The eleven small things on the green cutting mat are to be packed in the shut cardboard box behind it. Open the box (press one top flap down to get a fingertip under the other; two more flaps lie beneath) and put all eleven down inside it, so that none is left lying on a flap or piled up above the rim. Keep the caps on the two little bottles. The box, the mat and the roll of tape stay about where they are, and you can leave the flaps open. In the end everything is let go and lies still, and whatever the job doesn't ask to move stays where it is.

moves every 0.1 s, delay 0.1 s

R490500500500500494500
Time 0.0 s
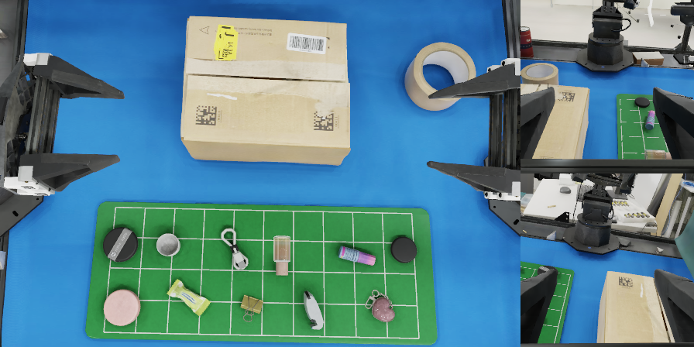C577 R549620291400504505504477597067 L465621292600501495495497400068

R479500501500500488500
R466497502499501482500
R458495503500501478500
R457497504500501477500
R459498504500501477500
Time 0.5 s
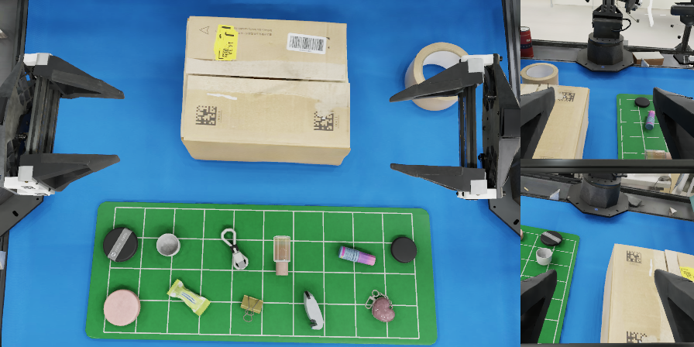C577 R536623291406534505497477597067 L465621292600501495495497400068

R459503508500503475500
R459507512502504473500
R465513529509511474500
R471517544517516475500
R475519553523517476500
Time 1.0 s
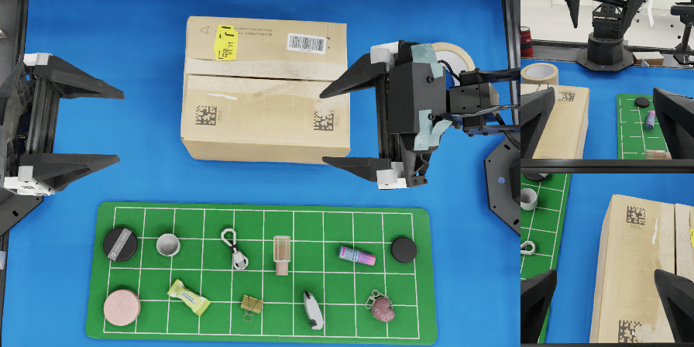C577 R520631299430569519498472596067 L465621292600501495495497400068

R475518555525517476500
R476517555524517476500
R477516554524518476500
R480514547521516480500
R484512540518513484500
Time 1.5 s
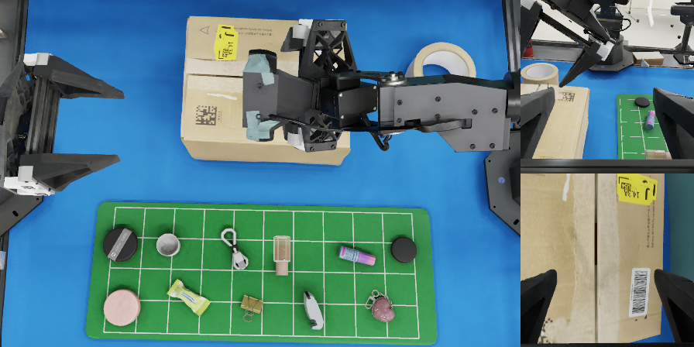C577 R511643319467577554502443582067 L465621292600501495495497400068

R489517529511508492500
R492522523506504499500
R495517516503502503500
R499513511502501502500
R501508506
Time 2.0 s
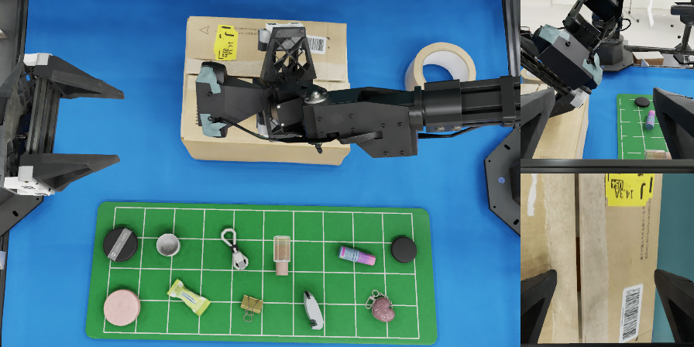C577 R506656328481574565501434575067 L465621292600501495495497400068

R502506505
R502505505
R503509504
R504509503
R505508502
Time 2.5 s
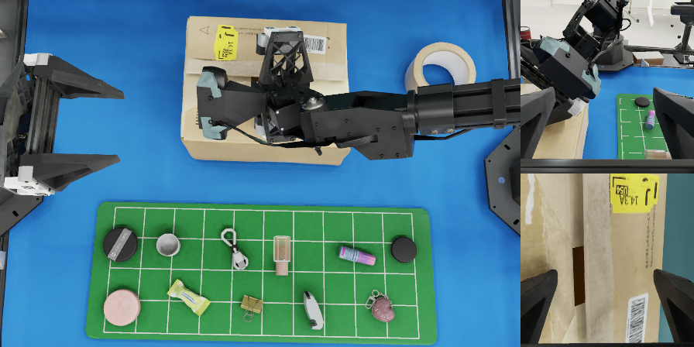C577 R505658329479572567502432573066 L465621292600501495495497400068

R505507502
R505507502
R505507502
R505507502
R505507502
R506507503
R505507502
R506507503
R506507503
R505507502
R505507503
R505504503
R506501504
R506501510
R506503515
R507503519
R507502523499503500500
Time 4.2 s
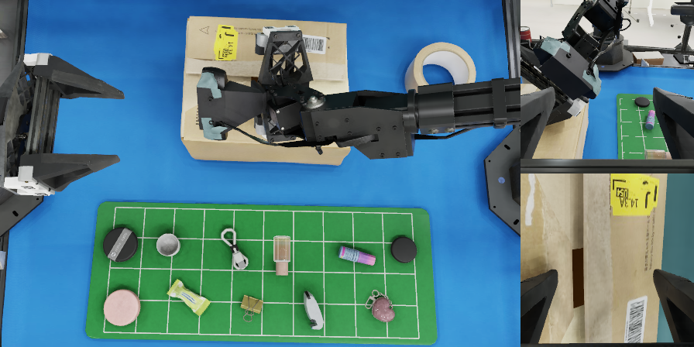C577 R504658329478572566500432574066 L465621292600501495495497400068

R508499525499503500500
R509496525500504499500
R510483526500504499500
R509470527500504499500
R506454533501503501500
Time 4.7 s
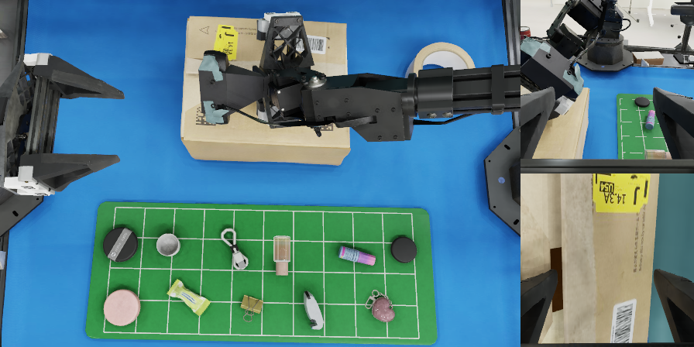C577 R507658336482574565499434575067 L465621292600501495495497400068

R501440537501502504500
R502440550501502506500 L505504506500498506500
R504444559501502507500 L511507512499496511500
R505461563502502506500 L521511525499491520500
R504475562502502506500 L527513535499488527500
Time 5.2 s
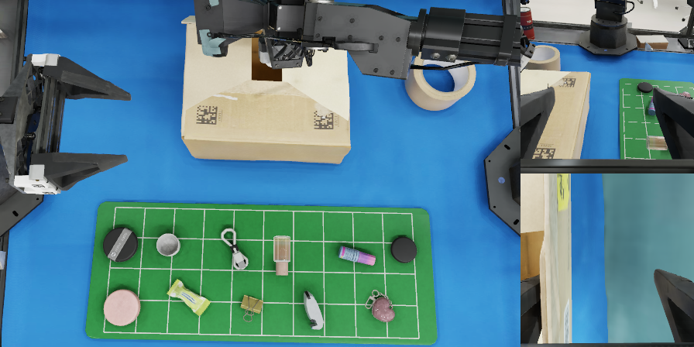C577 R507645356483574565498434575067 L468626295599515498499495400068

R503486547502502505500 L526517542497486532500
R502490533502501504500 L521518545496486534500
R509481510499506505500 L514517545493486533500
R515473493496511506500 L508515545492486532500
R535461477491521509500 L503508542491491527500
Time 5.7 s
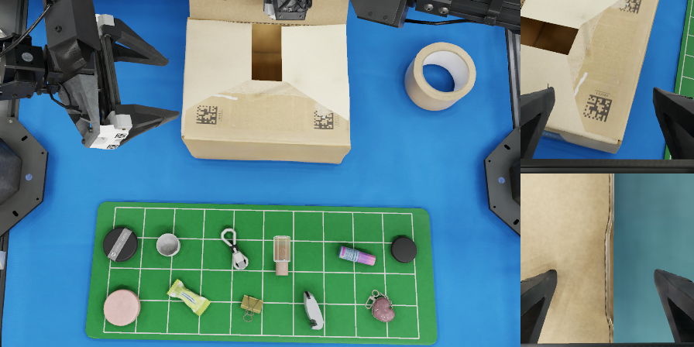C577 R511648367487577563505437578067 L475638313575565514523494403068

R550450464488529511500 L501501540490497522500
R563453458485533512500 L509495534486505515500
R571465458484534511500 L518493528482510511500
R575475460483535511500 L533498518477515511500
R577479462483535511500 L544504509473518512500
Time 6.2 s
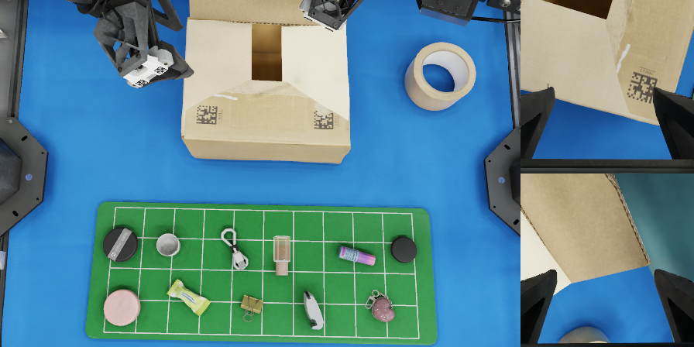C577 R535637350503589545552460576067 L480643326552585491517479404068

R579482465482536510500 L550509503471521513500
R579484465482536510500 L551509501471522513500
R578487464482536509500 L546508500474520512500
R576488463482535509500 L540507500476519510500
R569490466484532508500 L530509499483514506500
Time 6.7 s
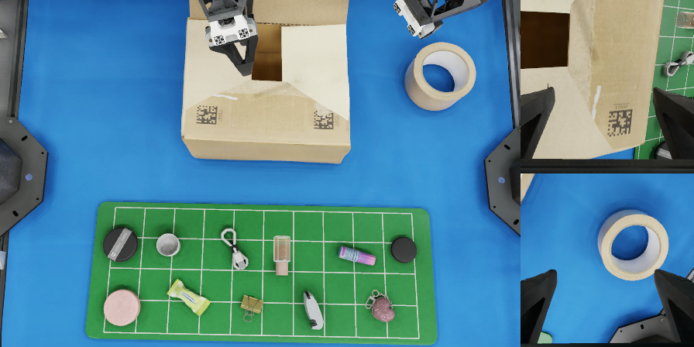C577 R568633333508599513590487542067 L500653326520580443500442419068

R562492469485529508500 L521512499490509502500
R544495476489520506500 L513508497496505498500
R530496484493514504500 L507504496499503497500
R515498490497507502500 L504495497501502496500
R508498495499503501500 L503489497501501496500
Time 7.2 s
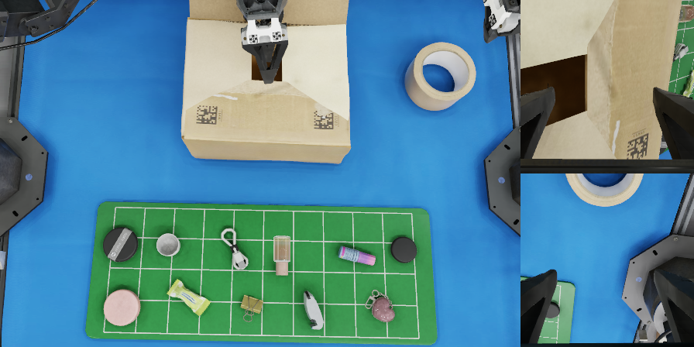C577 R586632324501600496599499514067 L505662327512575435499434425068

R504499498 L502486497501501496500
R504498498 L501485496501502496500
R504498498 L501485496501502496500
R503498499 L501485496501502496500
R502499500 L501486497500501497500
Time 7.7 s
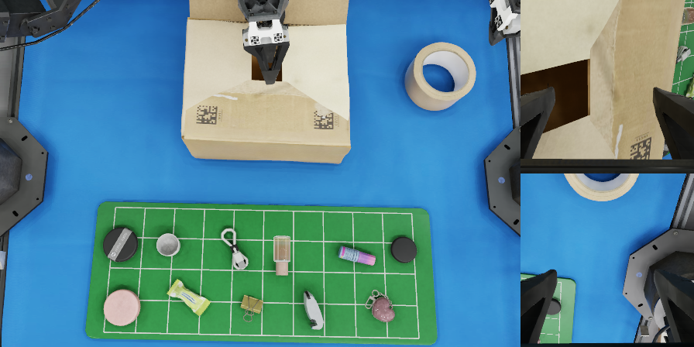C577 R587631324501600496599499514067 L505663326512575435498434425068

L500486498501501497500
L500489499
L501492499
L500497499
hold
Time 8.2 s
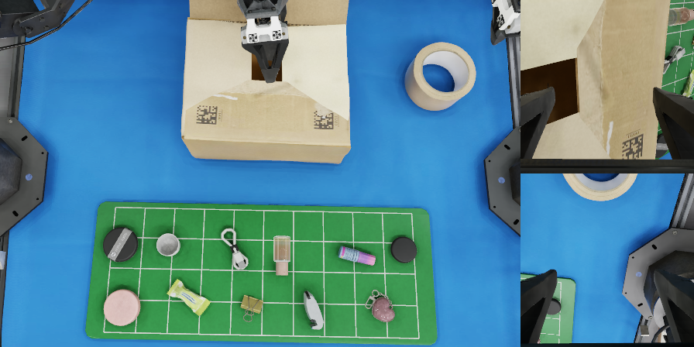C577 R587631324501600496599500513067 L506659326513575435495435424068

hold
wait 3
L500509495
L499519489
L499524481
L500525476
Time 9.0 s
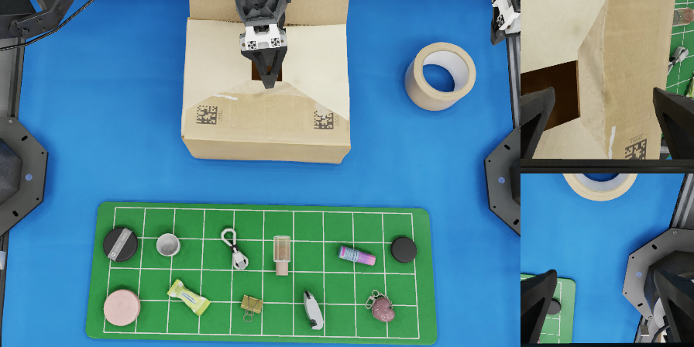C577 R587631324501600496599500513067 L505664323514575435495435424068

L500518477
L500513480
L499506489
L499504495
L499493498
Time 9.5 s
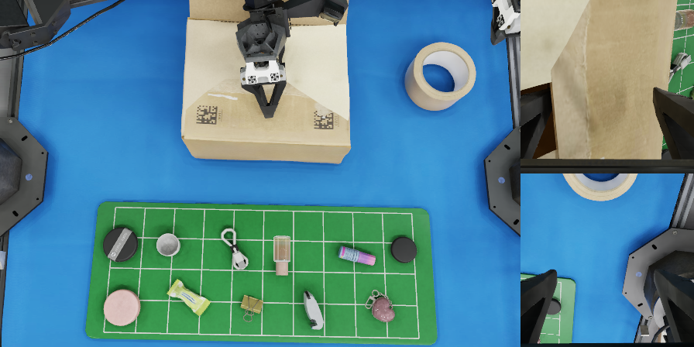C577 R587631324501600496599500513067 L505669316514575435495435424068

L500486499
L500474497
L501466495
L501456486
L501451478
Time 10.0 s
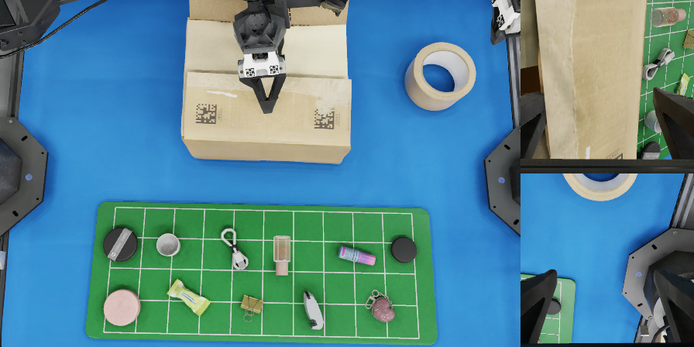C577 R587631324501600496599500513067 L504658314513575435496435424068

L501453464
L501458455
L501472448
L500485446
L499497458
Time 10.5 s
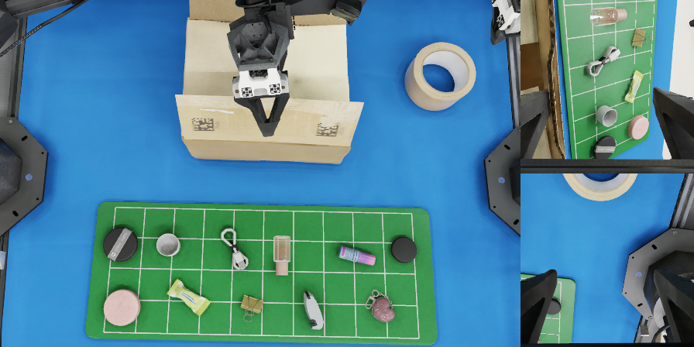C577 R587631324501600496599500513067 L504641295514575435494436424068

L499503471
L499498493
L498491509
L500491519499491501500
L502492527499484501500
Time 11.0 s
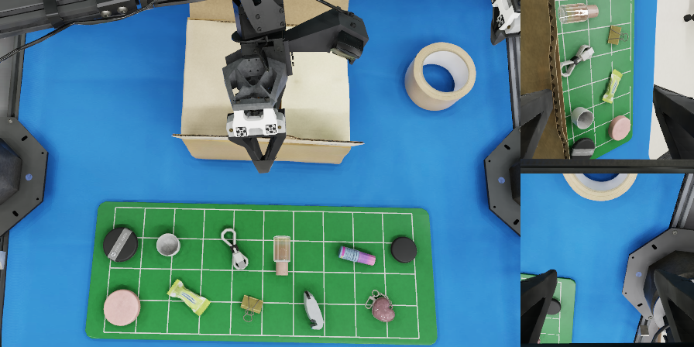C577 R587631324501600496599500513067 L503638289513575435495435424068

L504499533499473501500
L505507537498465502500
L506511539498461502500
L505512539498460502500
L505512539498460502500
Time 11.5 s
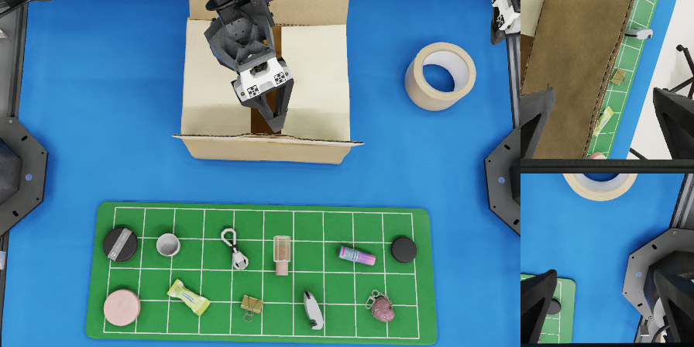C577 R587631324501600496599500513067 L505638301539574445528434431068

L505512540499460502500
L505515539499460502500
L505518540499461502500
L507523536499461502500
L508528531499461503500
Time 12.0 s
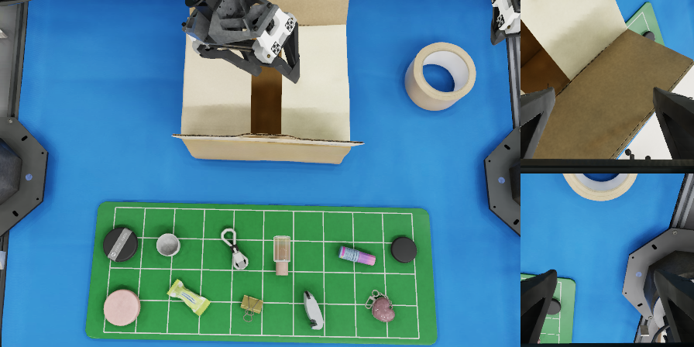C577 R587631324501600496599500513067 L509642317564573478566432467068

L508531520500467503500
L509530509501473502500
L507529504502483502500
L505529504502491502500
L502532504501496503500
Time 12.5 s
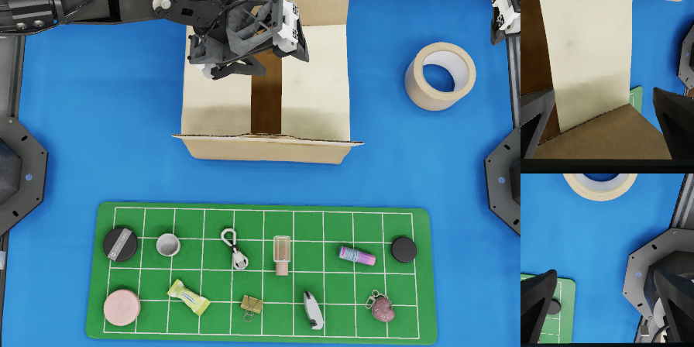C577 R587631324501600496599500513067 L512649322568573502573432496068

L502534504501498503500
L501529503500499503500
L501522502500500503500
L501518501500500503500
L500517502501500504500
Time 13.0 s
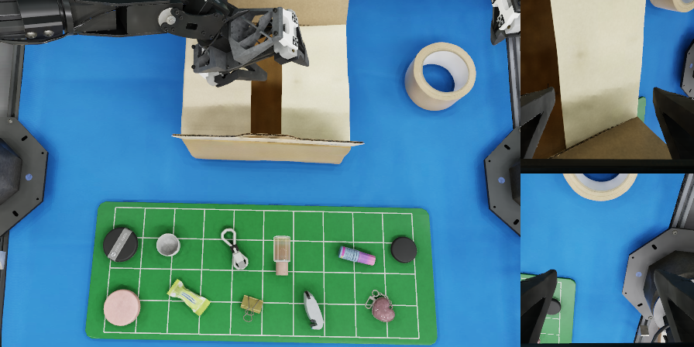C577 R587631324501600496599500513067 L512654323568573504573432497068

L501516501501500504500
L501516502500500503500
L500512501
L500507501
L500504501
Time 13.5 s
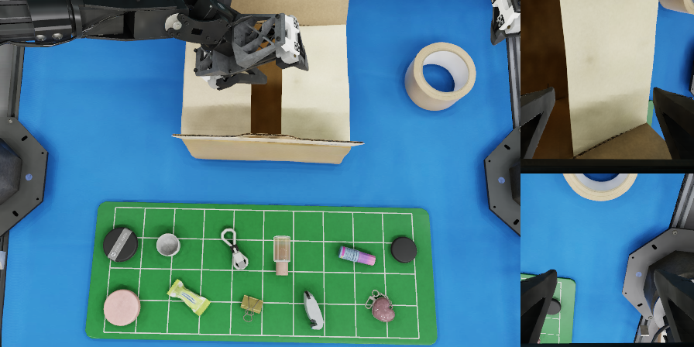C577 R587631324501600496599500513067 L512657323566575504575434497068

L499502501
hold
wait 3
L506510500
L511521500
L517526499
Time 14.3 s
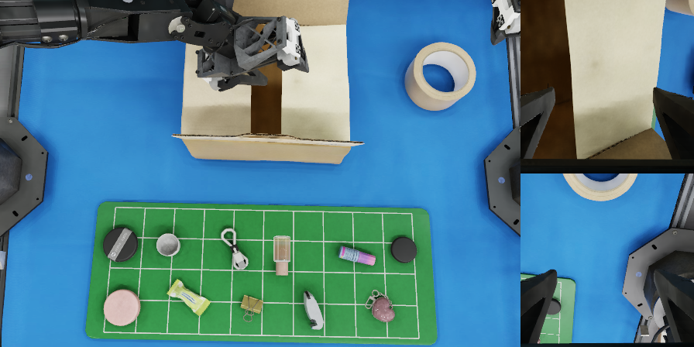C577 R587631324501600496599500513067 L514662324566575505575434497068

L522526498
L524517497
L523508498
L516501498
L509497499
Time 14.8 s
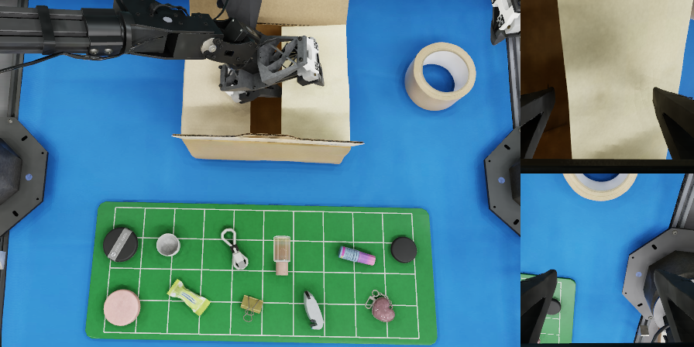C577 R587631324501600496599500513067 L520671323565576504576435497068

L506486499
L506477499
L509464500
L511454498
L521441499501500497500
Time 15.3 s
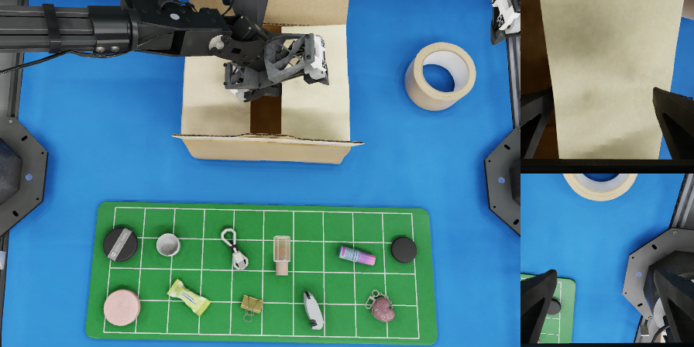C577 R587631324501600496599500513067 L522666323563577504577437498068

L529434498502501496500
L542438497502501494500
L550450496501501494500
L556469495500500495500
L558480496500500494500
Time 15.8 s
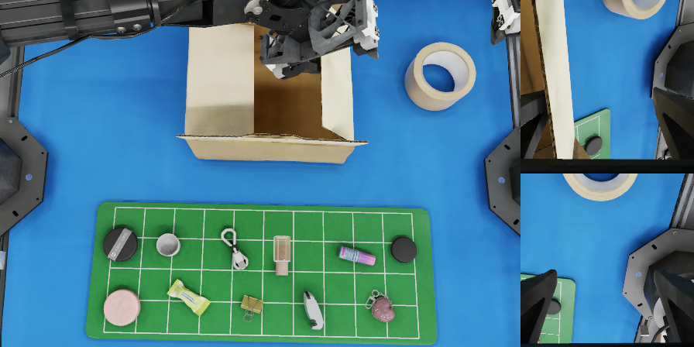C577 R587631324501600496599500513067 L540646323567574504574433498068

L546490495501501495500
L532492496501501496500
L508482497501500497500
L489471497
R487500499500500503500 L460467497502505505500
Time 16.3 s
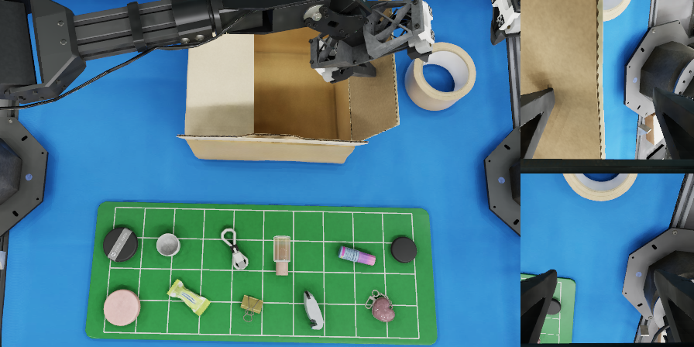C577 R587631324501600496599500513067 L550648321568573503573432497068

R474499500501502506500 L435463497503511513500
R447498500502503513500 L420465498504514518500
R426496499504504518500 L413469501504514520500
R415495498505504521500 L413475492504514521500
R411494498504504522500 L414478482504515522500
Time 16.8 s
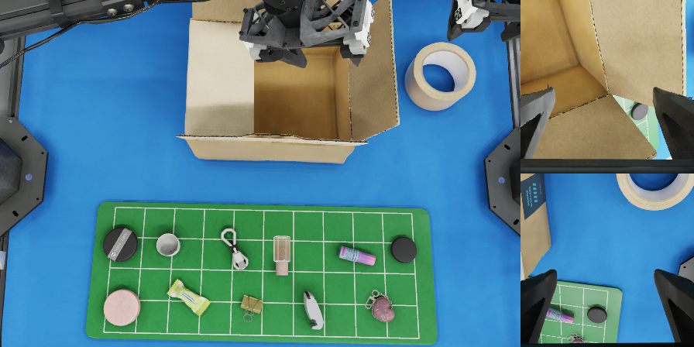C577 R565632324483599500598517506067 L518640318544590495586456476068

R411495498504504523500 L420483466504515523500
R411496499504505523500 L426486456504515523500
R413505499505505523500 L432490443504518522500
R415513499505505523500 L434492440504519521500
R421526501505505523500 L437495442504524512500
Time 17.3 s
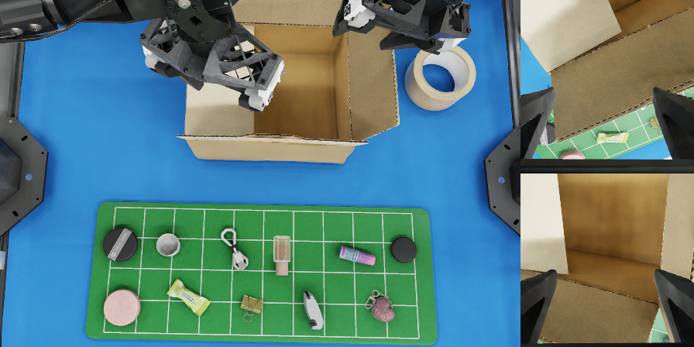C577 R528636325453588508588547499067 L485637300509599494587490452068

R426536501505505523500 L439497446502528505500
R443544500504504517500 L444516452501531501500
R456546499503502511500 L449536455501532500500
R473535498502500506500 L456554460501532500500
R484524498502499503500 L461562463500533499500
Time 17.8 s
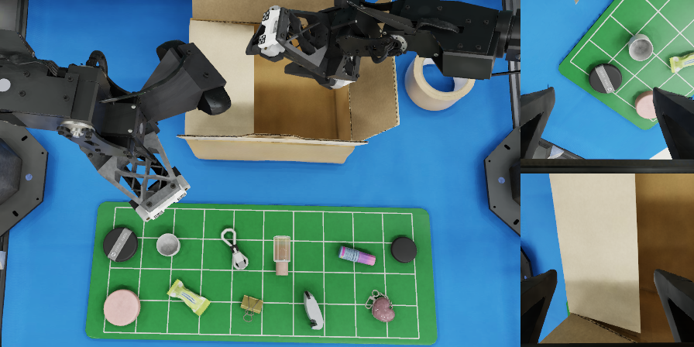C577 R504656326437576516576565495067 L461647279502600494554494416068

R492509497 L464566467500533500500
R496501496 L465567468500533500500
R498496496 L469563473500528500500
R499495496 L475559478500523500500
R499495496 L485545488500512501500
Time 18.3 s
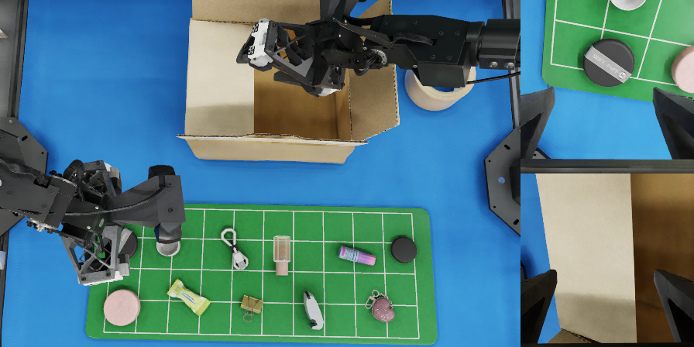C577 R502659326436575516576565496067 L447675267501600494509494401068

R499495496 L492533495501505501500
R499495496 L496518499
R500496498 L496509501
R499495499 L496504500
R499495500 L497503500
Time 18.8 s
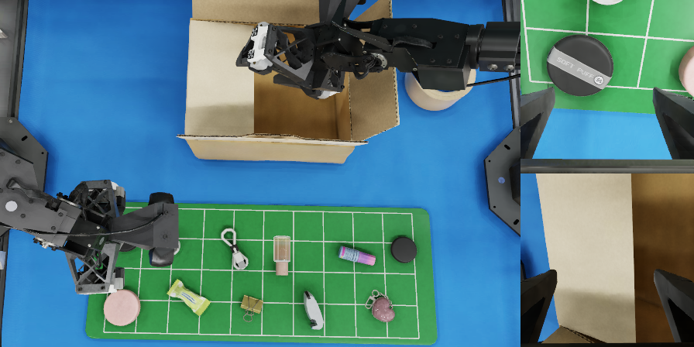C577 R502659325436575516576565497067 L446683265501600494505494400068

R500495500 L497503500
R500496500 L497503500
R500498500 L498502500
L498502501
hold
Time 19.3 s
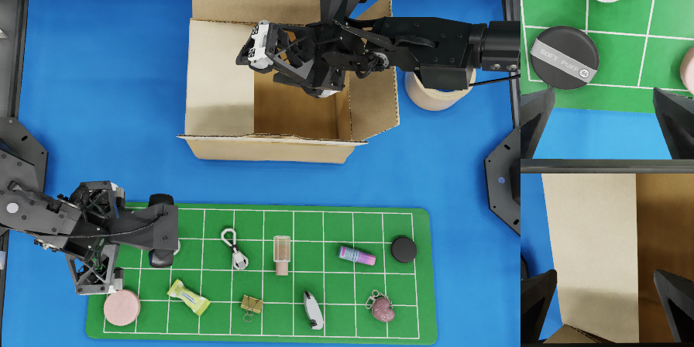C577 R502658325435575516575566497067 L445683265500600494505494400068

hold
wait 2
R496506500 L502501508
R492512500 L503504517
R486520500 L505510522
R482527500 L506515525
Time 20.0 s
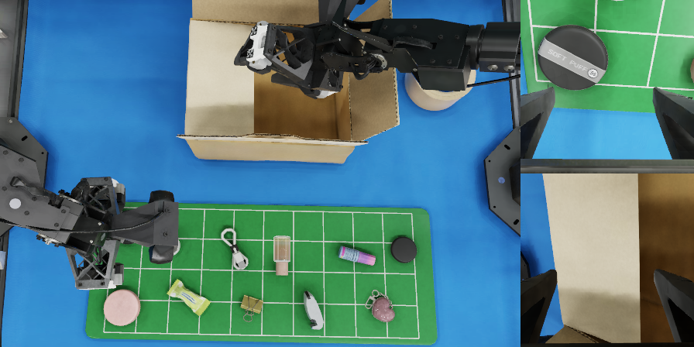C577 R501661325435574516575566497067 L445685269499600495504495400068

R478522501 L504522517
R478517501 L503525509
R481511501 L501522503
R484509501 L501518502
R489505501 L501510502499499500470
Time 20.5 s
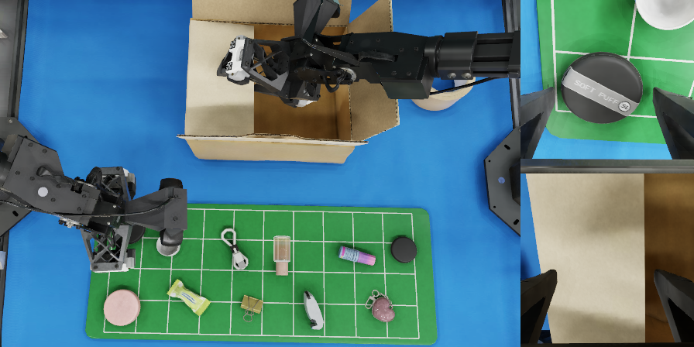C577 R494667325435575516575566497067 L446694273500600495505495400068

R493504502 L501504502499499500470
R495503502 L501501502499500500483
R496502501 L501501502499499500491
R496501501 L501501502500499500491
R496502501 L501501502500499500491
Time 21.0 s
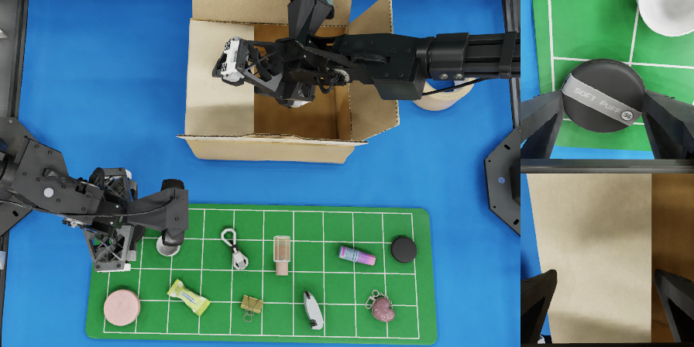C577 R493668325435574516575566497067 L446695273499600495505495400048

R497501501
R499502500
hold
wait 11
R500493500 L501493502
R500486500 L501485502
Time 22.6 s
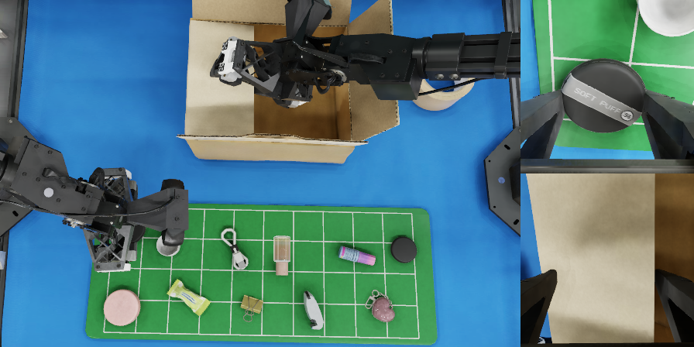C577 R492668325435575516575566497067 L446695273499600495505495400048

R499475500 L503477502
R497464501 L506471501
R491452502 L507469502499499497490
R487447502 L507468503499499497490
R476444502 L508468505499499497490
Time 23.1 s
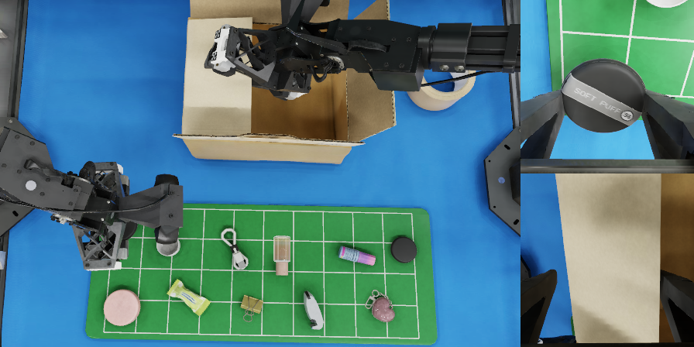C577 R489658326437576515576564496067 L444686274497600495504495400048

R468445501 L508468506
R459458500 L508468508
R453472500 L507468509
R452485501 L508468509499501497490
R453495502 L508469509
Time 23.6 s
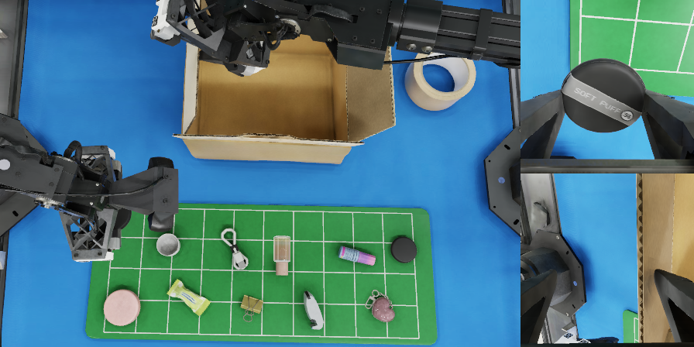C577 R471641326435575516575566497067 L445674277497600495504495400048

R465500502 L508468509
R477500502 L507468510
R498489499 L507468510
R515479497 L507468510500500498490
R544475494502489493500 L507468509
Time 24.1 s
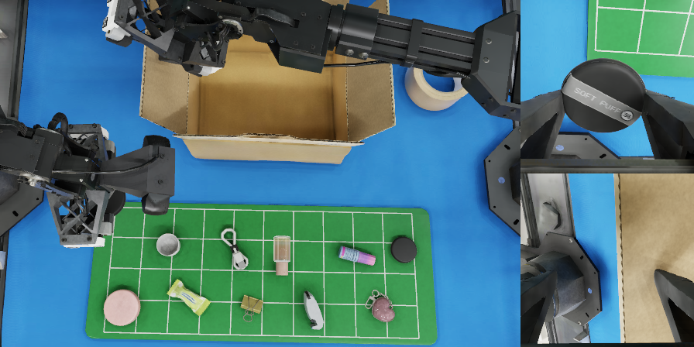C577 R462643326436576515576565497067 L446664280497600495503495400048

R568473491504479486500 L506468510499501497490
R584474492505473482500 L506468510499501497490
R590479497505472480500 L506468510
R590484490505472479500 L507468510
R589488481504471478500 L506468511
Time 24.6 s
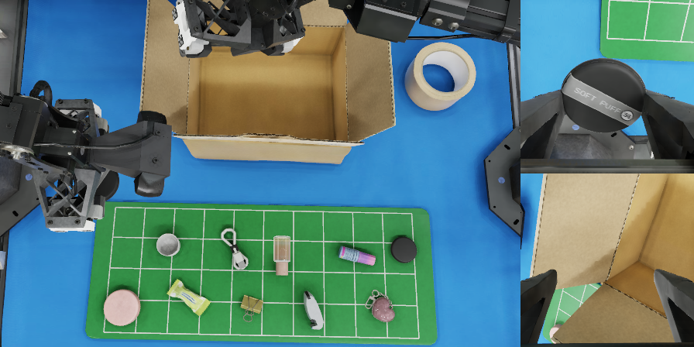C577 R495636321457590500584540536067 L446652284497600495501495400048

R585491467504471477500 L506468512499500497490
R581494459505470477500 L505468513
R574496450505470477500 L505468515500501497490
R568498444505470477500 L505467517
R549499445505470482500 L507472523
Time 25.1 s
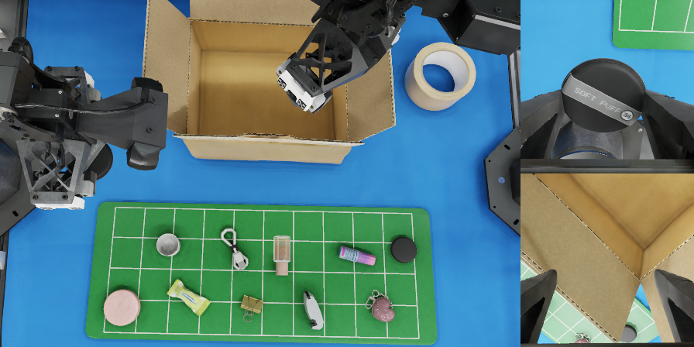C577 R527633304492600496566509575067 L447641289497600495500495400048

R532500449504471487500 L508477529
R511500455502467492500 L515486532500500498490
R498500458501462496500 L520491532
R484504461500460498500 L536494538
R477508463500460499500 L548495546500500498490
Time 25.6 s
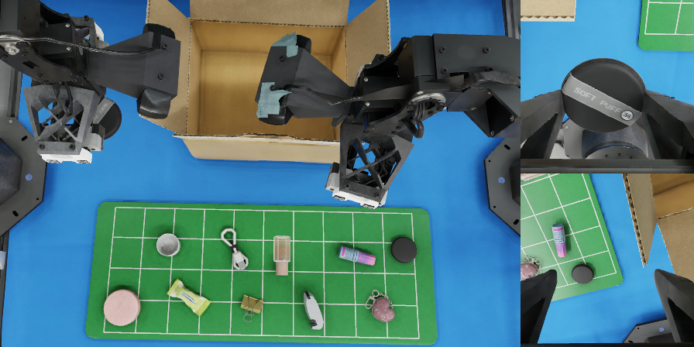C577 R530633284503600500516500599067 L454636301497600494498494400048

R476516467500460499500 L560496553
R477523470500460499500 L566497556500500497490
R480531475500460499500 L562512551500501497490
R483536478500460499500 L554527547500501497490
R486540482500460499500 L536542532501501497490
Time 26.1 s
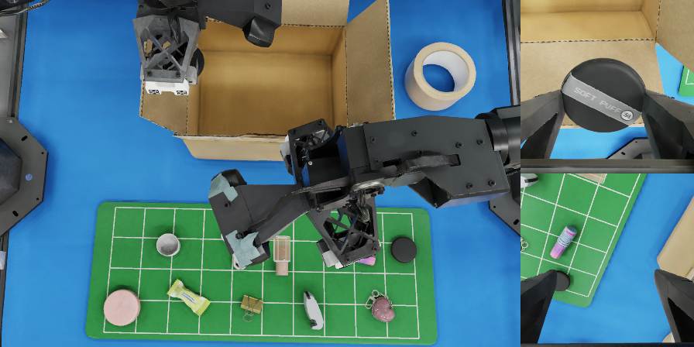C577 R519643271502600502452499588067 L479643322496600494496494400048

R490544485500460499500 L521549520501500496490
R494548488500461498500 L510538509501500497490
R495549489501461498500 L503526506
R497549489501460498500 L501511504
R498549489500460497500 L501501503
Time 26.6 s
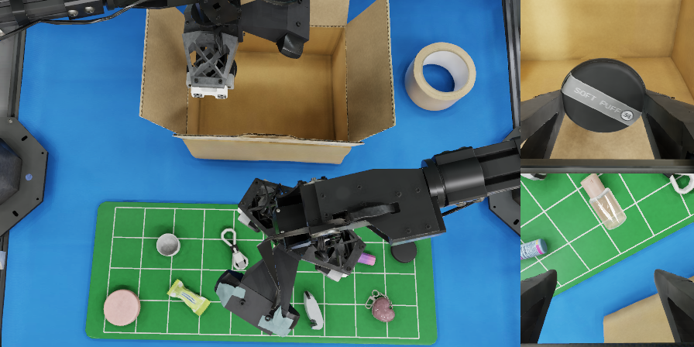C577 R513659266499600504411497546067 L485659326498600495496495400048

R499548491500465497500 L500497504
R500548493500470497500 L500496503
R503540496500483497500 L500496503
R505532497500494498500 L500495503
R506519499 L501495503
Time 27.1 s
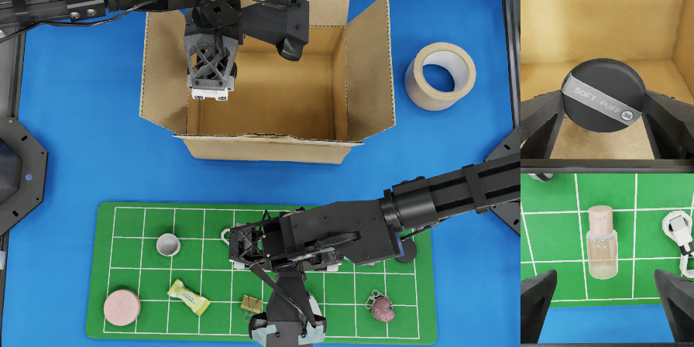C577 R510679262497600504400497502067 L485660326498600495496495400048

R507510500 L500495502
R507505501 L501495502
R507504501500500497500 L500496502
R507504501500500497500 L501496501
R507504501500501497500 L501496500
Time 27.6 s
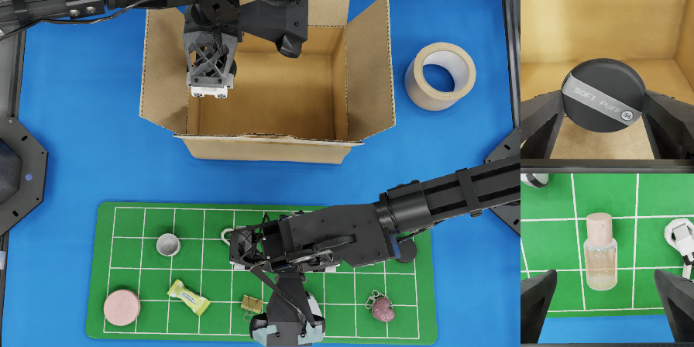C577 R510680262497600504400497501067 L485660327498600495496495400048

R506503501 L501497500
R504502500 L501498500
R502501500
hold
hold
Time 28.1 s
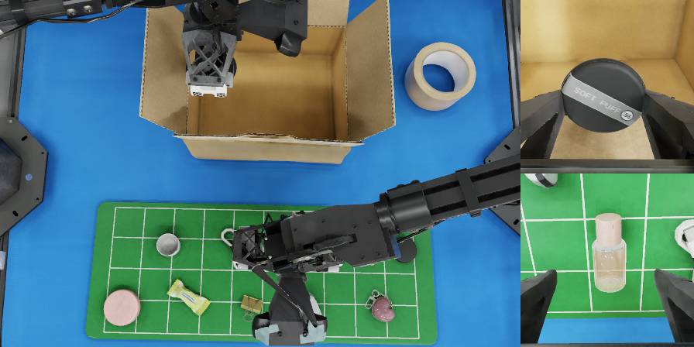C577 R511681262499600504400499502067 L485659327499600495496495400048

hold
R500503500500500500493 L500508500500501499490
R499505502500500500493 L498517500
R498511503500500500483 L495539499500502500490
R497515504500500500486 L493558499
R498517504500500500493 L494568499
R498517503 L495572498498500503490
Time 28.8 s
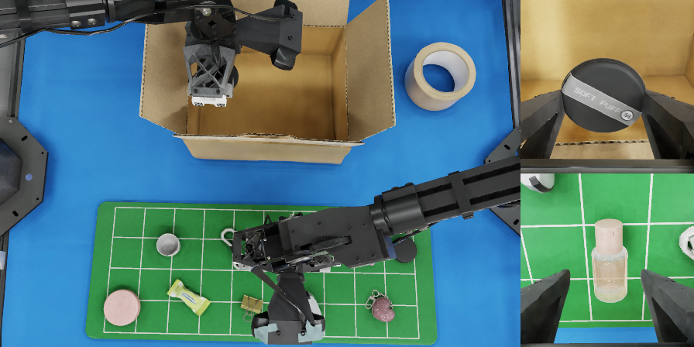C577 R511686262500600504400500502048 L485673328503600496494497400048

R498515503 L495562497498500504490
R499514503 L494552497499500504490
R499510503 L493539497499500503490
R499507503 L493531496499501503490
R499504503 L493522495499501504490
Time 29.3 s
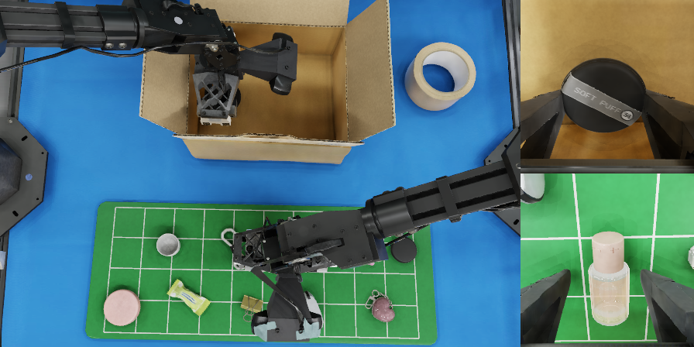C577 R511691262500600504400500502048 L486690328503600496495496400048

R498502503 L493516495498500504490
R498500503 L493512495499501503490
R498500503 L493511495499500503490
R498500503 L493511495499500504490
R498500503 L493510495499501504490
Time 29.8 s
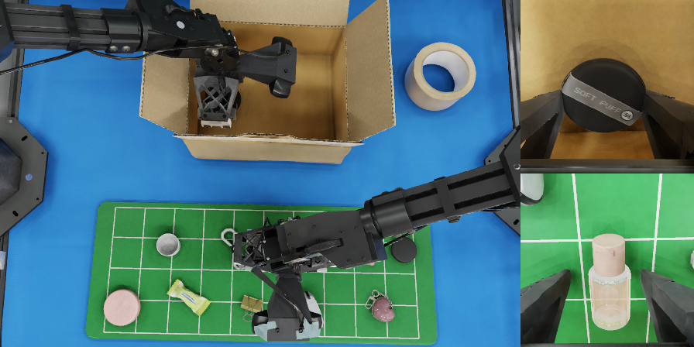C577 R511692262500600504400500501048 L485692328502600496495496400048

R498499502 L494508496499501503490
R498499502 L496505497
L498503498
L500502498
hold
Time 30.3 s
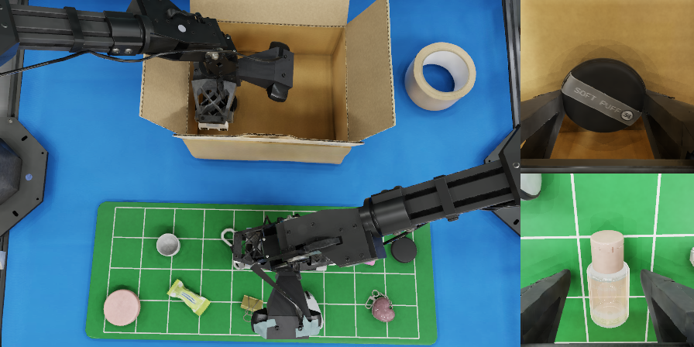C577 R511692263500600504400500502048 L484694327500600495495495400048

hold
hold
hold
R500499500500500500465 L500499501500499500521
R499499499500500500465 L500499501500500500521
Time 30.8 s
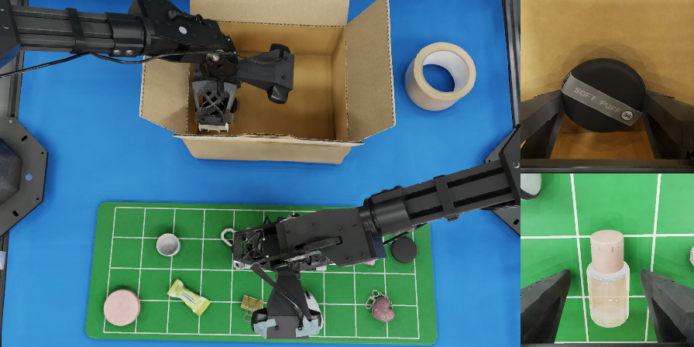C577 R511692263500600504400500502035 L484694327499600495494495400053

R499487500500500500478 L500490500500500500514
R500475500500500500489 L501480501
R500455502500500501489 L502456501
R499437503499500502489 L505432503501499497500
R501428507 L505417503501499497500
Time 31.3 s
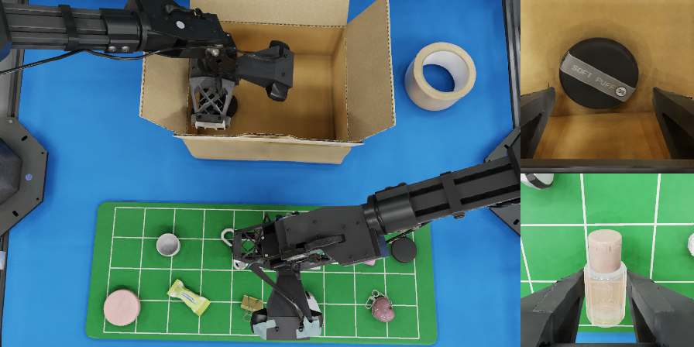C577 R512682264502600504400502501024 L482684326497600494494493400067

R503427510 L505412504502499497500
R504427511 L503410503502499497500
R505428511 L502410504501499497500
R506428512499501503490 L492416495501499497500
R507428513 L482423486501499497500
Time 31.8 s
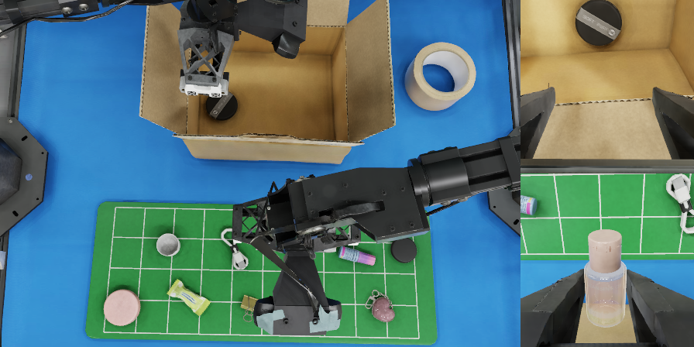C577 R513654268502600504400502502024 L483650325497600494493493400067

R511431519 L466444468501499497500
R514433526500501502490 L455463454501499497500
R521448543 L449481442
R528463557 L447492439
R523479572 L454497434
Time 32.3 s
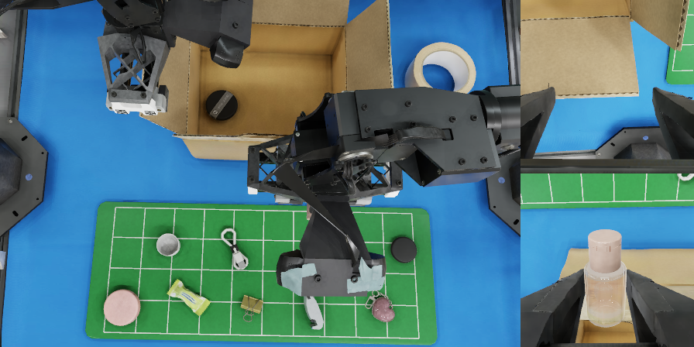C577 R519630283500600504400500501024 L464635306499600494495494400067

R515491579 L462499430
R501498581500503499490 L474510428
R491499580 L482519427
R481505578 L487535434
R477510577 L489546439
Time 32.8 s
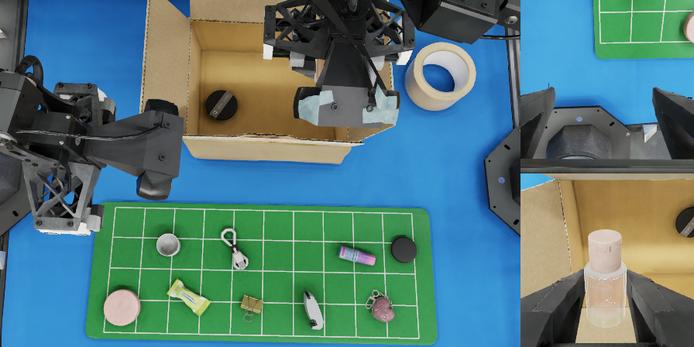C577 R519628319500600504400499503024 L451640274500600494495494400067

R480531562 L491556445
R485550548 L492561448
R491560526 L492563451
R496565509 L492564451
R500551500 L494561460
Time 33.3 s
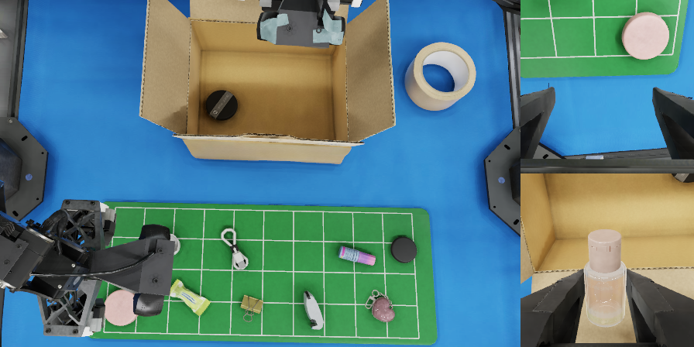C577 R513644339499600504400499505024 L448663252500600493495493400067

R501536498 L495556468
R502519497 L497542483
R502510497 L499530494
R502505497 L499517499
R502504497 L499509501
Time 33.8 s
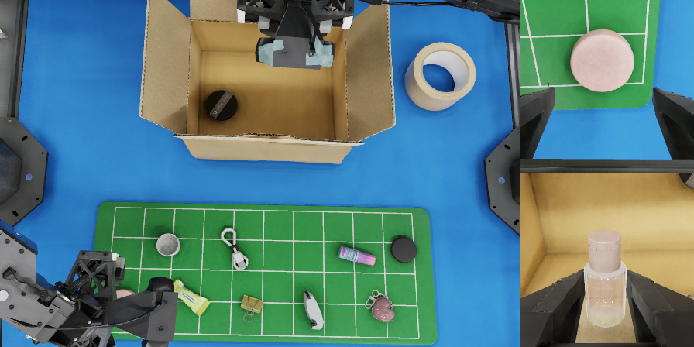C577 R513656339499600504400499505024 L446682241500600493494493400067

R501503497 L499504501
R502503497 L499503501
R501503497 L499503501
R500502497 L499503501
R500501498 L499502501
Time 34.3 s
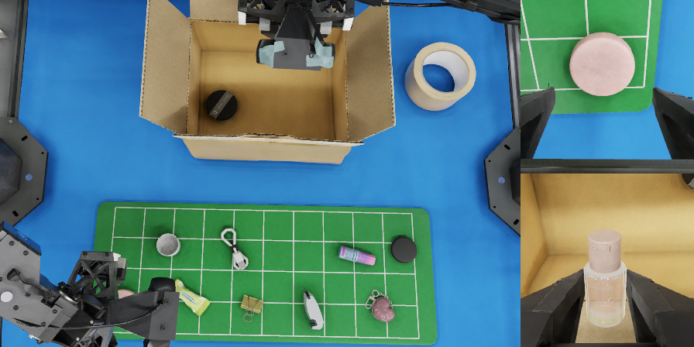C577 R513656339500600504400500505024 L446683241499600493495493400067

L499502501
hold
hold
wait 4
R501514500 L500505500
R500527500 L500510500
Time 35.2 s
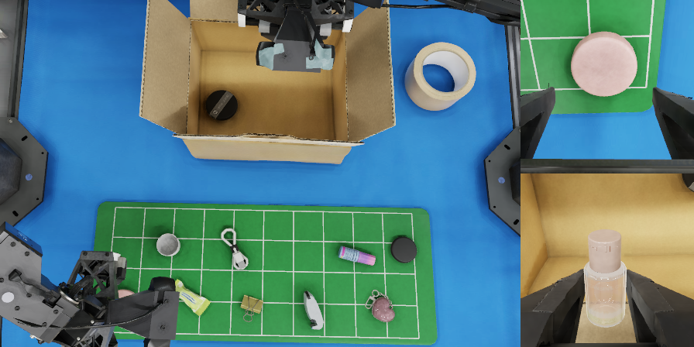C577 R514658338500600504400500505024 L446683242499600494495494400067

R499552500 L500518500
R500571500 L500524500
R500570499 L500524500
R500559499 L500521499
R499540499 L500516500
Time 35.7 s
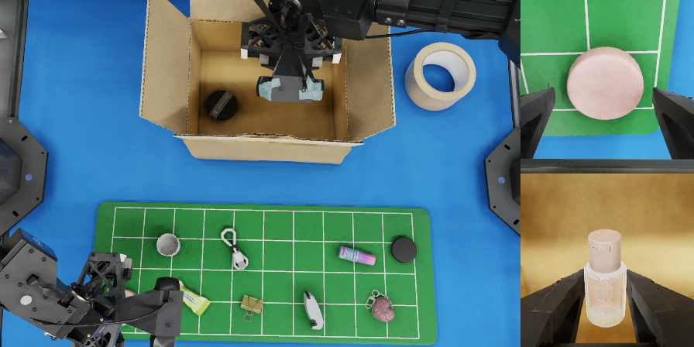C577 R514684339500600504400500505024 L446693242499600494495494400067

R500528499 L500511499
R500514500500501501515 L500506500500499500469
R500506499499501501515 L499502500500499501469
R500502500499501500511 L499500500500500501482
L499500500500500500493
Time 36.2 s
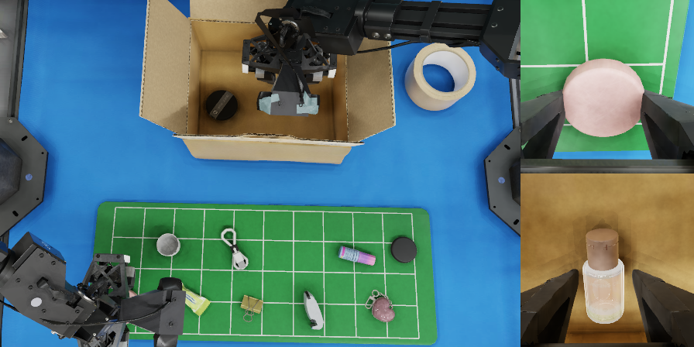C577 R514691338500600503400500505038 L446695242499600494495494400045

L499500500500500500493
R499498501 L500500499500500500493
hold
R500489501 L499489500
R500479501 L499477500
R497451502 L501457504
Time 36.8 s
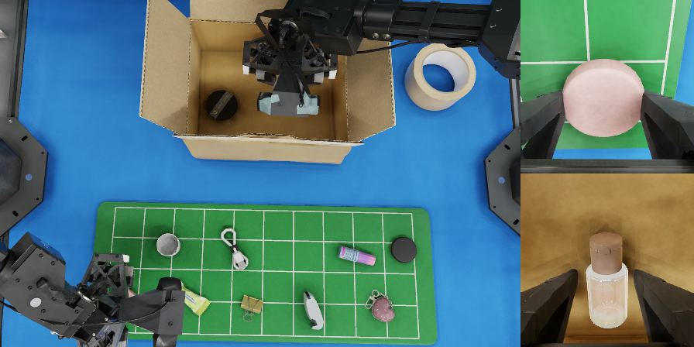C577 R515691337502600502400502505038 L444694243497600496495496400045

R495427503501500503500 L504442508
R495409503502504504500 L504433523498499498490
R497404503502509503500 L504430537498499498490
R498404502502520503506 L504429545498498498490
R500404501502528503506 L502429546498498497490
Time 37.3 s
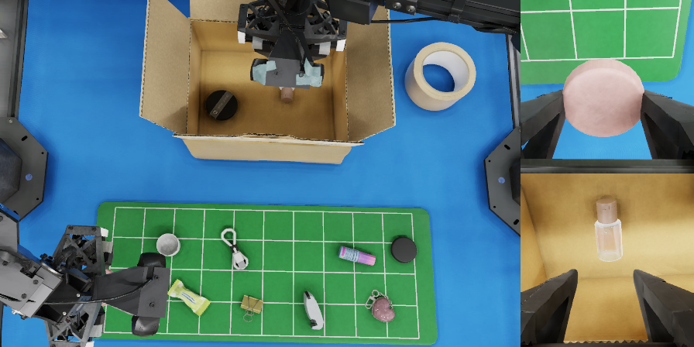C577 R513663337503600502401502513039 L443671252497600496494496400045

R502416482502531502508 L501430547499499497490
R505428462502531502505 L500431549
R506452438502530502507 L500436554
R505470420502530503505 L499441560
R506484417502529503507 L500459569
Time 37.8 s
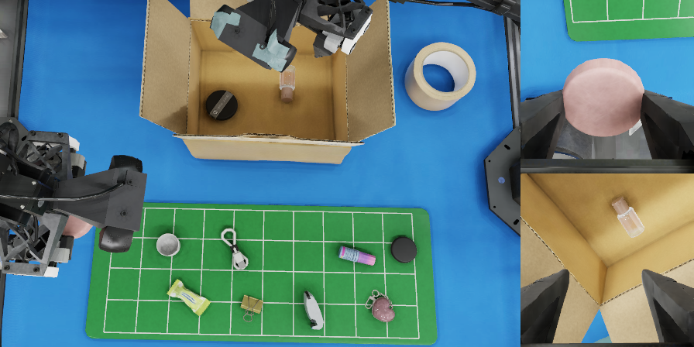C577 R516635321504600502424502565052 L442641276498600495492495400045

R508491421501527502500 L501474575500497498490
R507493436501526502505 L520486573500497499490
R507494447501525502500 L537491568500497498490
R507495448501531502506 L554495559
R507495444500536502505 L563495553
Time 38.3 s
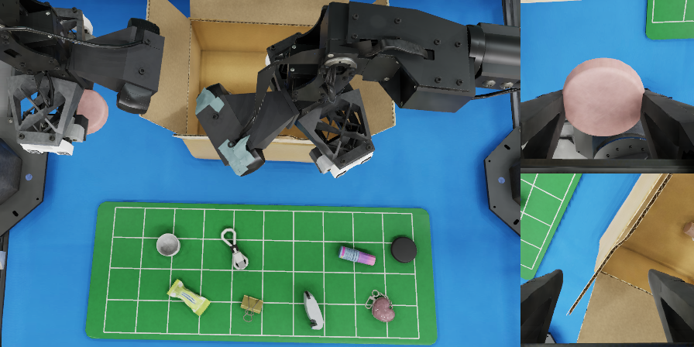C577 R519634292505600502462501592061 L452636306498600495494495400045

R507505442500538502507 L568498549
R506513442500538502505 L569500548
R505525448501538502500 L561517543
R505531452501538502500 L552532538
R505537457500538501500 L533543526
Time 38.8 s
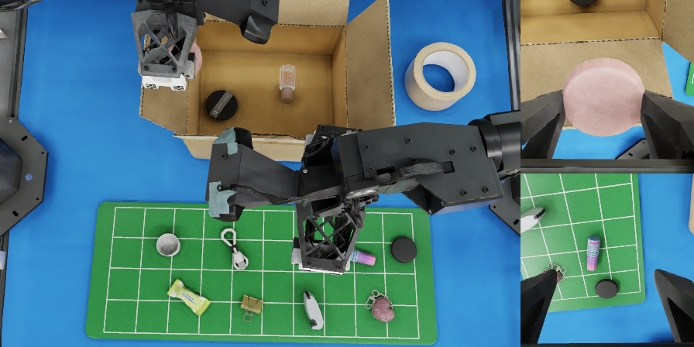C577 R522643267505600499525500597067 L479643323497600494494494400045

R503542459500538501500 L518547517
R503546461501539501500 L507536510
R504548461501538500500 L502525506
R504548461501538500500 L500511505
R503548462501537500500 L500503506
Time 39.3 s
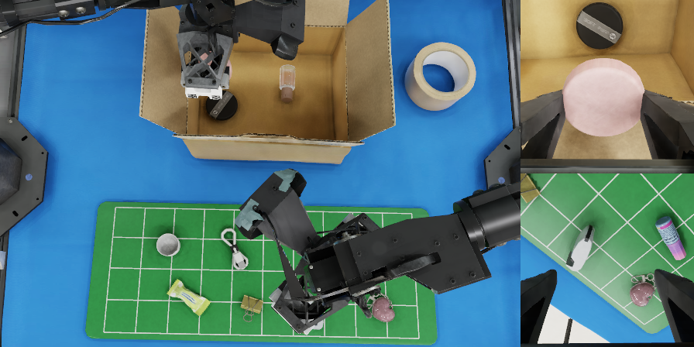C577 R524661248503600496579500562067 L483659326499600495494495400045

R503545470501529500500 L500498505
R503541477501522500500 L500497505
R502534488501512500500 L500497505
R501528495501504500500 L500496505
R500517499 L501497504
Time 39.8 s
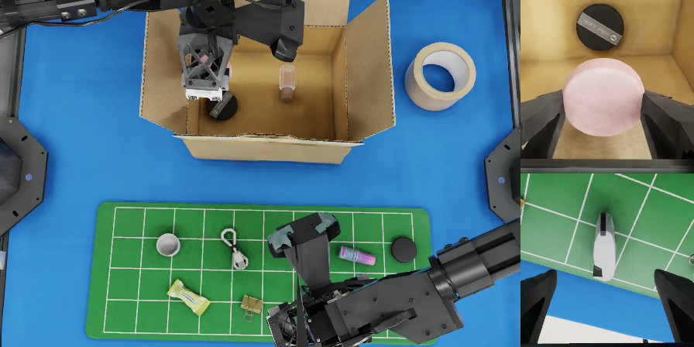C577 R525678239503600496594499534067 L483659326499600495494495400045

R501509500 L500497503
R501503500 L501497502
R501502500 L501497501
R501502500 L501497501
R501502500 L501497500
L501497500
L501497500
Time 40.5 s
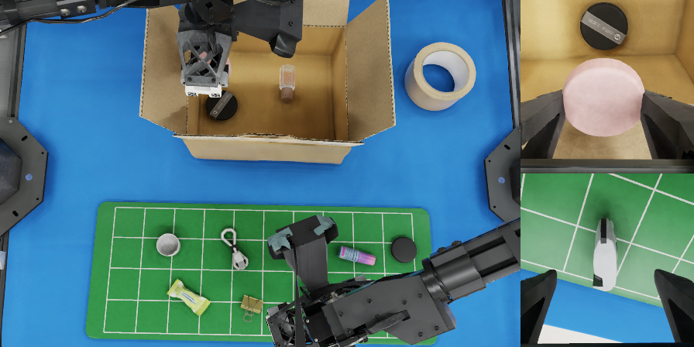C577 R525679239503600496594499534067 L483659327499600495495495400045

L501497500
L501498500
L501498500
hold
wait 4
R500505499500502500486 L500513500
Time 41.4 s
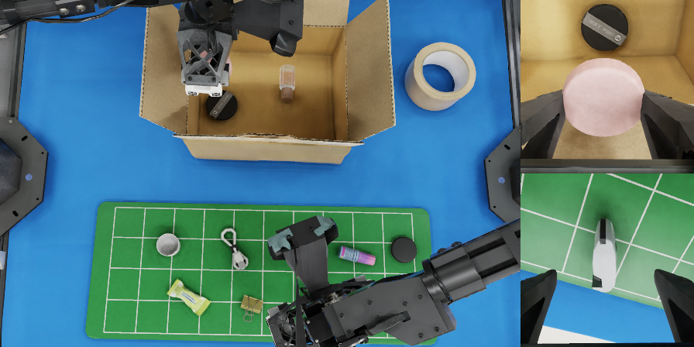C577 R525680239503600497594499534067 L484659327500600495495495400045

R500509498500503501486 L500526500
R500517497500504500479 L498554499
R499521497499504500486 L497576498499501503490
R500522498500502500493 L495578497498501504490
R500519499 L494569496498501504490
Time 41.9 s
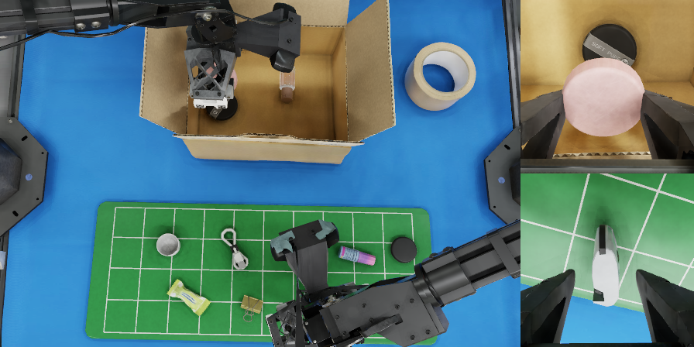C577 R525687238502600496596499529041 L485677328503600496495496400045

R500514499 L494552496499501504490
R500509499 L494540495499501503490
R500505500500501500467 L493526495499501503523
R500502500500501500467 L493517494499501504523
R500501501500500500480 L493513494498501504515
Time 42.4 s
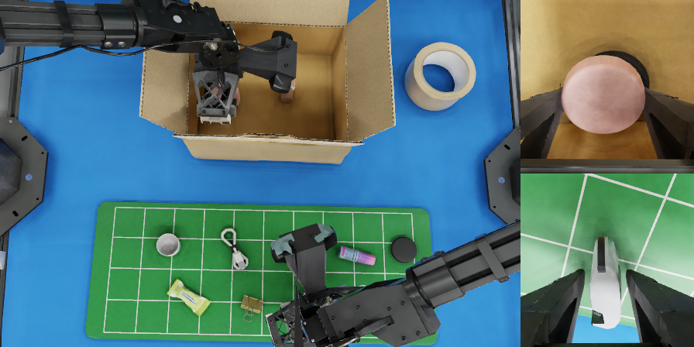C577 R525691238502600497596499529018 L486689329503600496495497400065

R500500500499500500490 L493512494499501504500
R500500500500500500490 L493511494499501504500
R500500500500500500490 L493510494499501503500
L494508496499500503500
R500488500 L496495497
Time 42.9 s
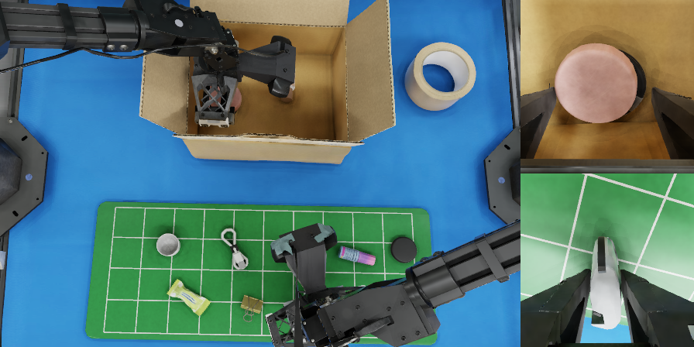C577 R525691238502600497596499529018 L484691328501600496494496400066

R500475500 L498483499
R500453503 L500456500
R497433505498502503490 L504431501
R498418514498504504490 L506413503501500496500
R500412522498506503490 L505408502501500496500
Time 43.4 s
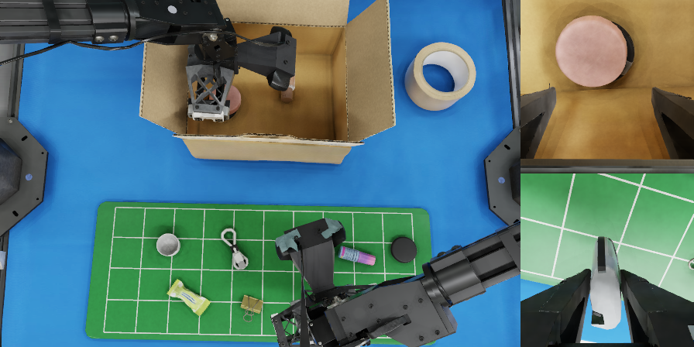C577 R528675239505600497596496529018 L483674326496600494494494400066

R501409528499508503490 L503406501501499497500
R503410529499508503490 L501406499501499497500
R507414536499508503490 L495419482502499497500
R510418543499508503490 L488433463501499497500
R515434557499507503490 L483456440501501497500
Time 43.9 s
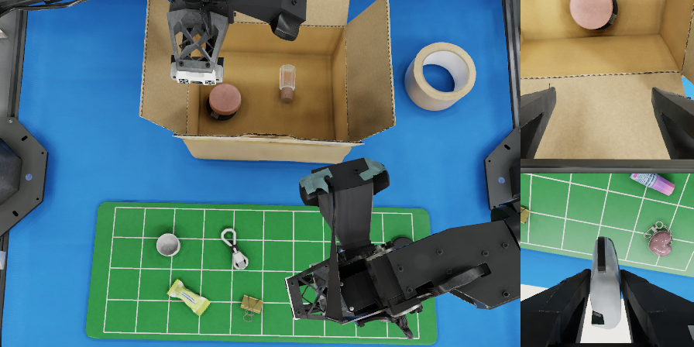C577 R531641252504600496598497519018 L481641321497600494495494400066

R519448567499507502490 L480475426501501497500
R520467576500508502490 L476489420
R523484581500508501490 L474494420
R508493581500507501490 L475508428
R493496581500507501490 L477520434
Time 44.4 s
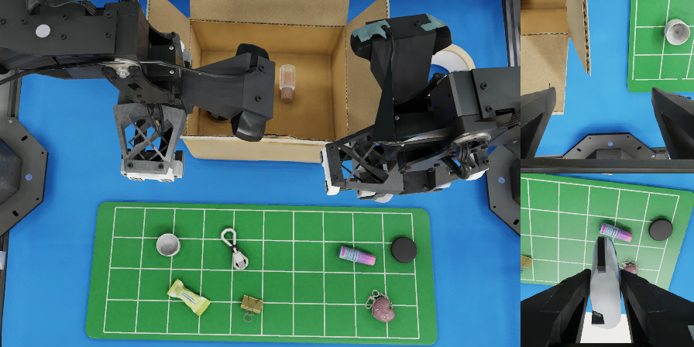C577 R538628284502600495599499510018 L471636287498600495495495400066

R470497573500507501490 L483543449
R452497565500506501490 L487560461
R440503557500505501490 L491573473
R436507553501505501490 L493578480
R447528544501505501490 L495574485
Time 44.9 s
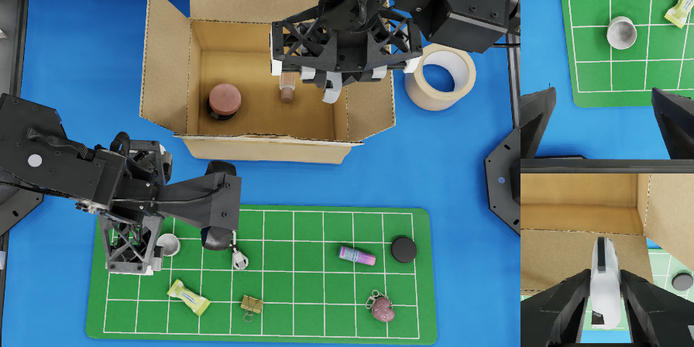C577 R522630309502600495600499503018 L465659270499600494494494400066

R459546536501505501490 L496568487
R477554522501505501490 L498550493
R488555512501504502490 L498534497
R497542507500503501490 L499518500
R499529505 L499509500
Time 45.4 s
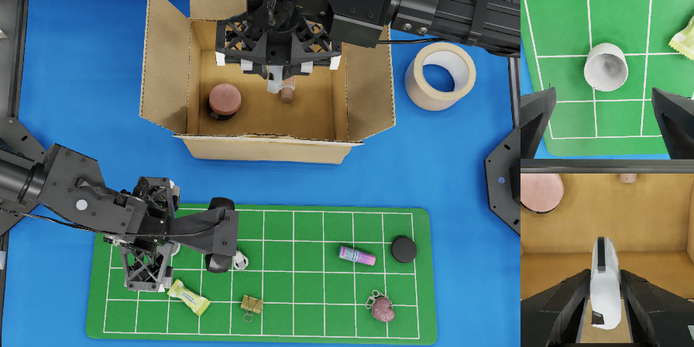C577 R508653319501600495600499497018 L464682266500600494494494400066

R500513504 L500504500
R500504504 L499503500
R500499504 L499503500
R500498504
R501498504
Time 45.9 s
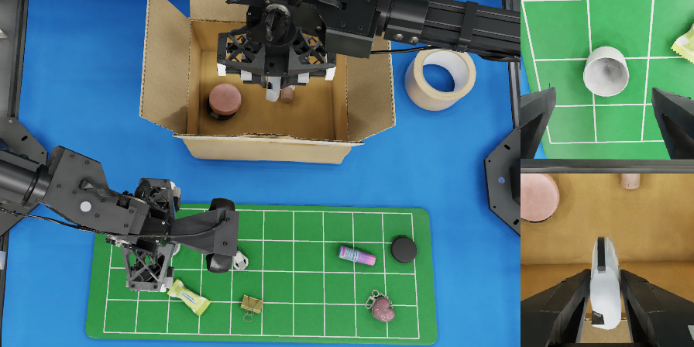C577 R508657319501600495600499497018 L464683266499600494495494400066

R501498504
R500498504
R500499502
hold
hold
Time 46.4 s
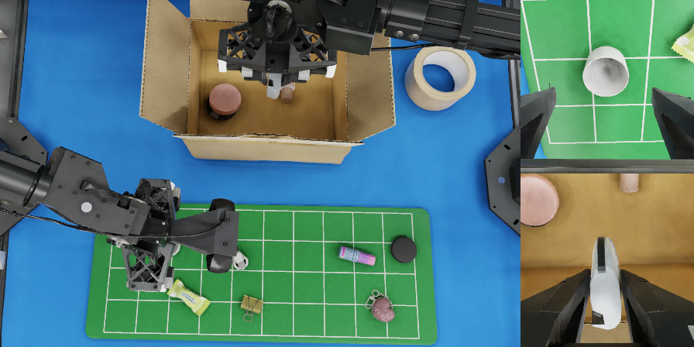C577 R509657320501600495600499496018 L464683266499600495495495400066

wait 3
R499512500 L500504500500500500495
R499526500501501501490 L499508500500500500495
R500553499 L499515500500500500491
R501574498 L499521499500501500493
R502574498 L499522499
R502564498 L499519499
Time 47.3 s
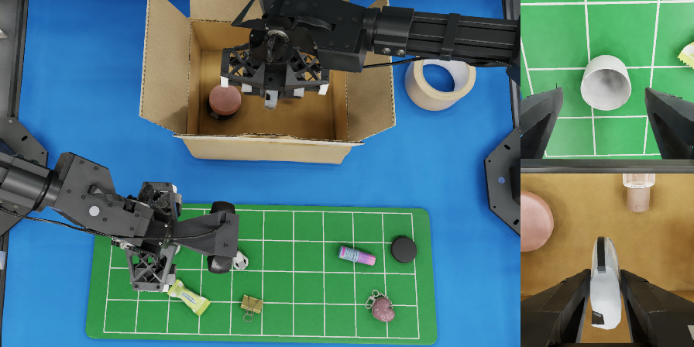C577 R508674321499600496600501494018 L464689266499600495495495400056

R502545497 L499514500
R502533497 L499510500
R502519496499498499514 L499505500500500500465
R502511496499498499514 L500502500500500500465
R502506496500499499510 L499501500500500500479
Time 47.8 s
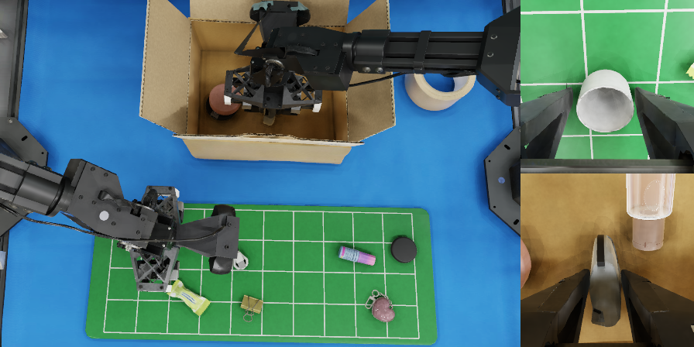C577 R508689321499600496600501494030 L464694266499600495495495400033

R502505496 L499501500500501500488
R502505496 L499501500500500500488
R502505496 L499501500500500500488
R501503496
R501491498 L500489500
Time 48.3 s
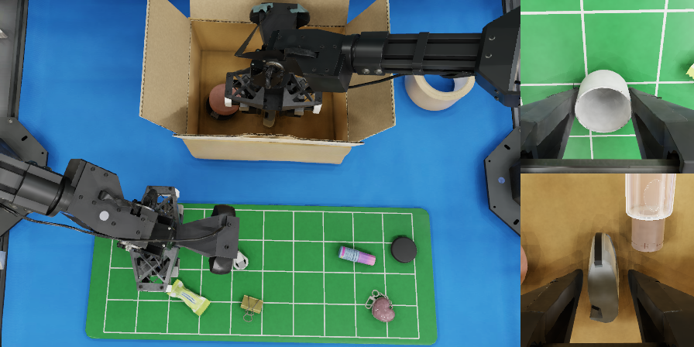C577 R508690321500600496600500494031 L464694266499600495495495400033

R501480498 L499477500
R500454500 L500456502
R496426501 L503440503
R494407502501497504500 L504433506499500497490
R495402503501494504500 L502431511
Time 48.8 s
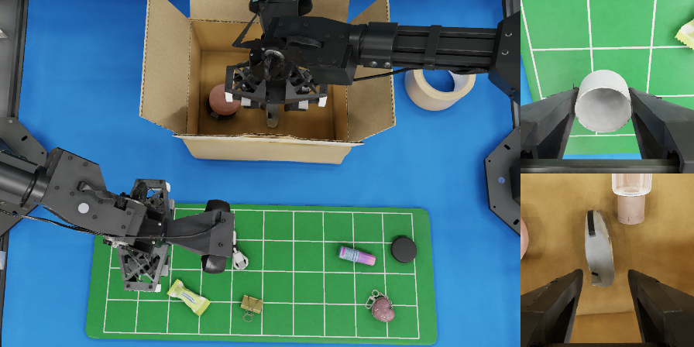C577 R509674320503600495600496496031 L461678266497600495494495400033

R498402501501488503510 L502431515
R500401500501483503510 L501431516
R510414483501482504512 L500431518
R520429465501482504507 L498432520
R530453443501481504511 L494436530
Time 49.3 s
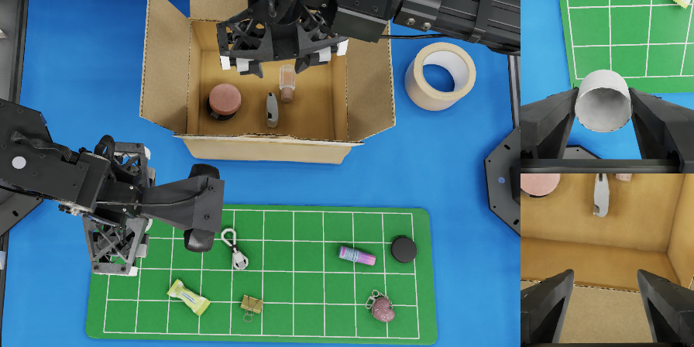C577 R512640315504600496598497519046 L459651272497600495494494400033

R536473430500479503508 L491438539
R540488425500475502511 L489456555
R541492426500472502507 L487472567
R540503429500470502511 L509485571
R539514431500469501508 L530491569
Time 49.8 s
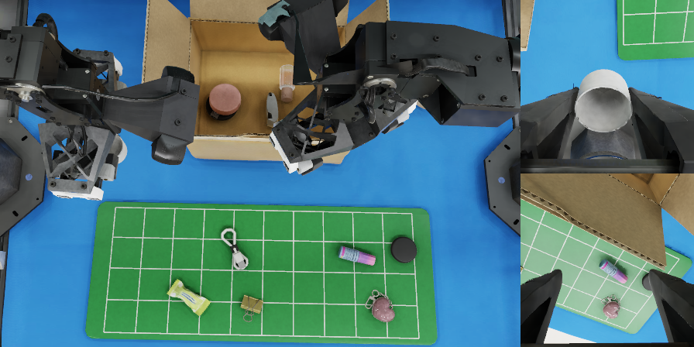C577 R529634283504600497584499555063 L456636296498600494493494400033

R532538445500468501500 L552495559
R525557457500468501500 L564496551
R517571471500469501500 L569497547
R512576478500469501500 L570498546
R508572483500473501500 L562514543
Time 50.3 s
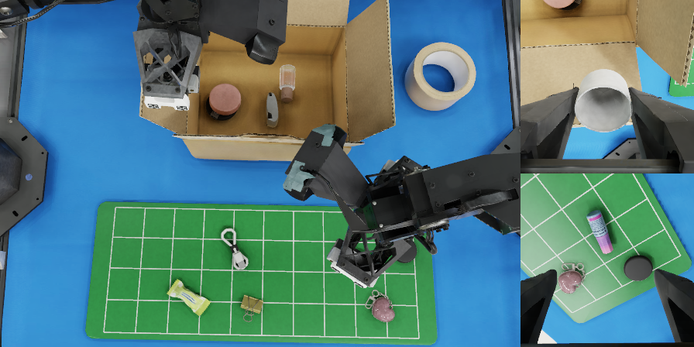C577 R540659265503600499546500589067 L483637317498600494494494400033

R507570486500478500500 L554530539
R504551492500488500500 L535542527
R503536496500495499500 L520546516
R501519499 L508534510501500497490
R501510500 L502524507
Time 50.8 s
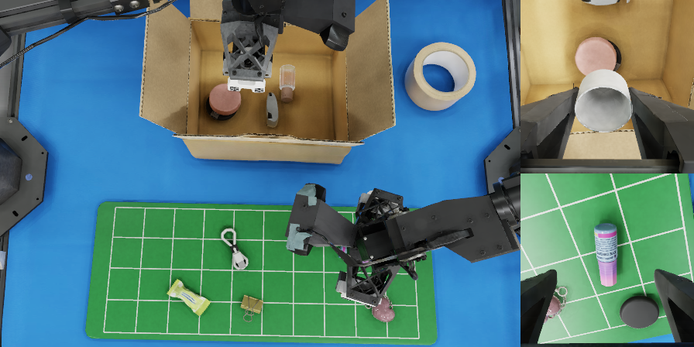C577 R541679262503600500529499596067 L497656326498600494494494400033

R501505500 L500509505
R500503500 L500501505
R500503500 L499496505
R500503499 L499496505
R501502499 L500495505
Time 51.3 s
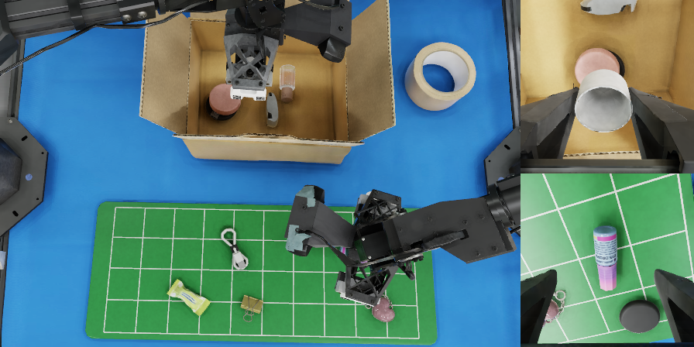C577 R541679262504600500528499596067 L498660326499600494494494400033

L499495505
L500494505
L500494504
L500496501
L501496500
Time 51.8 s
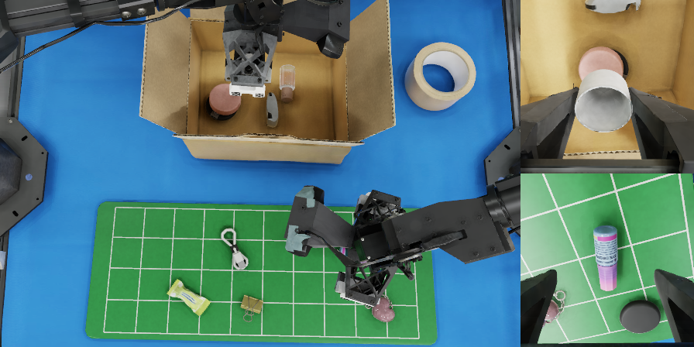C577 R541680262504600500528499596067 L497660327499600494494494400033

L501496499
L501496500
L501496500
L501496500
L500497500
L501498500
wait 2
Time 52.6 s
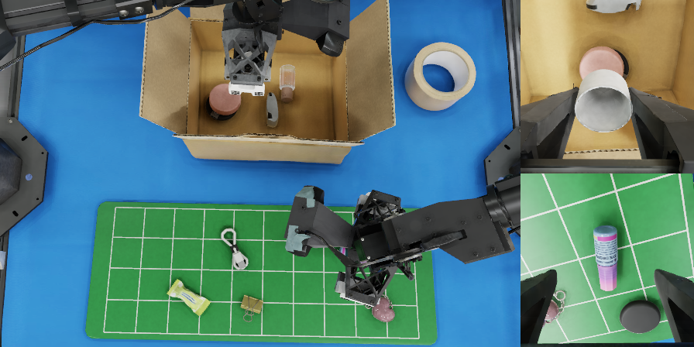C577 R541680262504600500528499596067 L497659327499600495494495400033

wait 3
R500503500500500500493 L500509499
R500507500500500500493 L500518500
R500514500500500500476 L499541499
R502521500500500500479 L497560498
R502522500500500500489 L497572498499500503490
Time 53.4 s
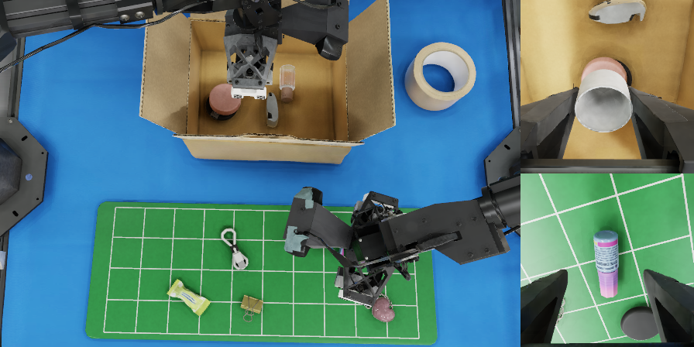C577 R541683262504600500528499596047 L499664328503600496494496400033

R502521499 L496575497499501504490
R501518499 L495565497499501504490
R501516499 L494554496499500504490
R501512499 L494541495499500504490
R501508500 L494532495499500503490
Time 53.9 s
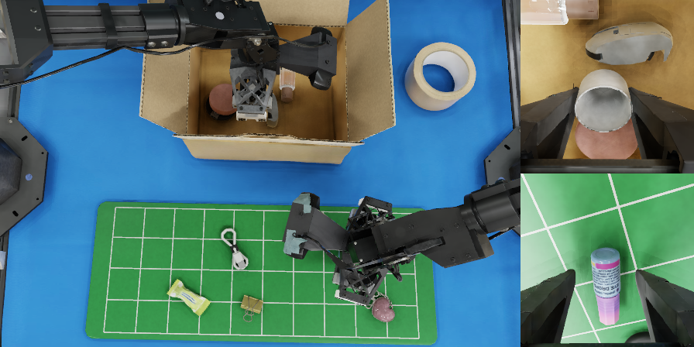C577 R541691261503600500528499596041 L499688329502600496495496400033

R502505500500500500467 L493523494499501503514
R502503500500500500467 L493518494499501504514
R502502500500500499481 L493514494499501504510
R502501500500500499492 L493514494499501504500
R502501500500500500492 L494512494499501503500
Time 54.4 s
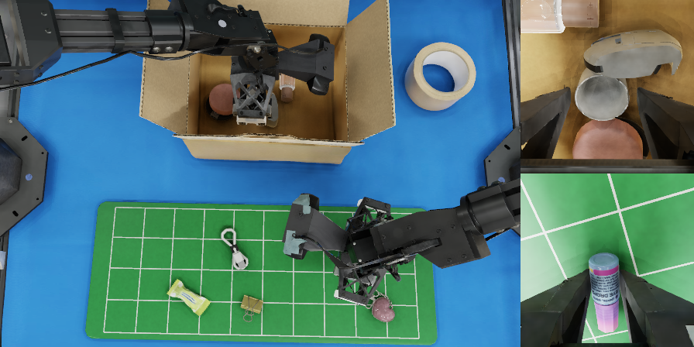C577 R541692261503600500528499596017 L499691329503600496495496400045

R501501500500500500492 L494512494499501503500
L495510495499500503500
R501490500 L497496497
R502478500 L497483499
R501458501500499500490 L500455500
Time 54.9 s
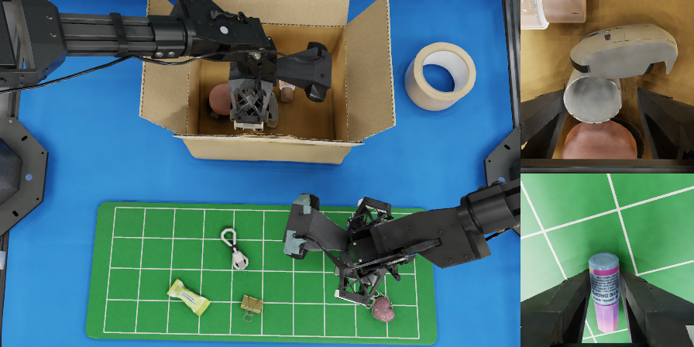C577 R543691262506600500528498596017 L496693327497600494494494400045

R497441502 L504429502
R494432505499498503490 L506409503501501496500
R494431510499497503490 L505404504501501496500
R494431514499497503490 L503402503501503496506
R495431516499498503490 L501403502502505497506
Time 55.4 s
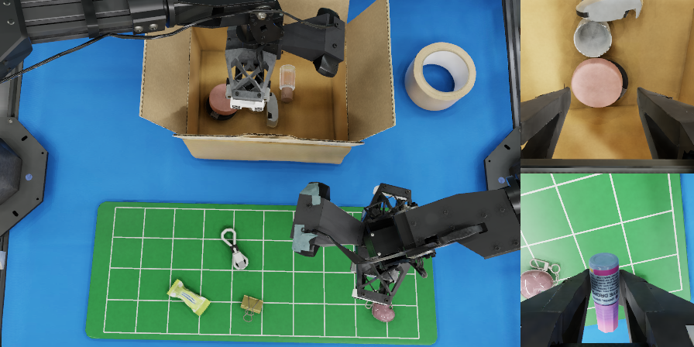C577 R544670263507600500523498597017 L497666326496600494492493401046

R496431517499498503490 L489414488502506497507
R497431518499497504490 L476425474501507497505
R498433526499497504490 L463449454501508496506
R499435533499498503490 L455468441501508496500
R500451550500498503490 L453485431500508498507
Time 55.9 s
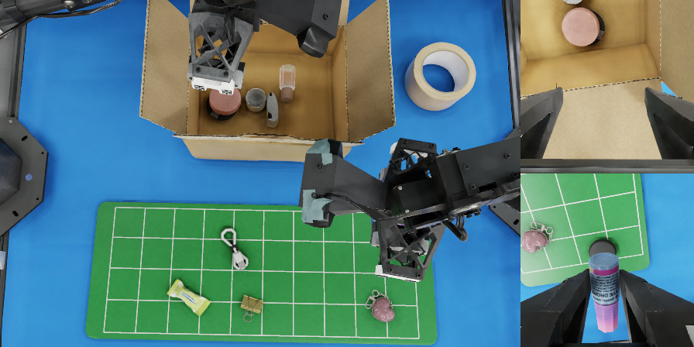C577 R544644271507600500517499599017 L488637316497600495482495402057

R501466563500497503490 L456494429500508499505
R489480573498498503490 L469500425500509499506
R477486575497499504490 L481504422500511499500
R462493571495499503490 L491523426500512499500
R453498566493499503490 L496539431500512499500
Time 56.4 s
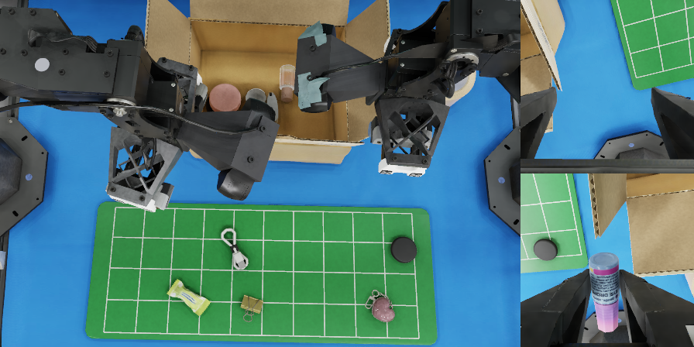C577 R538634302505600497509503600017 L473638280497600496465495406065

R454516555492499503490 L499553441500511499500
R458532547492499503490 L500563446500511500500
R472543529493499503490 L500567449500510501500
R484547516494499503490 L500569451500510501500
R493536506495499503490 L499565458500509501500
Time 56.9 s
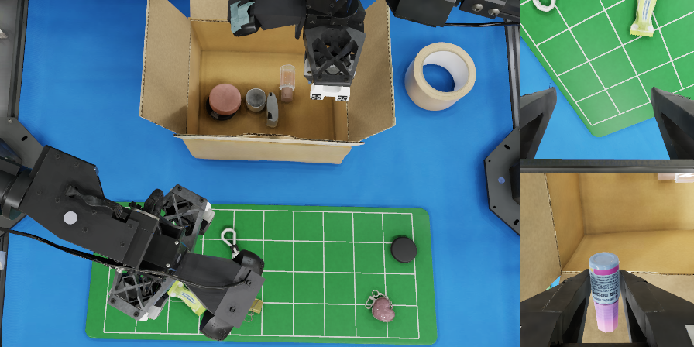C577 R524650319504599486506514599017 L473664255497600496449495414065

R497525503497500502490 L499561466500508501500
R498510503 L500546481500504500500
R499502504 L500534492
R499497504 L500518499
R500497504 L500509500
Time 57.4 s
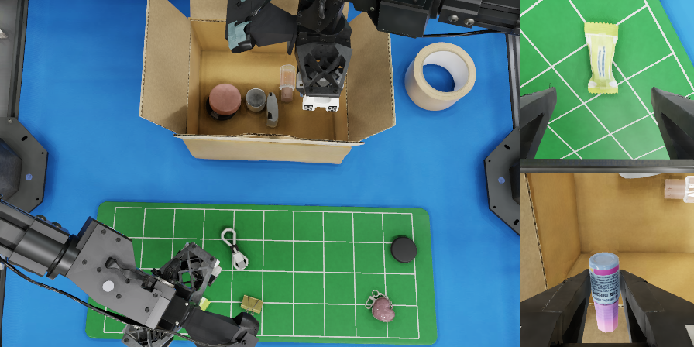C577 R523657318504599484504516599017 L472682246497600496442495419065

R500497504 L500503501
R500496504 L500503501
R499497503 L500502501
R499497502 L500502501
R499497501 L500501501
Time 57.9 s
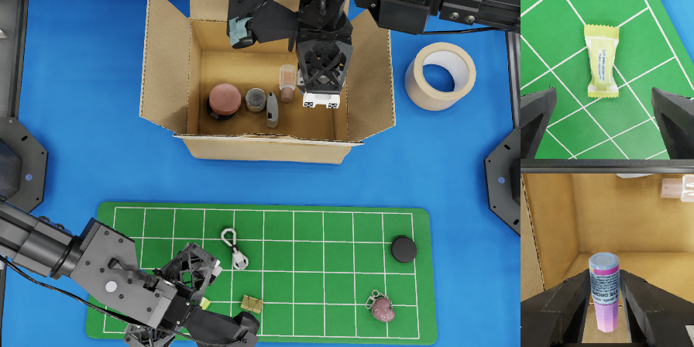C577 R523657319503598483505517598017 L472683246497600496443495418065

R499497500
R499498500
R499498500
R499498500
R499498500
R499498500
R499498500
R499498500
R499498500
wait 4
R500508500 L500504501500500500495
R500517500 L500507500500500500495
R502540499 L502514501500499500479
R504560499 L501520501500500500481
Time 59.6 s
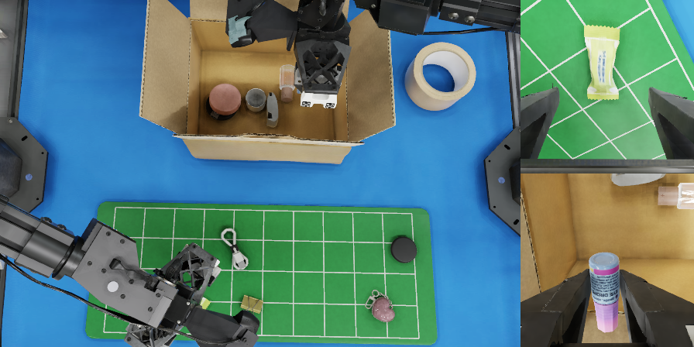C577 R522660320500599484505516599017 L472685246497600496443495418053

R505572498498499496490 L501521501500500500490
R505574498498499496490 L501520501
R506563497498500496490 L501517501
R506552497499500497490 L500516501
R507539496499500497490 L500512501
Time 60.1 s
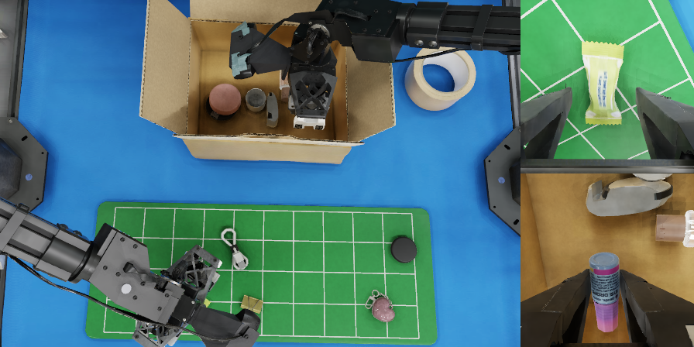C577 R522684321500599484505516599017 L473693246497600496443495418043

R508532496498499496490 L500509501
R508522496498499496515 L500504501500500500466
R508517495498499496515 L500502501500500500466
R508513495499499497512 L500501501500500500480
R508512495499499497500 L500501500500500500490
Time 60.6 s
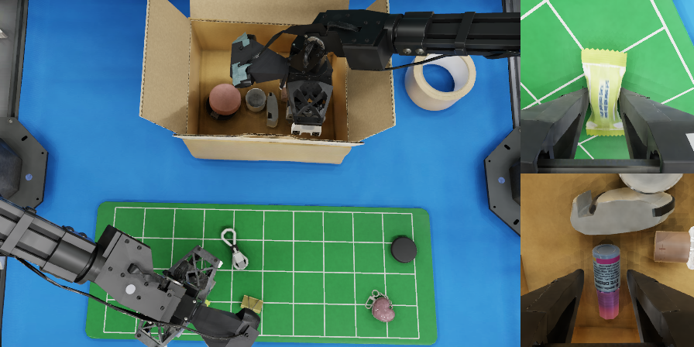C577 R521689321500599484505516599030 L473695246497600496444495418019

R508511495498499496500 L501501500500500500491
R508511495498499496500 L500501500500500500491
R506509496499500497500
R504496497 L500488501
R502484498 L500475500
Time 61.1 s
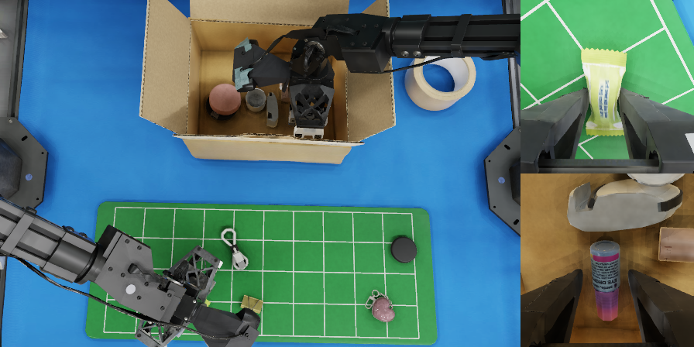C577 R523691320502599483505517598031 L472695246497600496444495418019

R501458499 L501453507500503500490
R498433501 L505434512499507498490
R494414503502501503500 L505422527499512497490
R495409503503502503500 L504420539499516497490
R496407503505505502509 L503419545498519497490
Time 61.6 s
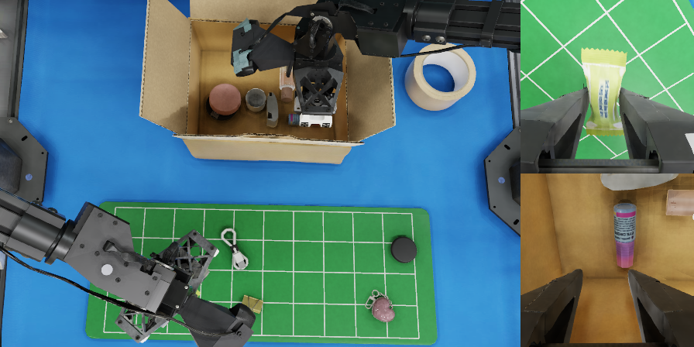C577 R524668319506598482506518598031 L471672255493600498432494427019

R497407503508507502509 L501419547498519497490
R502415490509508502511 L500422549499519497490
R507423477509508502507 L498424552499519497490
R515446453509508502511 L497438561499519498490
R522466437509508502508 L497449569499518498490
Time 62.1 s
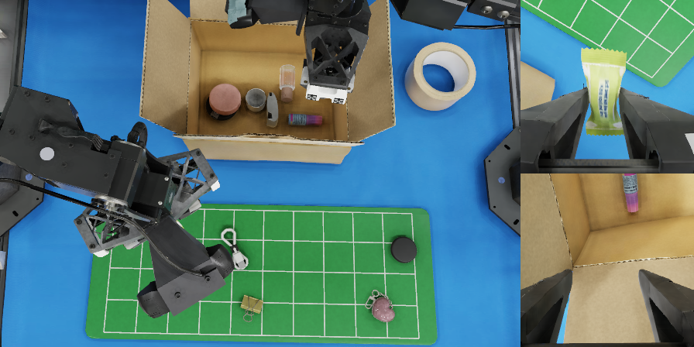C577 R526637312505600492520507598049 L471643278494600499411494454019

R527483426507509501511 L504469576499517499490
R529492424505510501507 L511482580499517499490
R529502427504511501511 L523492580499514501490
R528510430502511501508 L533496578499512503490
R526527435501511501505 L539497576500511504490
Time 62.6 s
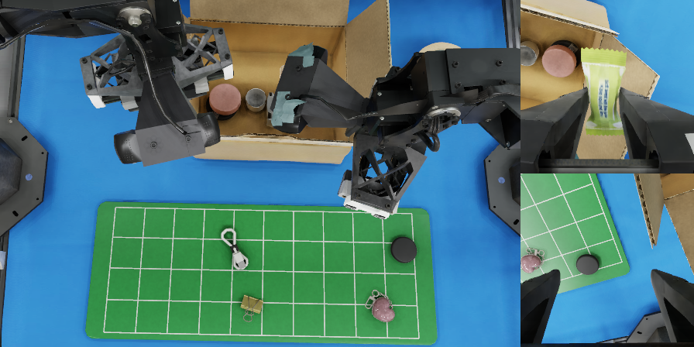C577 R539635278505600498536500593066 L478636313492600500402492480019

R523540440501511501500 L540498574500512504490
R521551446501512501500 L537513567499511504490
R519556449501512501500 L533529562499511504490
R518559451501511501500 L521543541500510503490
R517563452501511501500 L511552522500510503490
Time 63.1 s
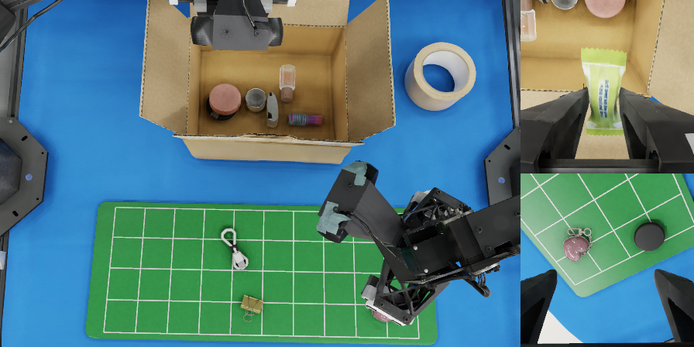C577 R548654254504600497552500585067 L493644339485599501401485497019

R514560460501509500500 L505540508500508502490
R512556468501507500500 L501529502500505502490
R506543483501505500500 L500513499500503501490
R502531493 L500503499
R500517500 L500498498
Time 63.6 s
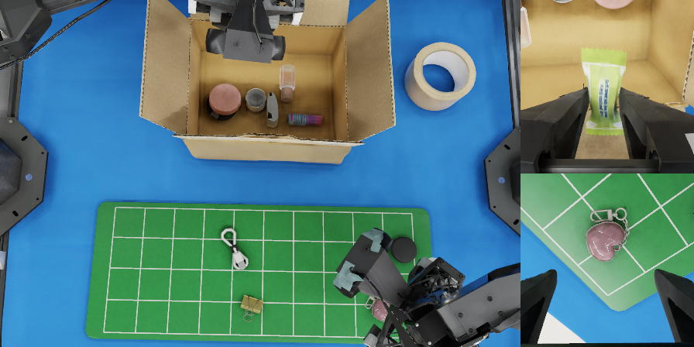C577 R554676239503600497562500579067 L495659343482598502402482505019

R499509502 L499497498
R500505502 L499497498
R499503502 L500497498
R500503502 L500497498
R500503502 L500497498
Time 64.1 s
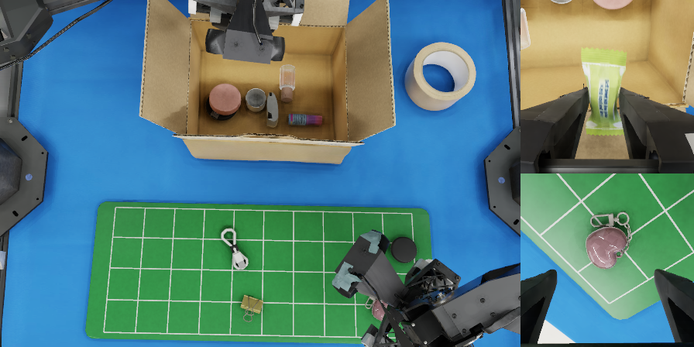C577 R554679239503600497562500578067 L495659343482598502402482505019

R499502501 L500497498
L500497499
L500497499
L500497500
L500498499
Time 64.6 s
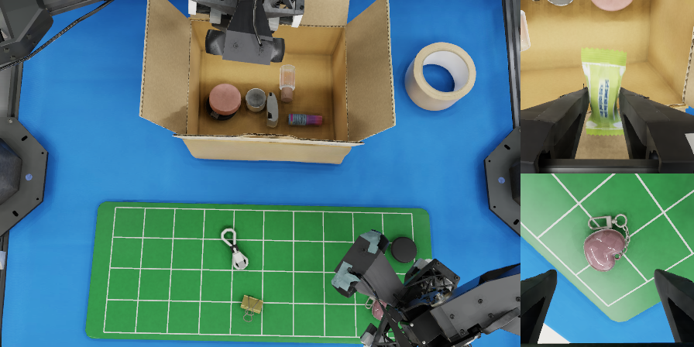C577 R554680240503600498562500578067 L495659342482598502402482506019

L500498499
L500498500
L500497501
L500498500
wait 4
R500503500 L500510500
R500506500 L500519500
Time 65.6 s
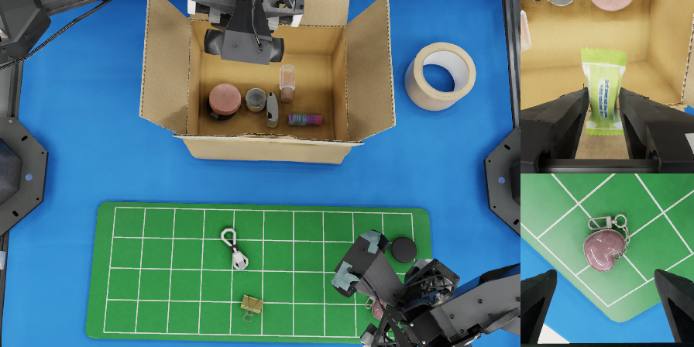C577 R554680240503600498562500578067 L495659342482598502402482506019

R500514500500500500486 L501540501
R501521500500500499486 L501557500
R502522500500499499492 L500568500
R502520501 L499573499
R502518500 L499562499
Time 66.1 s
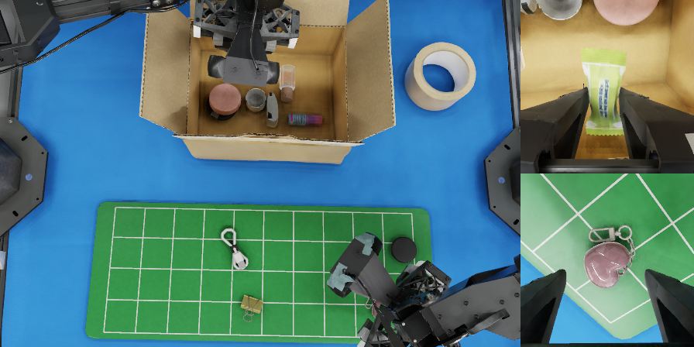C577 R553687239503600498563500578054 L495679343484599503402484506019

R502516501 L499552498
R502512501 L498539498
R503509501 L498530499
R502505501500500500465 L498521498499499502515
R502503501500500500465 L498514498499499502515
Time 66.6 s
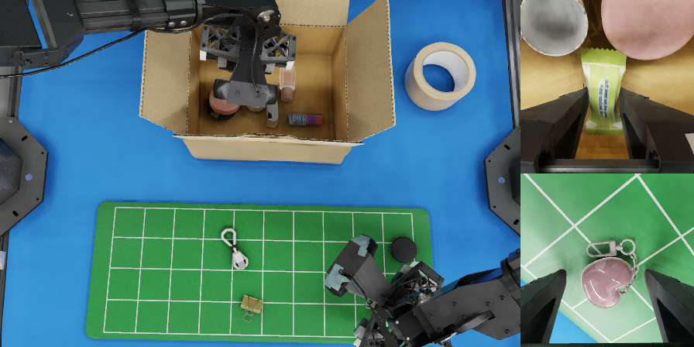C577 R553691239503600498563500578040 L496692343484599503401484506022

R502502501500500500479 L498511498499499502511
R503501501500500500487 L498511498
R503502501501500499487 L497511498
R503501501501499499487 L498508498
R503501501 L499504499
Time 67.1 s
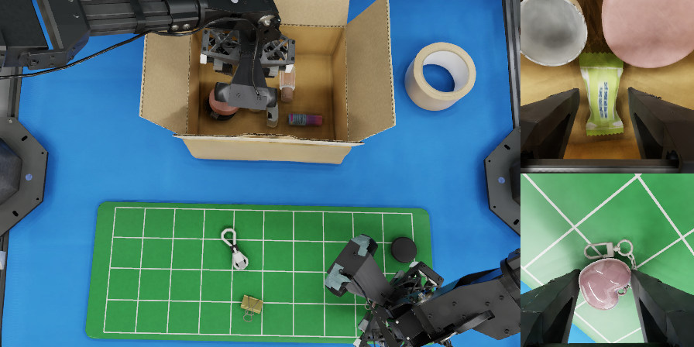C577 R553692239503600498563500578033 L495694343483598503402483506032

R503489500 L500491499
R502476500 L500481499
R500454503499498501490 L500455500
R496435503498497502490 L504429502
R494421510498494503490 L506408504502499495500
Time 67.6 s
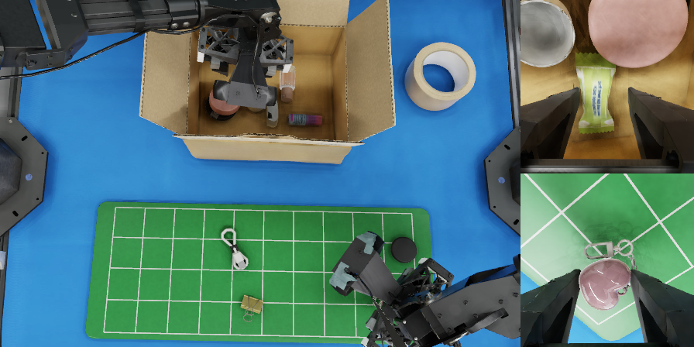C577 R555684241506600500561496579033 L493689342479598501402479506032

R493415519498491502490 L505402503502499495500
R492412523498490503490 L503401502501497494508
R493412525498490503490 L501402501501495493508
R495415532498490503490 L494412486501494492511
R496418539499490502490 L487422471502493492507
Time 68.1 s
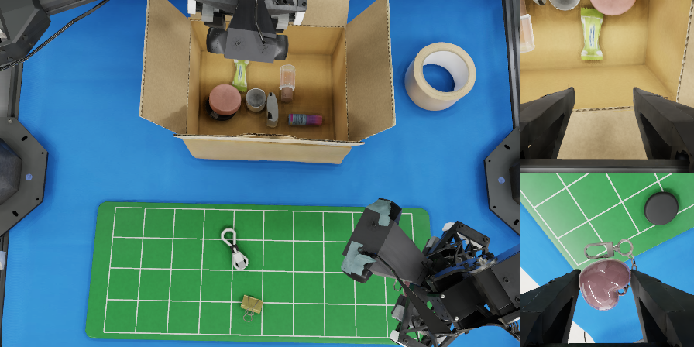C577 R554651249506600500548497588033 L495652340483599500402483502041

R495434555499491502490 L480446448502494492510
R495447567499491503490 L476466429501495492507
R493468577499491503490 L474483419501496492510
R492481582499491503490 L473492419501496493507
R485489582499492502490 L481495423500494495509
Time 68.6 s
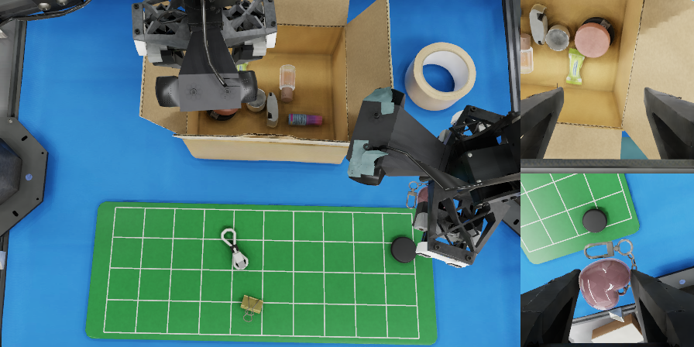C577 R552630280506600500529498596033 L484636311493600501401493490058

R478491580500493502490 L490496427500492496506
R466494576502494502490 L504512437500491497507
R458495573503494501490 L515527444500491498505
R453499570504494501490 L519548453500489499500
R452504569504494501490 L520565458500488500500
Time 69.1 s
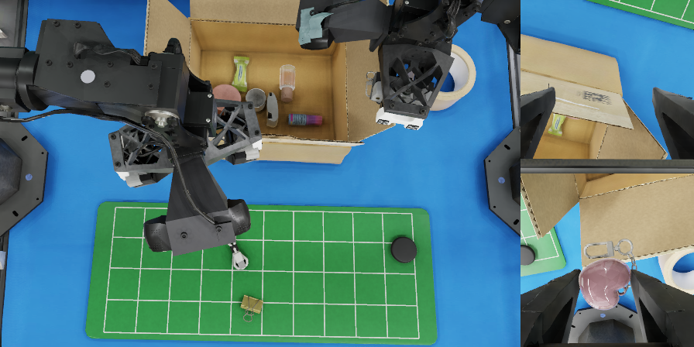C577 R538629313506600503517496598033 L485643283496600499404496474067

R460525557504493502490 L518574462500487500500
R468543546504494502490 L517576465500487500500
R480553526503494502490 L514570471500489500500
R491557512503494502490 L512564476500492500500
R497544505502496501490 L507547486500495499500
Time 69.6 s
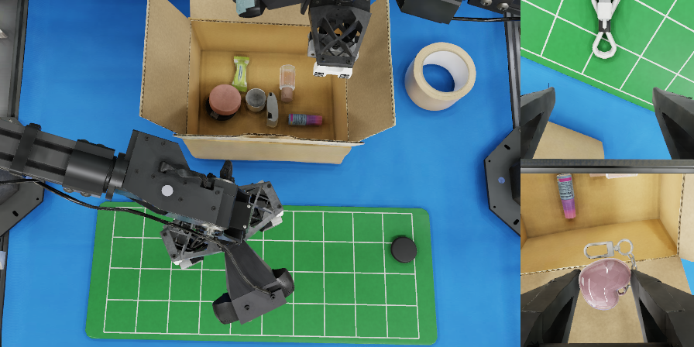C577 R527649331506599509507491599033 L491675268495600498410495456067

R498528502502497501490 L504533494
R498512500 L503516499
R498503499 L502507501
R498498499 L501502501
R498498499
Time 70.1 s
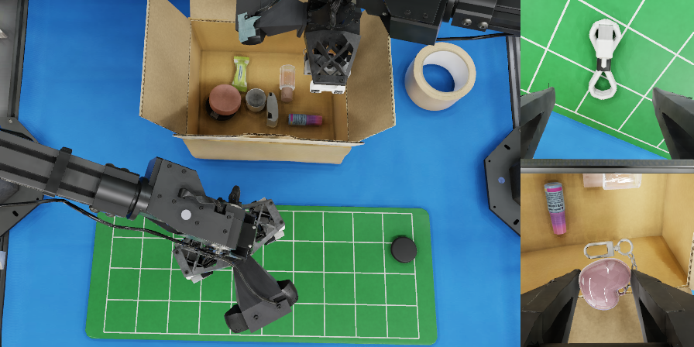C577 R527657331506599511505489599033 L491683266496600498411496454067

R498497499
R498497500
R498497499
R499497500
R499497500
R499497500
R499497500
R499497500
R499498500
R499507500 L501504500500501500493
R499516500 L501507500500501500493
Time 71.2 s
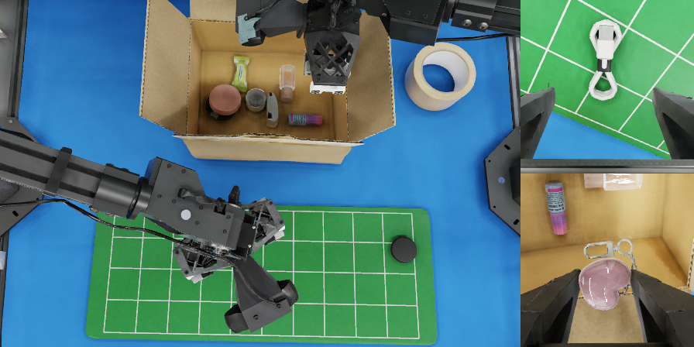C577 R526657331505599511505489599033 L492683266496600498411496454065

R500538499 L501514500500502501476
R502558499 L502519499500503500479
R503568499 L501521499500503500489
R503568499 L500519499
R504557499 L500516500
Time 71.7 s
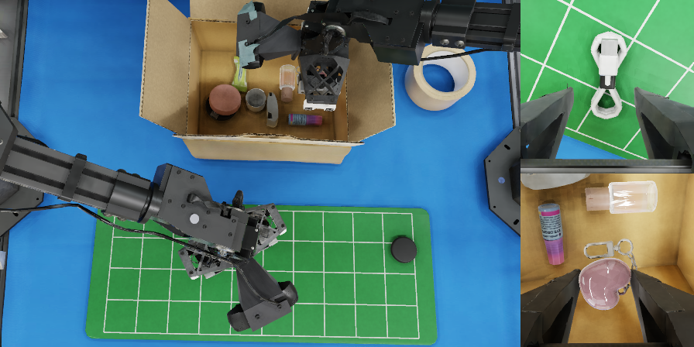C577 R525677331503599511504489599033 L492691266496600498410496456041

R504547500 L499515500
R504535500 L499511500
R505528499 L499508499
R506518499499501498514 L500504499500501500460
R506512499499501498513 L499502499500501501460
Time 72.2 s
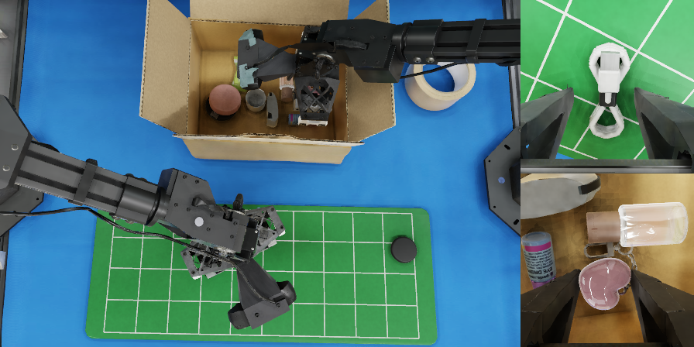C577 R525689331503599511504489599035 L492695266496600498410496456026

R506508499499501498509 L499500499500501501474
R506508499 L499500500500502501490
R506508499 L500499500500502500491
R506508499 L500499500500501500491
R505496499 L500487500
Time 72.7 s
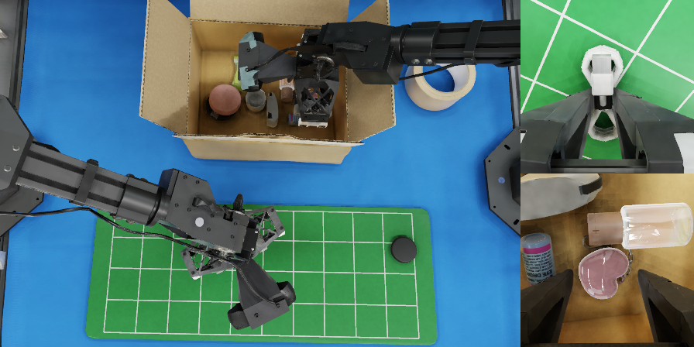C577 R526690331503599511504489599044 L492695266496600498410496456011

R503483500 L500474499
R501457501 L500452501500502499491
R498433502 L503432502500504497491
R495414504501501503500 L500418507499507496491
R496409503501502503500 L496411512499509496491
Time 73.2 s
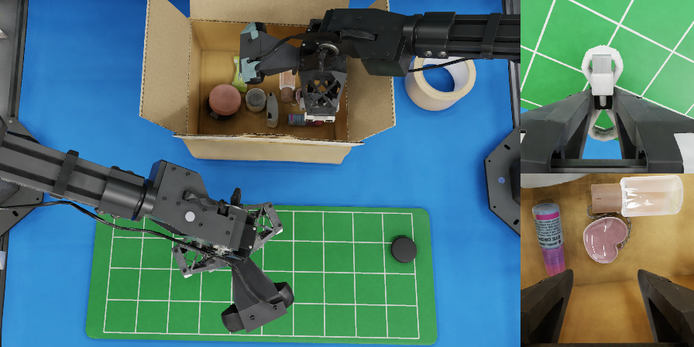C577 R527678330507599509504490599044 L490682266492600499409493459011

R497407502499505504506 L495408517499509497491
R499407502498508504506 L494408519499509497491
R507415490497510504507 L488411523499510497491
R516424476498511503500 L483414528500510497491
R526448455497510503506 L473430541500510497491
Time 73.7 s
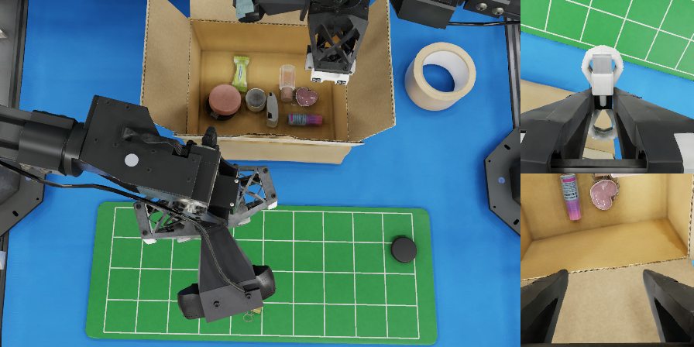C577 R529641327507600505517494598053 L485643275493600499403493476011

R532467438497509503505 L464446553500509497491
R537484427497508503507 L468467567500508497491
R540492425497508502505 L475486576500508499491
R538496432498510501506 L501496577500506500491
R536498438498512501500 L523498574500504500491
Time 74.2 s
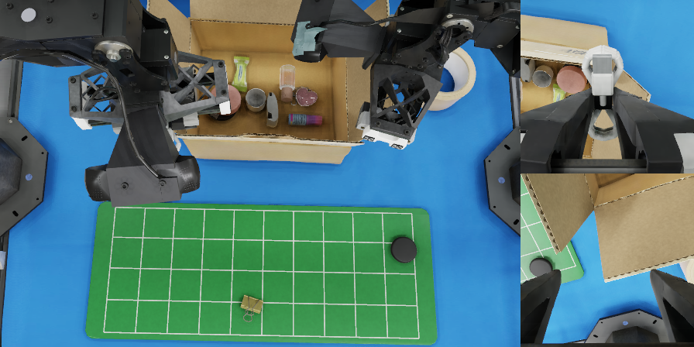C577 R544633297504600500533499594063 L476630303496600500400496491011

R532515446499514500505 L542499569500504500491
R529531450500515500500 L551498565500505500491
R524552457500517500500 L553502564500505500491
R521563462500517500500 L552507564500505499491
R519569466500518501500 L541528553500505499491
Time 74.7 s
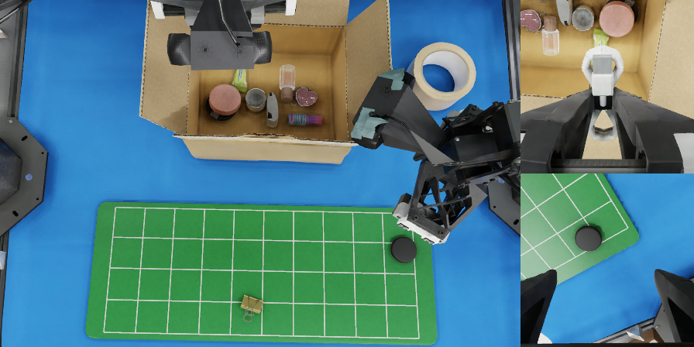C577 R557648275504600498557500582067 L498632331495600501400495499010

R519571467500518500500 L531547541500504499491
R515567473501515500500 L518555523501504499491
R513564479501512499500 L509555511501505498491
R508547489501506499500 L502542504500504499491
R503534496 L499528502
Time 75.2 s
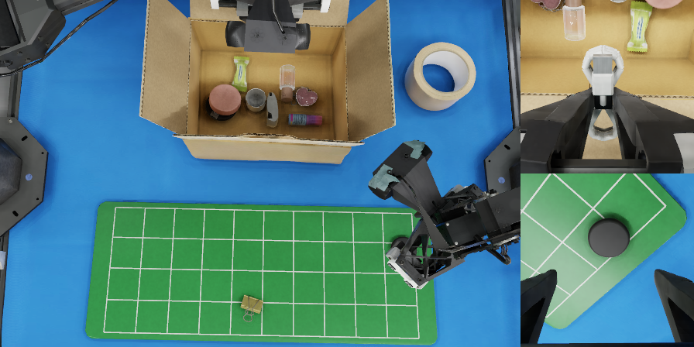C577 R563675263502600497574501567067 L506655341496600501400496505011

R502519500 L498511501
R502510501 L498503501
R502505501 L499498501
R503504501 L499496501
R503504501 L499496501
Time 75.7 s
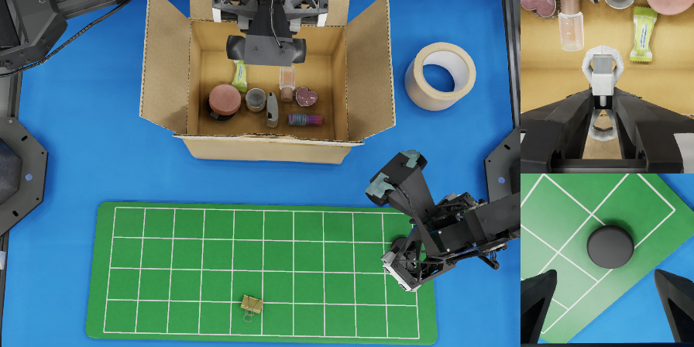C577 R563679263502600497574501567067 L506659341496600501400496506011

R502503500 L499496502
R501502501 L499496502
L499496501
L499496501
L500497501
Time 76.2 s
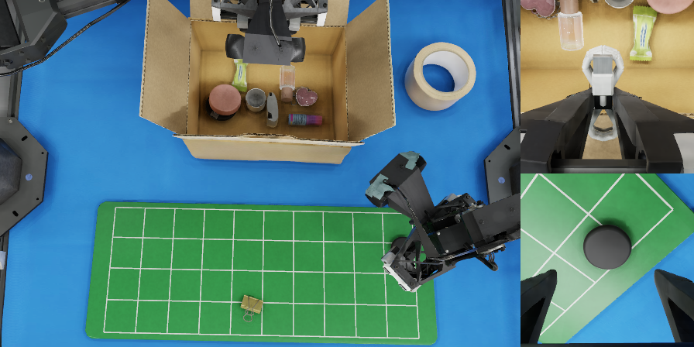C577 R563679263503600497574500567067 L506659342496600501400496506011

L500497500
L500497500
L500497500
L500497500
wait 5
R499503500 L501509501
R500507500 L500519500
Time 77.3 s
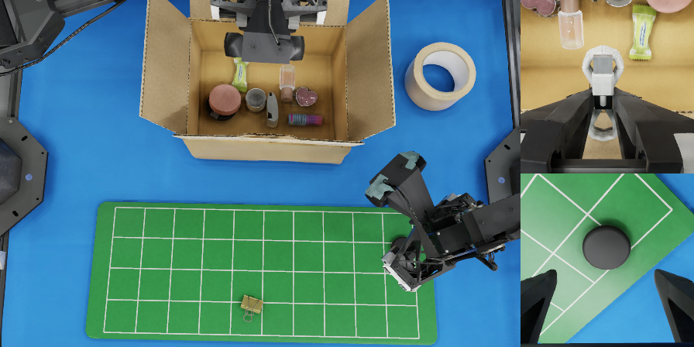C577 R563680263503600497574500567067 L506659342496600501400496506010

R500515500500500500496 L499542500
R500520500 L499559500
R500522500 L499567500
R500520500 L499573499
R500518499 L498566498
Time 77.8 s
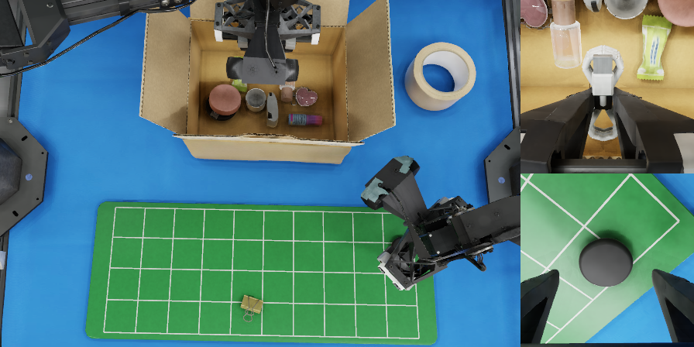C577 R563687263503600498575500567064 L507678342499600502400498505011

R500516499 L498555498
R501512499 L498542497
R501508499 L497534496
R501505499500499499462 L497524496499501503520
R501502499500499499462 L496518496500501503520
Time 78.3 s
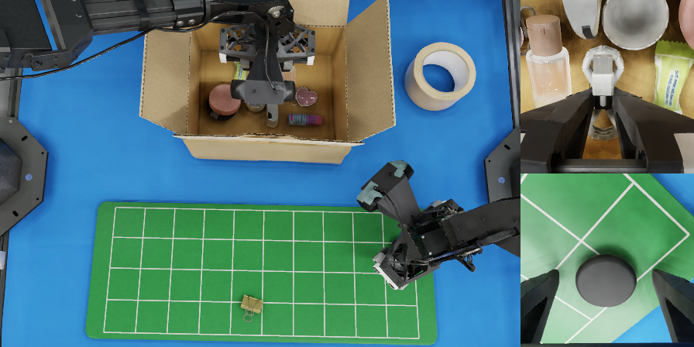C577 R563692263503600498575499566050 L507691343499600502400498505014

R501500499500499500477 L496514495499501503515
R500500499500499500492 L497513495
R501500499500499500492 L497513495
R501500499500499500492 L497513495
L498510496
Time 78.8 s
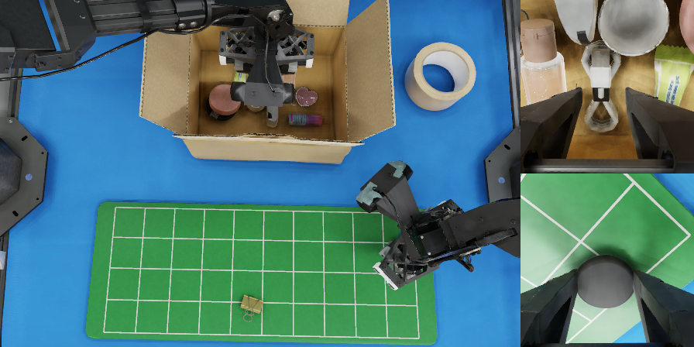C577 R563692263503600498575499567035 L506694343497600502400497505029

R501491500 L499495497
R500482500 L499482497
R498471500 L501455498
R495464499 L504429500
R492461502499502503490 L507408501502498496500
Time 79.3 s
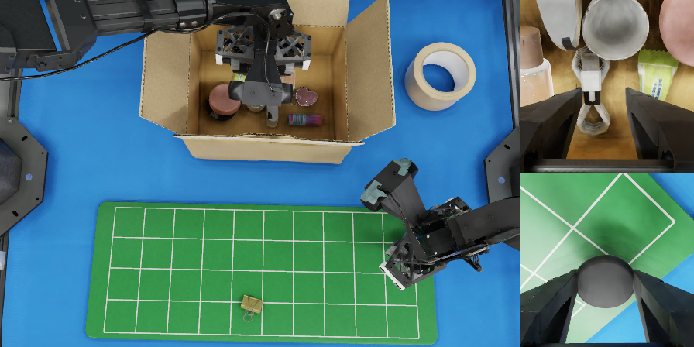C577 R565687264506600498574497567035 L504689342493600500400493506029

R490462504499504503490 L506402501502495496500
R488463509499507503490 L504401500502484496508
R487463512499509502490 L502402500502474497508
R486462513499510502490 L491411486502471497509
R487462513499510503490 L479422472502471497506
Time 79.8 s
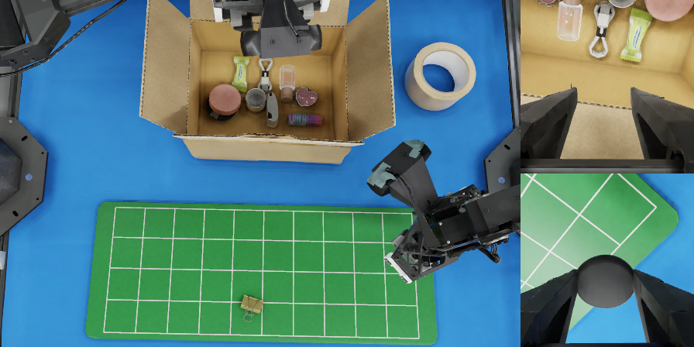C577 R563672266506600498578497563035 L504649341493600499403493479038

R487462513499510503490 L466446453502471497509
R487463513500510503490 L457466438501471497507
R487463514500510503490 L452484430501471498509
R487462514500510503490 L451492430501471498507
R487462514499510503490 L457496432501472498509
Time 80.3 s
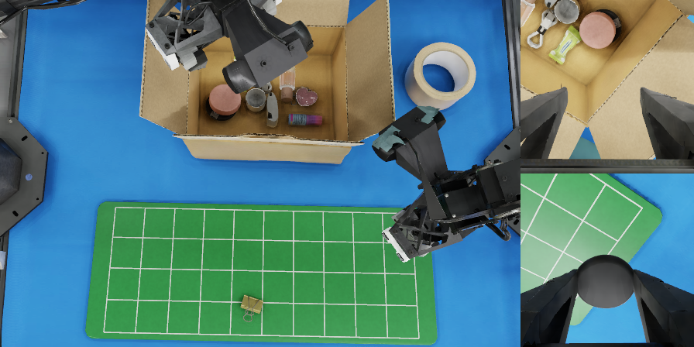C577 R560658271505600497585497553035 L484636316495600498424495435052

R487461515499510503490 L465497433500473498506
R487462515499510503490 L483499437500469499507
R487462516500510503490 L497499441500466499500
R487463516500510503490 L510503446500464499506
R487463518500510503490 L519507449500464499500
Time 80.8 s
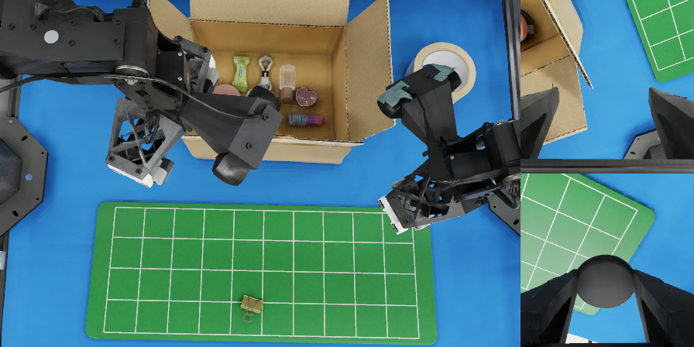C577 R556646276505600497590497544035 L475635290497600496462495408062

R485464523500511503490 L525516452500463499505
R483465526500511502490 L526523454500463499500
R478475532500512502490 L525530458500464499500
R474483536500512502490 L524534460500464499500
R467490537499512502490 L523537462500463499500
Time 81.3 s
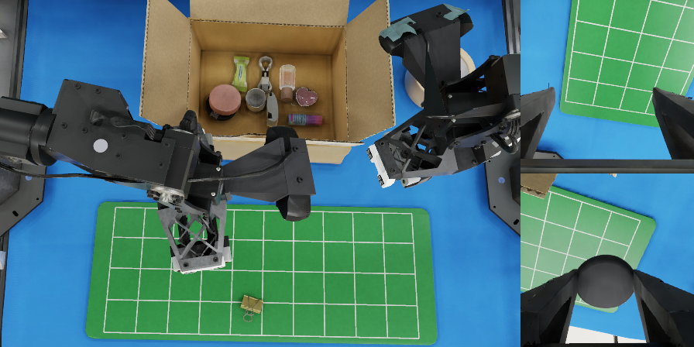C577 R549634287503600496596498529035 L484646267499600494528495404067

R462493535499511501490 L522539464501463498500
R446495538497512500490 L521540464501463498500
R434496541495513498490 L521540465501463498500
R434511539494515498490 L521540465501463498500
R440527536494515499490 L521540466501464498500
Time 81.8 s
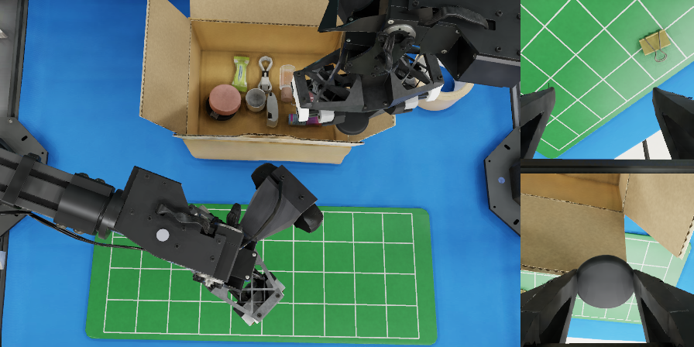C577 R526636302507599490599494513035 L491665251502600495579496439067

R460542524495514499490 L520541468500468498500
R477548516496513500490 L518542472500471498500
R489537508497510501490 L513534482500483498500
R496526506497507501490 L508525490500493498500
R500510505499505501490 L505512496
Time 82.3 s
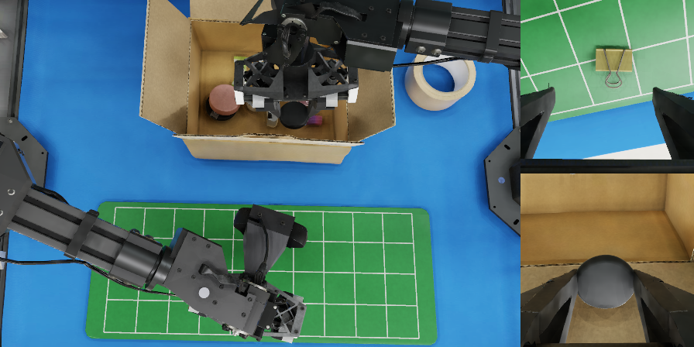C577 R515655306508598482600492499035 L497682240504600496596495471067

R500501506500504501490 L503505499
R500495506500503502490 L500503500
R500495506500503502490 L500502500
R500494506
R500494506 L500502500
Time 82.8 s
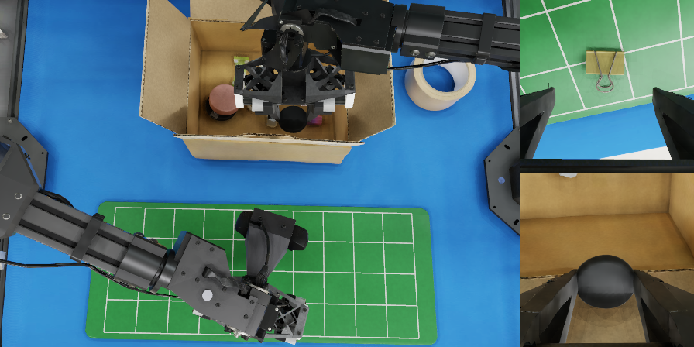C577 R515657307508598481600491498035 L498683240505600496596494472067

R499494505
R499494502
R499495501
R499495500
R499495500
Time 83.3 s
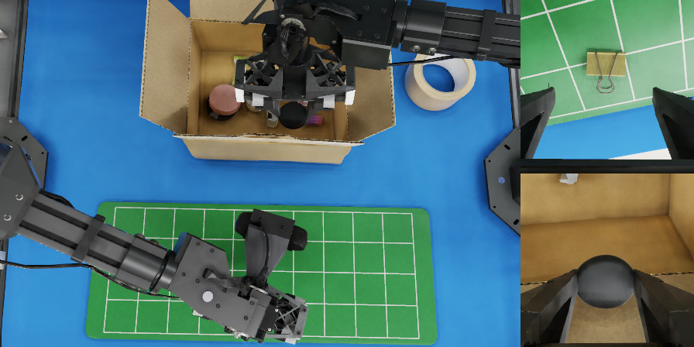C577 R516657308508598481600492496035 L498683240505600497596494472067

R500496500
R500497500
hold
hold
hold
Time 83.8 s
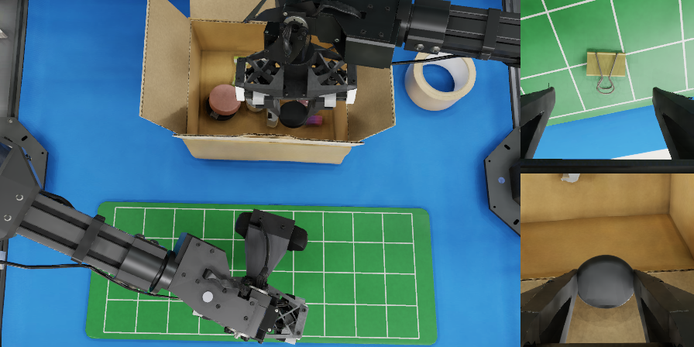C577 R516656308507598481600493496035 L498683240505600497596494472067

hold
R500508500 L500503500500500500496
R499518500 L500506499
R501539500 L500513499500500500486
R501558500 L499520498500501501488
R502569499500499497490 L498521499501501501494
R503571498499499497490 L498520499
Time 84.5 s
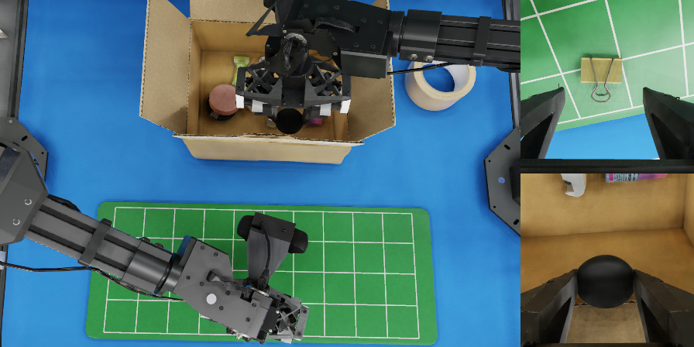C577 R514670308504598482600495494035 L498688239505600497596494472053

R504561498499498497490 L498517500
R504550498499499497490 L498516500
R505538497499499497490 L498512501
R505531497499499497490 L497510501
R505522497499498497490 L497506501
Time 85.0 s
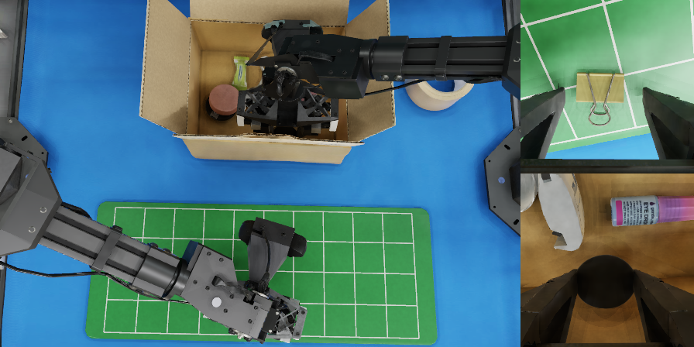C577 R514686309504598482600495494035 L498694239505600497596494471053

R505516497499498497490 L498503500
R506513497499499497490 L498502500
R506512496499499497490 L498501500
R506512497499499497490 L498500500
R504509497 L498500500
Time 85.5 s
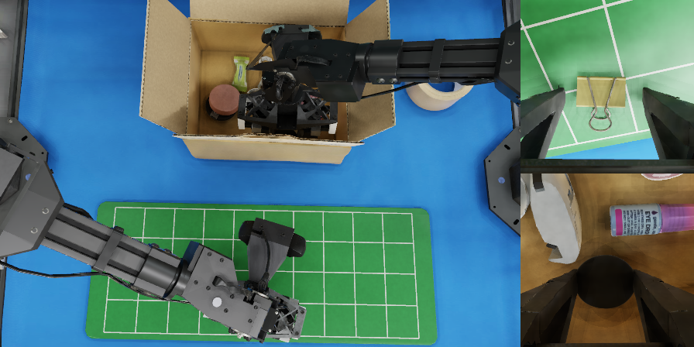C577 R515689309505598482600494495035 L498695239505600497596494471053

R502505497 L498500501
R501503498
R501501498
hold
hold
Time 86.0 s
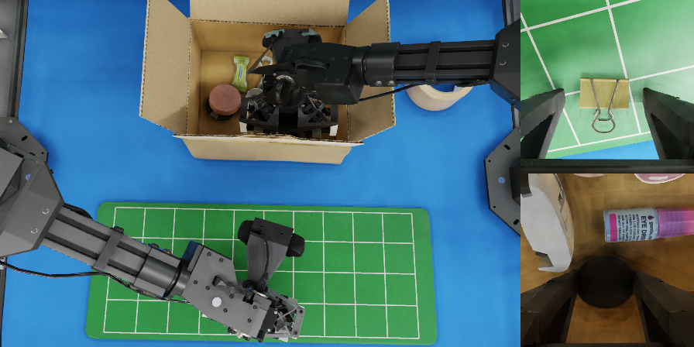C577 R516690308507598481600492495035 L498695239504600497596495471053

hold
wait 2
R500500501501500500521 L500500499499500500465
R500500501501500500521 L500499500499499500464
R500490500500500500513 L501487500499499499478
R500480500 L501475501500500500485
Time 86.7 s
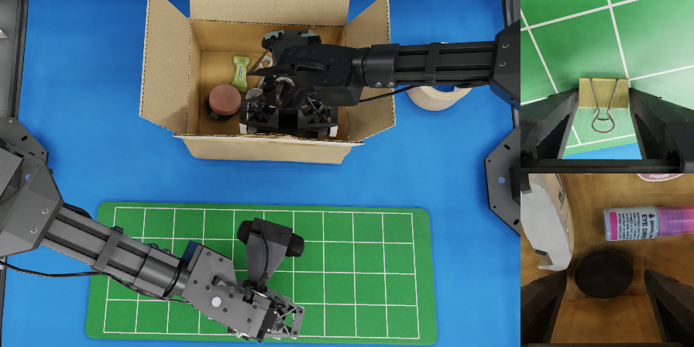C577 R516690308507598482600492496054 L497695239504600497596495472033

R499454501 L502455503500499499485
R495430503 L504440505499499498485
R494413504502496504500 L505432510499498497490
R495408503502491504500 L506430516499497497490
R497408504502478505500 L507431522499495497490
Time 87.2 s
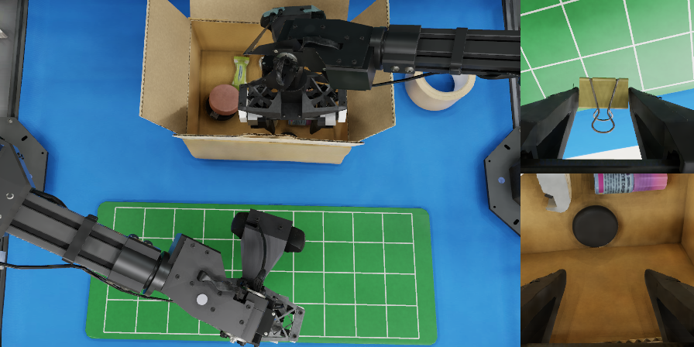C577 R516666307510598481599490501054 L495674241502600498596497472033

R498407503502467507500 L506432524499495498490
R512414503502463507505 L506431524499496497490
R526420503502463507505 L505432523499496497490
R549442504502462507505 L504435528499496497490
R566461507502462508500 L503437534499496498490
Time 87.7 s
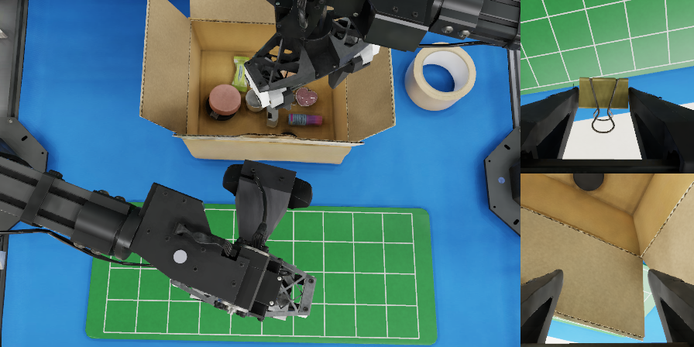C577 R524635308512599488582497557060 L496648250503600497597497477033

R577480508502463507500 L502444549499496498490
R580491510503464506500 L501451560500495498490
R579496509503464505505 L500466573500494498490
R579498508502464505505 L499479581500494497490
R572500508502468504505 L498489586499494498490
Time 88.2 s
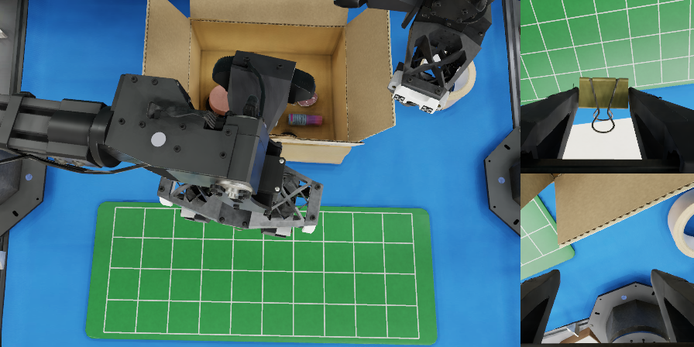C577 R559629311508600497532500595065 L496631275504600497598496482033

R564500507502472504500 L497495586499494499490
R544502505501480502500 L497501577498494499490
R529502504500488501500 L496505567498495499490
R514503502499495499500 L497528548497495499490
R505502502 L499551534497495500490
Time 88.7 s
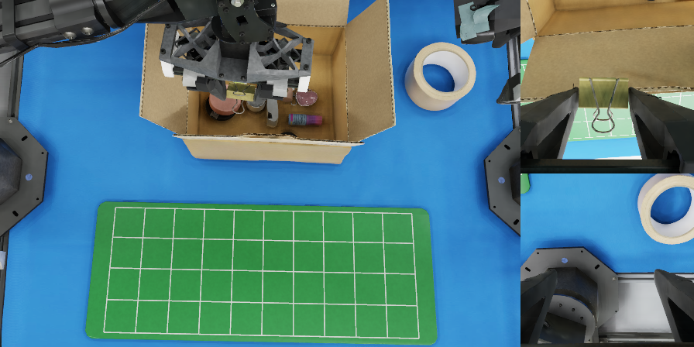C577 R578629313503600501501499600067 L495634307505600495599495489033

R500502502 L500562517497496500490
R499502502 L500561508497497499490
R499502502 L501546505497497499490
R499502502 L501532505498498500490
R499502502 L501519505
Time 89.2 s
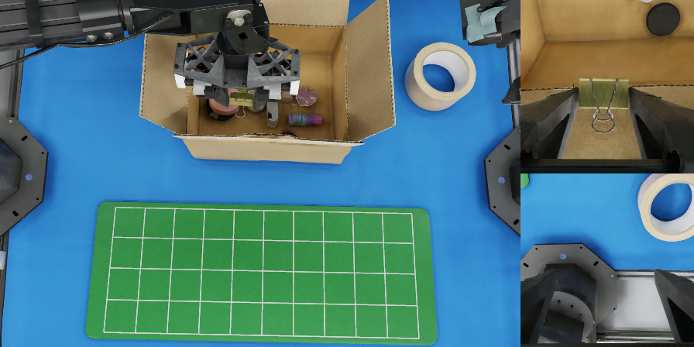C577 R579629313504600501501499600067 L495655309506599492600494493033

R499502501 L501511506
L501507505
L501506505
L501506505
L501506506
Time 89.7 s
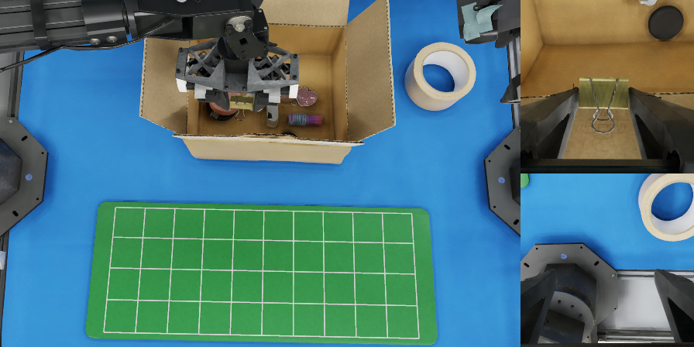C577 R578630313504600500502500600067 L495657310505599491600494493033

L500504505
L501501503
hold
hold
hold
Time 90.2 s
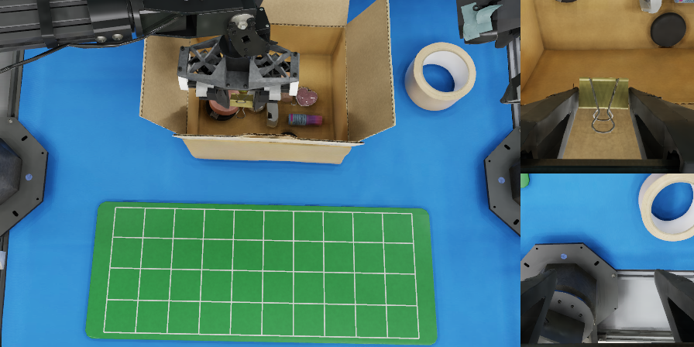C577 R578630313504600500502500600067 L495658311504599491600495494033

hold
L501508499
L501517499
L500539499
L498557498
L498564498
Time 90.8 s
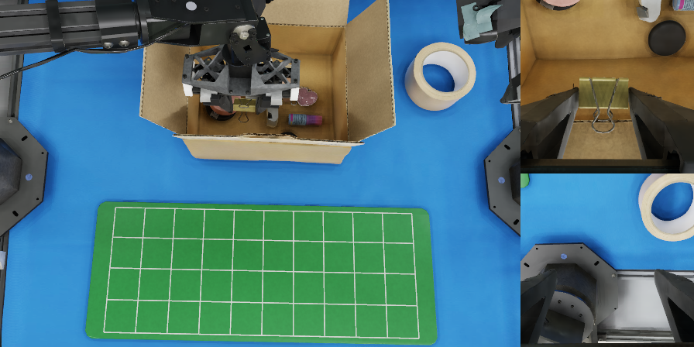C577 R578630313504600500502500600067 L496669311506599491600494495033

L497564498
L497553497
L497543497
L497530497
L497521496
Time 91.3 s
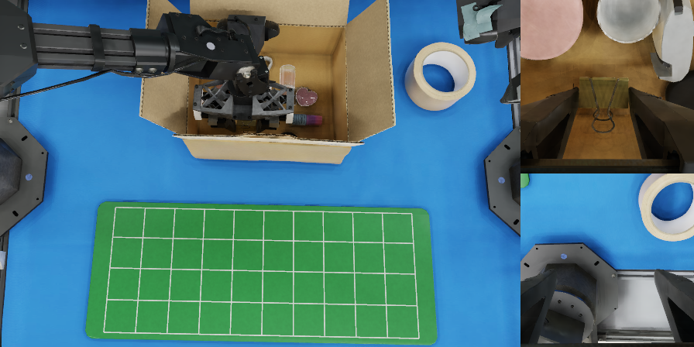C577 R578630313504600500502500600067 L496690312506599491600494495033

L497512496500500500514
L497507496500500500511
L496504496500501501508
L496502495
L496502495
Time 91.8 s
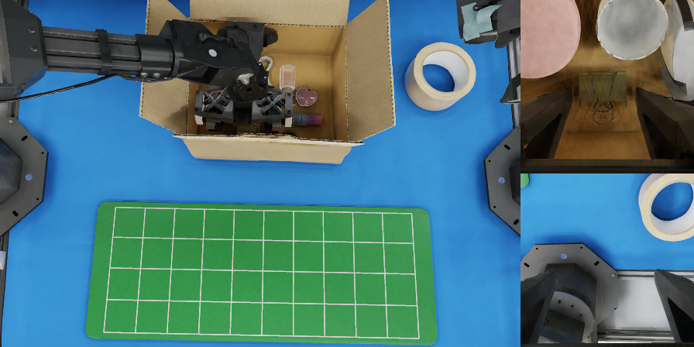C577 R578630313504600500502500600067 L496693312507599492600493496043

L497502496
L497492496
L498482497
L499457499
L503432500
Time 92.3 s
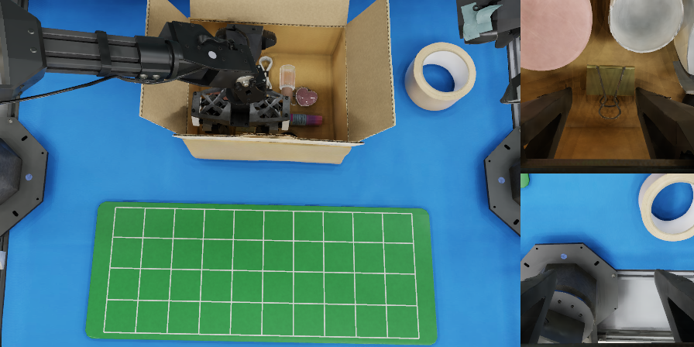C577 R578630313504600500502500600067 L494690311502600490600497494043

L506414501501503496500
L505409502501505496500
L504408502501519496505
L503408503502531496505
L490413504502536496507
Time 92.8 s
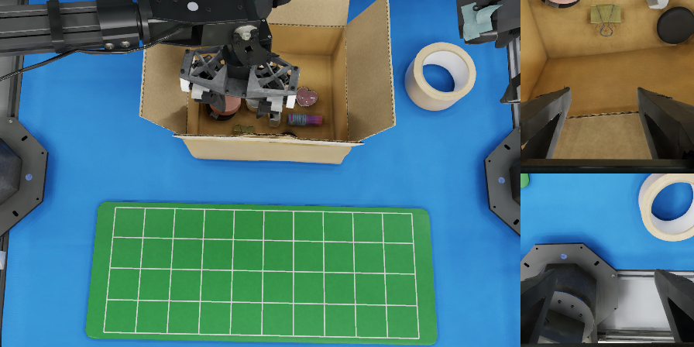C577 R578630313504600500502500600067 L494656311502599490596496472047

L478417505502536495505
L455438508502536495507
L436458512502536495505
L424478514502535496506
L419490513502535497500
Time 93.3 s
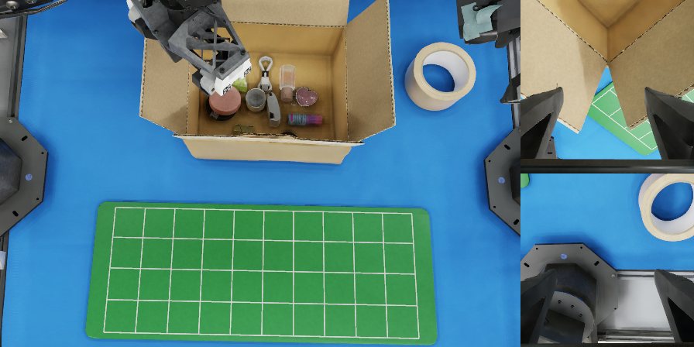C577 R578630313504600500502500600067 L477634313500600491565493425056

L419495512502536497507
L420498511502536497505
L428499511502532498506
L436501510502528499500
L455501506501519500500
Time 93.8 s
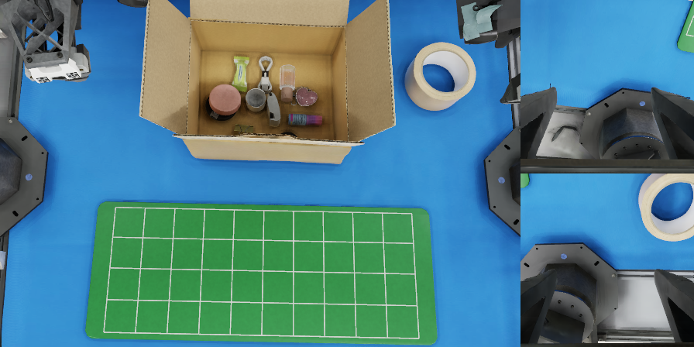C577 R578630313504600500502500600067 L442632319500600495512495401066

L470501504500511500500
L486502502499505500500
L495502502
L500503501
L500502501
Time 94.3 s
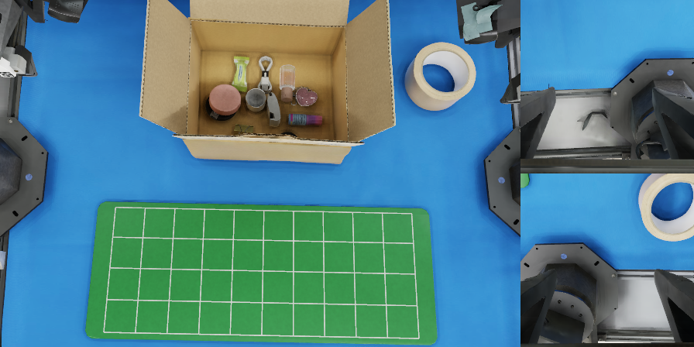C577 R578630313504600500502500600067 L432631321500600496497496400067

L501502502
L501502502
L501501501
L501501501
hold
hold
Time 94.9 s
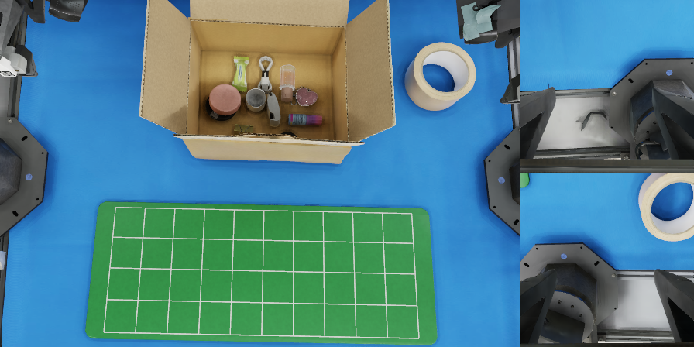C577 R578630313504600500502500600067 L432632321500600495497495400067

hold
hold
hold
hold
hold
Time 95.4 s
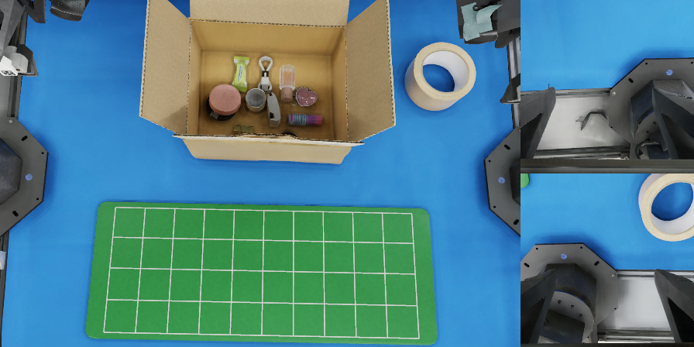C577 R578630313504600500502500600067 L432632321500600495497495400067

hold
hold
hold
hold
hold
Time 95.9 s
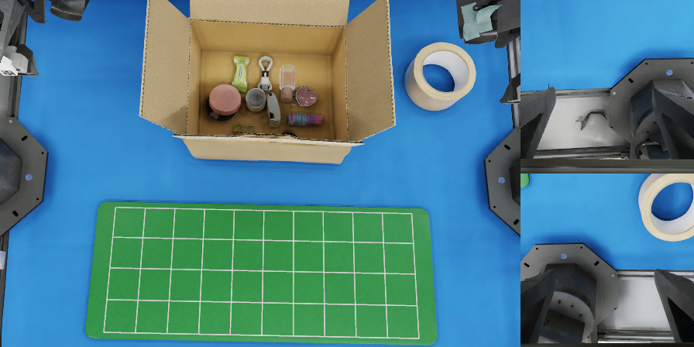C577 R578630313504600500502500600067 L432632321500600495497495400067

hold
hold
hold
hold
hold
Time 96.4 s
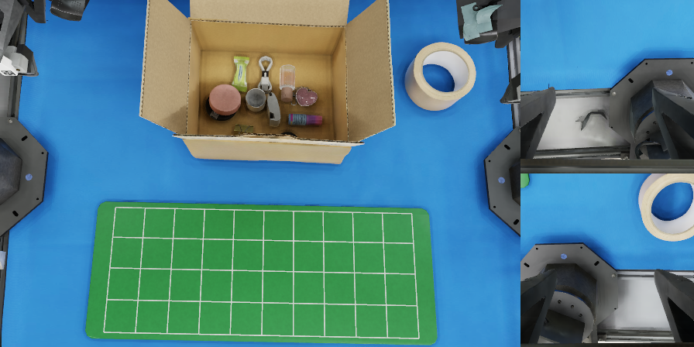C577 R578630313504600500502500600067 L432632321500600495497495400067

done
